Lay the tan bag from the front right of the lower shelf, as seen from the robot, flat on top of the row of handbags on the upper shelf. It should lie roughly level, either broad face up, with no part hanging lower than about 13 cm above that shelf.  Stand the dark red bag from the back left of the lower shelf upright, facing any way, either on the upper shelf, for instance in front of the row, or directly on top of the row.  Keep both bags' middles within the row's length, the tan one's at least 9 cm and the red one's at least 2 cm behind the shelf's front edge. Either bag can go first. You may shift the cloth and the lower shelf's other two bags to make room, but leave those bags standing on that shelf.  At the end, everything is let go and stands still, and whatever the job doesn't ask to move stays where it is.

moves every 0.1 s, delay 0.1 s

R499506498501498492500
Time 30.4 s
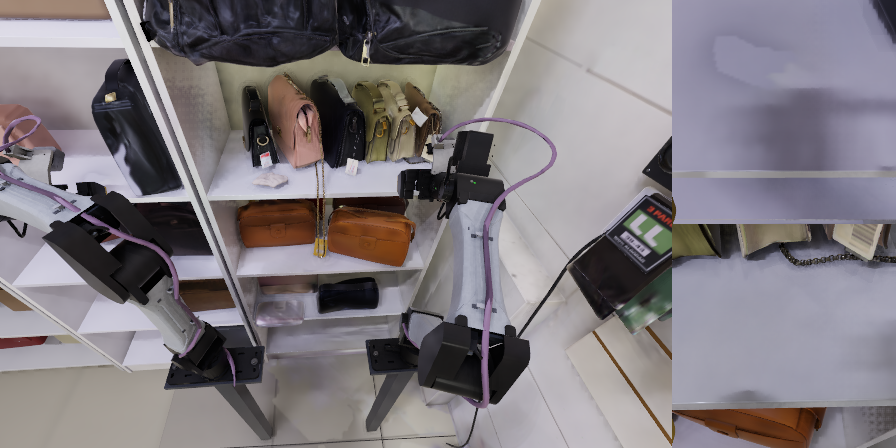C545 R554604390493553584600501507095 L360607375493557582600499509094

R498513495502497484500
R494520492502494479500
R492519491503493476500
R492517492504492475500
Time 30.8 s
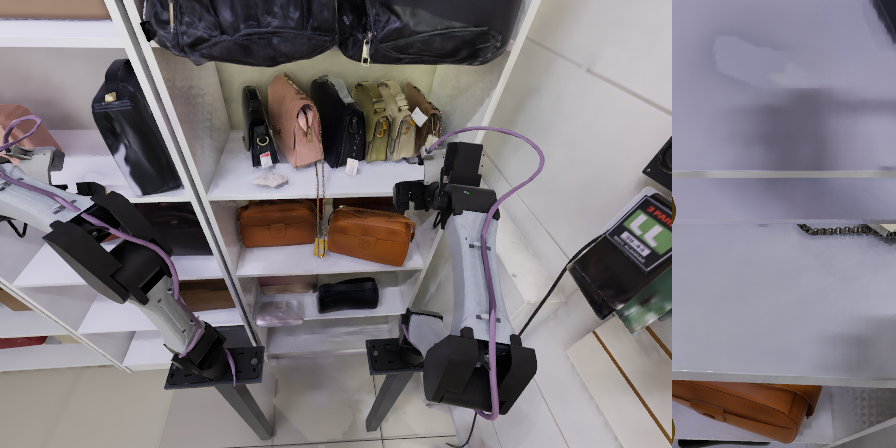C545 R552611388495556583599490512095 L360607375493557582600499509094

R492518493504492475500
R492519494504492475500
R492519495505492476500
R492518497505492476500
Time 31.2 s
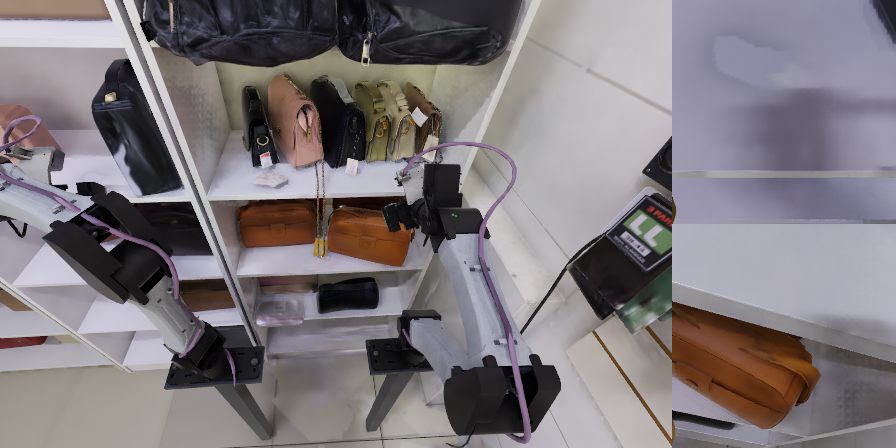C545 R546620384498557582592468525095 L360607375493557582600499509094

R492517498505492477500
R492515500505492477500
R491515501505492477500
R490514503506492478500
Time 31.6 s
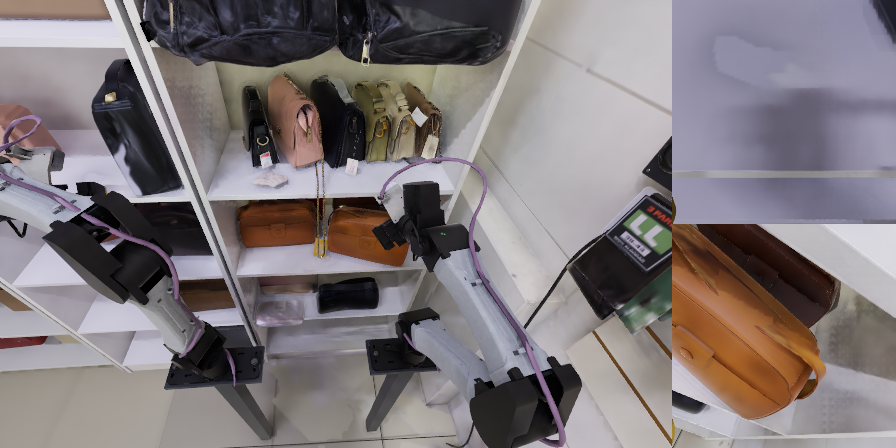C545 R541628382499556583578449535095 L360607375493557582600499509094

R489513504506491478500
R489513506506491479500
R487512508506491479500
R486513509505491479500
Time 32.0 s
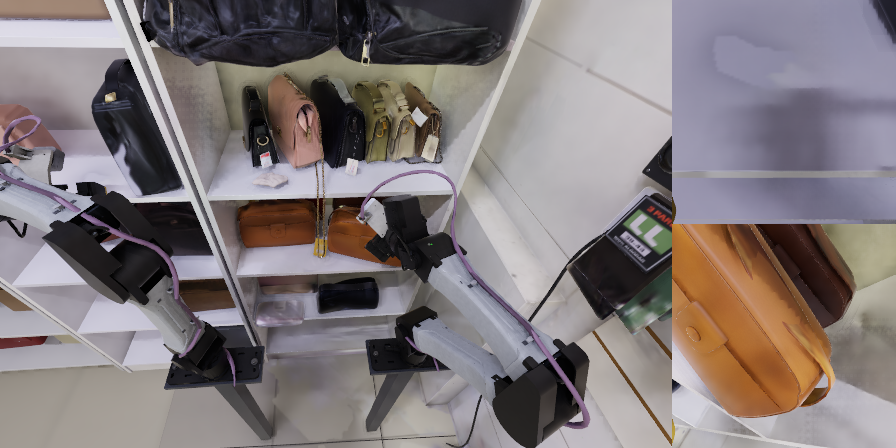C545 R536635382500555583560433544095 L360607375493557582600499509094

R485514510505491478500
R485514510505491479500
R484513510505491479500
R484513509505490479500
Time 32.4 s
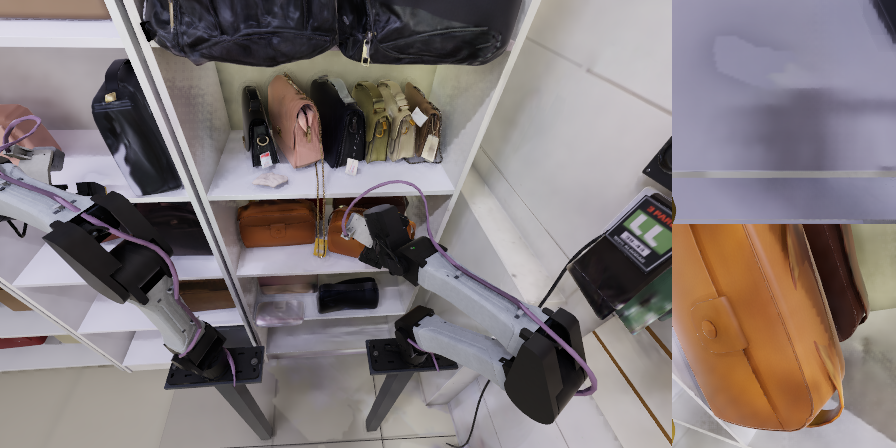C545 R531643383502555583538423550095 L360607375493557582600499509094

R483512509506490479500
R484512508505491480500
R485510508505492482500
R488505507505494486500
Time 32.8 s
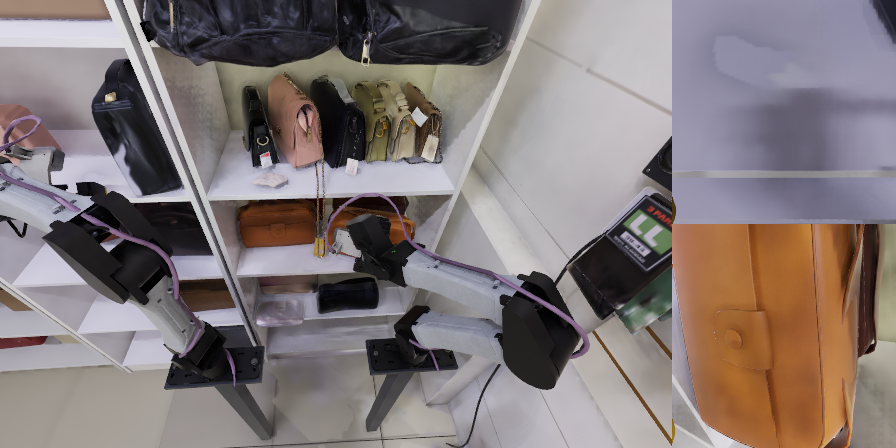C545 R525651385504555583514417554095 L360607375493557582600499509094

R491504505505495490500
R494504503503496492500
R495505502502497493500
R496505501501498494500
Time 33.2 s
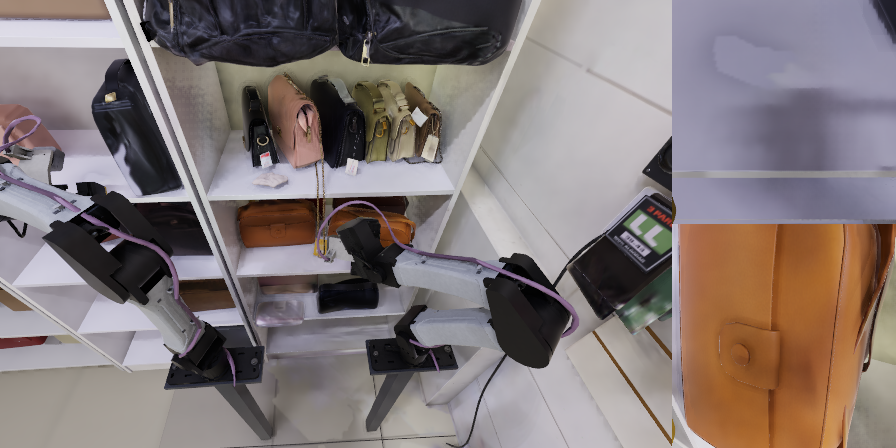C545 R522654386505554584501416554095 L360607375493557582600499509094

R496505501501498495500
R497506500501498495500
R497506500501498495500
R497505500501498495500
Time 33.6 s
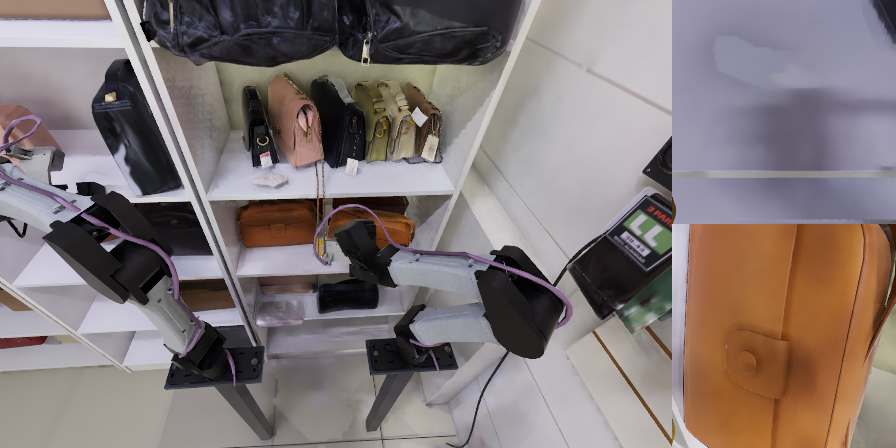C545 R520656386505554584496416555095 L360607375493557582600499509094

R498502500501499497500
hold
hold
hold
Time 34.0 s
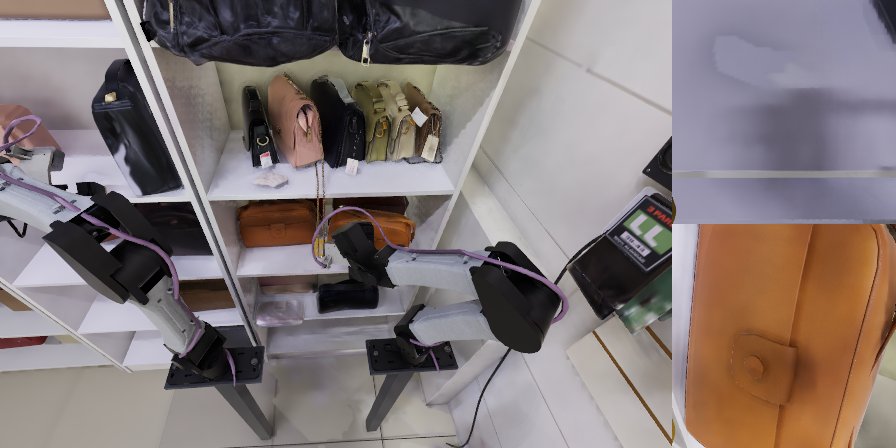C545 R520657386505555583493417555095 L360607375493557582600499509094

R499498508501497496500
R497498516501494494500
R495497522500491492500
R492495526500489492500
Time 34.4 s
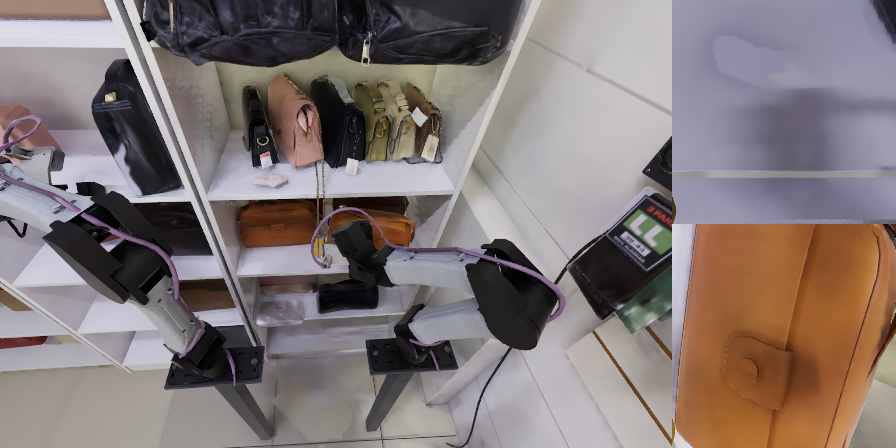C545 R520658387505555584487417555095 L360607375493557582600499509094

R491491535500489493500
R492487544500490494500
R495490543502494498500
R496495537503497501500
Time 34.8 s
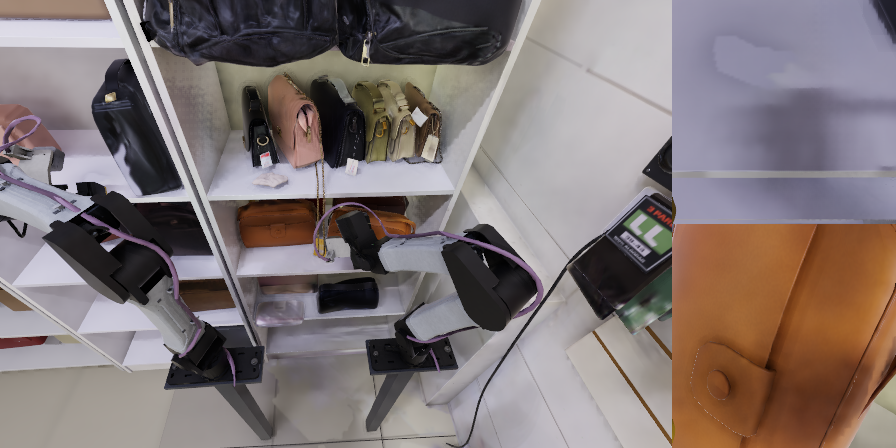C545 R521659397506557582476421557095 L360607375493557582600499509094

R496503522503498503500
R496507514503498503500
R498512505500498501500
R502521497496499499500
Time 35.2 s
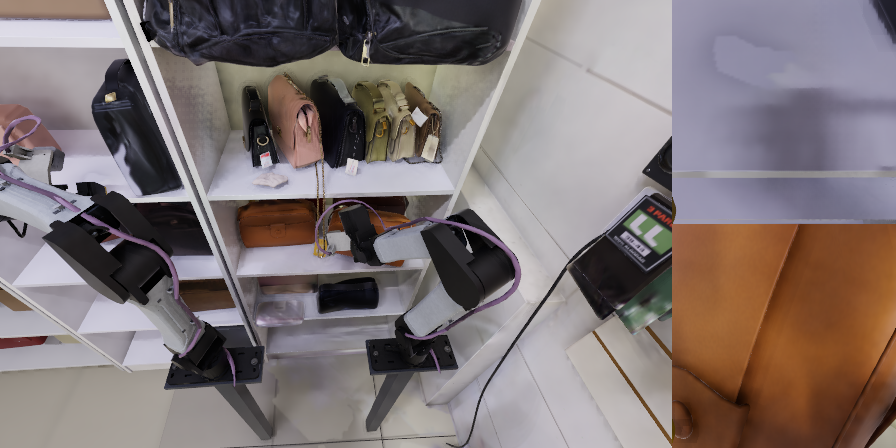C545 R521662403506556582475421556095 L360607375493557582600499509094

R509530486488499494500
R514534478483500491500
R517538473480499489500
R519540470478499488500
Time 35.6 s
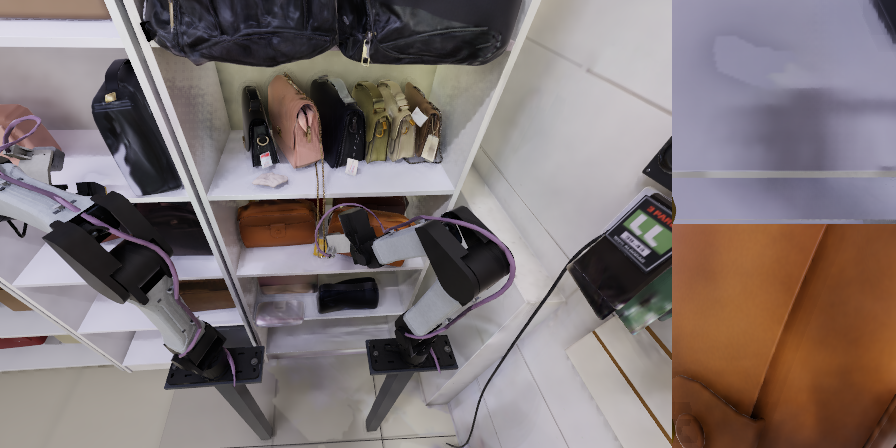C545 R521664403506557582475421556095 L360607375493557582600499509094

R519539471479500488500
R519538471479500488500
R519537471480500488500
R520537470482501488500
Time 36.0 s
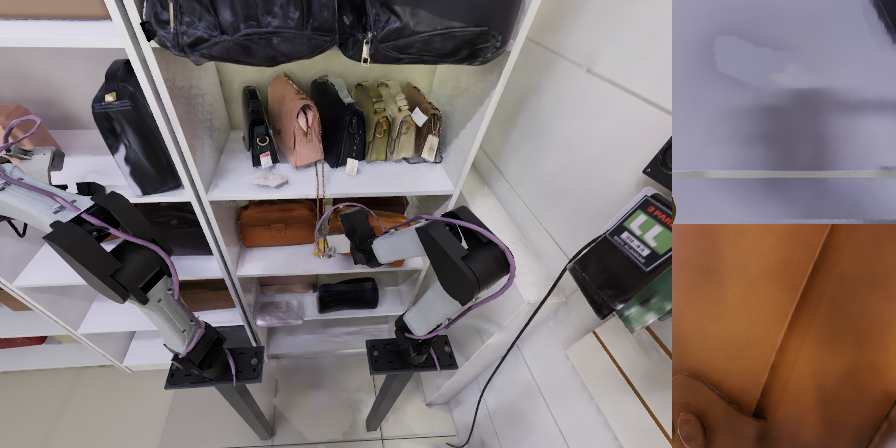C545 R521664403507558582474422557095 L360607375493557582600499509094

R520535466484501488500
R521534462487502487500
R520532458491503488500
R517530458494503489500
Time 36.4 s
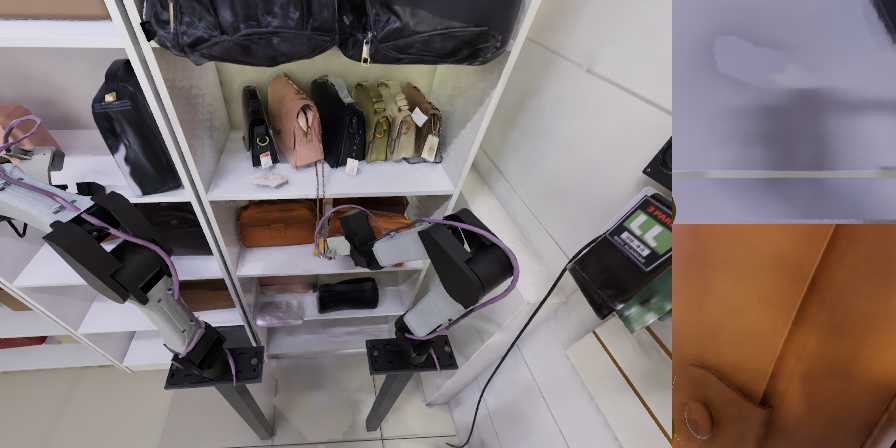C545 R522664400508556583473422556095 L360607375493557582600499509094

R515529459496503489500
R514527461498503490500
R511525464500502492500
R509523468501502494500
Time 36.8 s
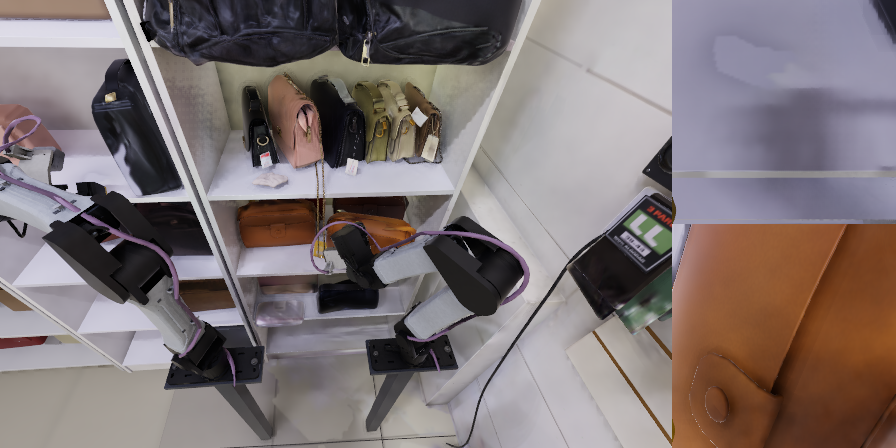C545 R520665392509549587470418550095 L360607375493557582600499509094

R507519476501501496500
R505515483501501497500
R501504491503500500500
R497494497505500503500
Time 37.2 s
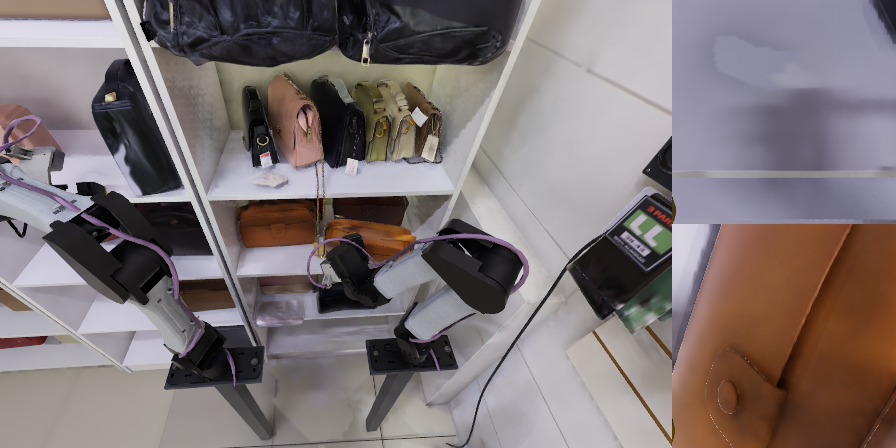C545 R519667385508544589469416544095 L360607375493557582600499509094

R498487503505500503500
R499480508505501504500
R499482507505501504500
R499487506503501503500
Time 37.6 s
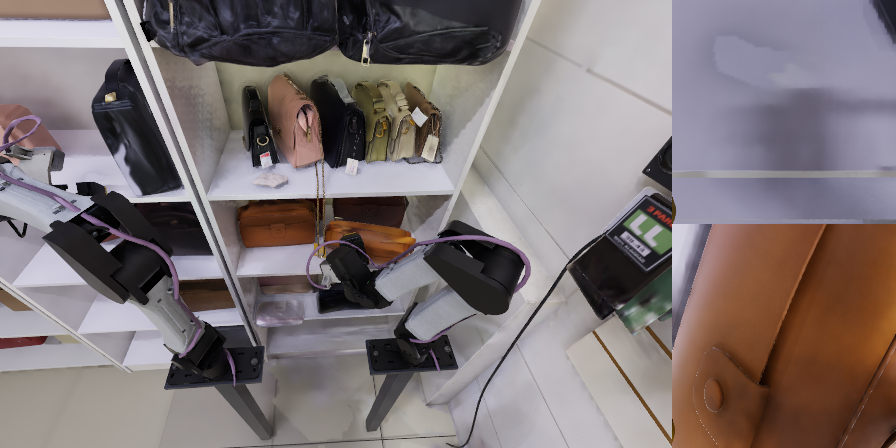C545 R518665385507541591470414541095 L360607375493557582600499509094

R499492505
R499494504
R499493504
R499493504
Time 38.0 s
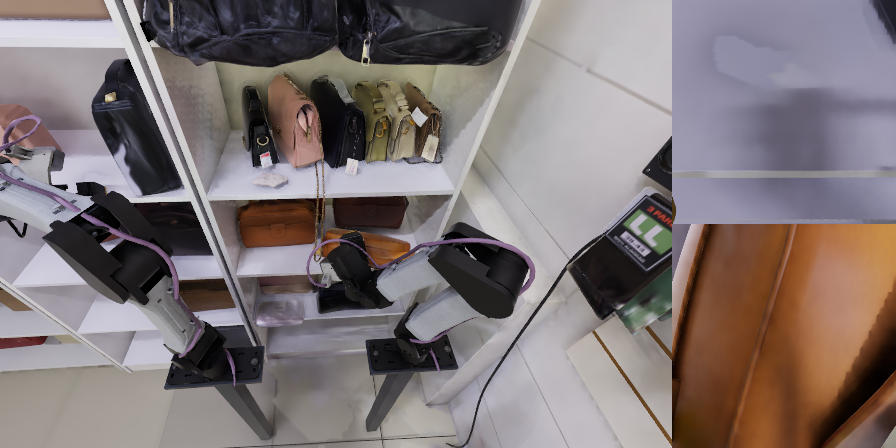C545 R518665385506541591470414540095 L360607375493557582600499509094

R499493504
R499494504
R499495502
R499497501
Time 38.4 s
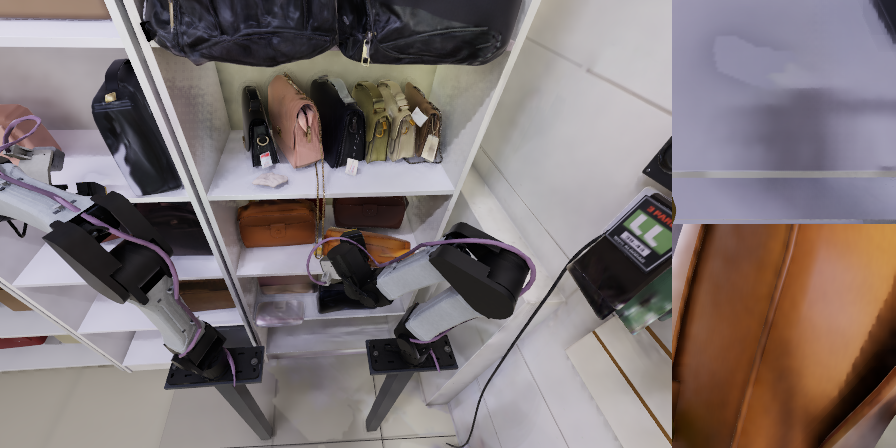C545 R518663386507540591472413540095 L360607375493557582600499509094

R499498500
hold
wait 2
R503501501496503505500
R507503503491507509500
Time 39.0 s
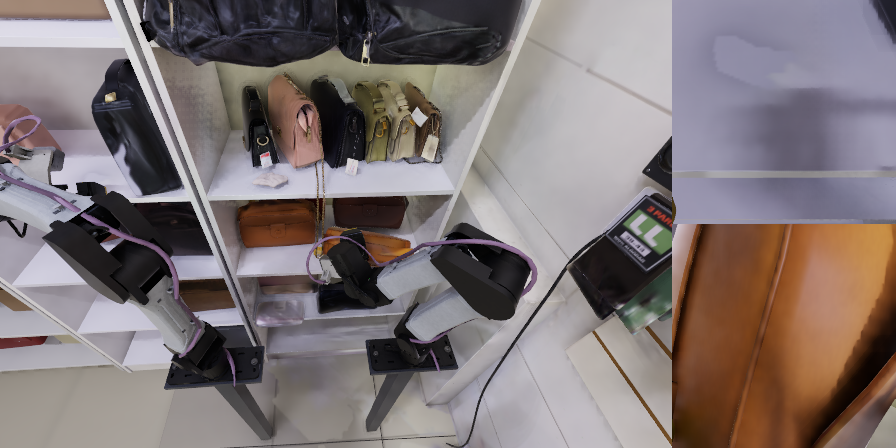C545 R518663386507540592472413540095 L360607375493557582600499509094

R510505504487510513500
R511510502484511515500
R512517498482511515500
R513521496480511514500
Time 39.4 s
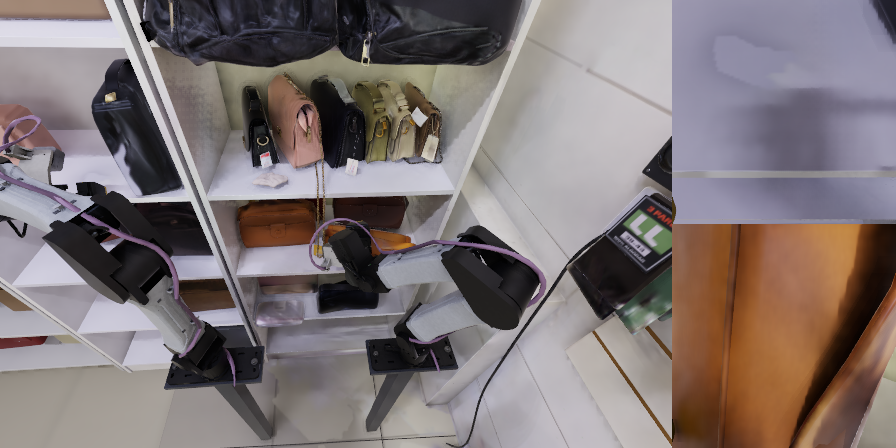C545 R521660390511547588488413548095 L360607375493557582600499509094

R513524496481511513500
R511525496483511512500
R507528491485508509500
R504530487487505506500
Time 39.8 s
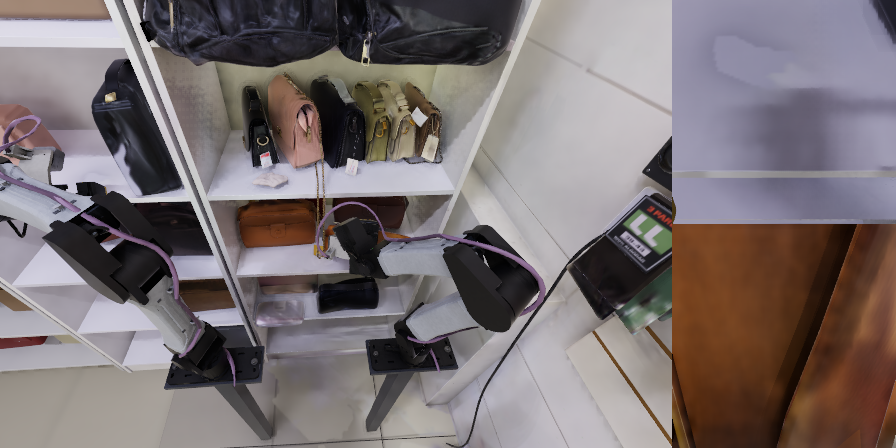C545 R524663391514559579506420559095 L360607375493557582600499509094

R501527485490503504494
R501524485493502503494
R501520488495501502488
R502518489495500501488
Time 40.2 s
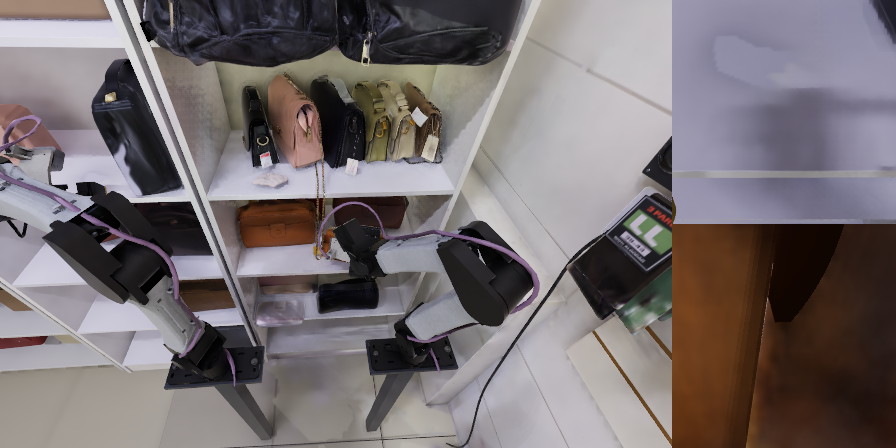C545 R525667389515565575512424564088 L360607375493557582600499509094

R502516491495500500488
R502516490495500500488
R502516490495500500488
R502516491495500500488
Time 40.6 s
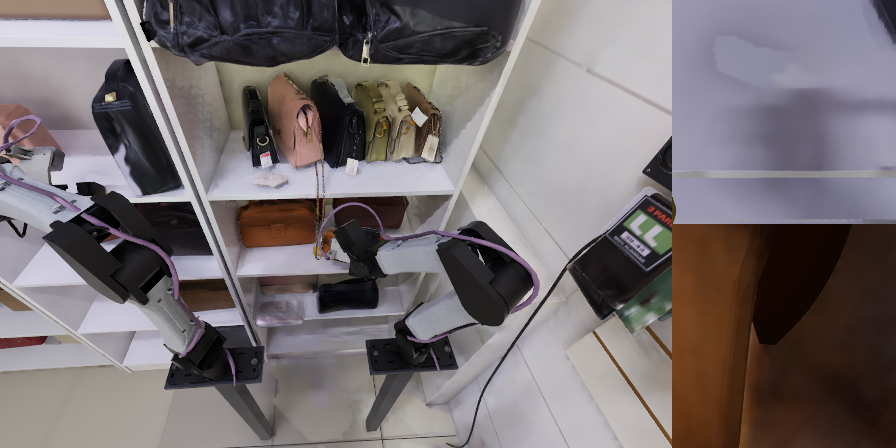C545 R525667389515564575512424563082 L360607375493557582600499509094

R502515491495500500494
R503514492495500500494
R503509492495500500494
R503505492494500500504
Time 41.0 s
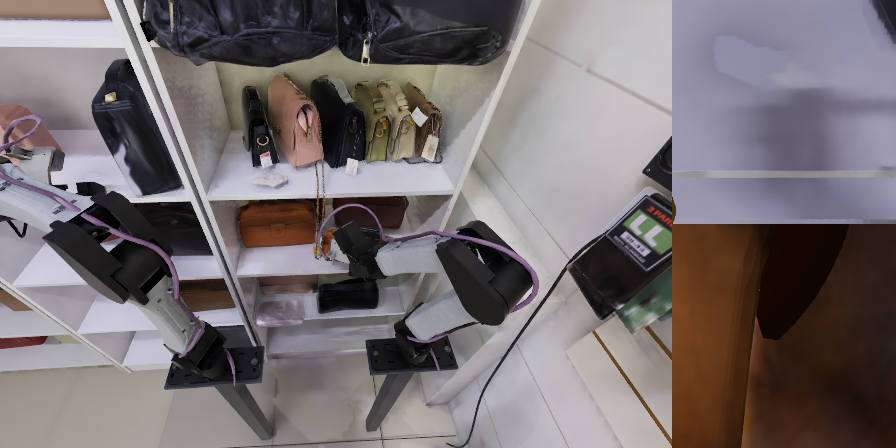C545 R525667389515564576513423562081 L360607375493557582600499509094

R508496492494499500500
R513489493494499500500
R517485495495499500500
R519486497496499498500
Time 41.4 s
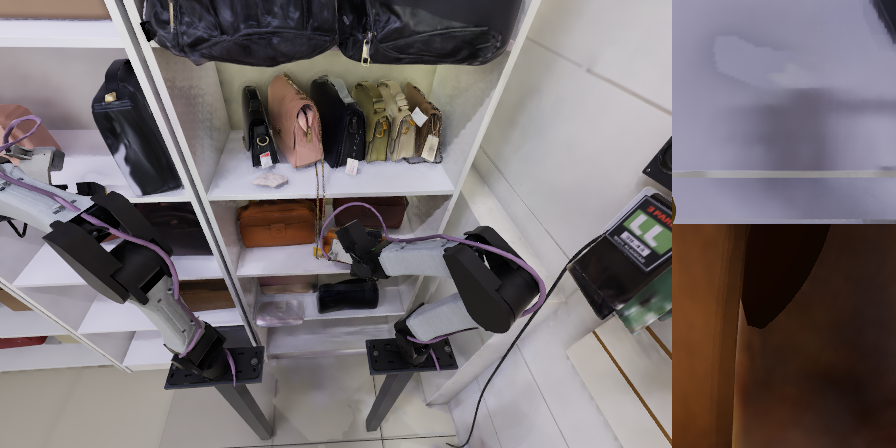C545 R526666387513566574514425565081 L360607375493557582600499509094

R518486500498500497500
R516485502500500496500
R513485503502500496500
R512484505503500496500
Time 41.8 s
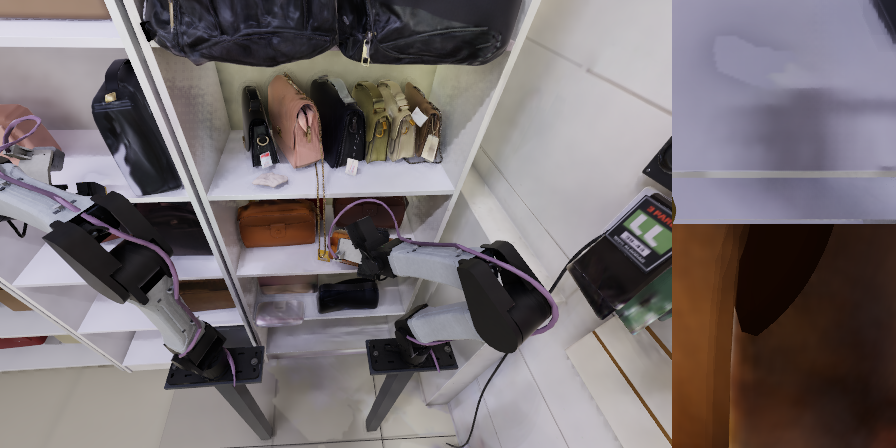C545 R530666386512570570515429569081 L360607375493557582600499509094

R512483506504500497500
R513482507504500497500
R513482507505500497500
R511481508506499497500
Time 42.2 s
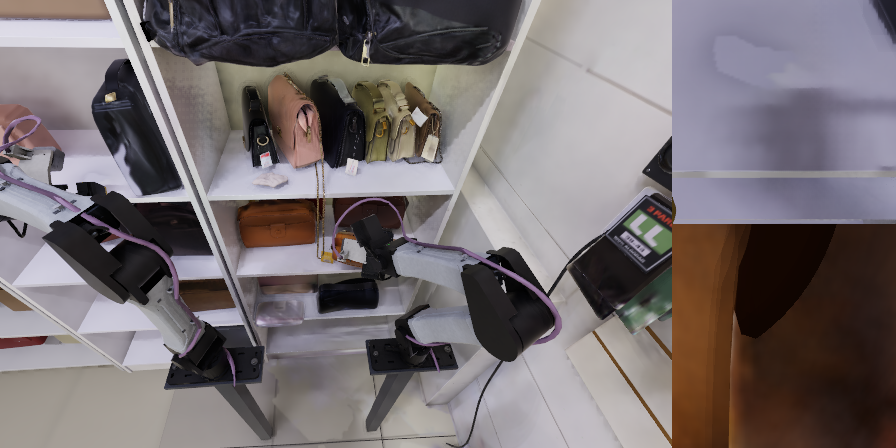C545 R533666385512572568514431571081 L360607375493557582600499509094

R507481509507499497500
R505482509507499497500
R503481510507500498500
R503481510507500498500
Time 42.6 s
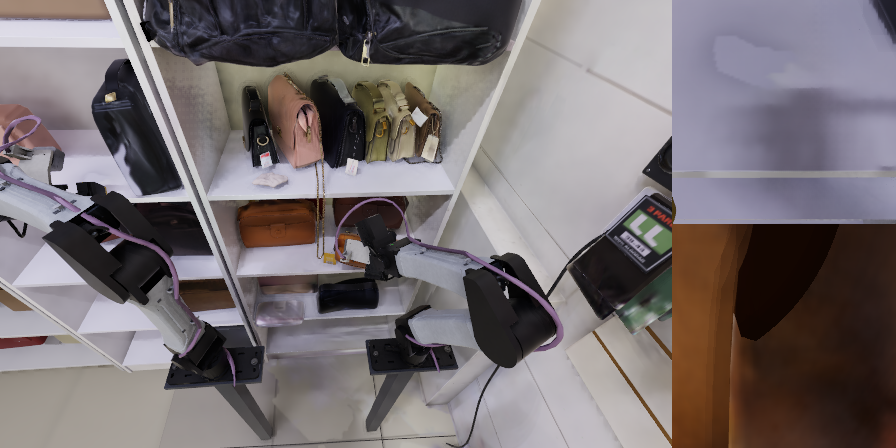C545 R535666384512573567513431572081 L360607375493557582600499509094

R503481510508500498500
R503481510508500498500
R502482510508501499500
R501483511507501500500
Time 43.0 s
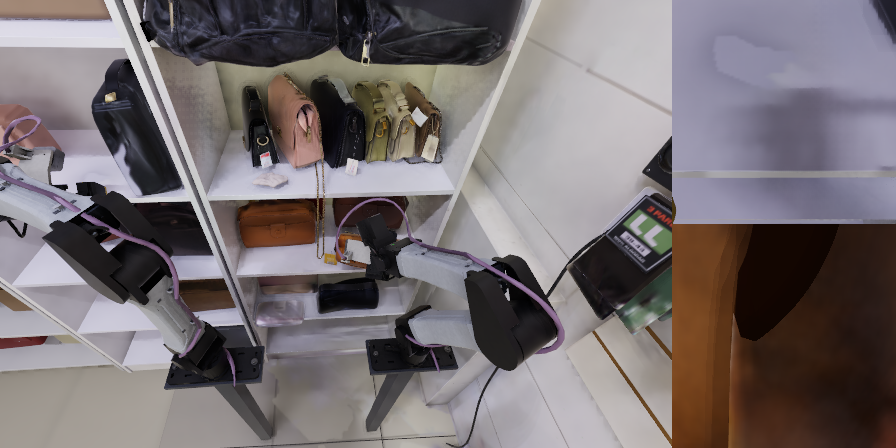C545 R535665384513572568511431571081 L360607375493557582600499509094

R500486510506501500500
R499488509506501501500
R497488509505501501500
R496489508505501502500
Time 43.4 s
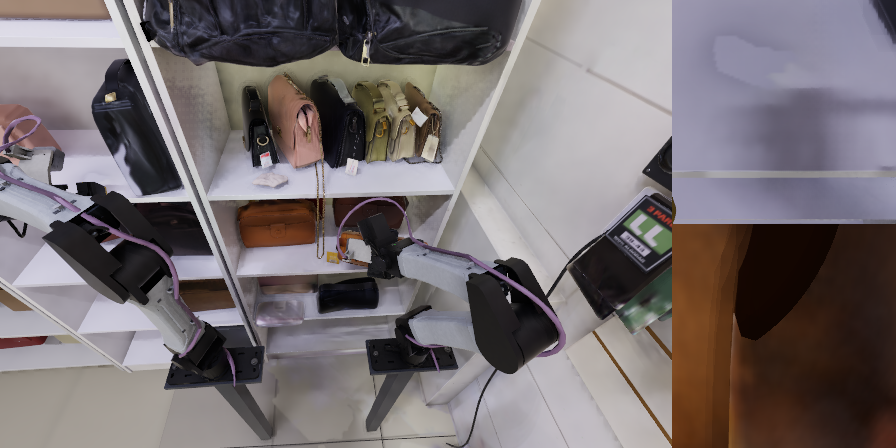C545 R536664385515571569511429570081 L360607375493557582600499509094

R496492506503500502500
R497496503
hold
R498501499
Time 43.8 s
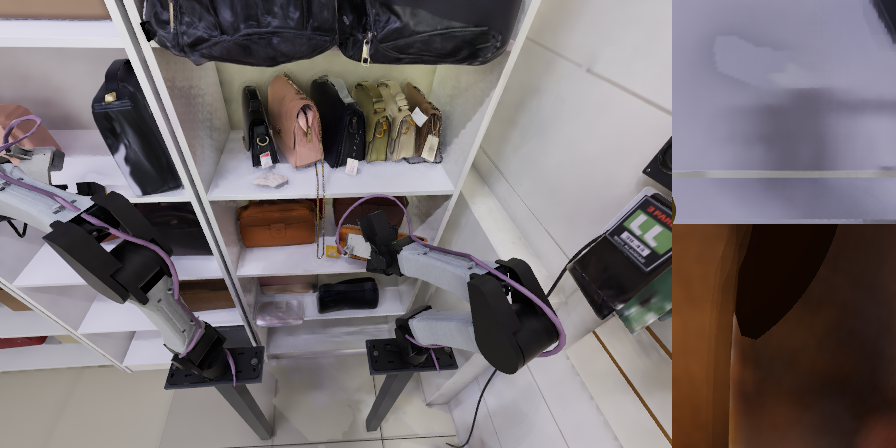C545 R536661387514568572512427567081 L360607375493557582600499509094

R499501499
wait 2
R499502499
R499502499
R499502499
R500502499
R500502499
R501487483496503502500
R501473466493505503500
R508460453491503502500
R519457446489501500500
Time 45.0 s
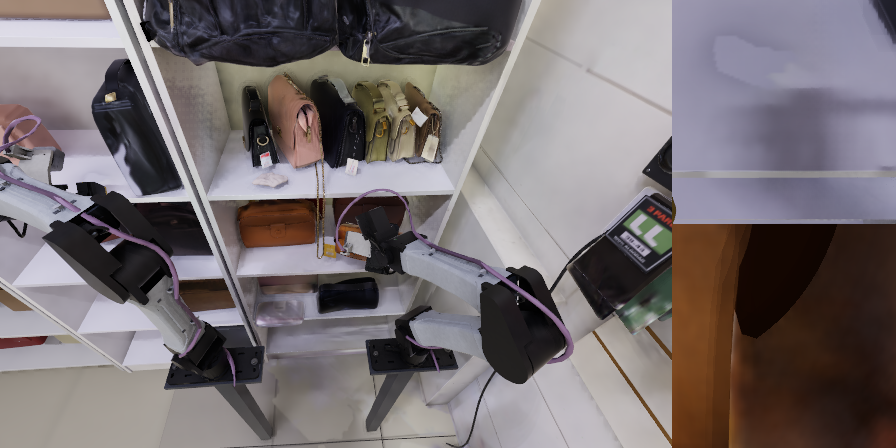C545 R534654383511569571516428568081 L360607375493557582600499509094

R531466442482498494500
R534475438476492489500
R528474443474487488500
R522469449475484488500
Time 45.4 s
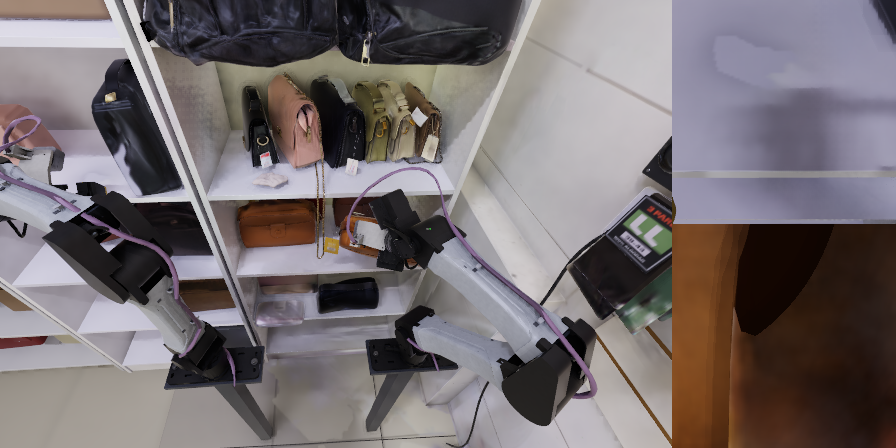C545 R539635371507573567516432572081 L360607375493557582600499509094

R514461457479484491500
R508455463483484493500
R503455471487485493500
R501453477491485493500
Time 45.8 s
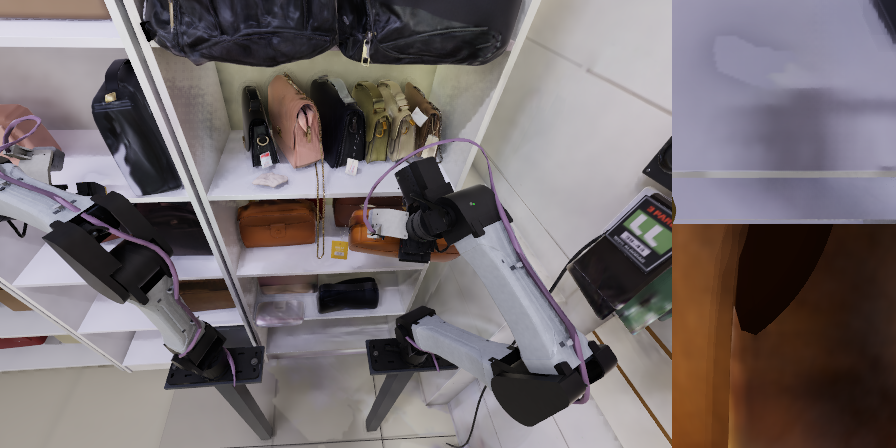C545 R543615362503579561505438579081 L360607375493557582600499509094

R498452488498487494500
R495451498503488495500
R491452511509489496500
R490451521513491496500
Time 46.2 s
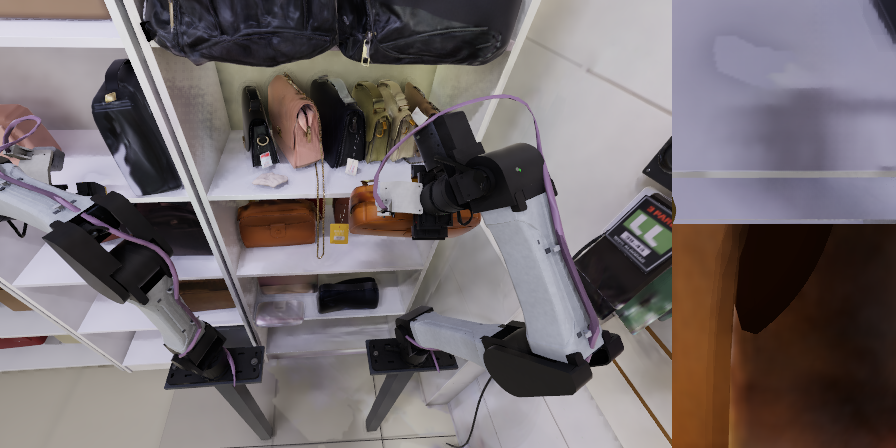C545 R542594360496575567497433575081 L360607375493557582600499509094

R488453528517494497500
R486451532521495498500
R486454533524496500500
R487454532526497502500
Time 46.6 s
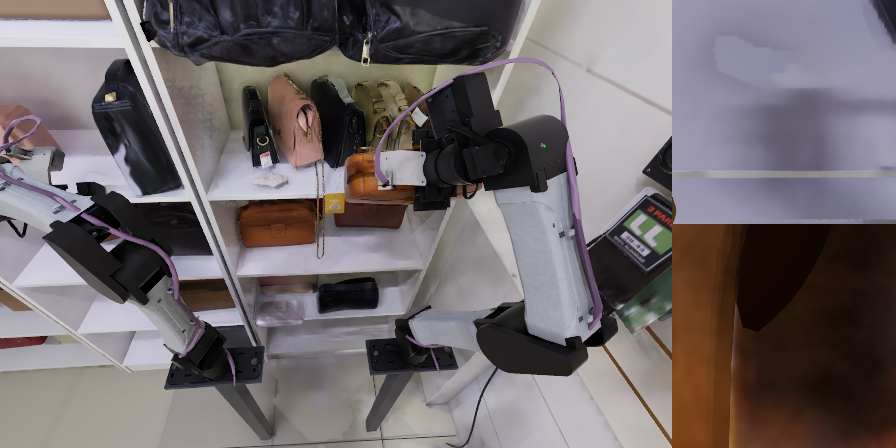C545 R539579366492562578493422562081 L360607375493557582600499509094

R490457528528498503500
R492459525529499504500
R494462521529499505500
R496461518530500505500
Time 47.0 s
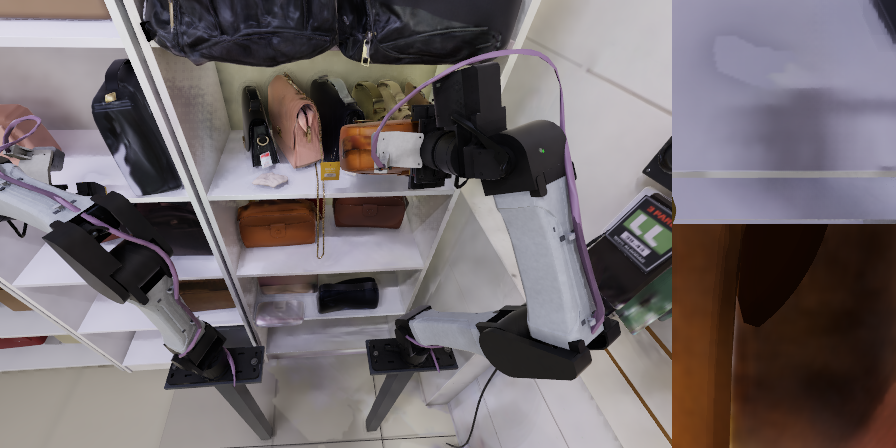C545 R537570372490544589494410543081 L360607375493557582600499509094

R497461518531500506500
R498461518532501506500
R500462517533501506500
R499460515534500506500
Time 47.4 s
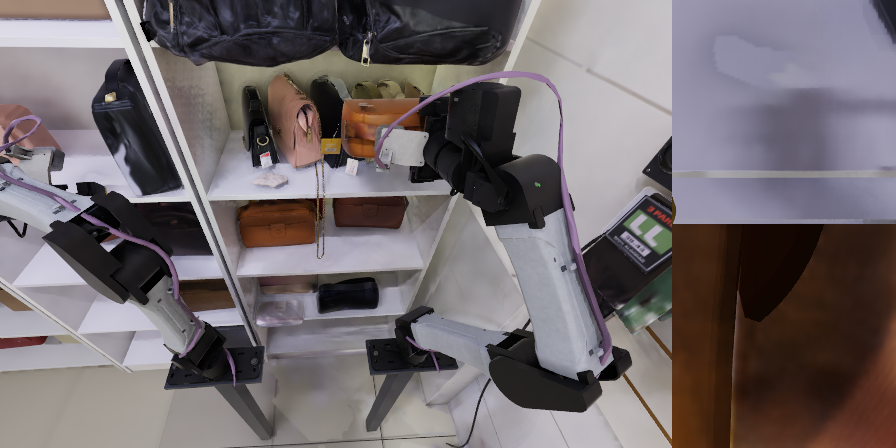C545 R538564374490521597498402521081 L360607375493557582600499509094

R497468514528500504500
R495474511522499503500
R495480509517498502500
R496486508513499501500
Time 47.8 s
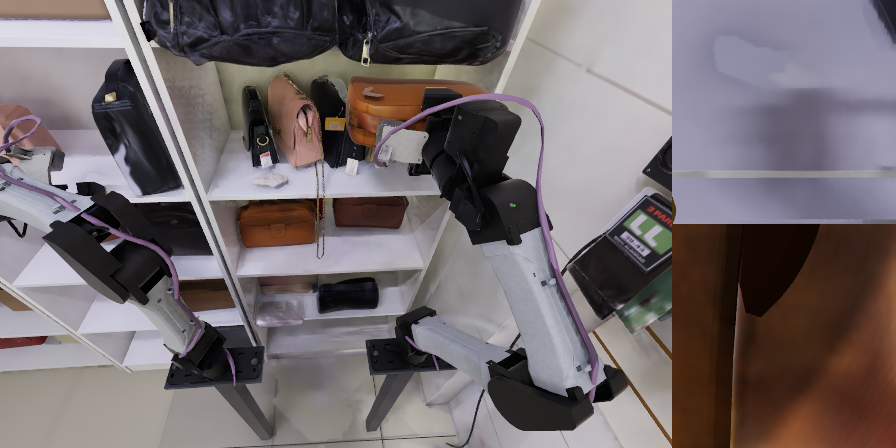C545 R539560378493502600500400502081 L360607375493557582600499509094

R497490507511499501500
R497493507510499500500
R497493506510499500500
R497491504509498501500
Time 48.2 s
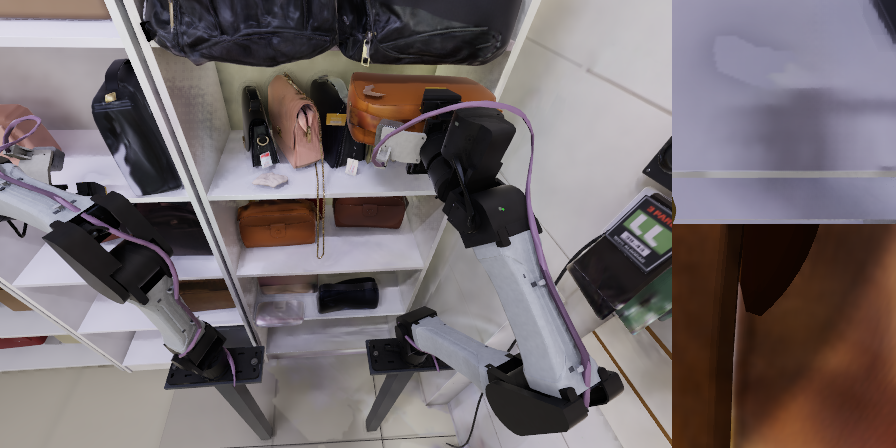C545 R540561380494498600500400498081 L360607375493557582600499509094

R495489502508497501500
R495487501508497501500
R495488501508497501500
R495489501507497501500
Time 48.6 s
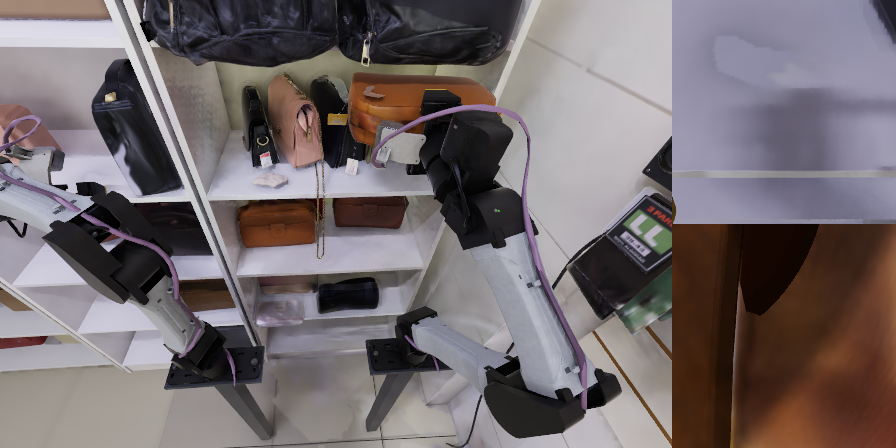C545 R540561380495497600500400497081 L360607375493557582600499509094

R496490501507498501500
R497490501505499501500
R499492500504499501500
R500493500
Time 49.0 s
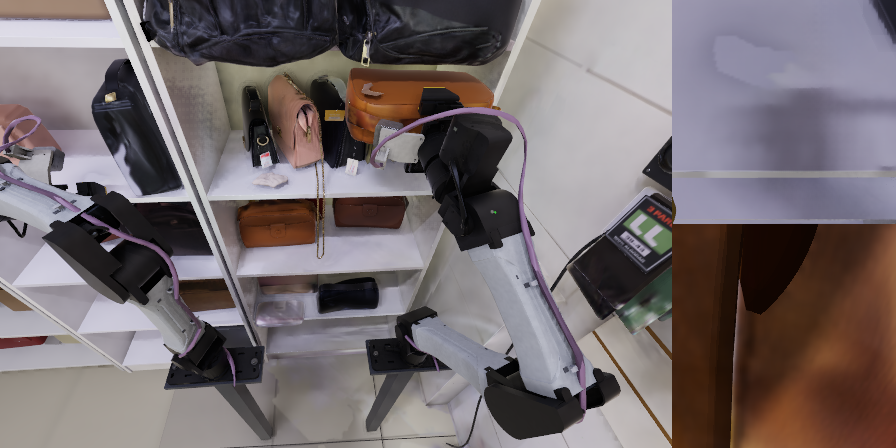C545 R539560381493493599500400493081 L360607375493557582600499509094

R500496500
hold
hold
hold
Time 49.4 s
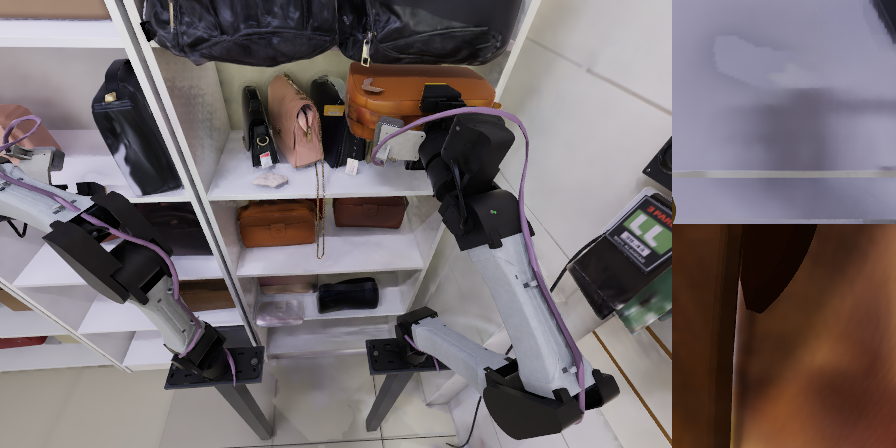C545 R539559381492490599501400490081 L360607375493557582600499509094

hold
R498497514501501500490
R496494529503501501490
R495491539504501502490
R494493544503501501490
R495494542503501502490
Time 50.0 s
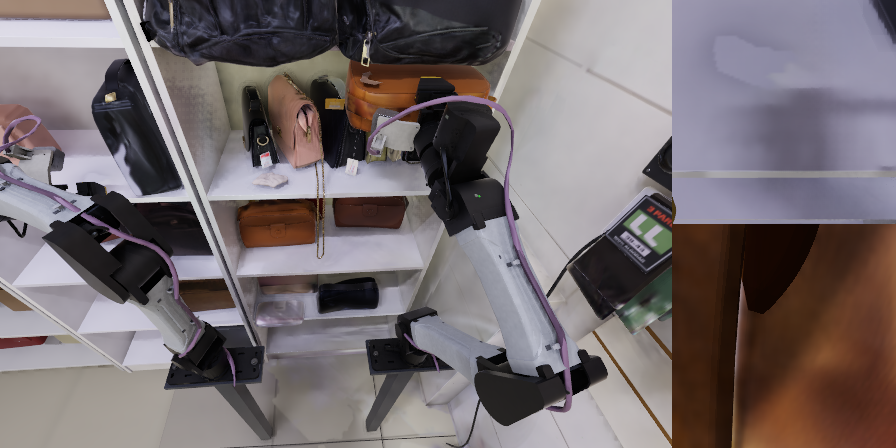C545 R538559390495491599500400491081 L360607375493557582600499509094

R497492538503502502490
R499488535504502502490
R500485535505502502490
R500486533504502502490
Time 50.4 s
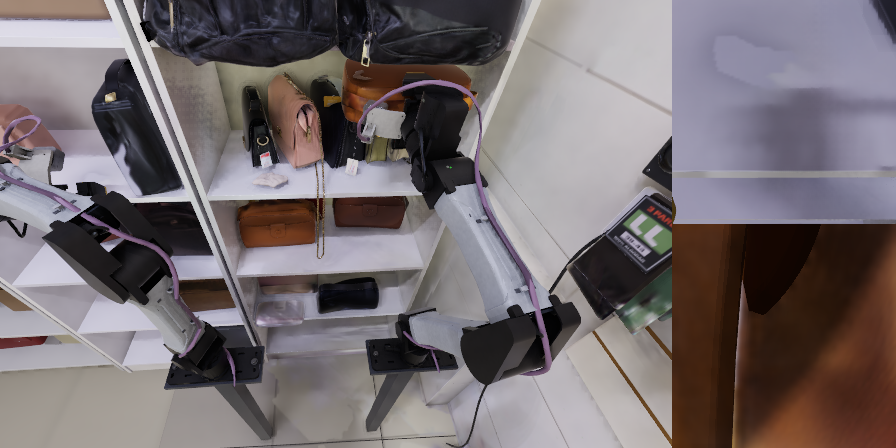C545 R537563406497495600499400495080 L360607375493557582600499509094

R499490535503502502490
R498493535502501502490
R499493524
R499498519501501502490
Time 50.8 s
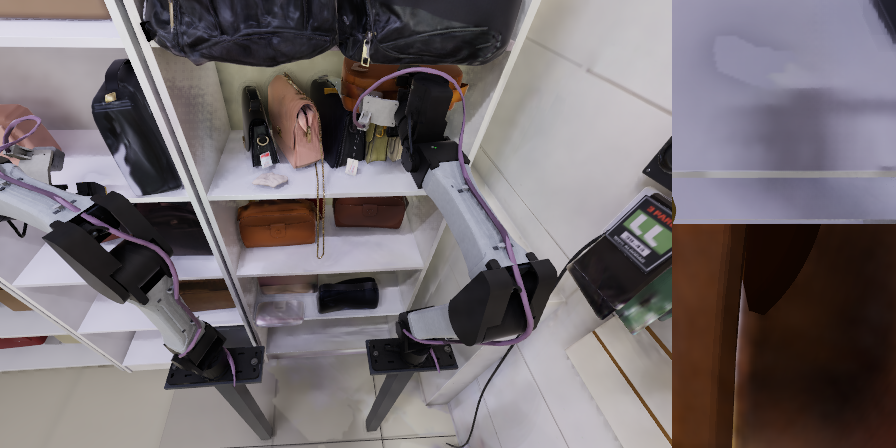C545 R536563418499495600499400495080 L360607375493557582600499509094

R499503516499500501490
R500509514497501501490
R501515512496501500490
R500519507494501500490
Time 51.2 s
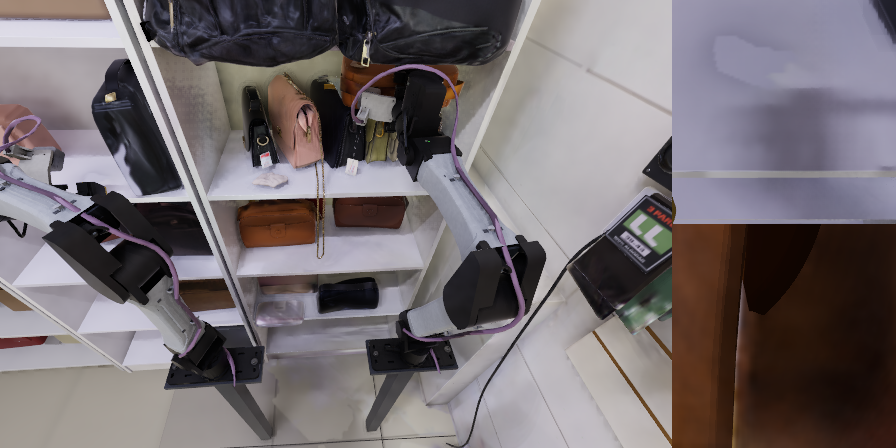C545 R536564423499494600500400494080 L360607375493557582600499509094

R500523505491500499490
R501525505490501499515
R501527505490501499515
R501527494490501499512
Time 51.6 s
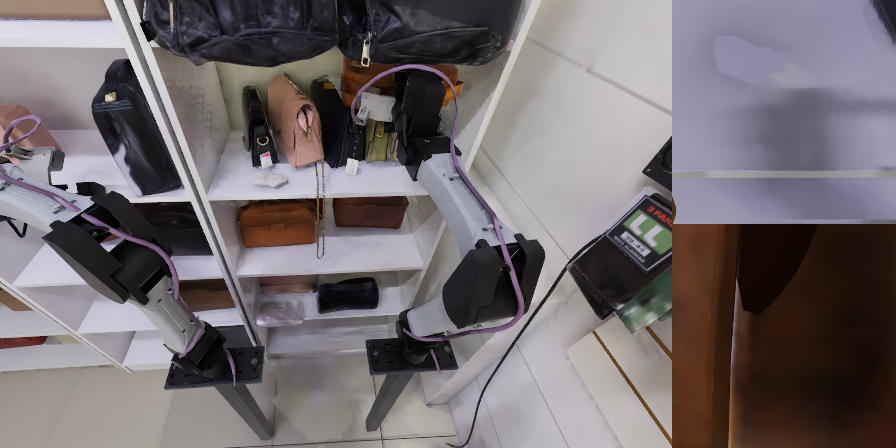C545 R536564424499494600500400494089 L360607375493557582600499509094

R501527484489501499500
R501527472489501499500
R502525462490501499500
R501524456490501499500
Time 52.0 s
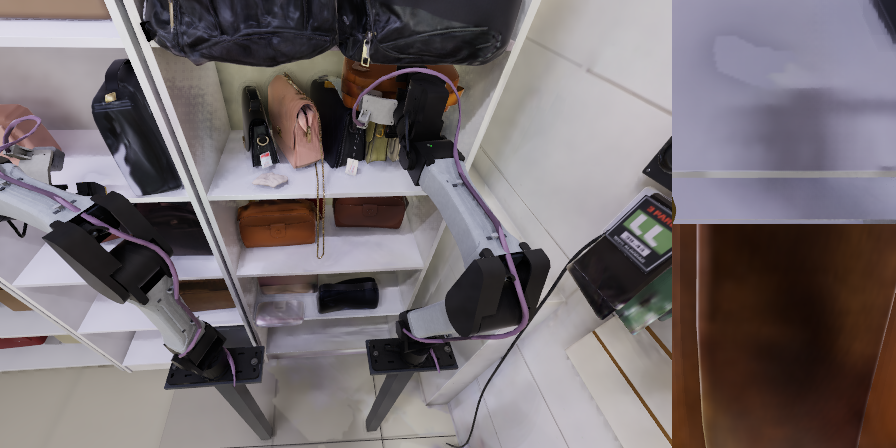C545 R536563419499493600500400493094 L360607375493557582600499509094

R501527459490501498500
R500532467488501497500
R500542482484502496500
R499548491482502495500
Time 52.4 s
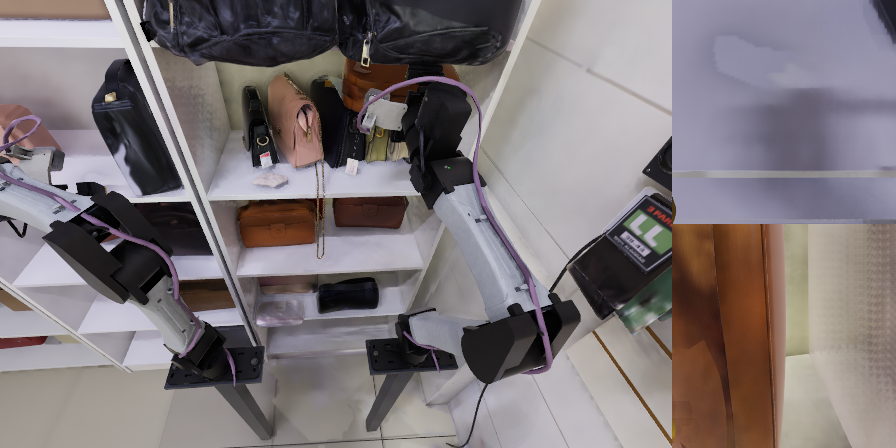C545 R537556402498483599504401483094 L360607375493557582600499509094

R498551496481503495500
R498550497481502495500
R499546496483502495500
R500544498483502495500
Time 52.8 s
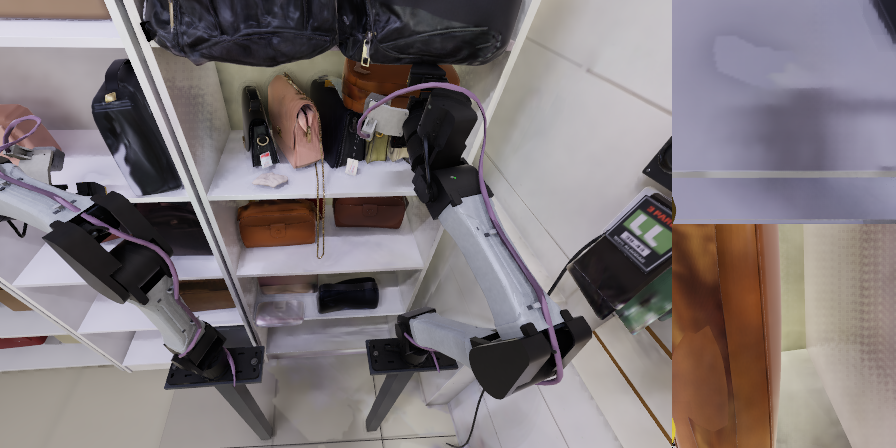C545 R537556397498483599504401483094 L360607375493557582600499509094

R498545500483502495500
R497545501483502494500
R497546502483502494500
R498545502483502494500
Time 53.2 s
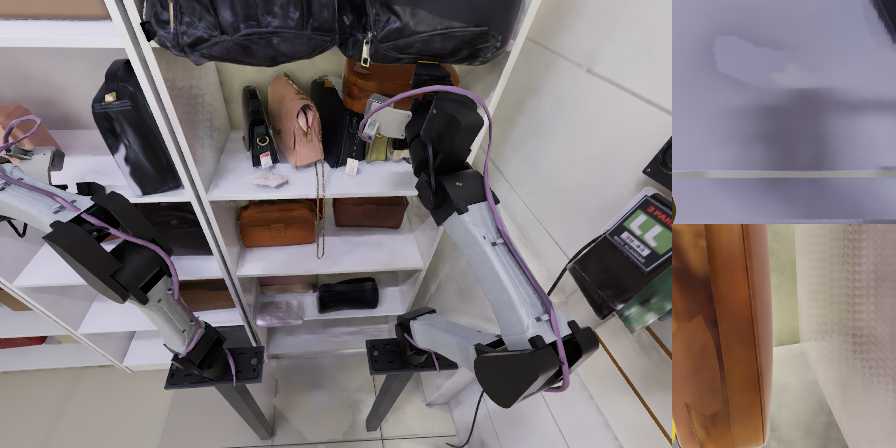C545 R537555394498482598505402482094 L360607375493557582600499509094

R498545505483502494500
R497546508482502493500
R496547510482501493500
R496547511482501493500
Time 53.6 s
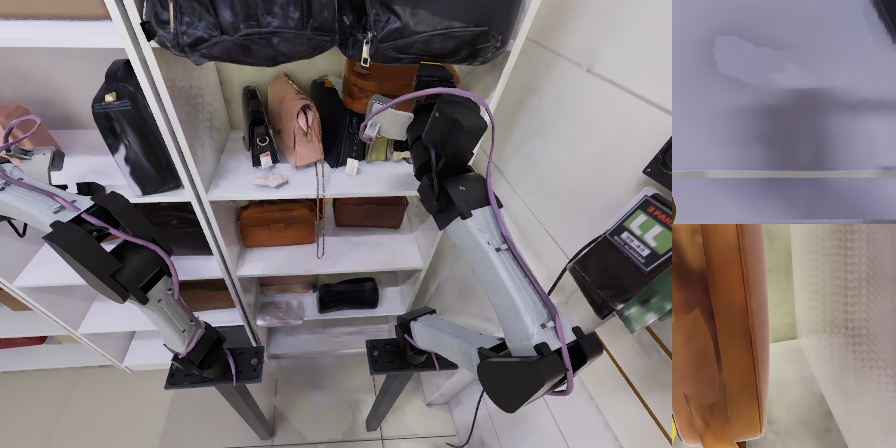C545 R537555392499481598506402482094 L360607375493557582600499509094

R496546510482501493500
R496546510482501493500
R496542509484501493500
R497534506486501495500
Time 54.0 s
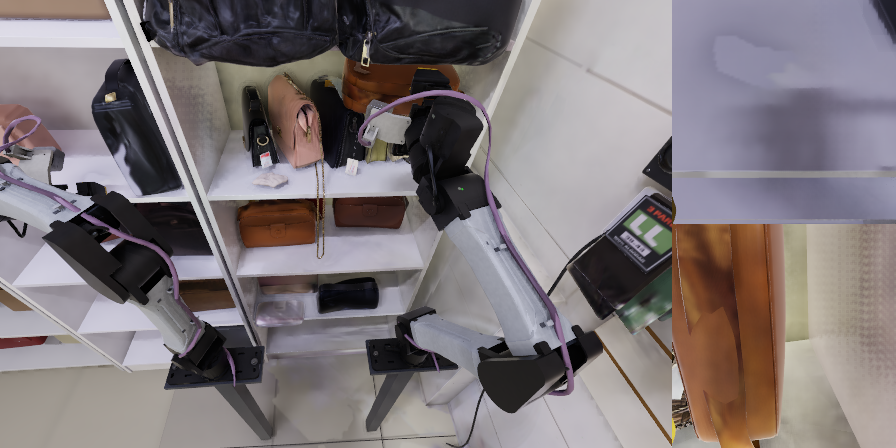C545 R537559393499486599504401486094 L360607375493557582600499509094

R499525504490501496500
R500517502493500497500
R500511501495500498500
R500507501497500499500
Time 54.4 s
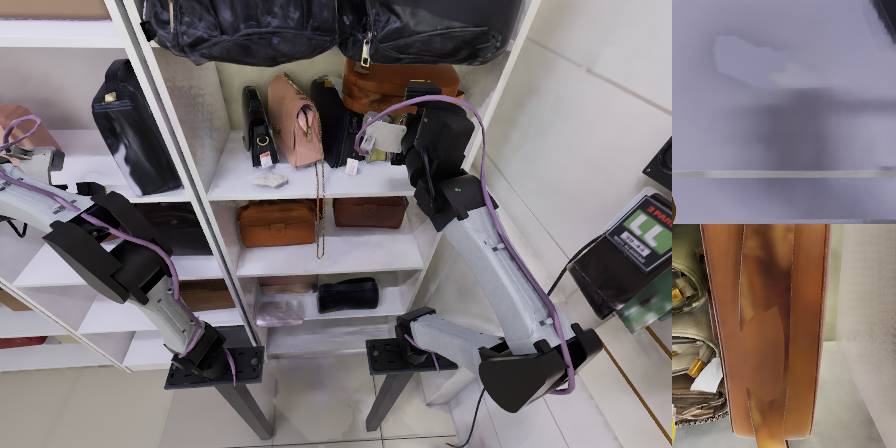C545 R536565394500494600501400494094 L360607375493557582600499509094

R500503501
hold
hold
R499498500
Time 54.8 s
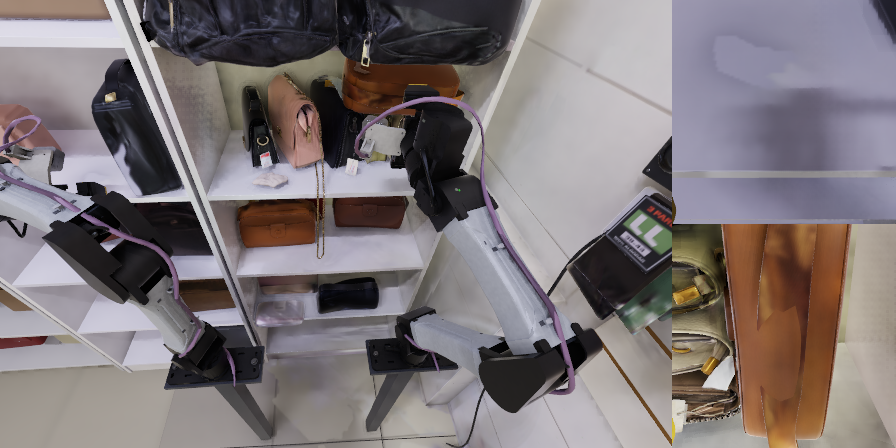C545 R536566394500497600500400497094 L360607375493557582600499509094

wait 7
R495511495499496507500
R490525491498492514500
R487539489496489517500
R486538485496488519500
R487527487498489517500
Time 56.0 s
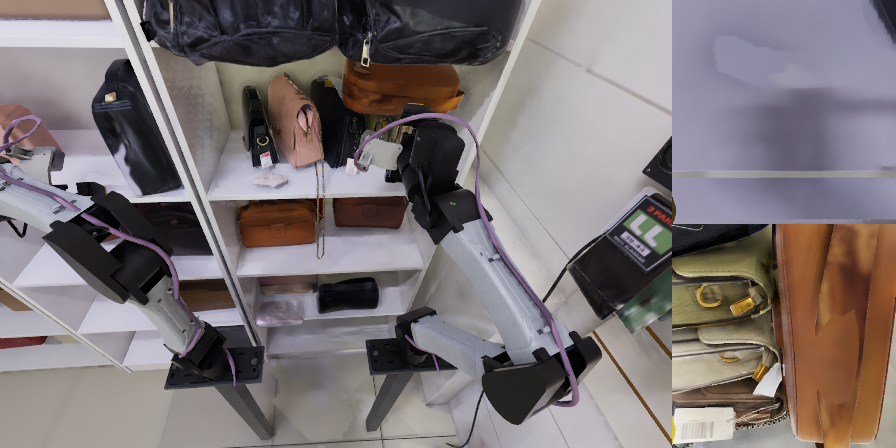C545 R535577393495502600510401502094 L360607375493557582600499509094

R485527489498489517500
R485530489497489516500
R485533490496490515500
R485534489495490515500
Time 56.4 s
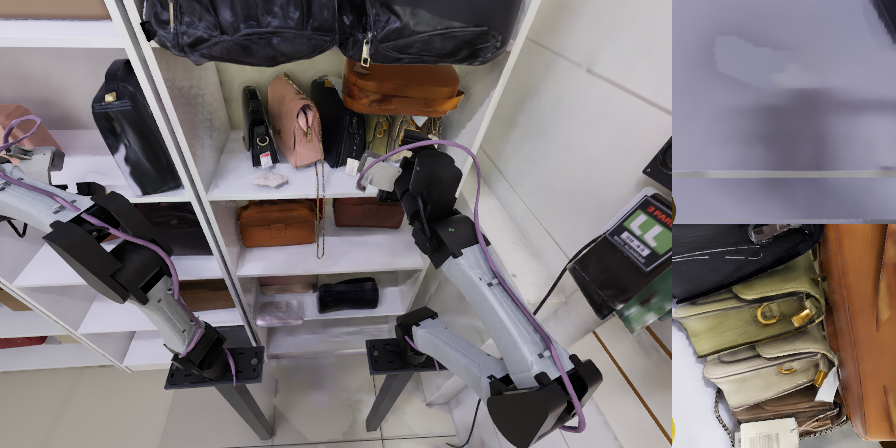C545 R532588388486503599525403507094 L360607375493557582600499509094

R485533488495490516500
R486530489495490515500
R485532489495490515484
R484533490494490515484
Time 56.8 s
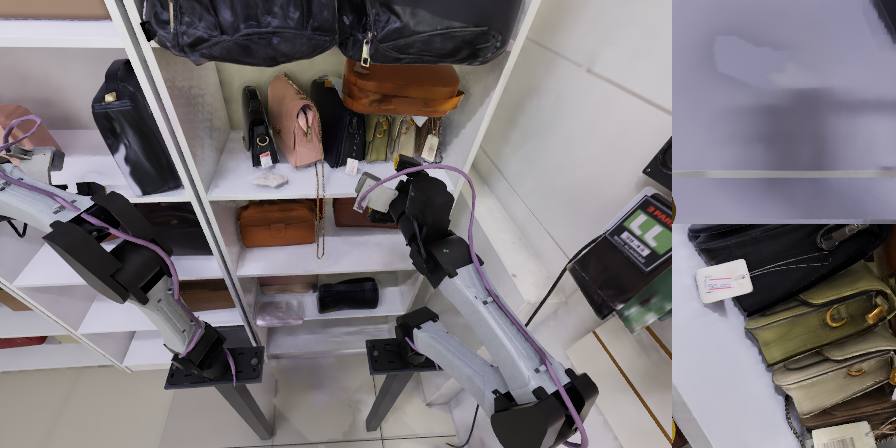C545 R529600385477507597537408515091 L360607375493557582600499509094

R485530491495491514491
R484531492494490515486
R483531493494490517486
R485526494495490515492
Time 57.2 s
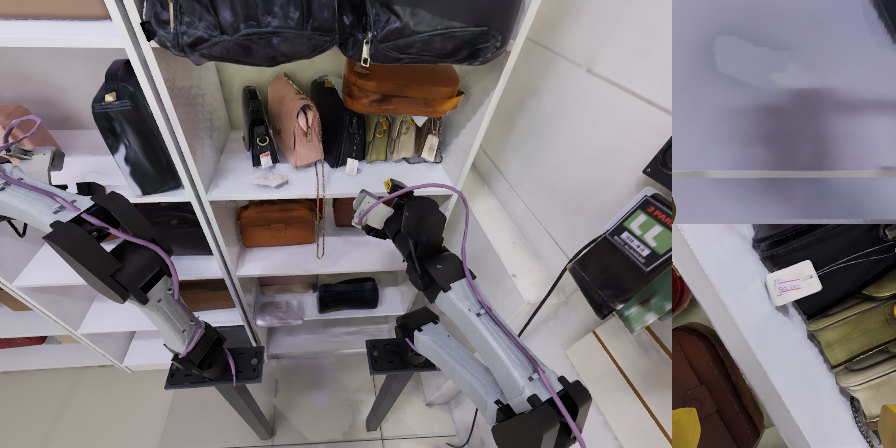C545 R525613383469511594546415525070 L360607375493557582600499509094

R483526497494490516485
R482526500494489517486
R485518500496492514492
R485520506495491514485
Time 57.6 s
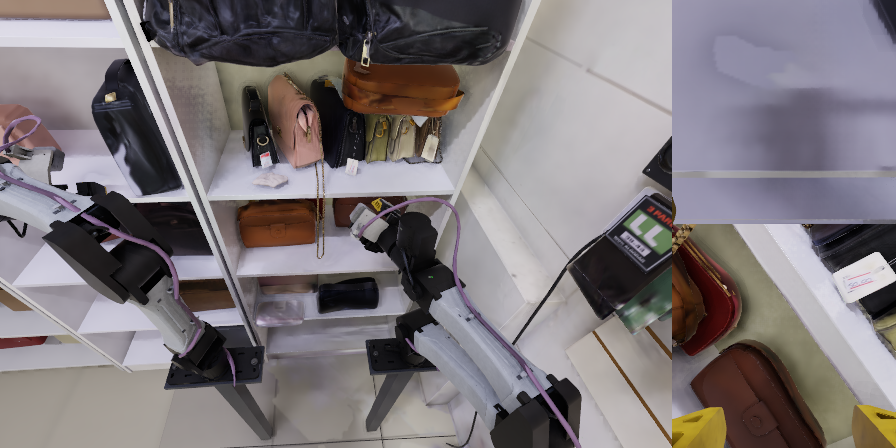C545 R521625382459514590555425537052 L360607375493557582600499509094

R482520511495490516485
R481527518492490516478
R480529521490490516486
R483511516496492514492
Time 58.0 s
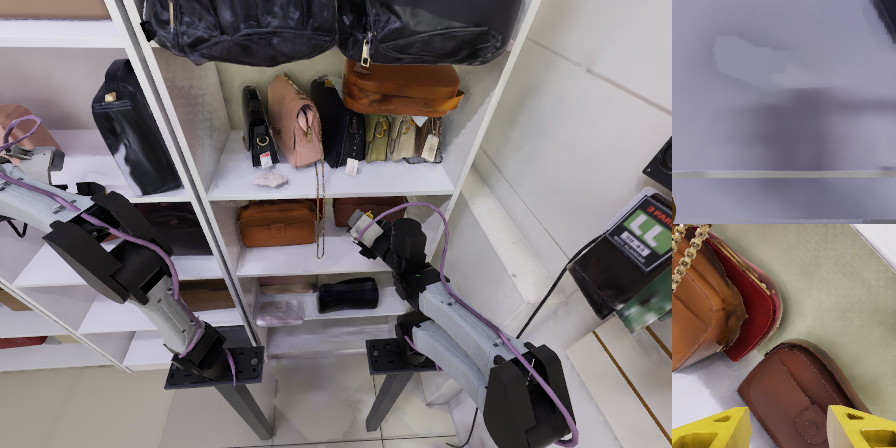C545 R517637387451519585560437549028 L360607375493557582600499509094

R485506517497493514486
R486506518497493513486
R488509520495494512492
R487517522491494511491
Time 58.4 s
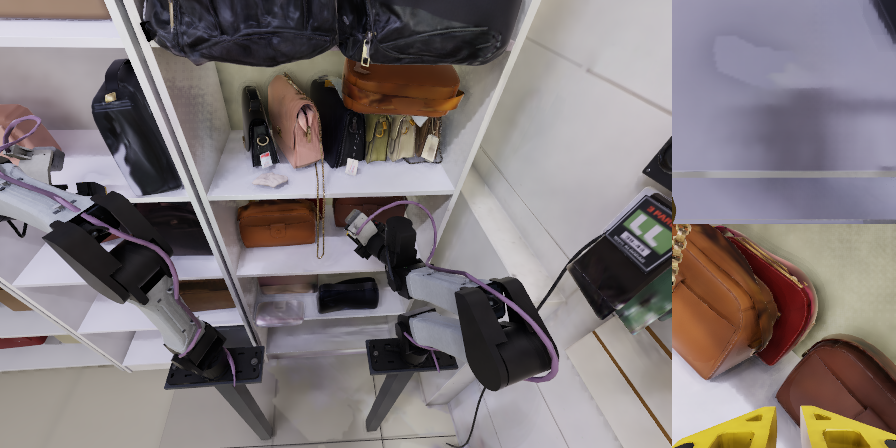C545 R513647392445524580564450559009 L360607375493557582600499509094

R486514524492494512492
R486506526494494512500
R486508529493495512500
R486510530491495512500
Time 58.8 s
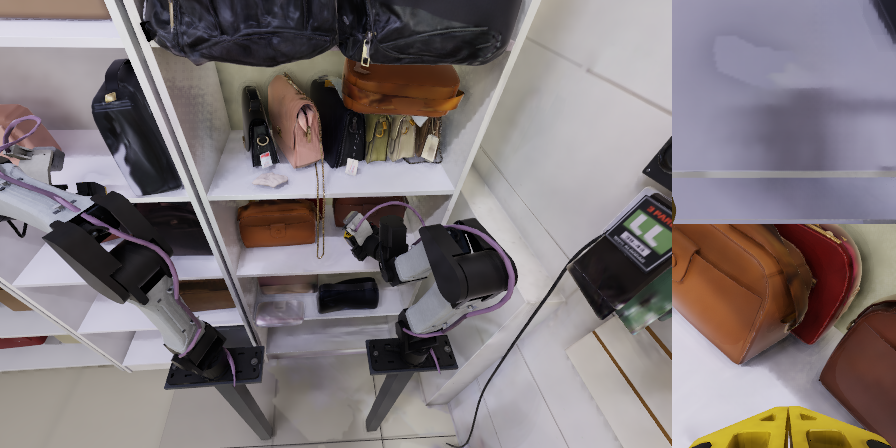C545 R510658399440532573565467568000 L360607375493557582600499509094

R487512528491496510500
R488516529489496510500
R487518528488496510500
R488519529487496510500
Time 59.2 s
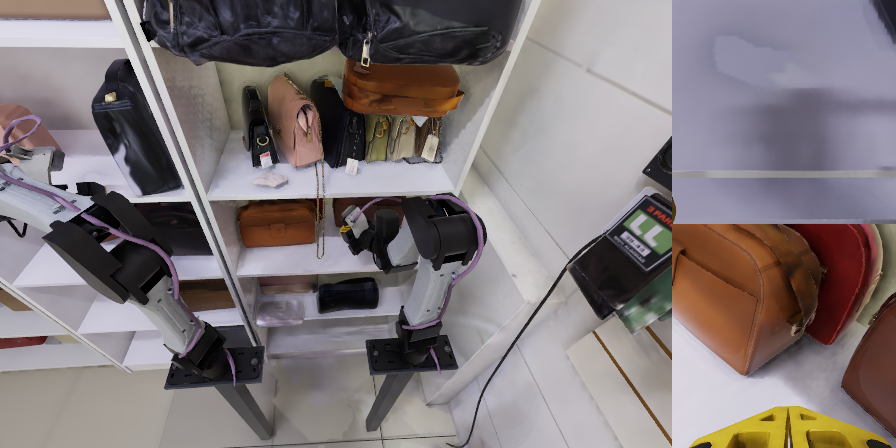C545 R507665408436535568566481572000 L360607375493557582600499509094

R491513519491497508500
R493509516493498506500
R494509514494498505500
R495509518495498504500
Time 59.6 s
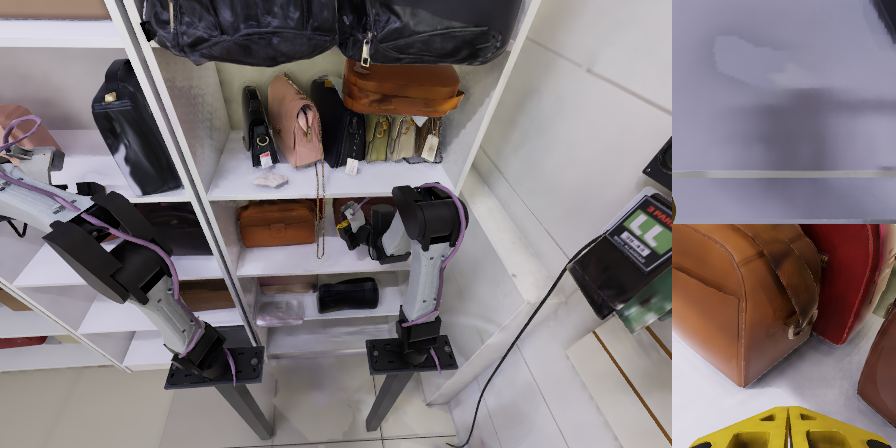C545 R505669415432536564566493574000 L360607375493557582600499509094

R496511516495498503500
R497510512495498502500
R497510509495498502500
R498510507495499502500
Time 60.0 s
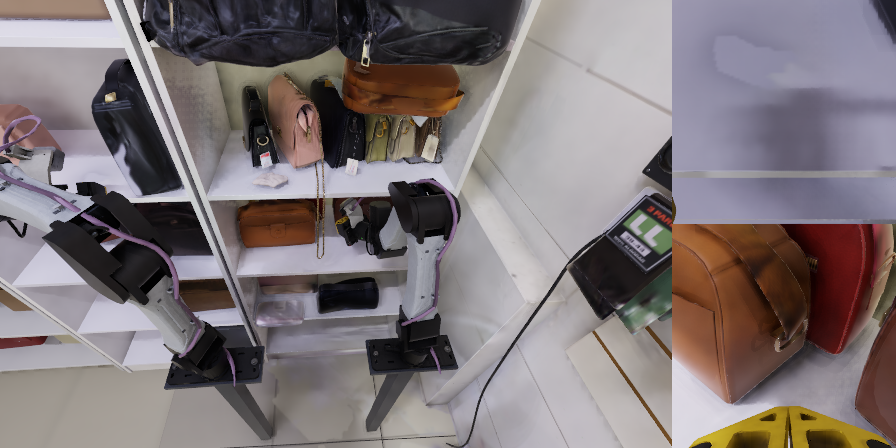C545 R504671420431535563566496575000 L360607375493557582600499509094

R498511507495499501500
R498511507495499501500
R498510508496499501500
R499509505496499501500
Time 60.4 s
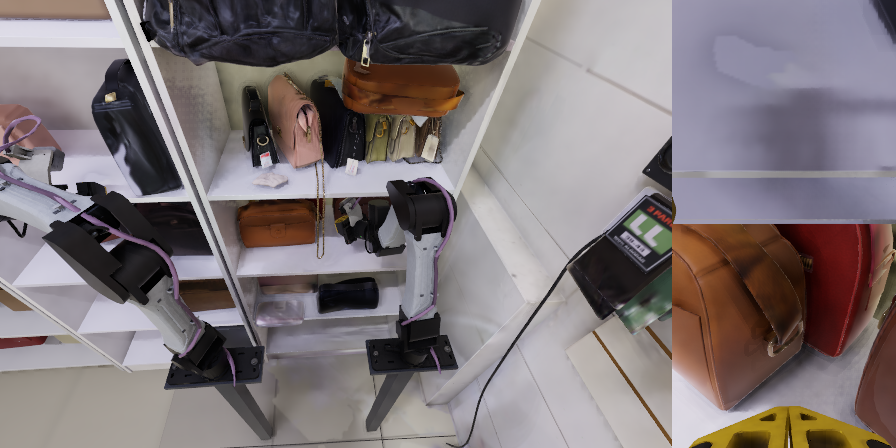C545 R503672422431535563567498575000 L360607375493557582600499509094

R500509502496498500500
R500507500497498500500
R500507501497498500500
R499507500497499500500
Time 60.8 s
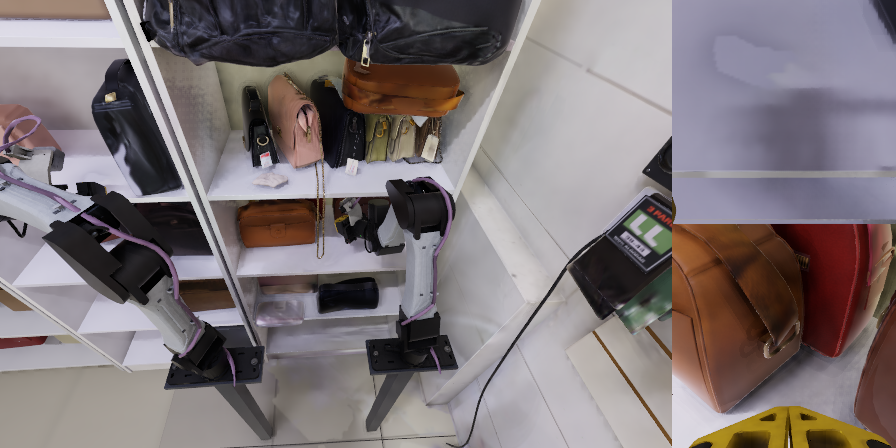C545 R503672423430536562566500575000 L360607375493557582600499509094

R499507500497499500500
R500506500497499500500
R500504500
R500502500
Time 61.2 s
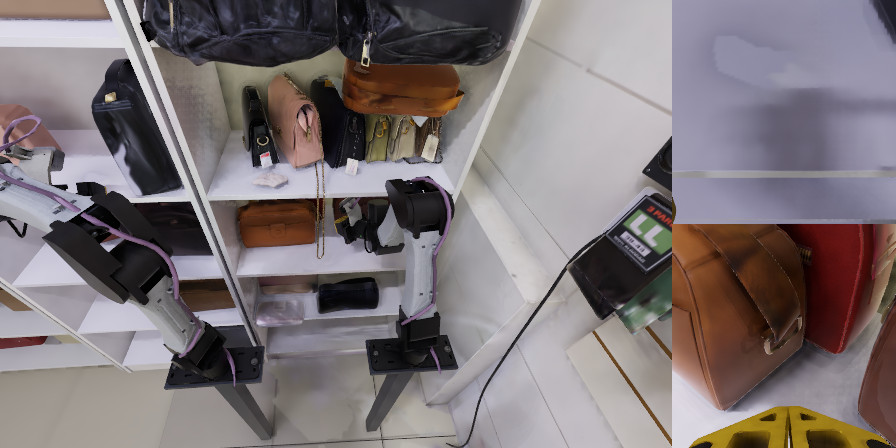C545 R503674423430537561566501575000 L360607375493557582600499509094

hold
hold
hold
hold
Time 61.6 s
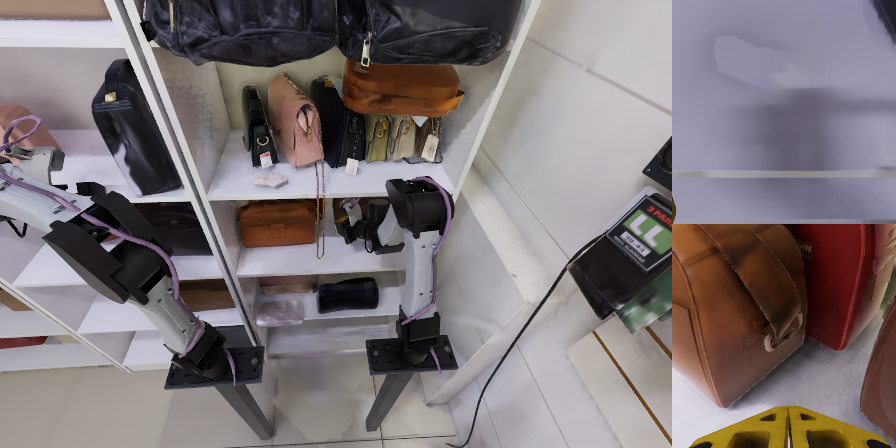C545 R503674423430537560566502575000 L360607375493557582600499509094

hold
R489505509
R478509518
R472512524
R467512524
R467511525
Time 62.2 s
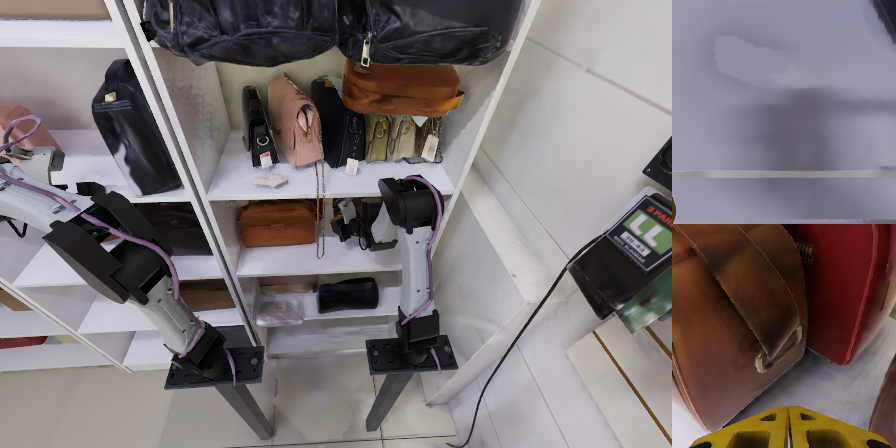C545 R497678428429538559565502576000 L360607375493557582600499509094

R470511526
R471508516500503499500
R472505505499503499500
R472502498499503499500
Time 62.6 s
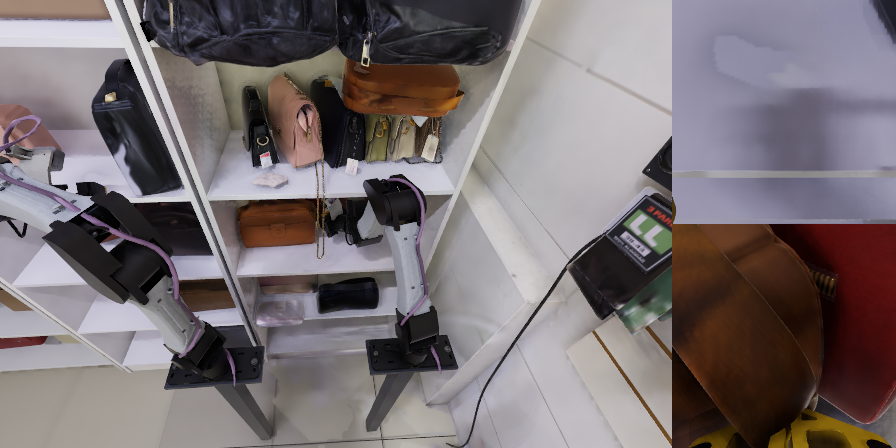C545 R487681435428537559564501577000 L360607375493557582600499509094

R470501497
R470501494
R469501490
R472500482500496501500
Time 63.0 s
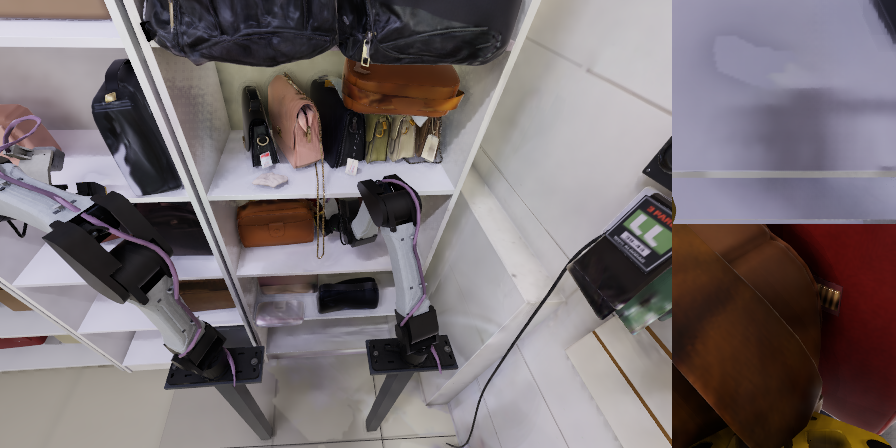C545 R485681437434538564570501572000 L360607375493557582600499509094

R474500475500494501500
R476500465501492501500
R477500456500490501500
R478500447499488501500
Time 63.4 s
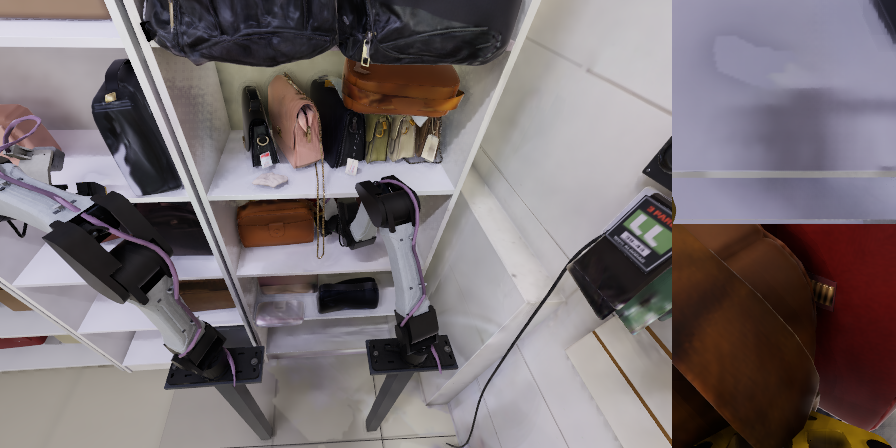C545 R486682436436538567573500569000 L360607375493557582600499509094

R478497445499486501500
R477495444499485501500
R476493445500484502500
R475490446501482502500
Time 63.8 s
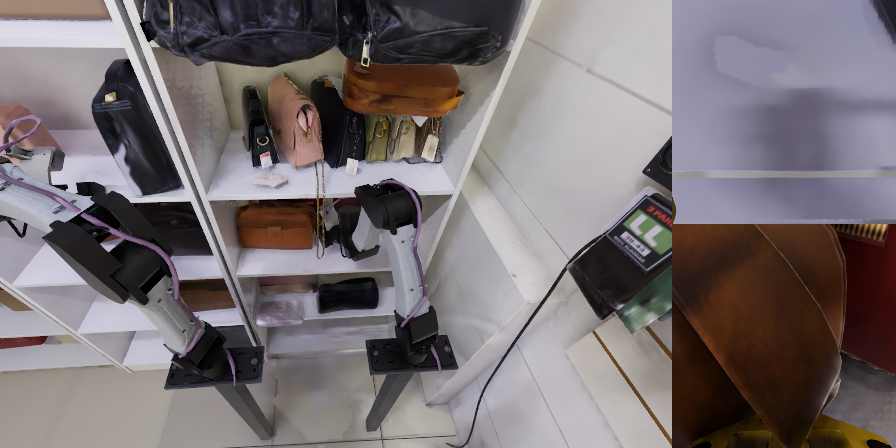C545 R486684425436540565571501570000 L360607375493557582600499509094

R474488448502481503500
R473486451503481503500
R472485453503480504500
R472483458504481505500
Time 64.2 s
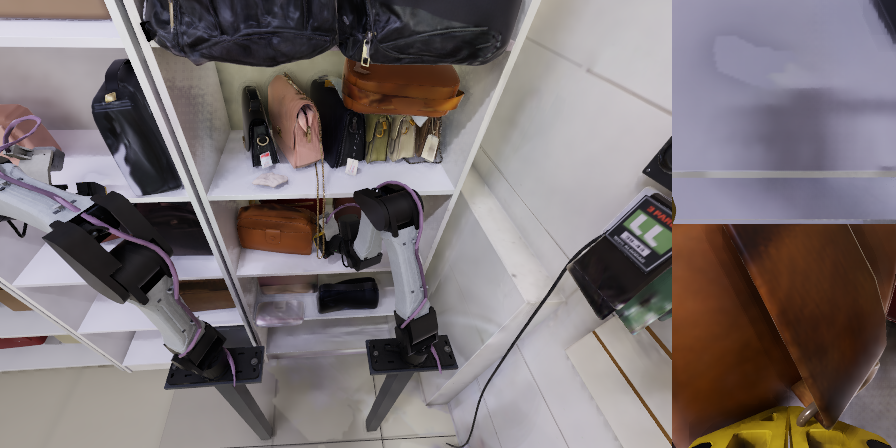C545 R486685415433543561568501573000 L360607375493557582600499509094

R472482463504481505500
R480481476504480505500
R488480487504478506500
R500479497504475506500
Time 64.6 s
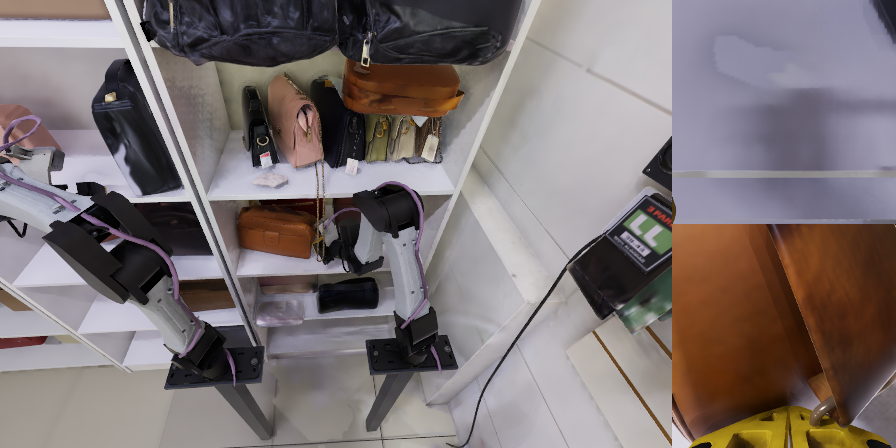C545 R485686410429543556563502578000 L360607375493557582600499509094

R510479506505476506500
R509480505505481505500
R507481500505486503519
R502484491503487502519
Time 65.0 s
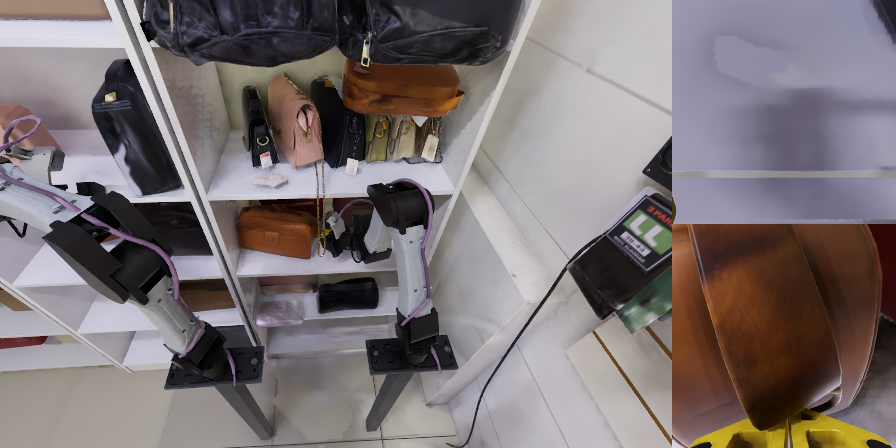C545 R490683414419538544549503587002 L360607375493557582600499509094

R501480492503488503534
R503475497504490503520
R506473501505492503530
R506475500505492503519
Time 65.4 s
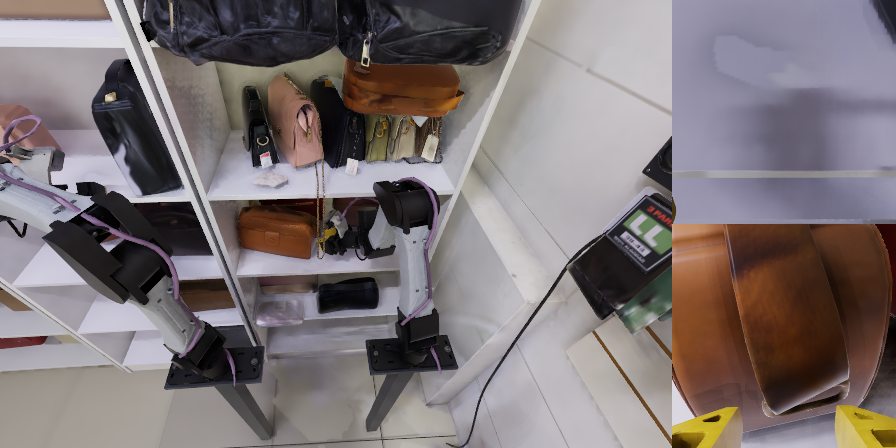C545 R491681412414537536540505591042 L360607375493557582600499509094

R506476498504491503529
R507477498504491503519
R507476498504492503530
R506476498504492504520
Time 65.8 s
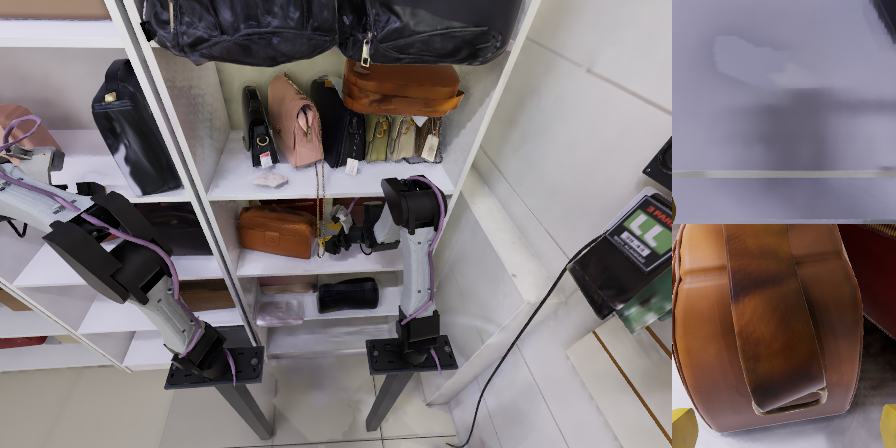C545 R494677413411534531535505594079 L360607375493557582600499509094

R503480496503493503511
R501484496503495502500
R499487496503496501500
R499487497503497501500
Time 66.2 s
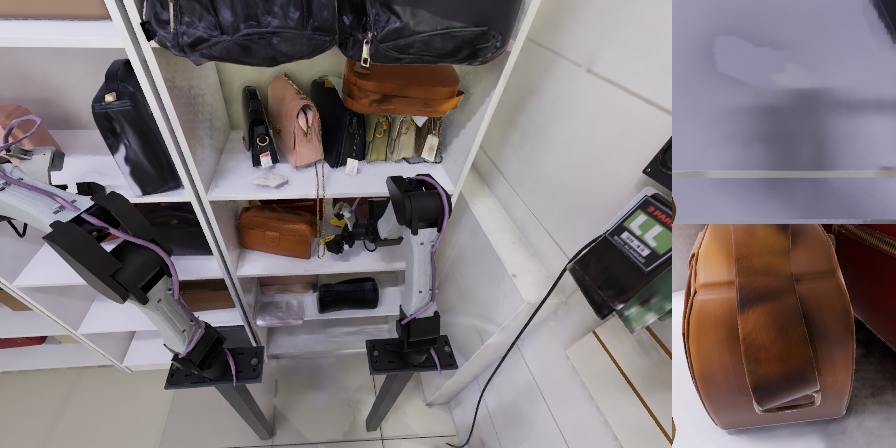C545 R495674413409532527530505595094 L360607375493557582600499509094

R499487499503498501500
R499487500504499501500
R499488501504499501500
R500492500
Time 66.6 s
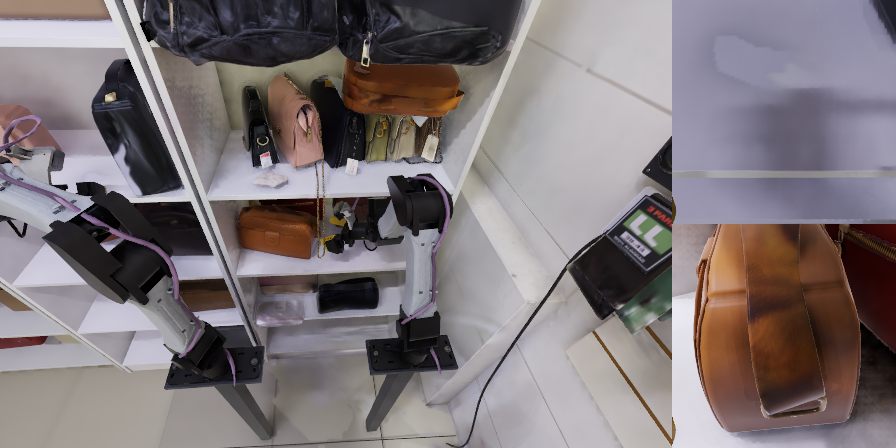C545 R495672413409531526529504596094 L360607375493557582600499509094

R500498500
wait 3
R487501502500499501500
R475502505501498502500
R467505507
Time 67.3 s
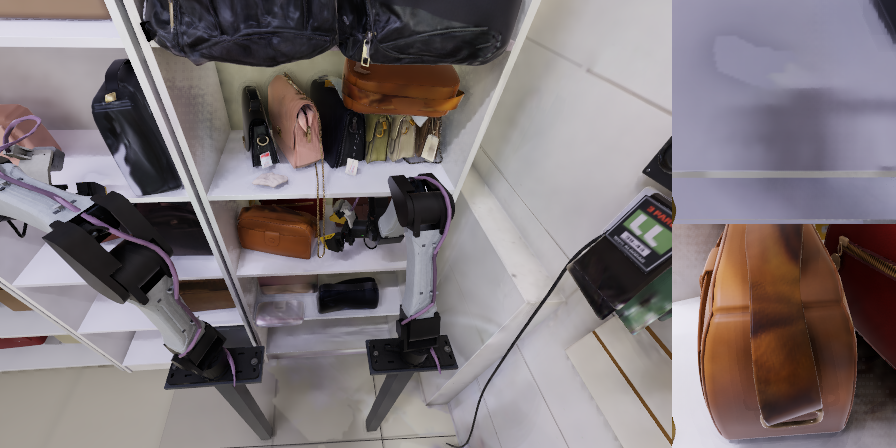C545 R494670413408529526528501596094 L360607375493557582600499509094

R463511507
R467517506497501499500
R470518508496503499500
R471517508497503499500
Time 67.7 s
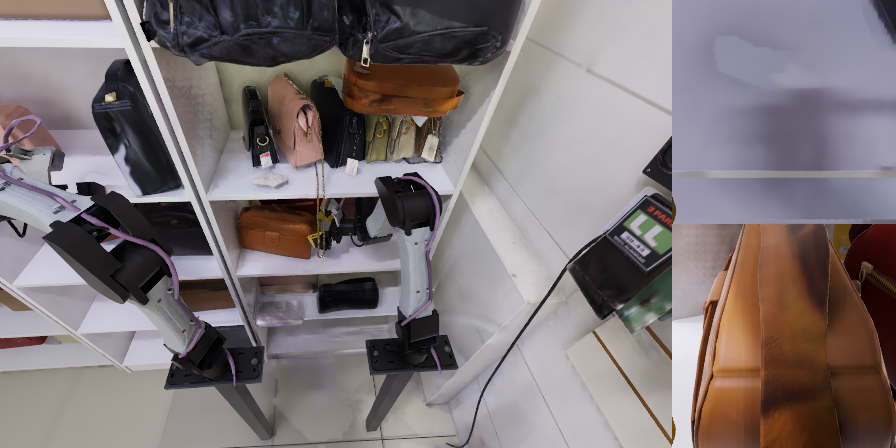C545 R483670414406527522523500597094 L360607375493557582600499509094

R471519505497502499500
R480517503497502499500
R489514503497502499500
R497512504497503499476
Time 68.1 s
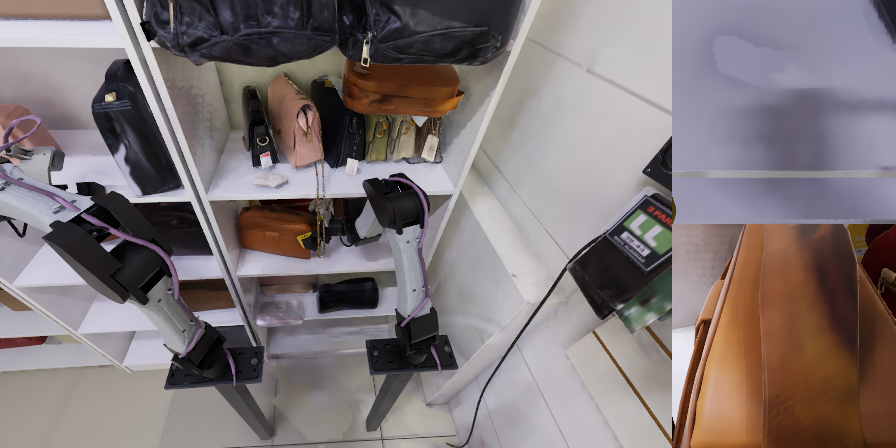C545 R475672415406527521522501598094 L360607375493557582600499509094

R498511504498503499476
R499512503498503498485
R498511503498503498489
R498511503498503498490
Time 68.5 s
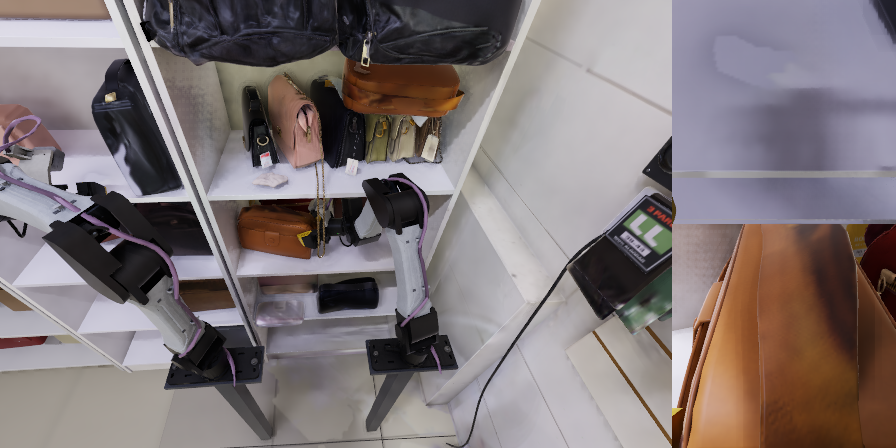C545 R475672415406527521522501597081 L360607375493557582600499509094

R499511502498502499490
R499511502498502499490
R509510501498503499490
R519509500499504499490
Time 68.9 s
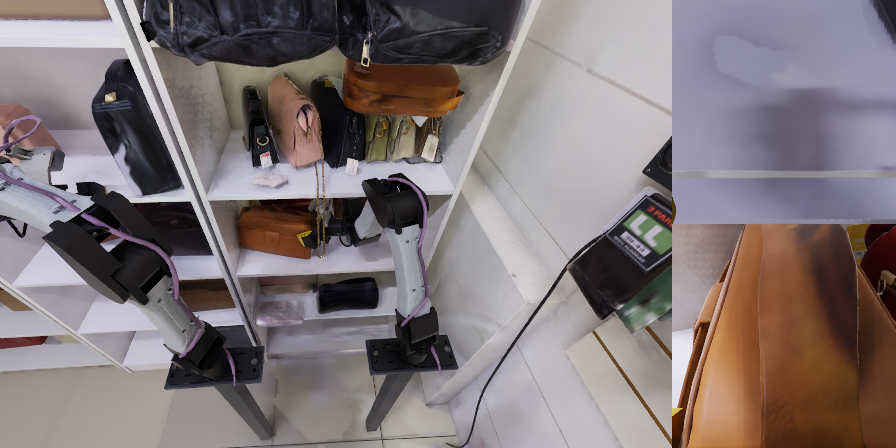C545 R475672415406526521522501598081 L360607375493557582600499509094

R531509497499505498490
R540510494499506498490
R550510491498507497490
R554510488498507497490
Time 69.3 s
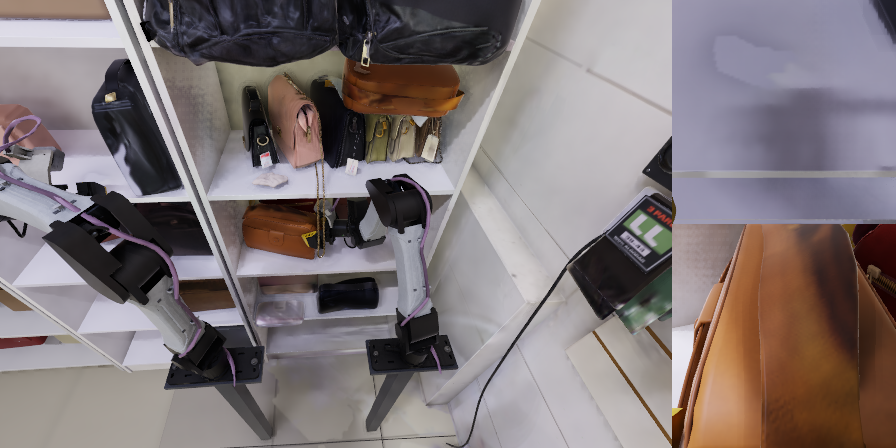C545 R481672415406525524525500597081 L360607375493557582600499509094

R553510483498506497490
R551510480498506497490
R537510481498503497490
R535510478497503498490
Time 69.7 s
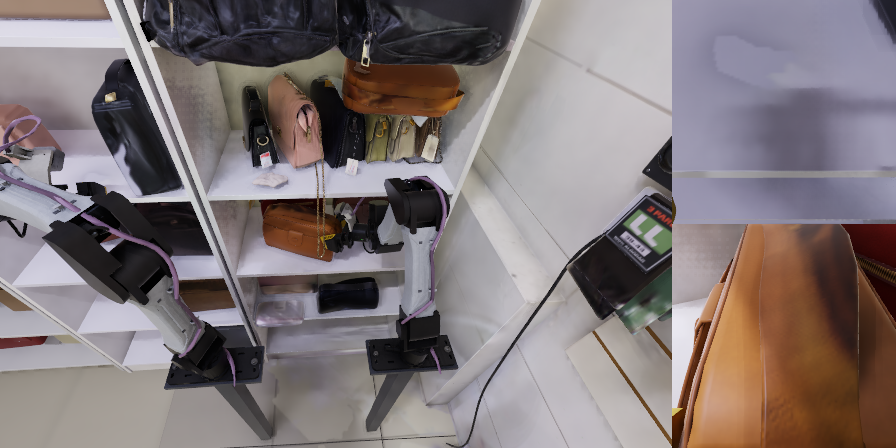C545 R496672413409525532533500594081 L360607375493557582600499509094

R536510475497503498490
R532510475497503498490
R535510474496504498490
R535510472496504498490
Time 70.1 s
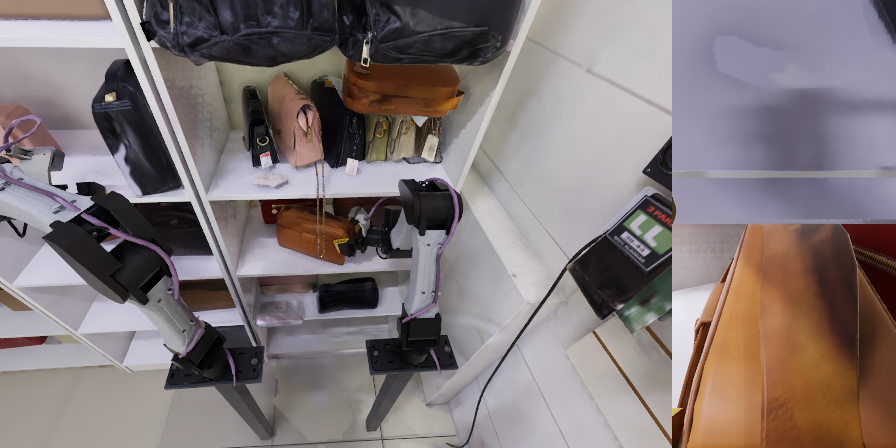C545 R506672410411525537538499592081 L360607375493557582600499509094

R529511473495503498490
R531511471495504499490
R532511469495505499490
R528511471495505499490
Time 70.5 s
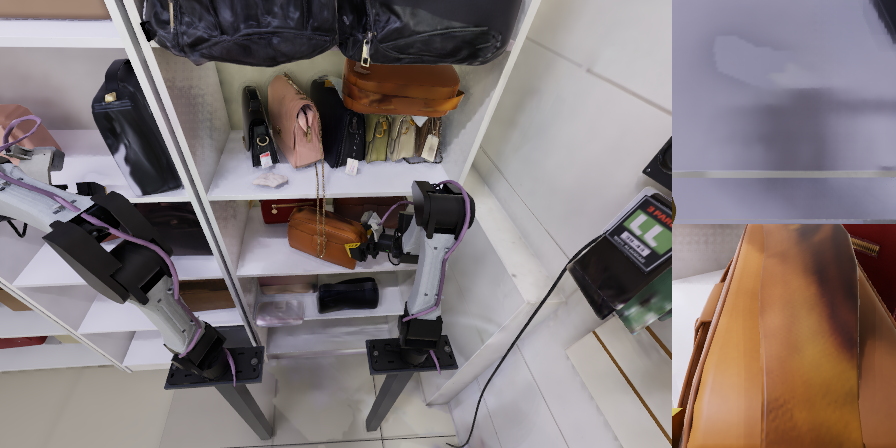C545 R516672405413526542543498590081 L360607375493557582600499509094

R530511470494506500490
R531512469494506500490
R525512471494505500490
R528511471494507499490
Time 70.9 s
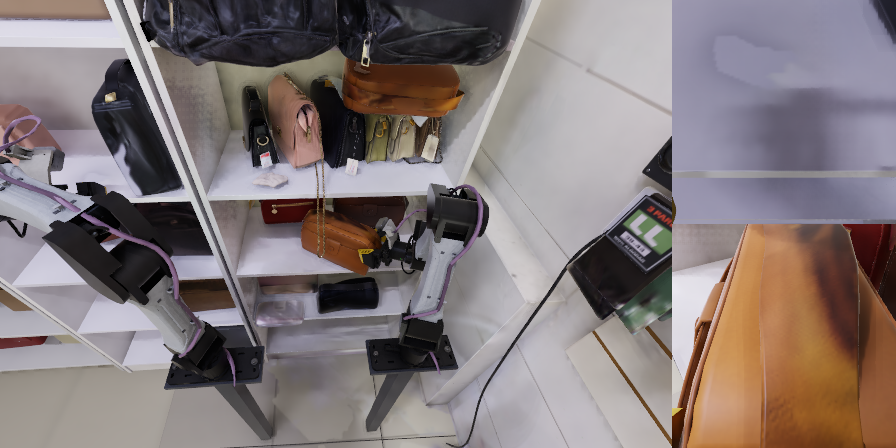C545 R527672400416525549550499586081 L360607375493557582600499509094

R527511472494508500490
R524511474493508500490
R522510477494508500490
R518510480493507500490
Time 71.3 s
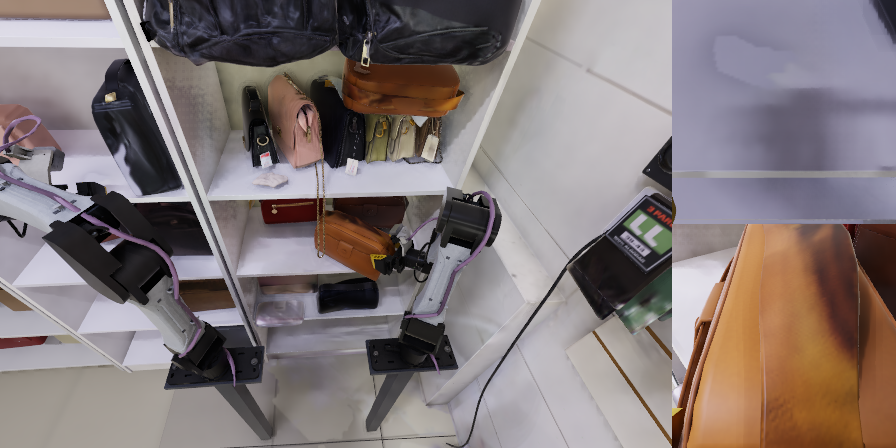C545 R536672396420525555557499582081 L360607375493557582600499509094

R519510480493508500490
R514510483493506500490
R511509485494506500490
R509509487494506500490
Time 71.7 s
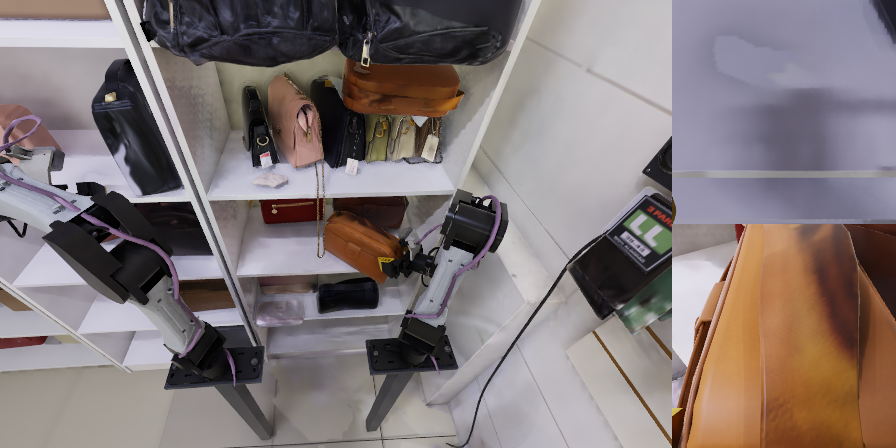C545 R541672393424525560561498579081 L360607375493557582600499509094

R510508489494506500490
R511508490494506500490
R511507491493506500490
R511507492494507499490
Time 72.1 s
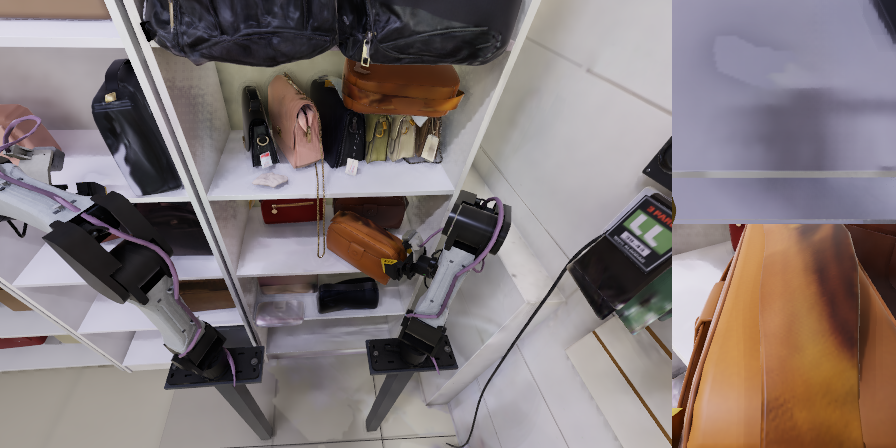C545 R544673392425524562563498577081 L360607375493557582600499509094

R510506493494507499490
R507507494494505500490
R505507494494504500490
R504507494494504500515
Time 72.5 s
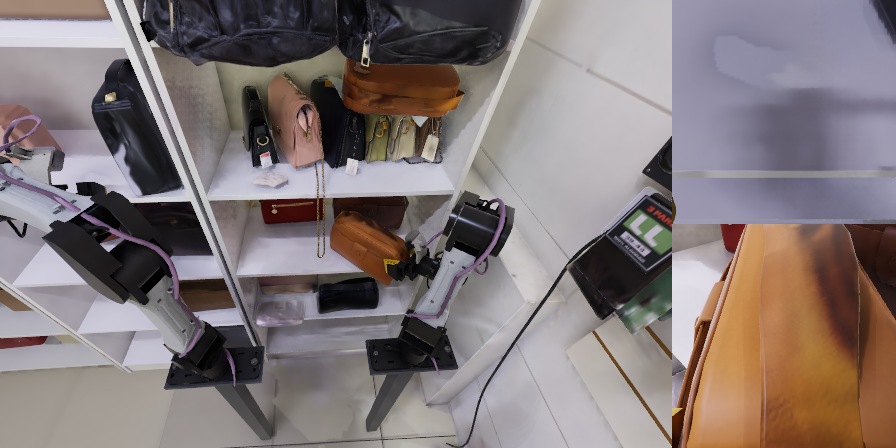C545 R546673392427525564565498576081 L360607375493557582600499509094

R503507494494504500515
R503506494495503500512
R499504493496501501500
R497502494497500502500
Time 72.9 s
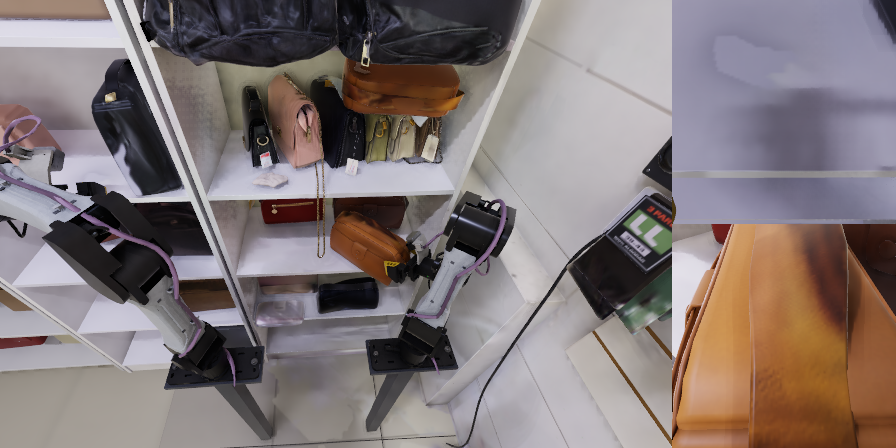C545 R548674391430528565568500573094 L360607375493557582600499509094

R497500495
R497499497
R498498498
R499498500
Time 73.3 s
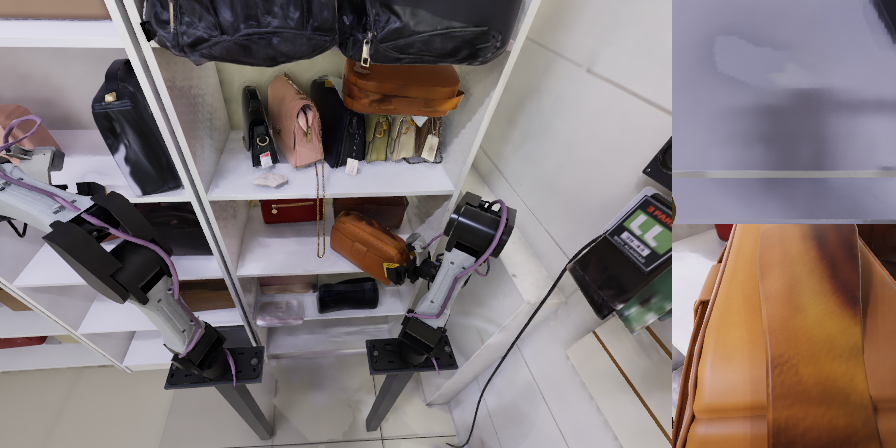C545 R547675390429529565568503573094 L360607375493557582600499509094

hold
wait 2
R502489494498502503500
R504480488496504505500
R508468486498508503500
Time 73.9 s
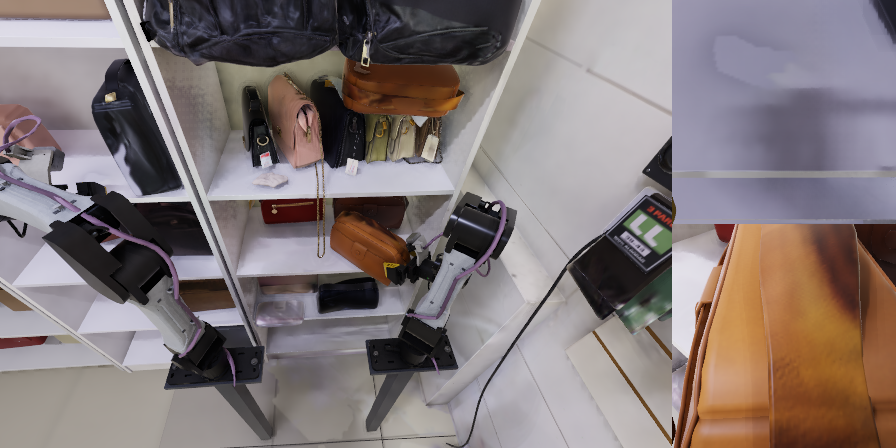C545 R548673390430529566569503572094 L360607375493557582600499509094

R508463486500509501500
R509462490502510497500
R512462495503512493500
R500476500504510489500
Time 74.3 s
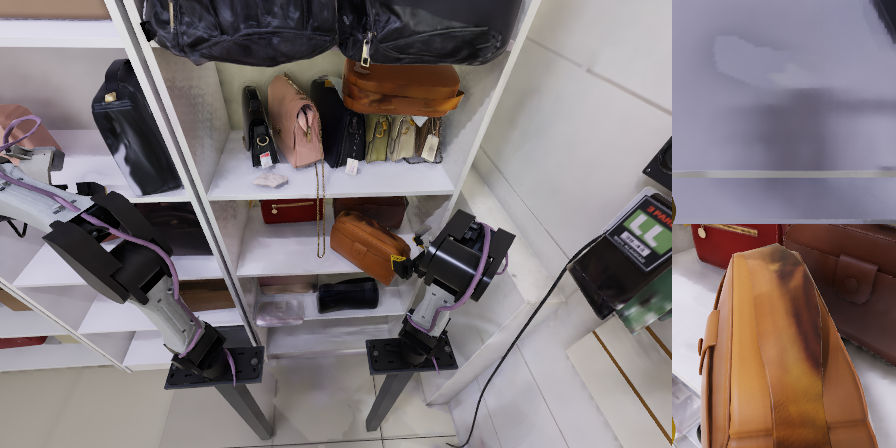C545 R551659387439527574575493565094 L360607375493557582600499509094

R488491504503508485500
R477505506502506483500
R474507509504505480500
R475504511507507477500
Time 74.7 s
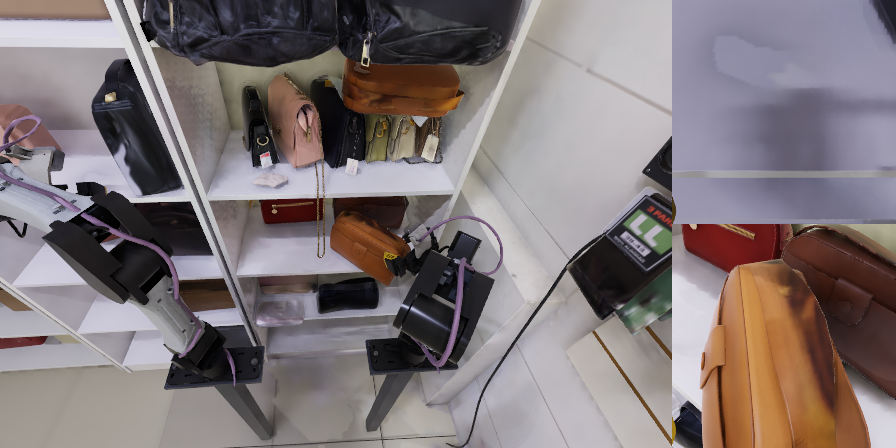C545 R544655385445532577574477563094 L360607375493557582600499509094

R475501512509508476500
R475498513511509476500
R477496513512511476500
R478494512514513478500
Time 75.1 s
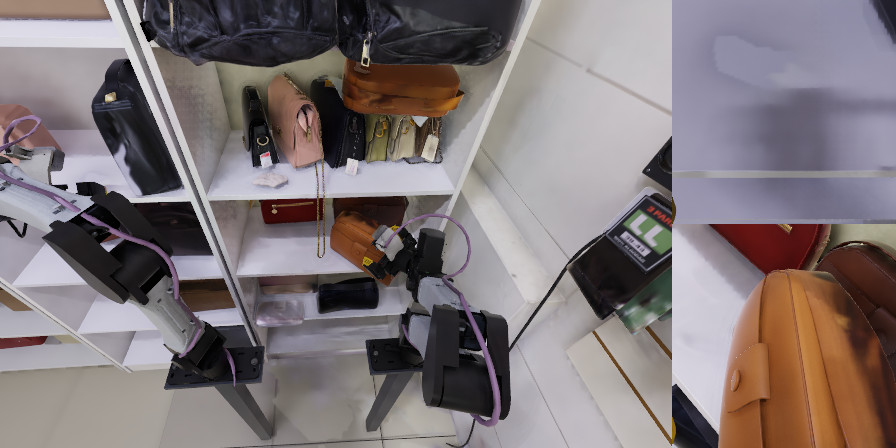C545 R529657385448538577562455564094 L360607375493557582600499509094

R478491511516514479500
R492490513513515485500
R492486512514514487500
R488485511515514487500
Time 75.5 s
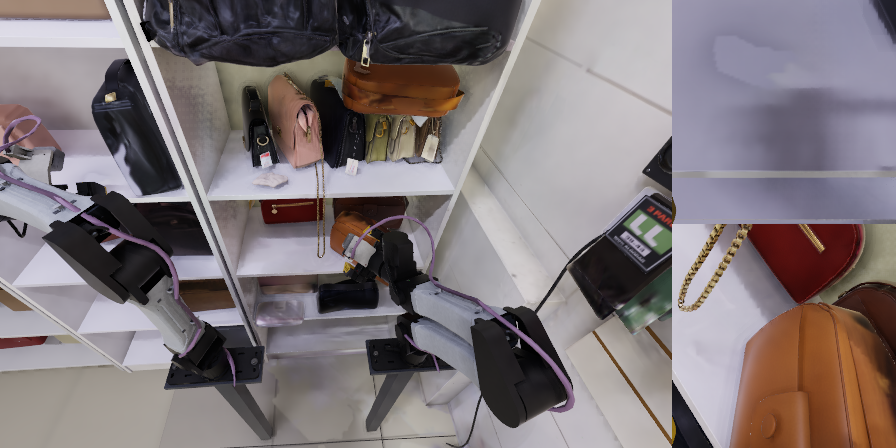C545 R517658383455540580549437560094 L360607375493557582600499509094

R483484508514510489500
R479482507515509489500
R478477509517510490500
R475471509517508493500
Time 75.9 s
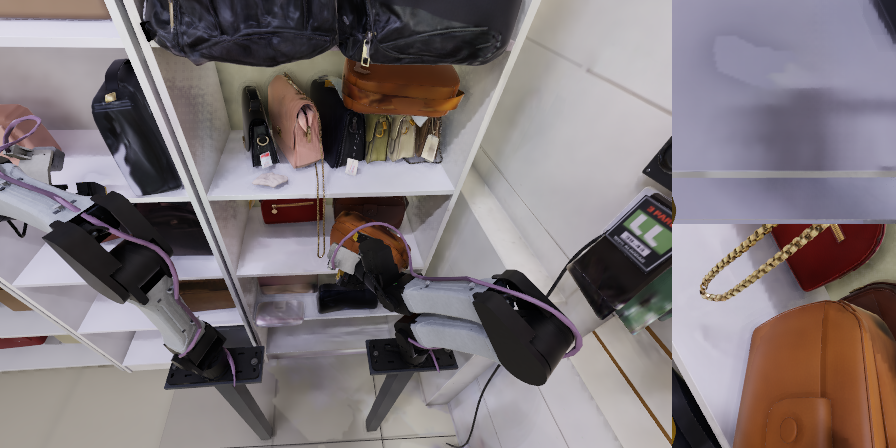C545 R510663381463545581536426557094 L360607375493557582600499509094

R470471509517508493500
R469474509517508492500
R470477508515507493500
R468481510514507491500
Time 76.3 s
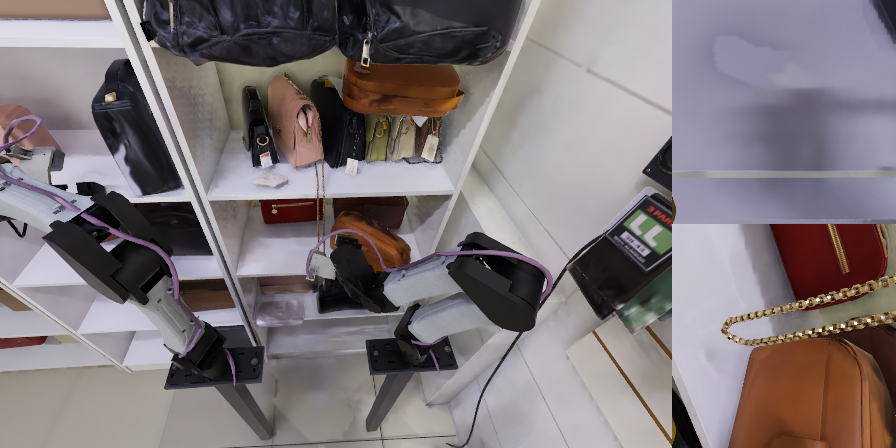C545 R499663379468543584522417551094 L360607375493557582600499509094

R466483514514508490500
R469484514512507492500
R470487519511507491500
R471489525511508489500
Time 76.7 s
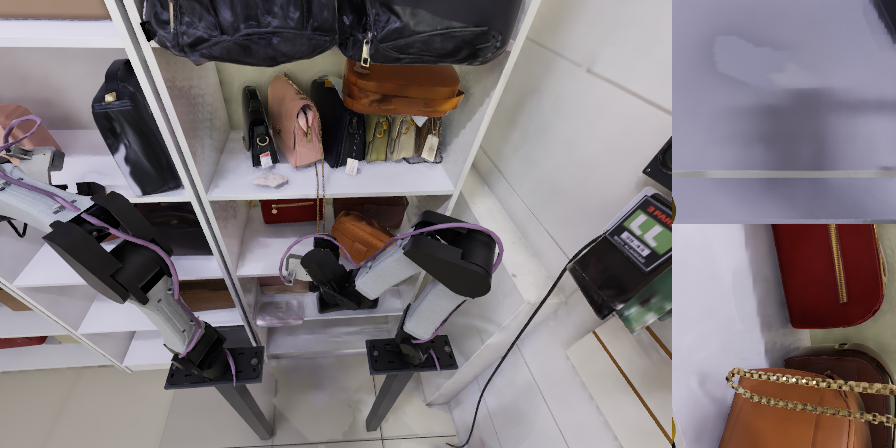C545 R489663381475541587509411545094 L360607375493557582600499509094

R473491523510507490500
R474495526509507488500
R477497530509508487500
R478497532508508487500
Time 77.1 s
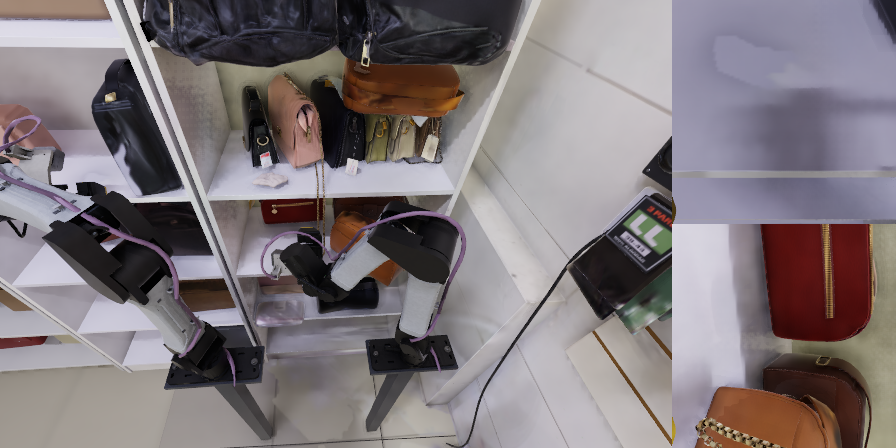C545 R480663388483539590498408539094 L360607375493557582600499509094

R480500535507508486500
R485501539507510485500
R485502541507510484500
R485505542506510484500
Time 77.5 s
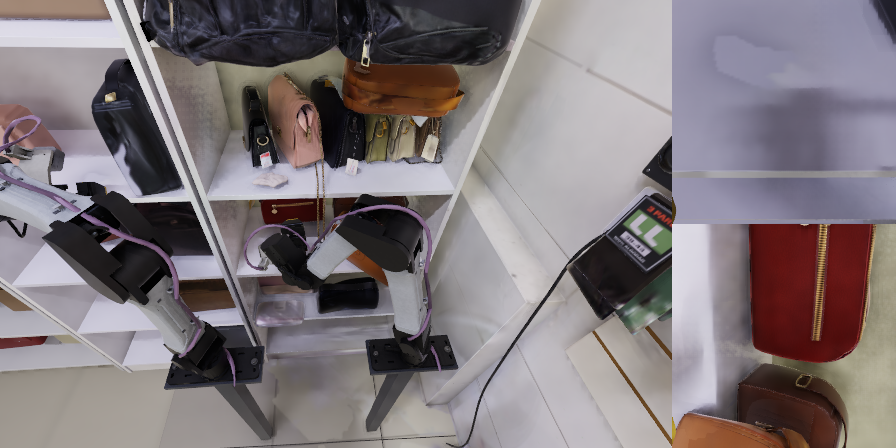C545 R472665398492537593486408536094 L360607375493557582600499509094

R487505542505510483500
R488505541505510484500
R494503529504508487500
R496503523504507491500
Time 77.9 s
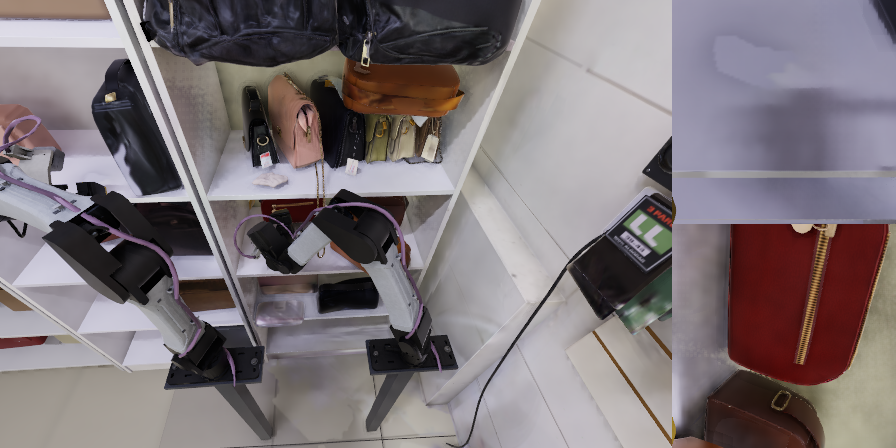C545 R466667411502535594475409534094 L360607375493557582600499509094

R496502520504507493500
R493502522505507496500
R495502520504507497500
R498502517504507497500
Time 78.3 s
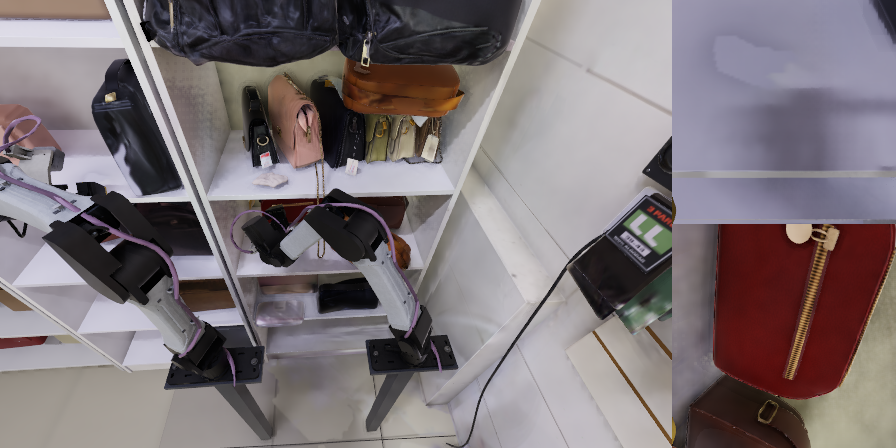C545 R463668416507534594471411534094 L360607375493557582600499509094

R498501514504506498500
R498501513504506498500
R499502512504506498500
R499501513504506498500
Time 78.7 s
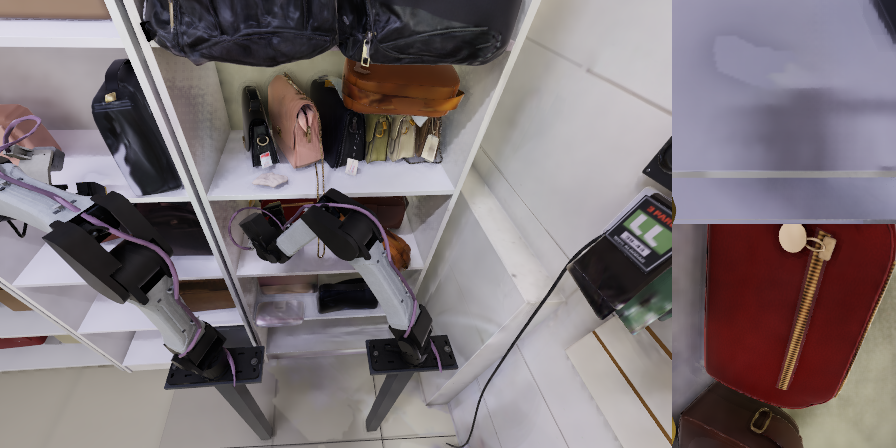C545 R461668420509533594470411534094 L360607375493557582600499509094

R499501513504506499500
R501501510504505499500
R502501507504505499500
R503502505503505499500
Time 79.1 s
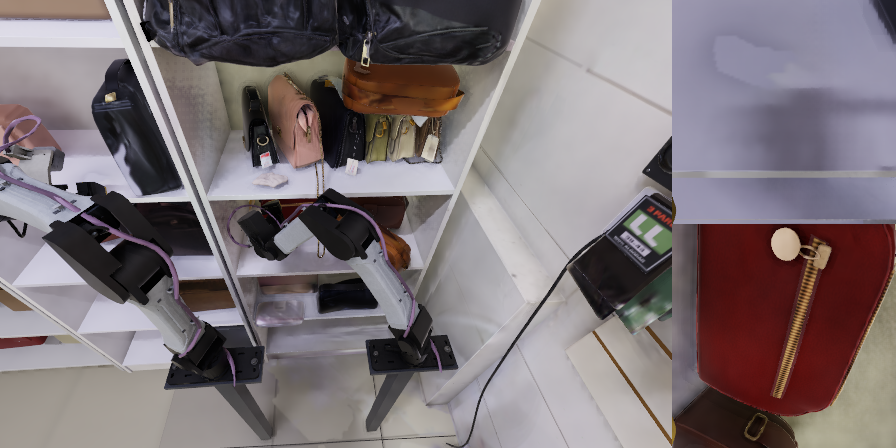C545 R460668422510532594469411534094 L360607375493557582600499509094

R502501505503505500500
R502501504503505500500
R502501505504505501500
R502502503503504501500
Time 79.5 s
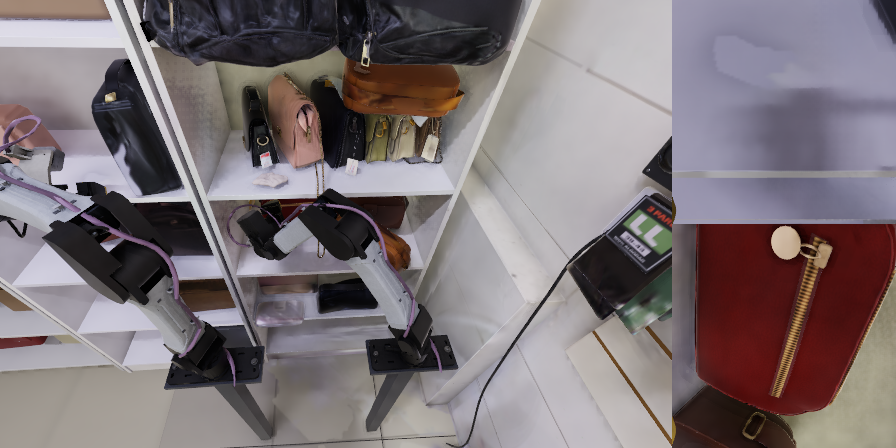C545 R460669422512532594468411534094 L360607375493557582600499509094

R502500502503503501500
R500496502502502502500
R499494502502501503500
R498496502
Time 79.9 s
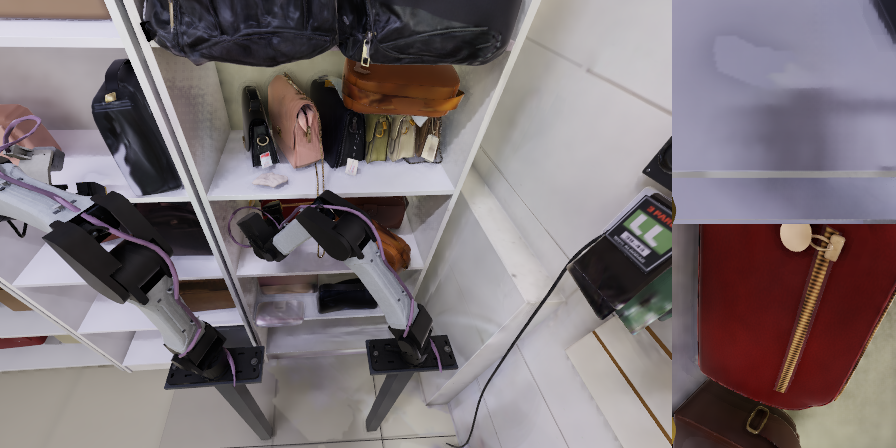C545 R461669423515530594468411533094 L360607375493557582600499509094

hold
hold
hold
hold
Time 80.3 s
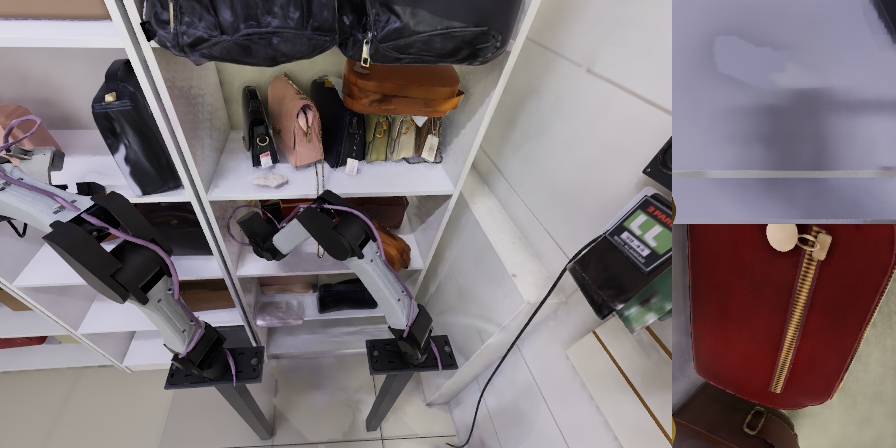C545 R461669423515529595470410532094 L360607375493557582600499509094

R499504512499502500500
R499507525498504500500
R498509537497506500500
R500512540496507499500
R498513539496506499500
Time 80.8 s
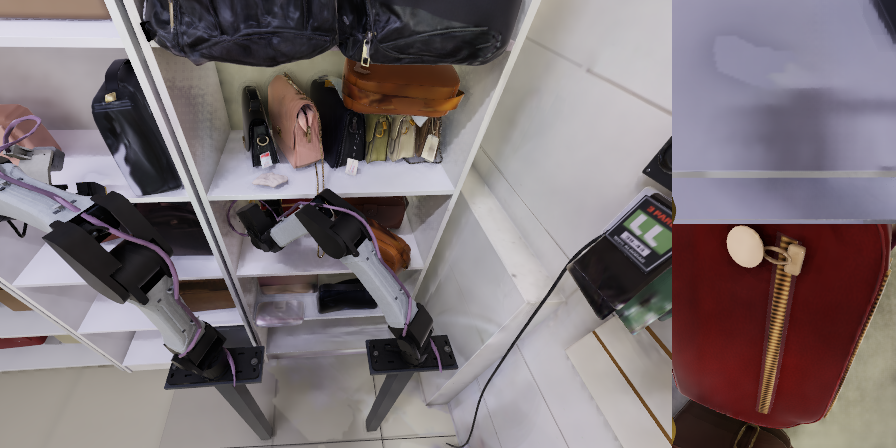C545 R460668433519528594475409532094 L360607375493557582600499509094

R495512537496505499500
R494513530496502499500
R495513524497500499500
R498515512497499498500
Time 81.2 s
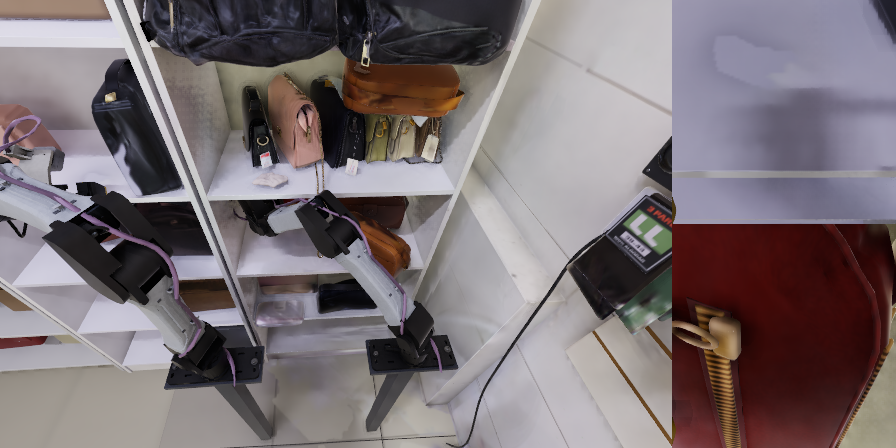C545 R458668446525528593481407533094 L360607375493557582600499509094

R498517504497498498500
R501520499495498495500
R502522498494498494500
R506525495491498490500
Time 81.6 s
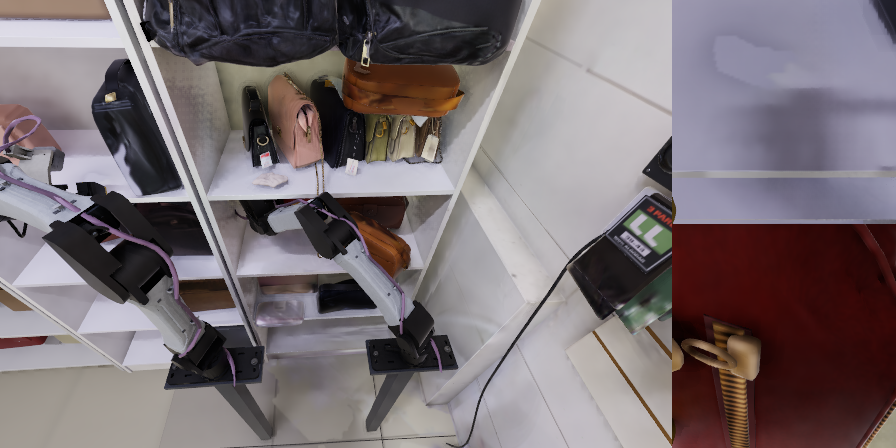C545 R458671448525528593481408533094 L360607375493557582600499509094

R509527492488498487500
R509525490487498487500
R510526489487498486500
R509526490488498487500
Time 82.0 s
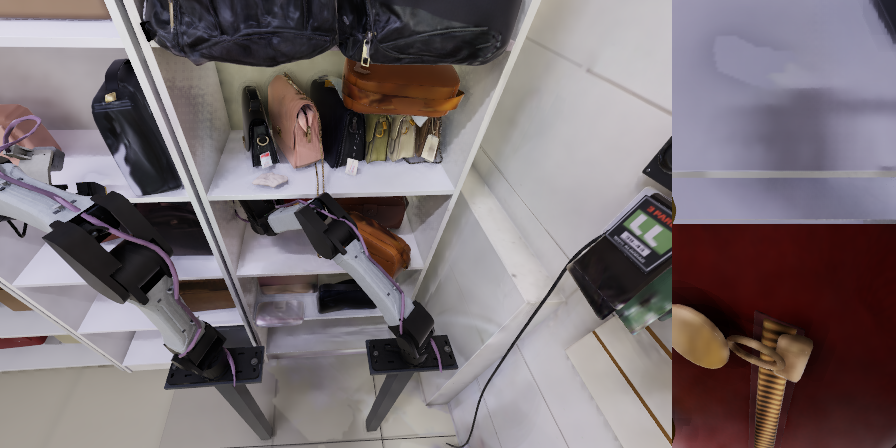C545 R459673447527530591477410537095 L360607375493557582600499509094

R509525490489498488500
R508523490490498490500
R508522488491498490500
R508518483493499491495
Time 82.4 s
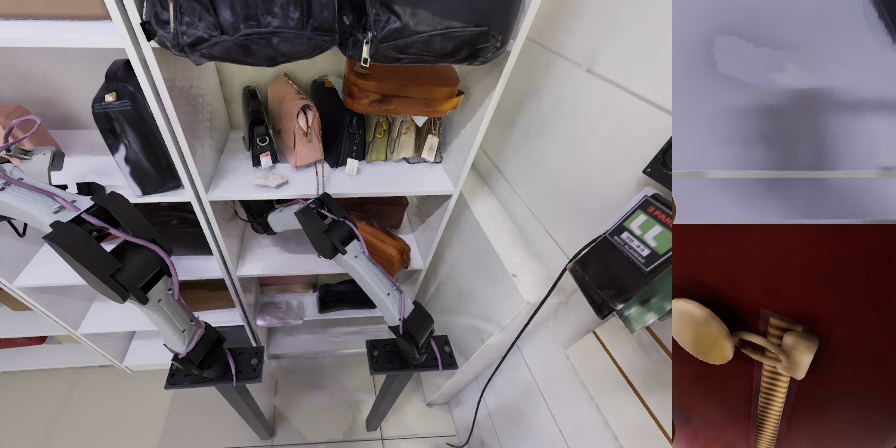C545 R459673447527531591476410538095 L360607375493557582600499509094

R509516478495499491495
R510513470497499492489
R512510466499500492492
R511511462500500493487
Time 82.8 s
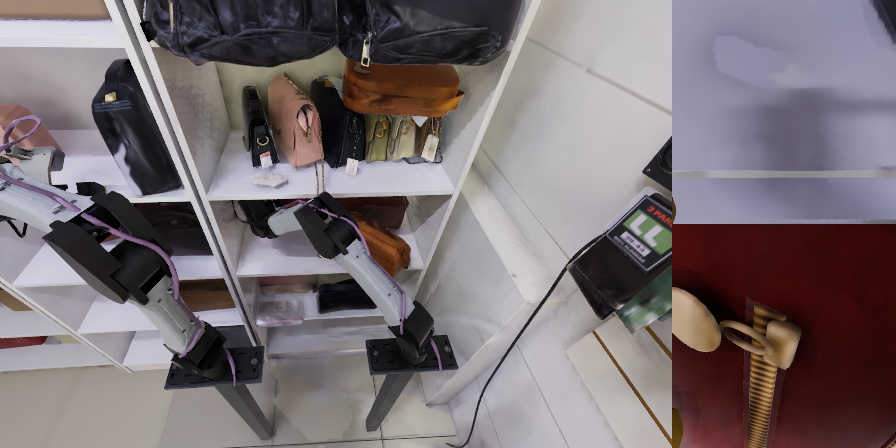C545 R460672444527528592478409534086 L360607375493557582600499509094

R510513461500500493491
R508515464500499494492
R507516467500498495500
R504514474500498497500
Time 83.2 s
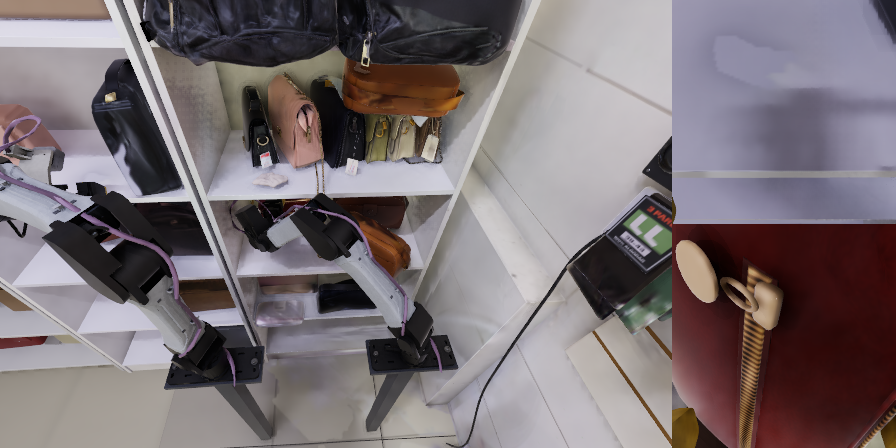C545 R461672433528523593477407529074 L360607375493557582600499509094

R502512479499497498500
R498502486500496501500
R496493489500496503500
R496488492500496503500
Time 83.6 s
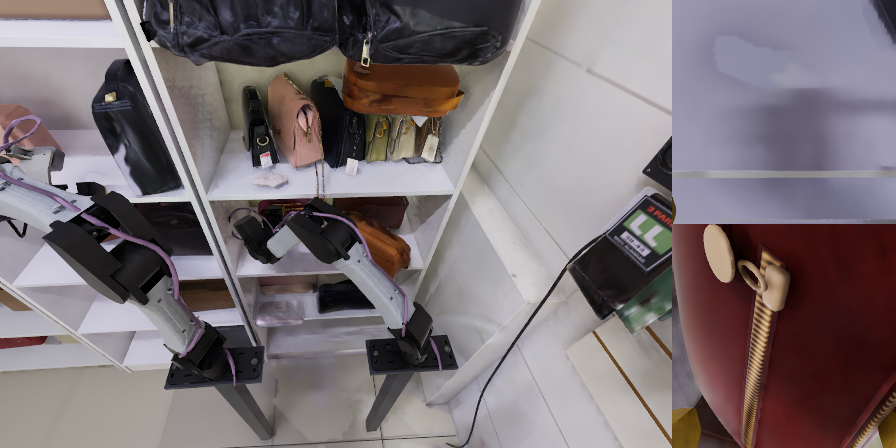C545 R461674428528519594478406526073 L360607375493557582600499509094

R496485494499496502500
R497484496499497502508
R497483497499497501508
R496482498499497501519
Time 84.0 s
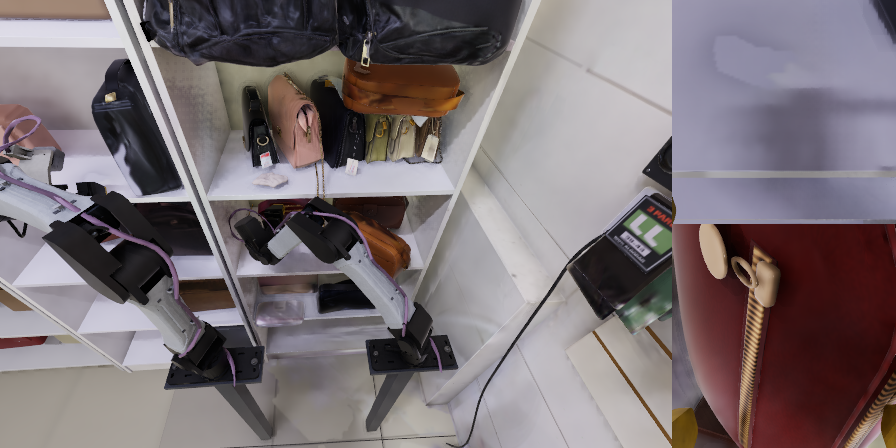C545 R461673427527520594479406526078 L360607375493557582600499509094

R496480499499498501515
R496479499500498501508
R495476499
R494474500501498503500
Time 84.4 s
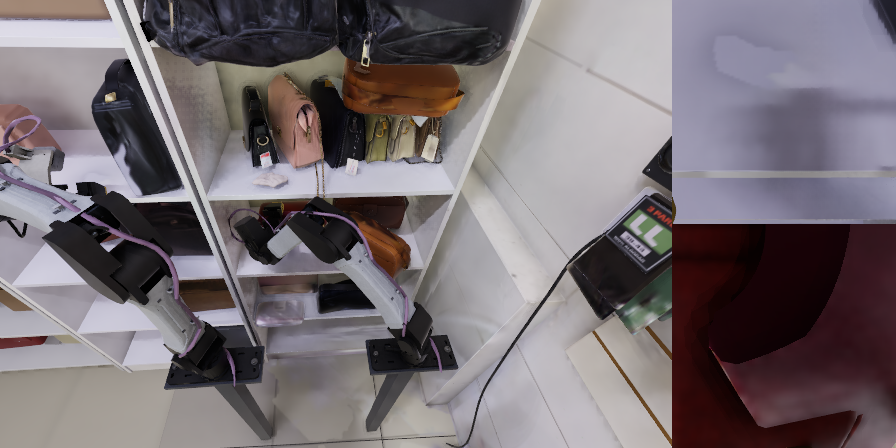C545 R461674427526521594478406527094 L360607375493557582600499509094

R494474500501498503500
R494475500502498503500
R494475500502498503500
R494475500502498503500
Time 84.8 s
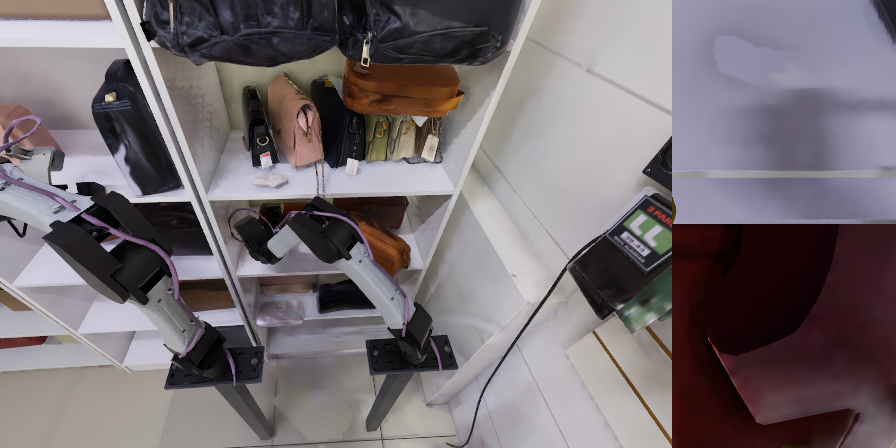C545 R461673427526521594477407528094 L360607375493557582600499509094

R495477500502499503500
R497485500
R499497500
R500506499
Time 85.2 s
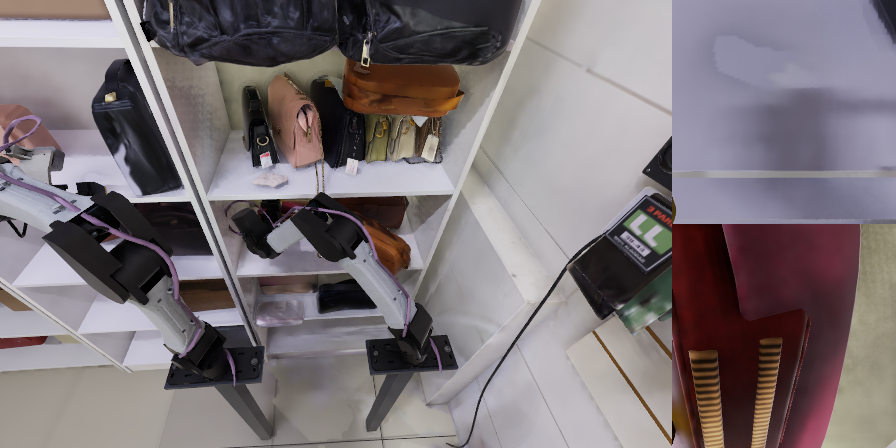C545 R460666428525520595481405525094 L360607375493557582600499509094

R500507499
R500507499
R500507499
R500506499
R500506499
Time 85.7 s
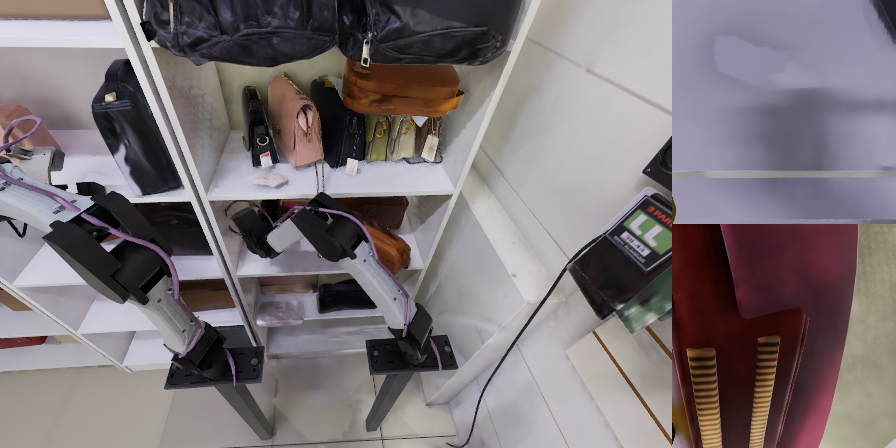C545 R460666427525520595481405525094 L360607375493557582600499509094

R500506500
R500506500
R500505500
R503507500495495503500
R507509501490491506500
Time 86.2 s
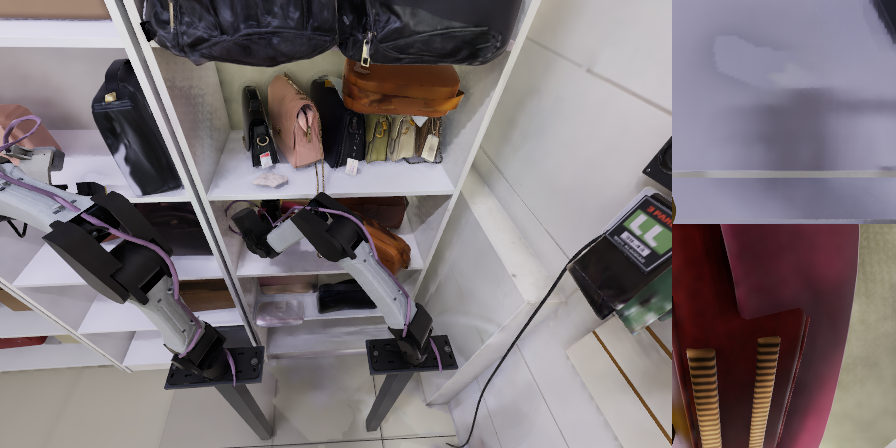C545 R460666427525520595480405525094 L360607375493557582600499509094

R511511502486488509500
R513504503484487512500
R514494508484488516500
R513491509485489518500
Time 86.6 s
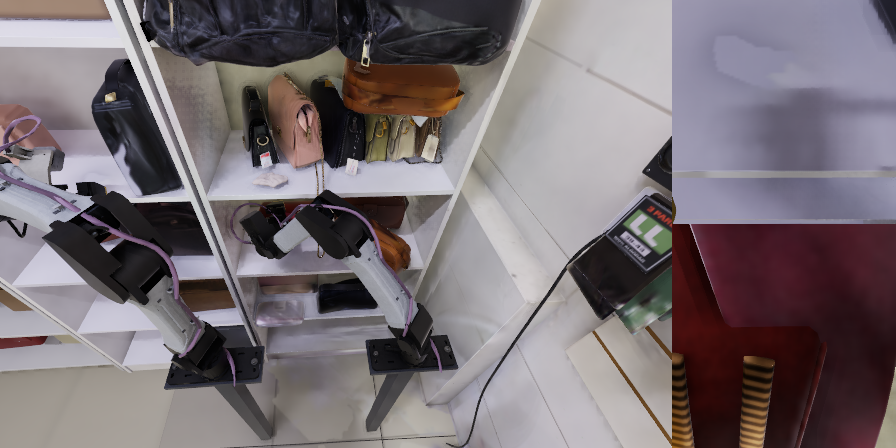C545 R462673426513535593480409537094 L360607375493557582600499509094

R511495508484489519500
R510501506482489518500
R506505500487491514494
R503505494492494510494
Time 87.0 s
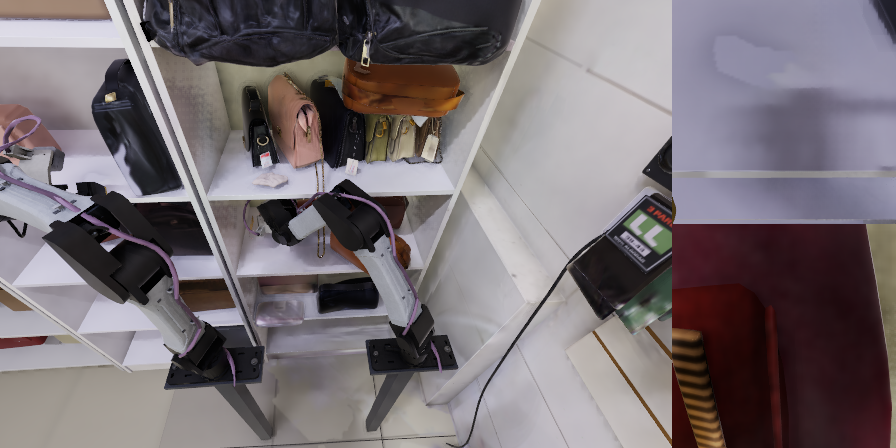C545 R466674430498551586489414550093 L360607375493557582600499509094

R500504490497497507488
R500501490499499506488
R500494495502500506488
R499490498503500506488
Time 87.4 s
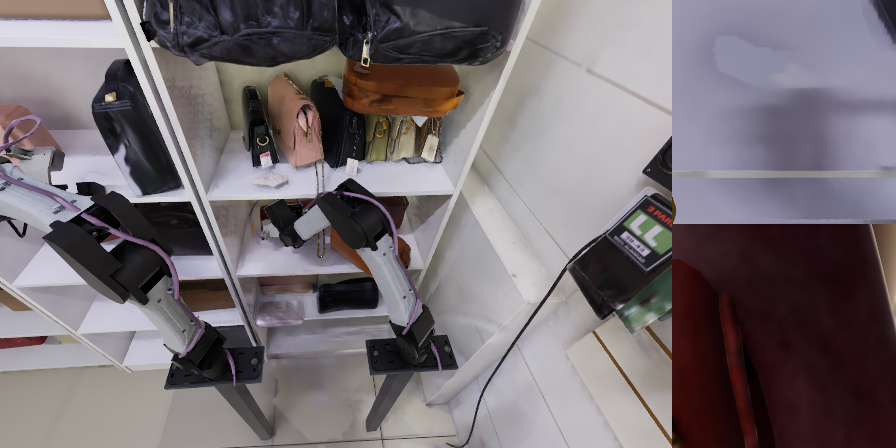C545 R468679428495557582489418556078 L360607375493557582600499509094

R497487500503500506488
R497486501503501506488
R497486501503501506488
R497486501503501506488
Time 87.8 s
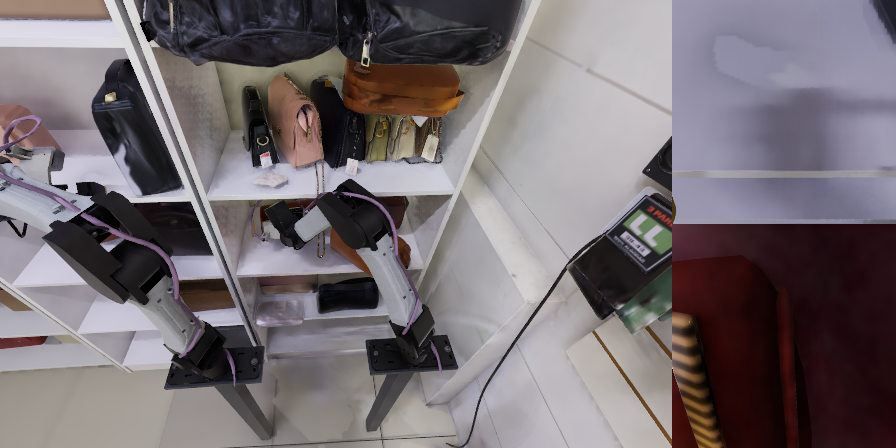C545 R468680427494557582489418556064 L360607375493557582600499509094

R498487501503501505488
R499489500502500504488
R499491500501500503488
R499492500501500502488
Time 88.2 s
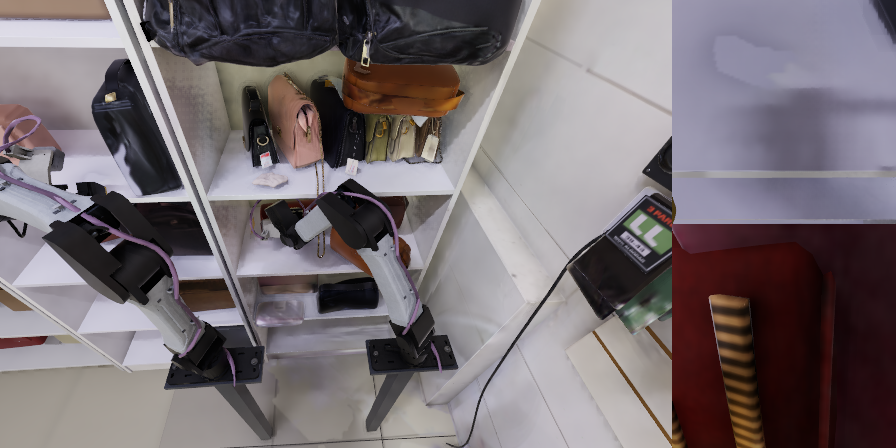C545 R468679427493556583492417555057 L360607375493557582600499509094

R498492502501500502494
R498493502502500501494
R498490500503500501494
R497489498503500501504
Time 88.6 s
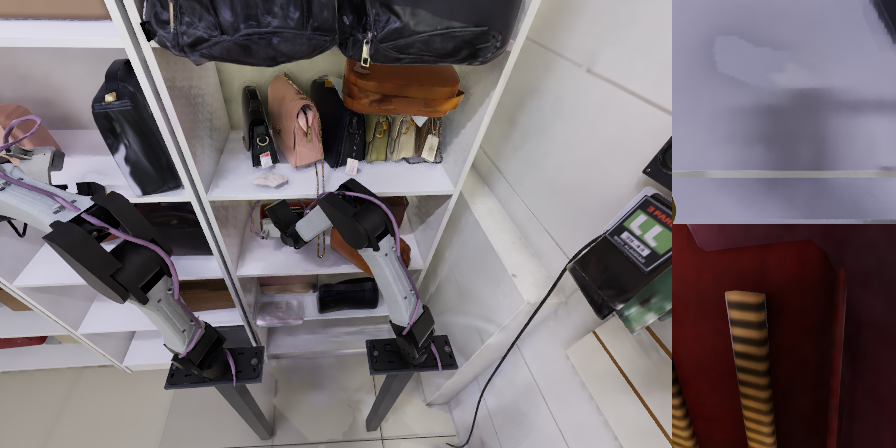C545 R468678427492556583493417555056 L360607375493557582600499509094

R496486495505500501500
R495483492506500501500
R495482492507501500504
R496480494508501500500
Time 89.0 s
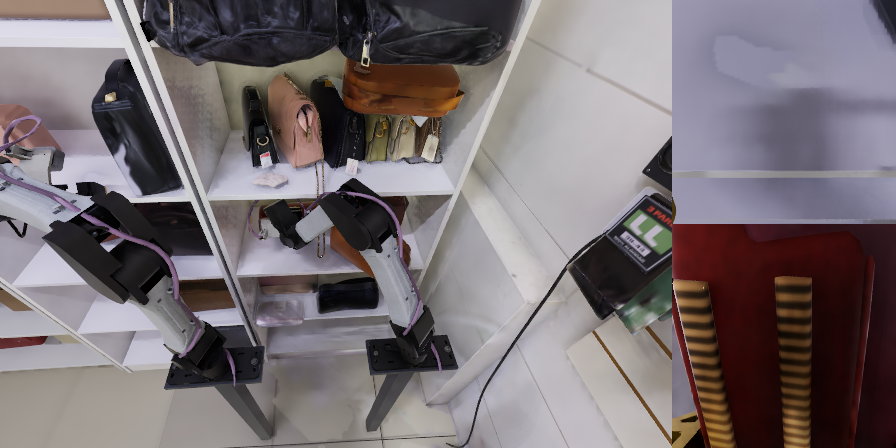C545 R467675424491554583493416554053 L360607375493557582600499509094

R498483499507502501500
R501486503506503501504
R502487506506503501500
R502488507506503500500
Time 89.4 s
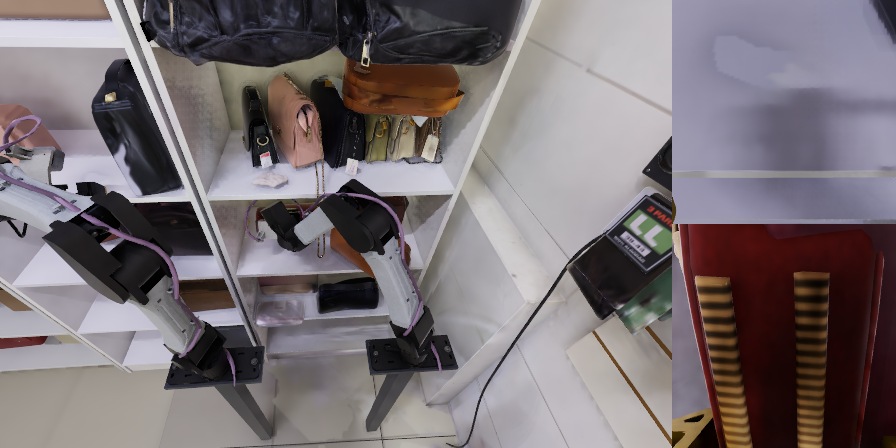C545 R465673422490553584492415553051 L360607375493557582600499509094

R501489506506503501500
R501489506505503501500
R501490506505502500500
R500492504503501500500
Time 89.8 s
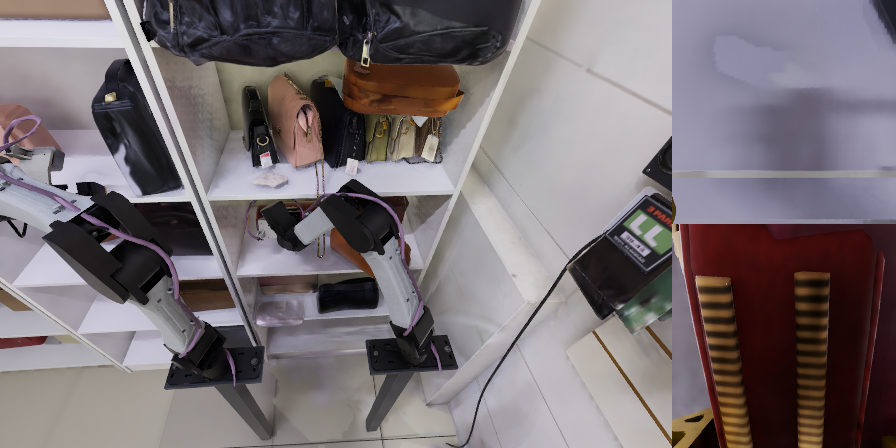C545 R466672423491551586493414551051 L360607375493557582600499509094

R500494503
R499496502
R499498501
hold
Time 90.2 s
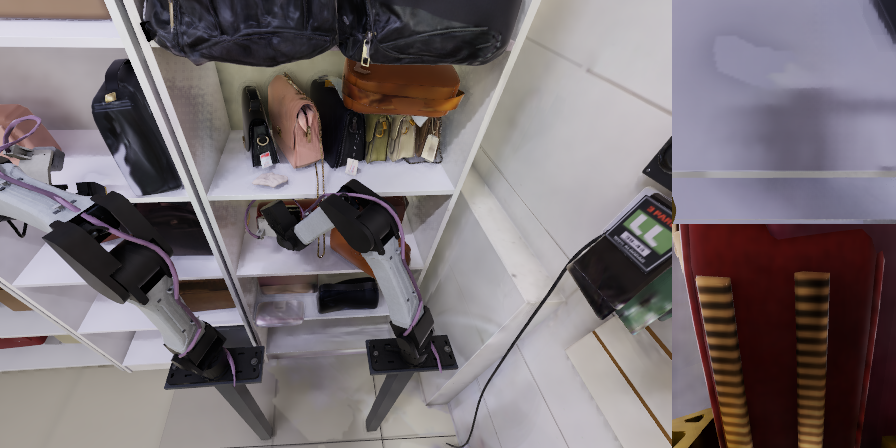C545 R466671423492549587493413549051 L360607375493557582600499509094

hold
R496496487506495503500
R494493473512490506500
R497498460510485504500
R497502456506482502500
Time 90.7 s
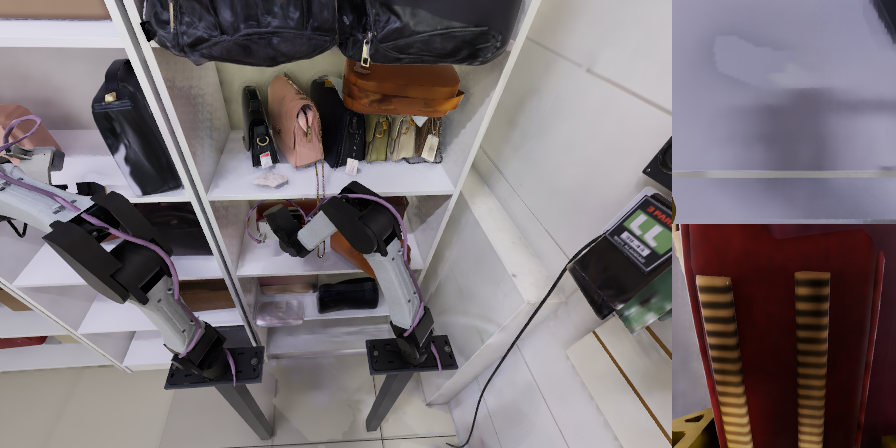C545 R467671419487545589492410544051 L360607375493557582600499509094

R495501467503484502500
R498501468497484500500
R500504464491483497500
R500507469491485496500
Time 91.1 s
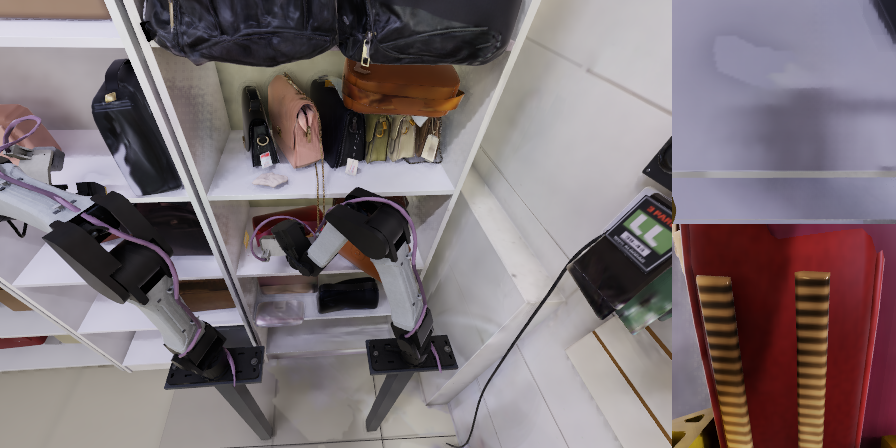C545 R468671408475543587486410541051 L360607375493557582600499509094

R501509466486484493500
R504513463481483489500
R507510456477482485500
R507505452475481484500
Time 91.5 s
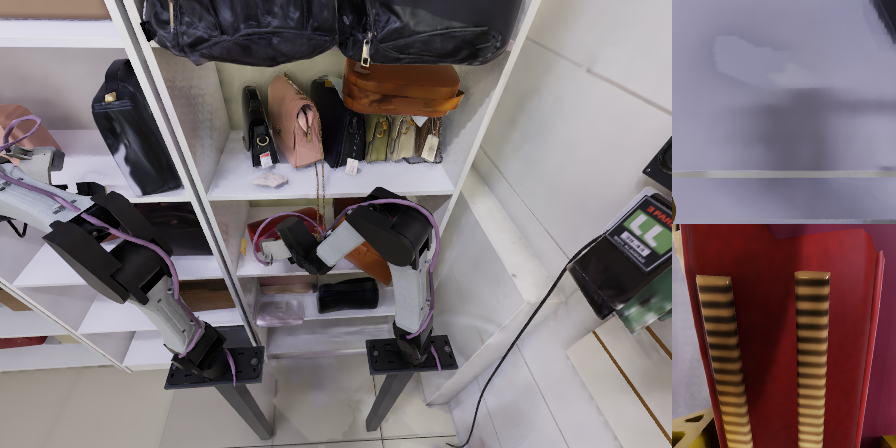C545 R469666400466550580479413545051 L360607375493557582600499509094

R504500451474482483500
R500497451473484482500
R497487450475490483500
R498481447476495483500
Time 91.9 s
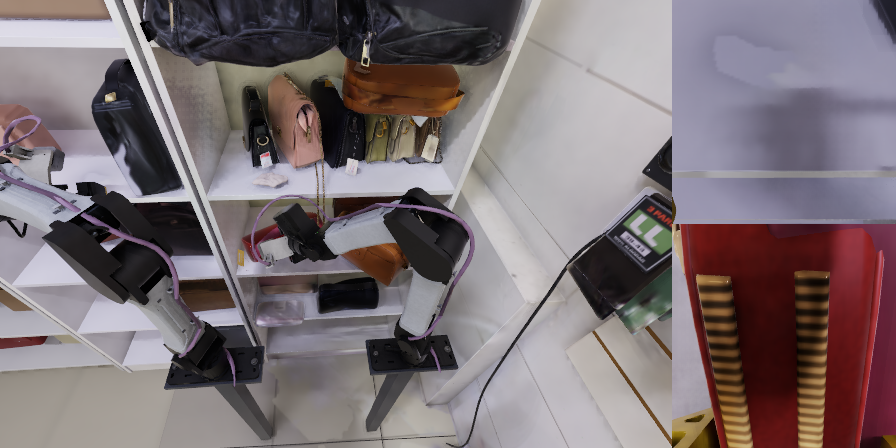C545 R468657390462566565464425555051 L360607375493557582600499509094

R504473445480504485500
R510468445484511487500
R522466448489515489500
R531464451493518490500
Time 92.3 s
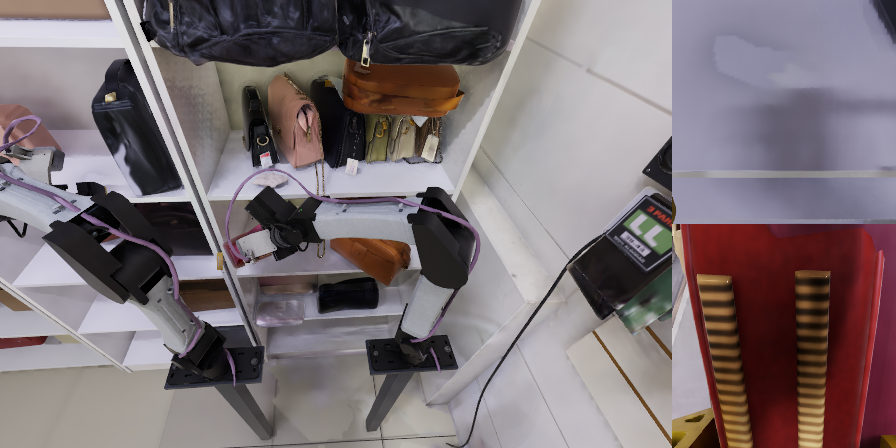C545 R462641375464574556460433562050 L360607375493557582600499509094

R543464456496518491500
R549463460498517491500
R555463464501514492500
R558463467503512491500
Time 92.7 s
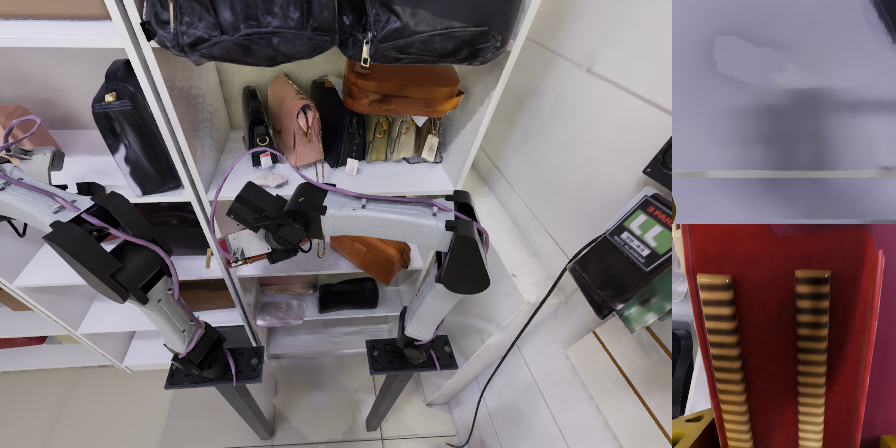C545 R467624361469575559468433567050 L360607375493557582600499509094

R561463472505509491500
R561462476507506491500
R561462486509504492500
R561461494511502491500
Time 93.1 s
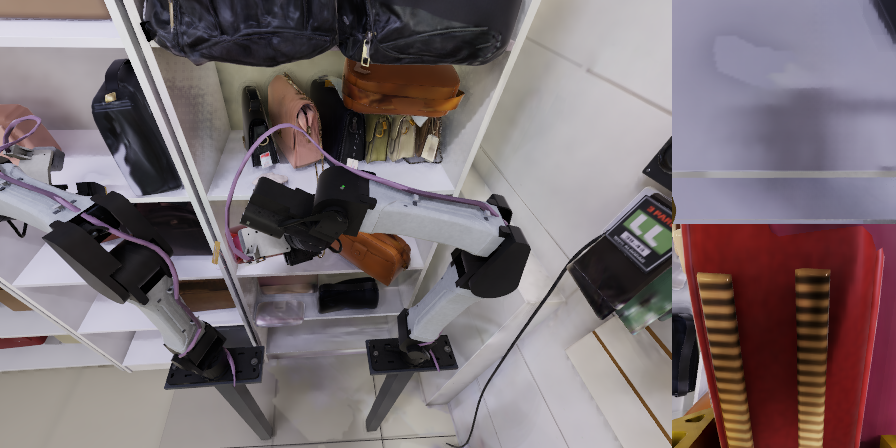C545 R480607350467570563474429565050 L360607375493557582600499509094

R559463508511502491500
R557466518511501490500
R555472528509503489500
R553476535507504487500
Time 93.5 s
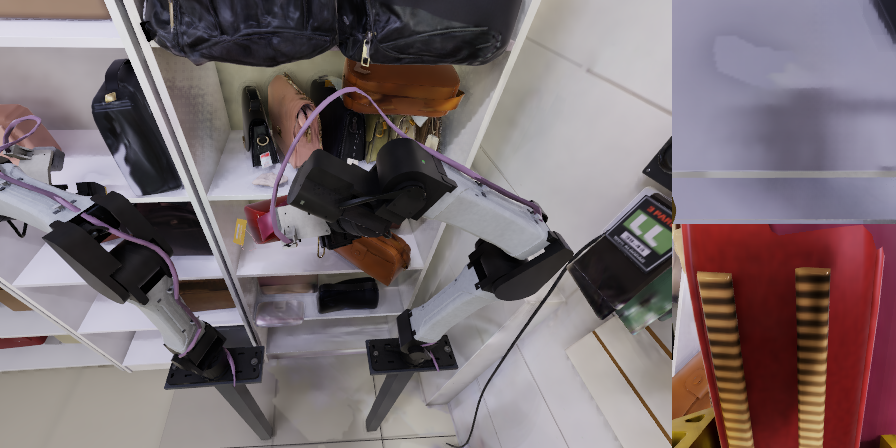C545 R496591350463563568478423559050 L360607375493557582600499509094

R547484534504505486500
R537491527499503485500
R527499520495501485500
R522503520492501486500
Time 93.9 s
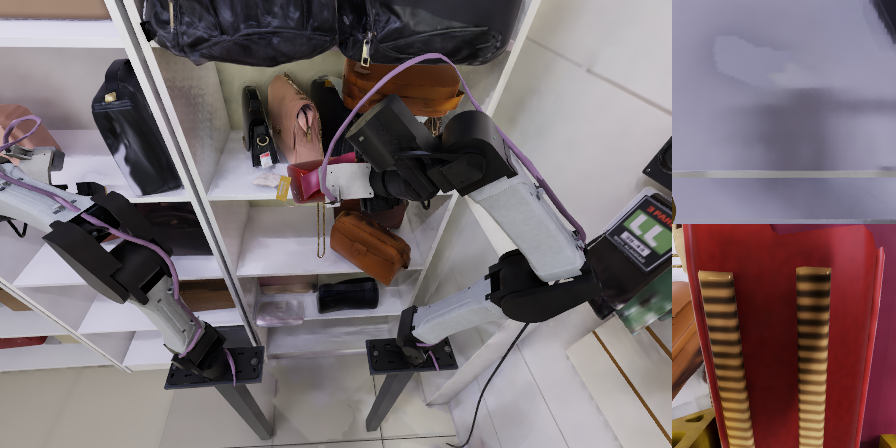C545 R514580362472557577485418556050 L360607375493557582600499509094

R520507522490502487500
R520509524489503488500
R518513525488502490500
R516517527487502491500
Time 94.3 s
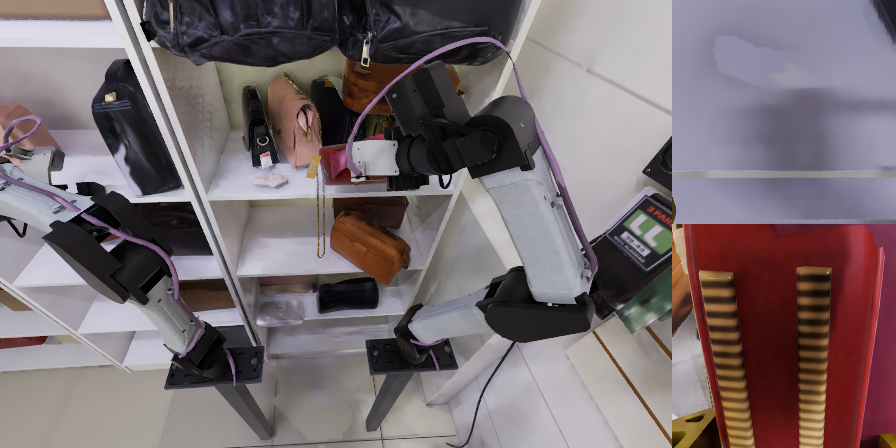C545 R527575369486559579489420558050 L360607375493557582600499509094

R513520529486501493500
R504518525488498496500
R502519522489498498500
R501518520490498499500
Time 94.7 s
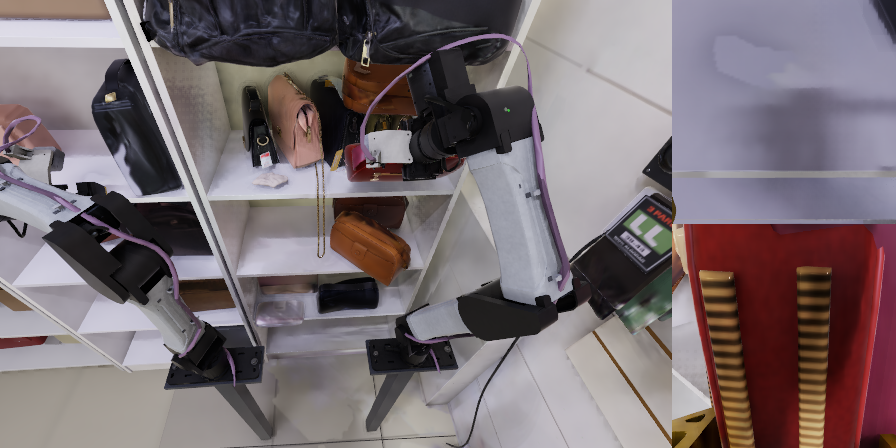C545 R537578376498566575491425565050 L360607375493557582600499509094

R502517519492499500500
R502518520492500500500
R498519520492499500500
R496519519491499501500
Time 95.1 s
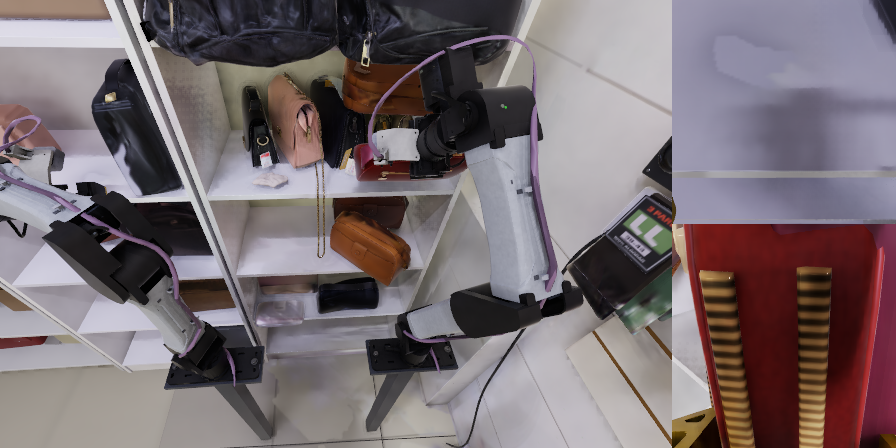C545 R542579378502567574493426567050 L360607375493557582600499509094

R496519518491499501500
R496519518492499501500
R497518517492499501500
R497518517492499501500
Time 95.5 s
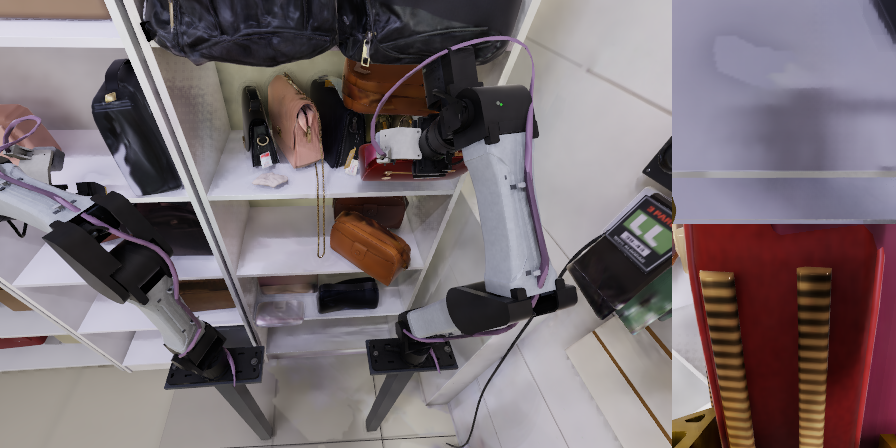C545 R544580380504568573494427568050 L360607375493557582600499509094

R496518516492499502500
R493517515492498502500
R491517514492497502500
R490517513492497502500
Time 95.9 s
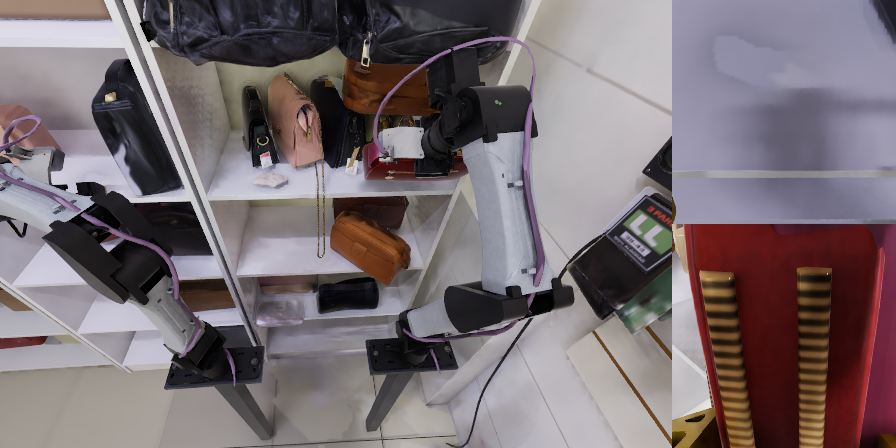C545 R545580381506568573495427569050 L360607375493557582600499509094

R490517513493497502500
R491516513493497502500
R492515511494498502500
R495509507496498501500
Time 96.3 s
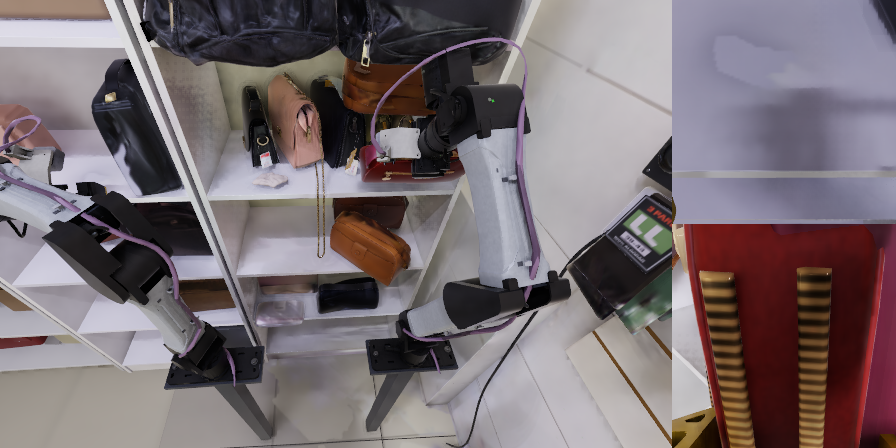C545 R544583383504571570495430571050 L360607375493557582600499509094

R498504501
R500500498500500501504
R500499498
R501499498
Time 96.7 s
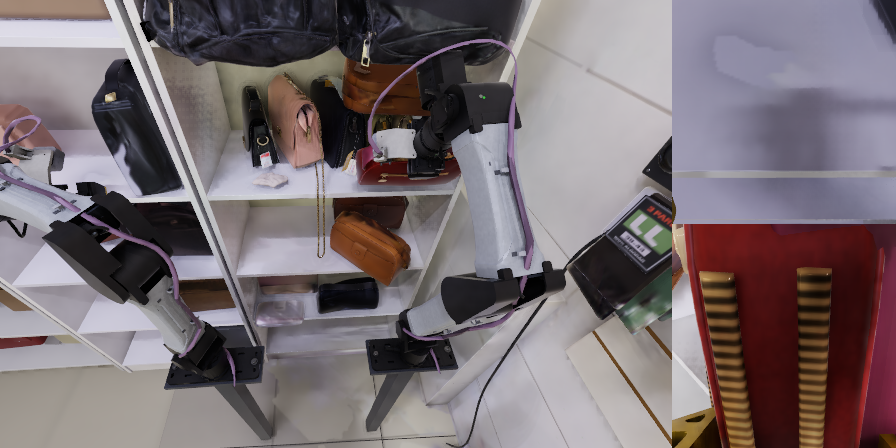C545 R543585385503573568494432573050 L360607375493557582600499509094

R501499498
R501499498
R501499498
R501499498
R501499498
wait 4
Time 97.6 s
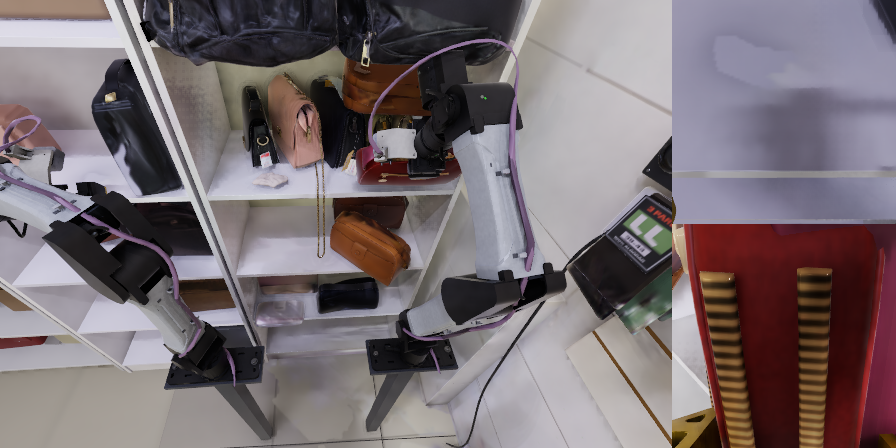C545 R543584385502573569495431573050 L360607375493557582600499509094

hold
R507506500499500499490
R513512500
R511516500
R502514502
R495508505502496500490
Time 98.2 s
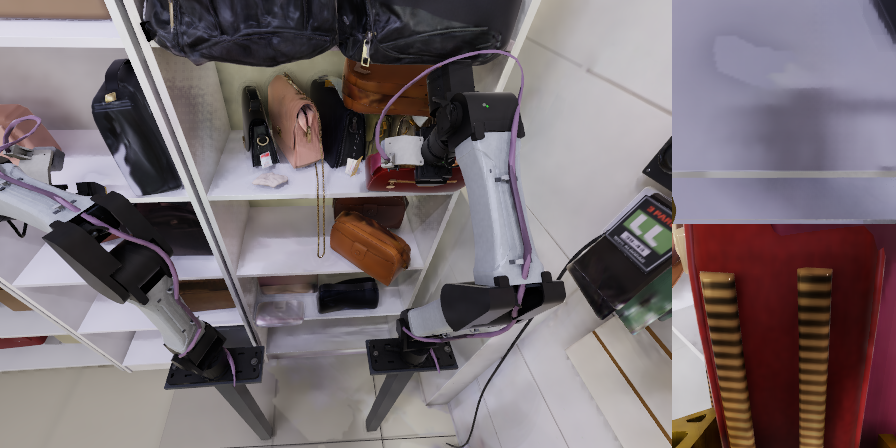C545 R548588383506574567498433574049 L360607375493557582600499509094

R495508506501496500490
R495506508500496500522
R494505509499496500522
R493501511499496500533
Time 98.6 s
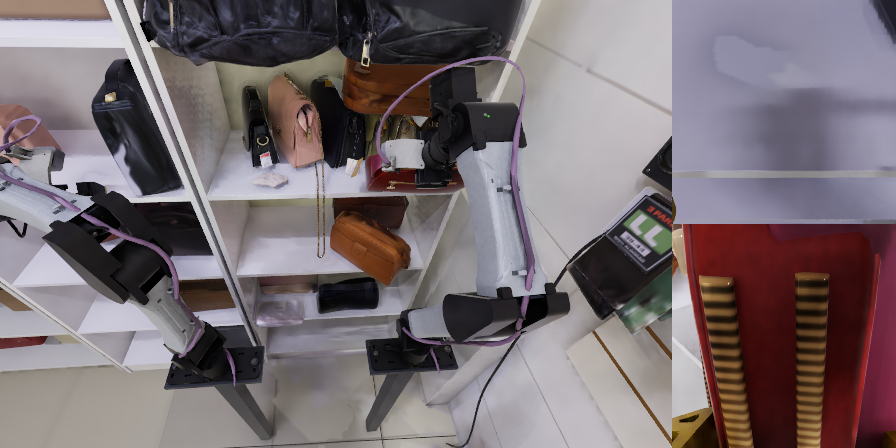C545 R548588384506571571497429571062 L360607375493557582600499509094

R494501510497496500518
R494499513497497500510
R494497515498497500500
R495498515500497499500
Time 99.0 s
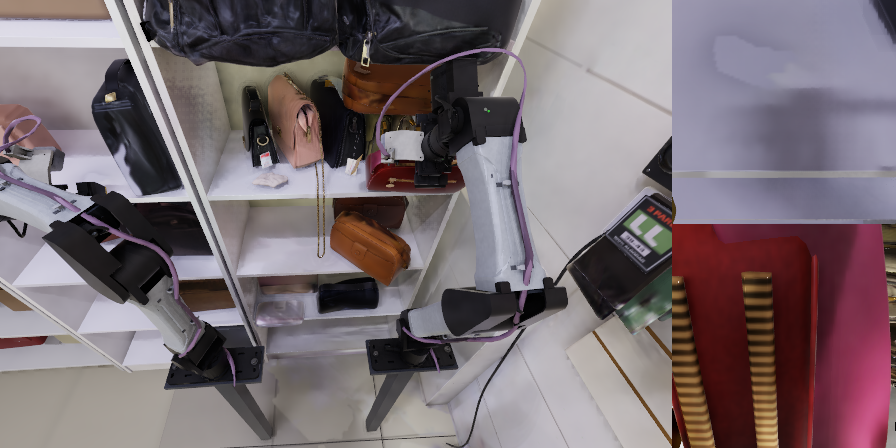C545 R547584387505567574497426567087 L360607375493557582600499509094

R495499515502497499500
R495499515504497499500
R495500517505497500500
R495503517505497499500
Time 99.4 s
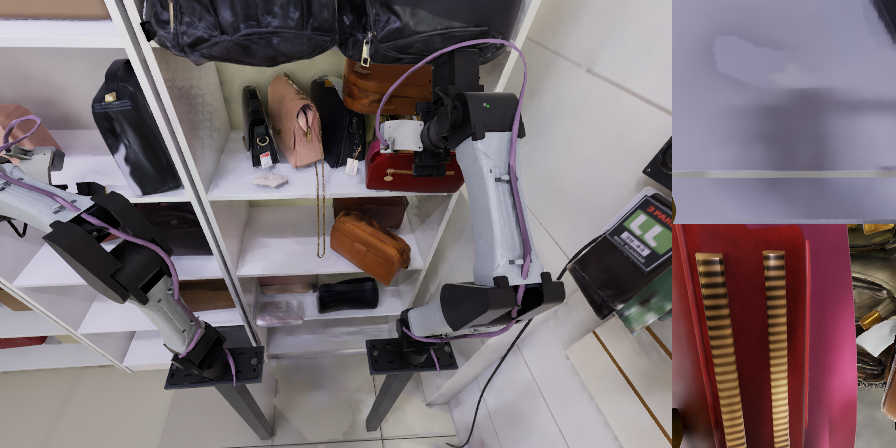C545 R546579391504561579498421561087 L360607375493557582600499509094

R496504517505497499500
R496505515504498499500
R496506515503498499500
R496508512502498499500
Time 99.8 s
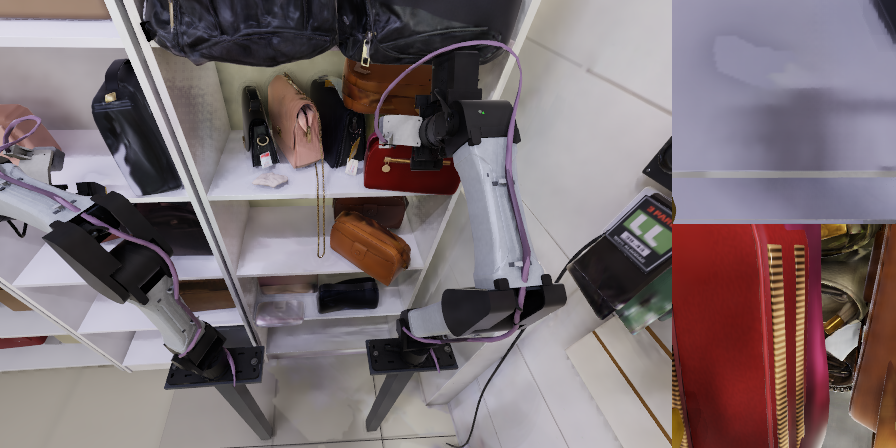C545 R546577396503552585498415552087 L360607375493557582600499509094

R496510510
R497509495498498499500
R499507481496498499500
R500506468495498498500
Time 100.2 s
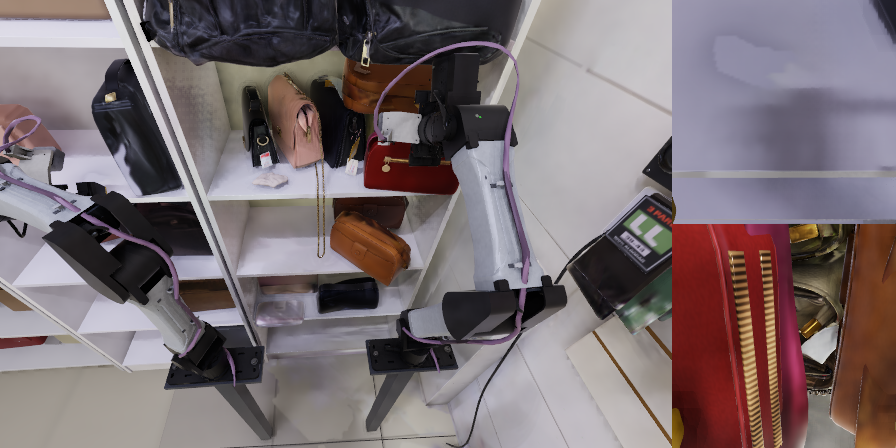C545 R546575397503547588499412547087 L360607375493557582600499509094

R501507463493498498500
R501511466491498498500
R499513471490498498508
R498516477490498498508
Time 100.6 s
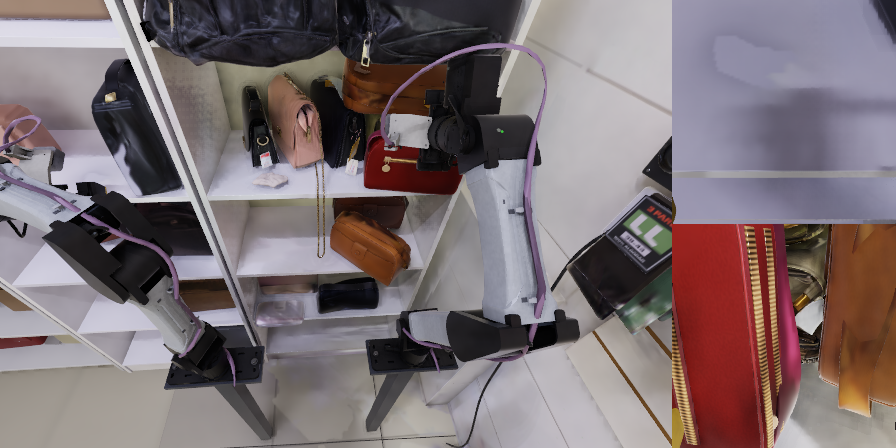C545 R547570387503543590499410543089 L360607375493557582600499509094

R498517481489498498505
R499516483490498498500
R499515486490499498500
R498516487490499499500
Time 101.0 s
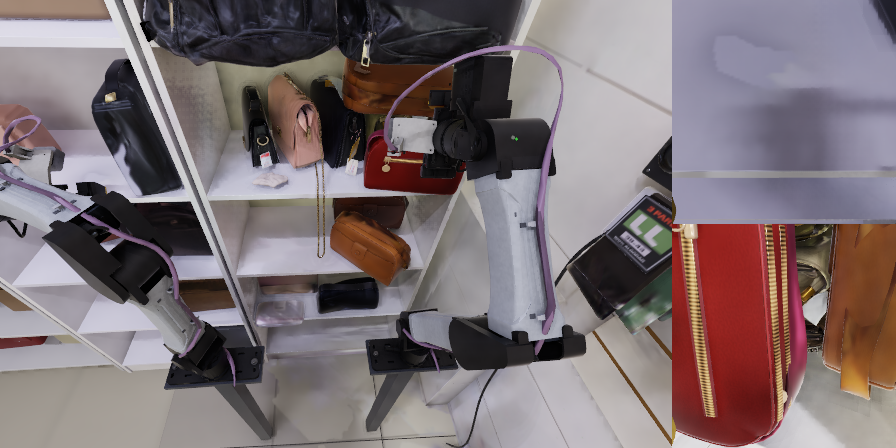C545 R547569381503544590498410544094 L360607375493557582600499509094

R498515488491499499500
R498515489491499499500
R498515489491499498500
R498515492491498498500
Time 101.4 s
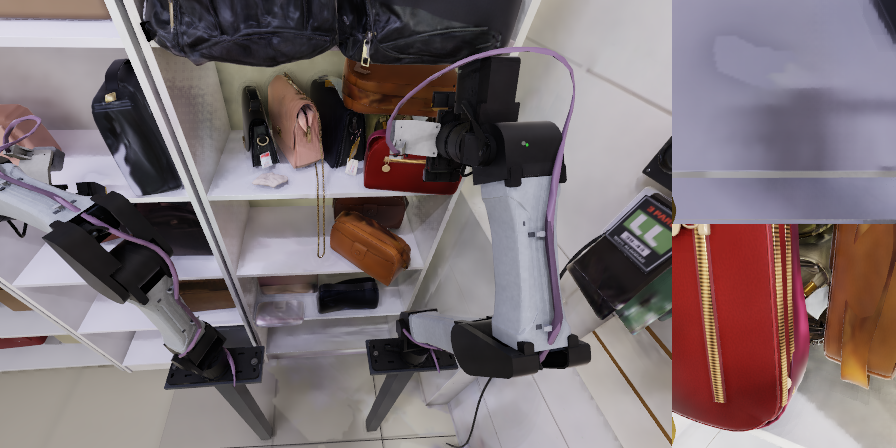C545 R547568377503544590499410544094 L360607375493557582600499509094

R498517495491499498500
R499518497491499499500
R498517498491499499500
R498517498491499499500
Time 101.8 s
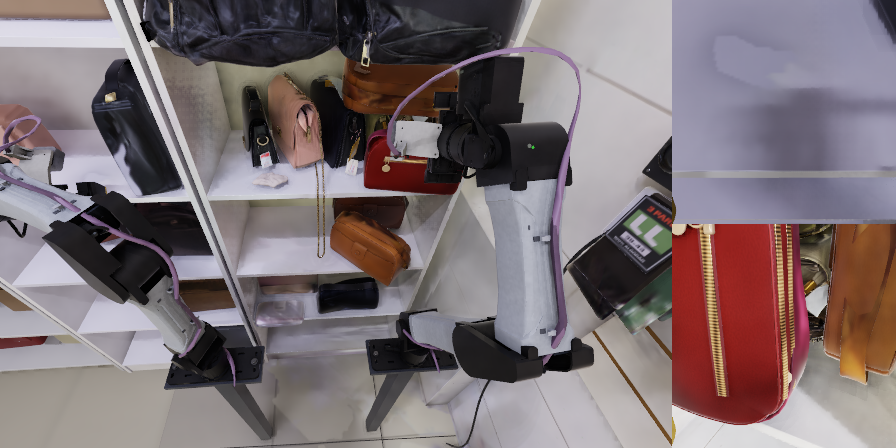C545 R548568376503544590498410544094 L360607375493557582600499509094

R497517499491498499500
R498515500492499499500
R498511501494499499500
R498507501497499499500
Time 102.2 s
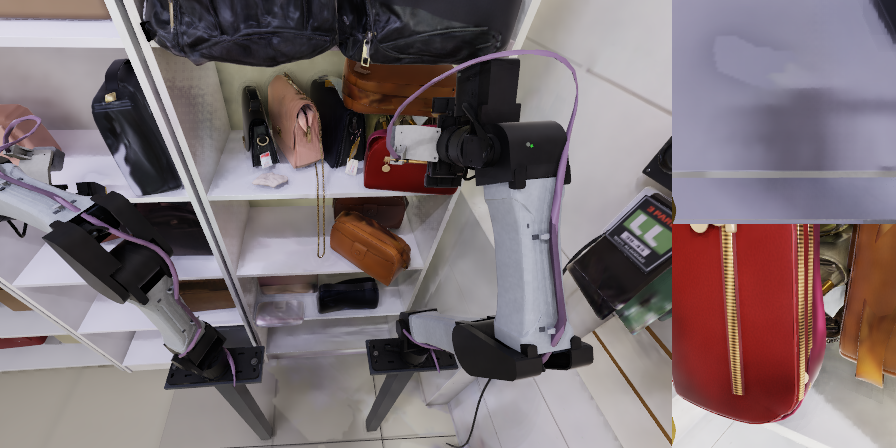C545 R548571376503549587498413549094 L360607375493557582600499509094

R499502500
hold
hold
hold
R500508506505497501481
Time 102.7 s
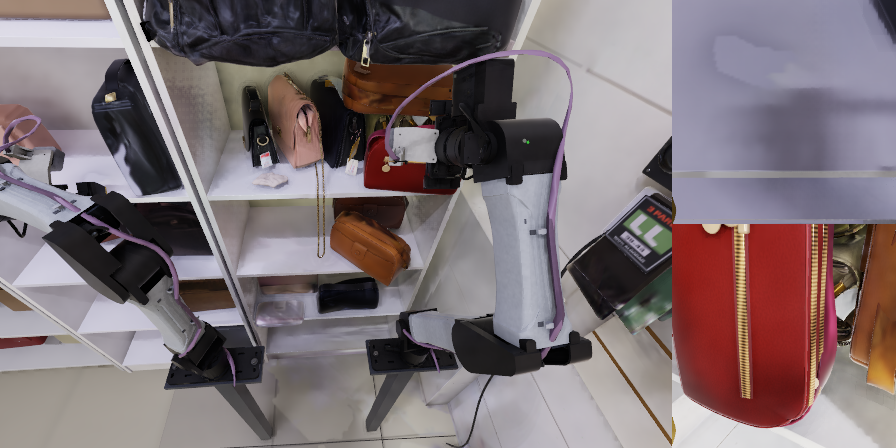C545 R547572376503551586497414551094 L360607375493557582600499509094

R500516512510495502481
R503528516510496502468
R504524514512497501478
R502510513512496501488
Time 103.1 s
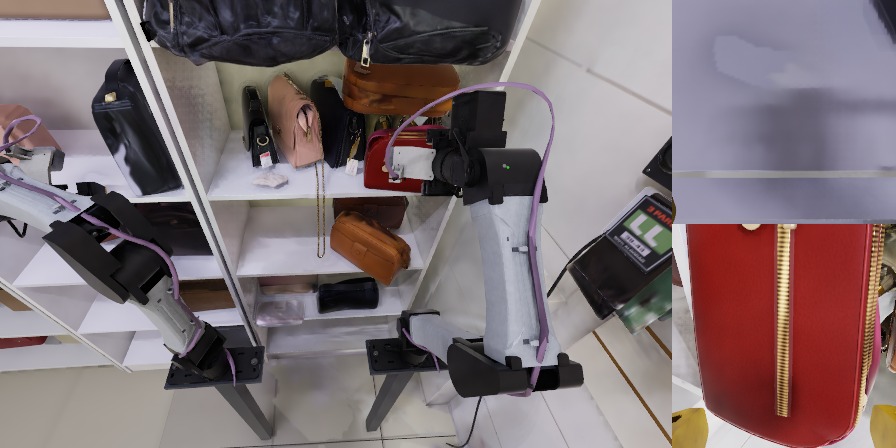C545 R549583377502550587498413550061 L360607375493557582600499509094

R504513514511497501479
R506518515510498500479
R504516511508498500488
R505518510509498500479
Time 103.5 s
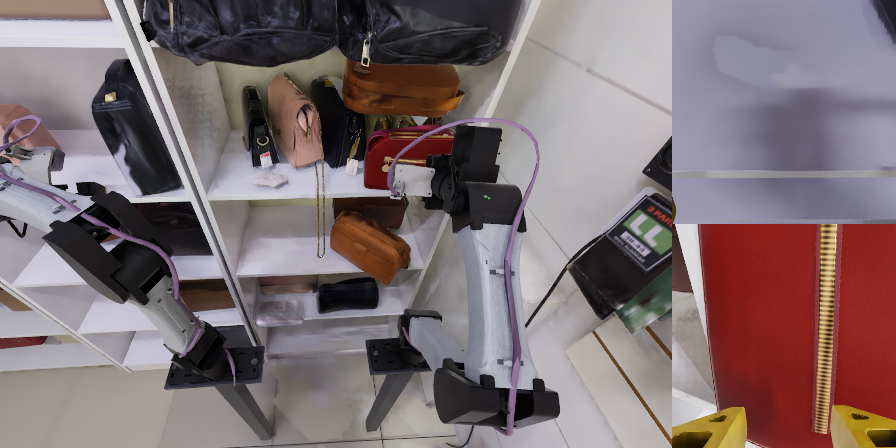C545 R551593379501545589500411545034 L360607375493557582600499509094

R508518511510499500479
R509518509508500499488
R508517514507500499487
R509516518507501499487
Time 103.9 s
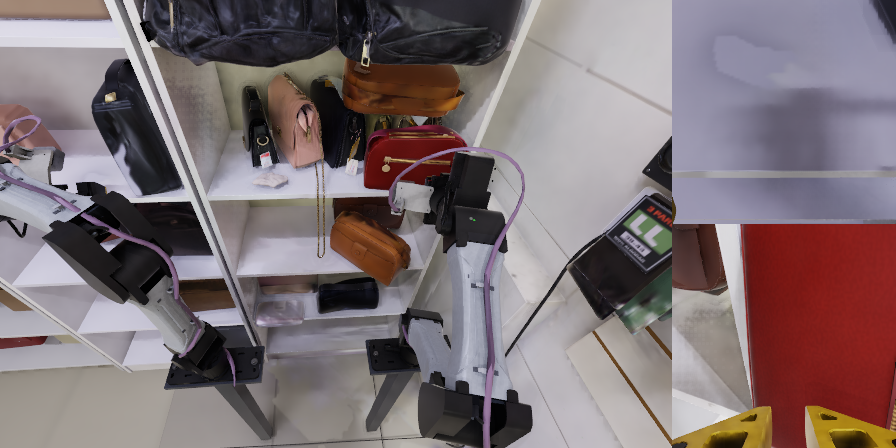C545 R554602381502543590502410543009 L360607375493557582600499509094

R509517523505502499500
R508513525503502499500
R504503525503501499500
R503503524501501499500
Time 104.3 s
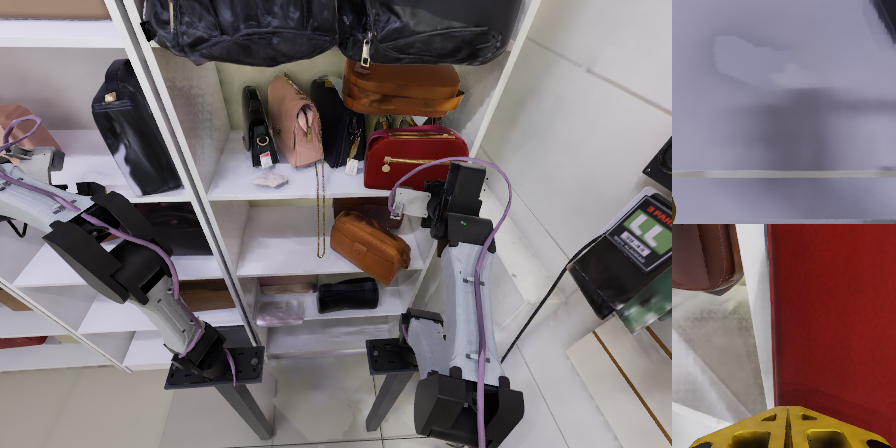C545 R556609386503542591502409542000 L360607375493557582600499509094

R501502520
R501500518
R502497515
R502496514503501500500
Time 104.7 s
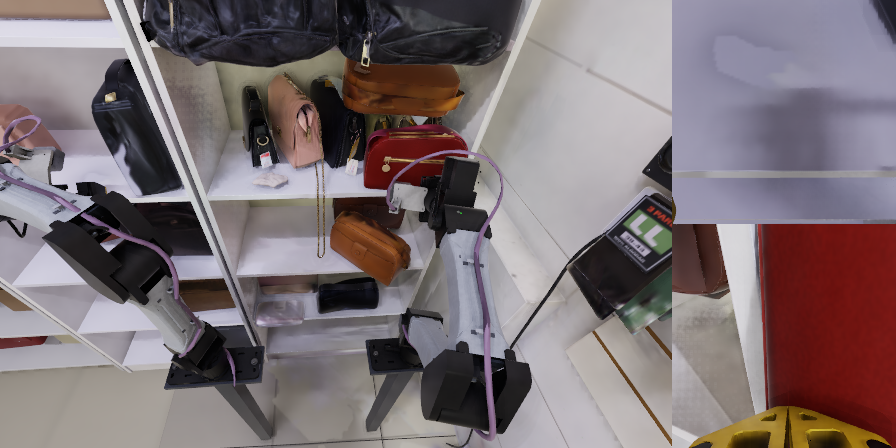C545 R556611391503544590501410544000 L360607375493557582600499509094

R502496512503501500500
R502495509503501500500
R502494496
R503493484
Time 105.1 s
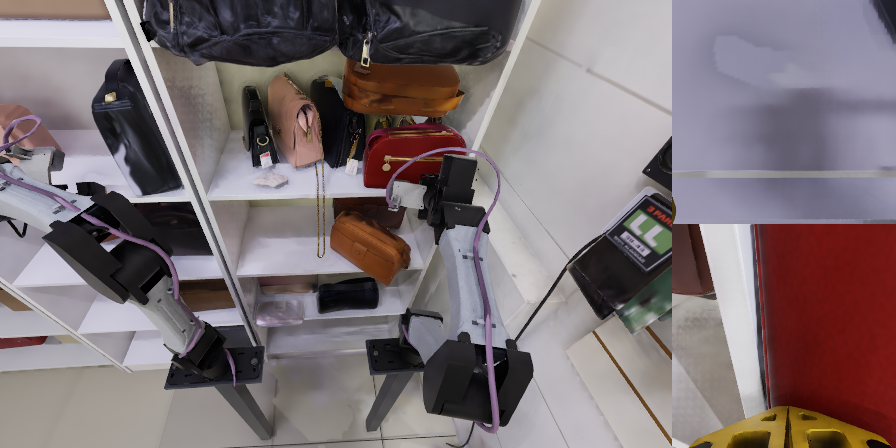C545 R556611393503543590501410543000 L360607375493557582600499509094

R504493475502501501515
R503494468501500501515
R502498472499500500532
R500501478497498500520
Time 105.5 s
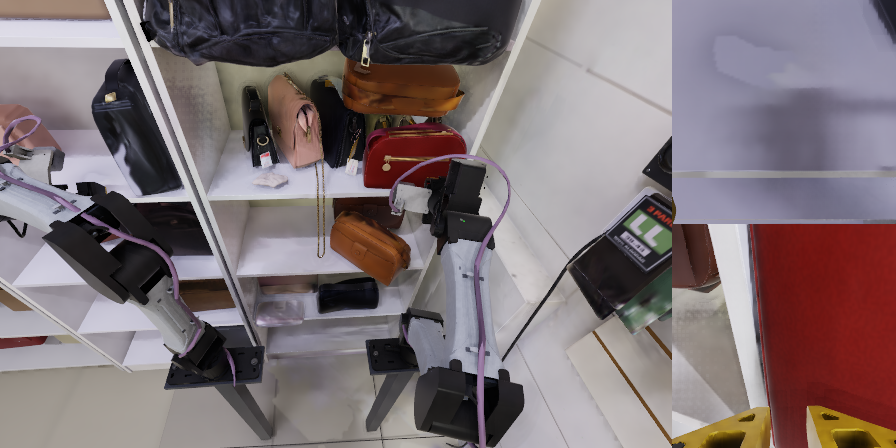C545 R557607386504539592502408539019 L360607375493557582600499509094

R499501483496498500531
R500496484498499500521
R499491484500498500532
R499491485501498499521
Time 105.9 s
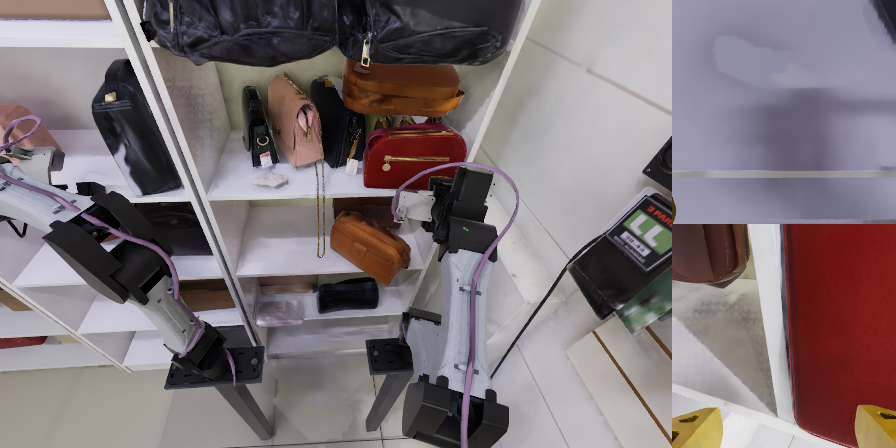C545 R557608381504542591503409542059 L360607375493557582600499509094

R500493487500498499511
R498494489500498499521
R498493489500498499520
R498492489501498499512
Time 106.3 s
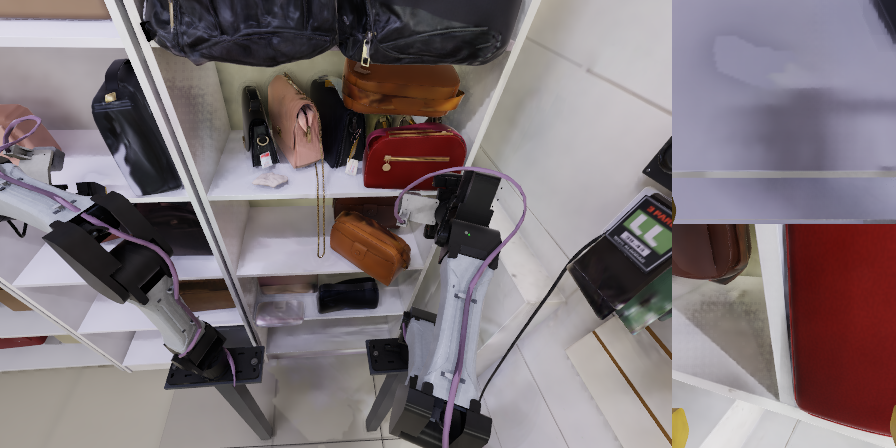C545 R558607377504542591503409542089 L360607375493557582600499509094

R498492491
R498494494
R497495496
R499495497
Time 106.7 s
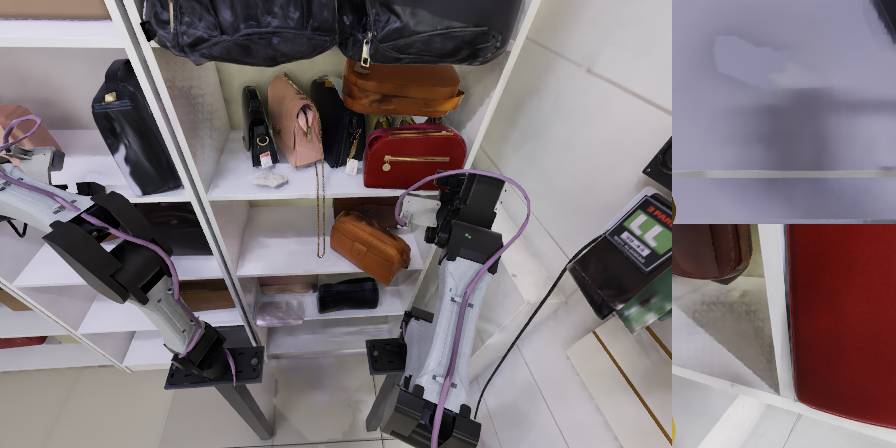C545 R558606375503542591503409542094 L360607375493557582600499509094

R499495498
R500494498
R499495498
R500496499
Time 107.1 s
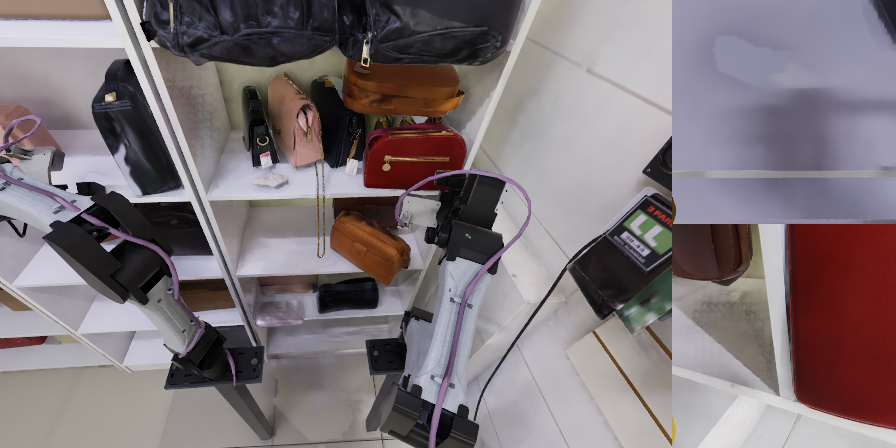C545 R557606375503542591502409542094 L360607375493557582600499509094

hold
hold
hold
hold
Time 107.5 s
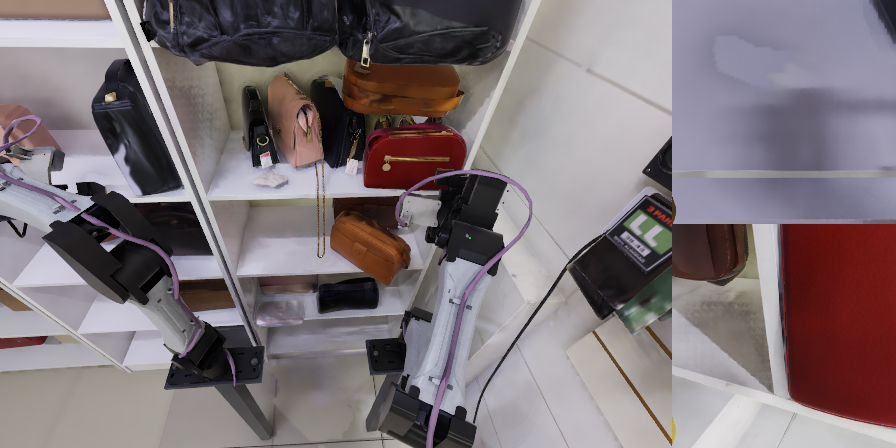C545 R557605374503541591501409541094 L360607375493557582600499509094

hold
hold
hold
hold
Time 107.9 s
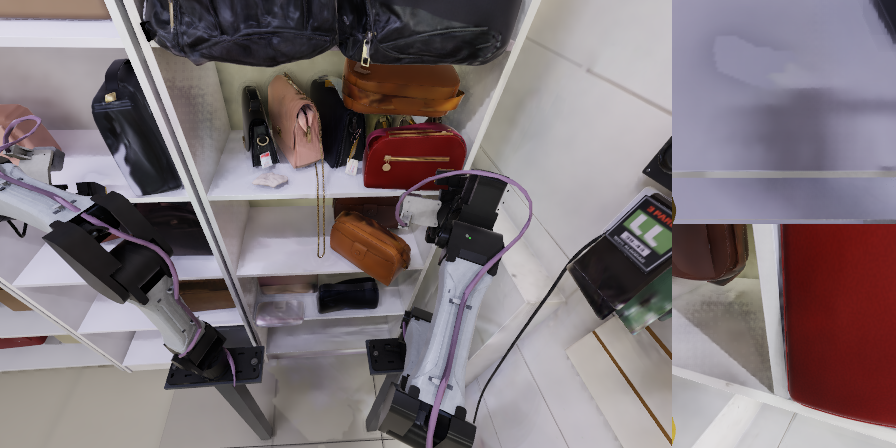C545 R557605374503541591501409541094 L360607375493557582600499509094

hold
hold
hold
hold
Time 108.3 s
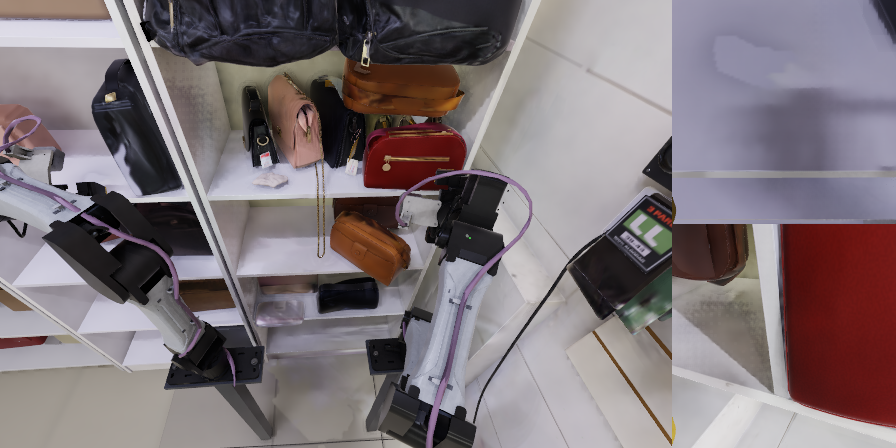C545 R557605374503541591501409541094 L360607375493557582600499509094

hold
hold
hold
hold
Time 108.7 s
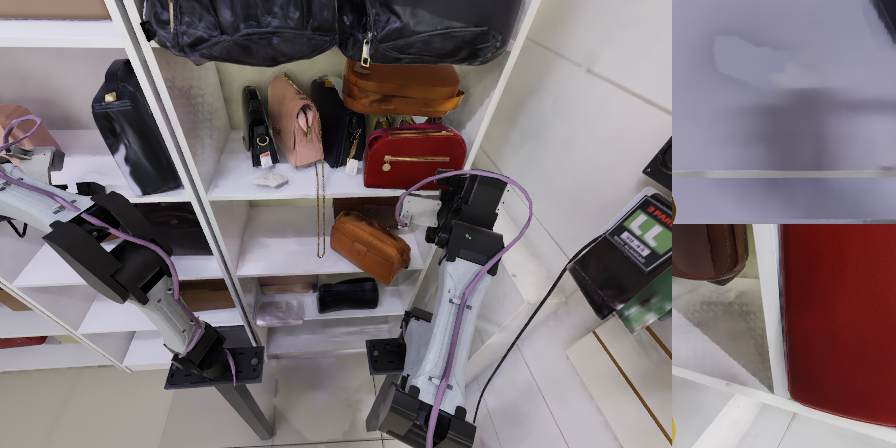C545 R557605374503541591501409541094 L360607375493557582600499509094

done
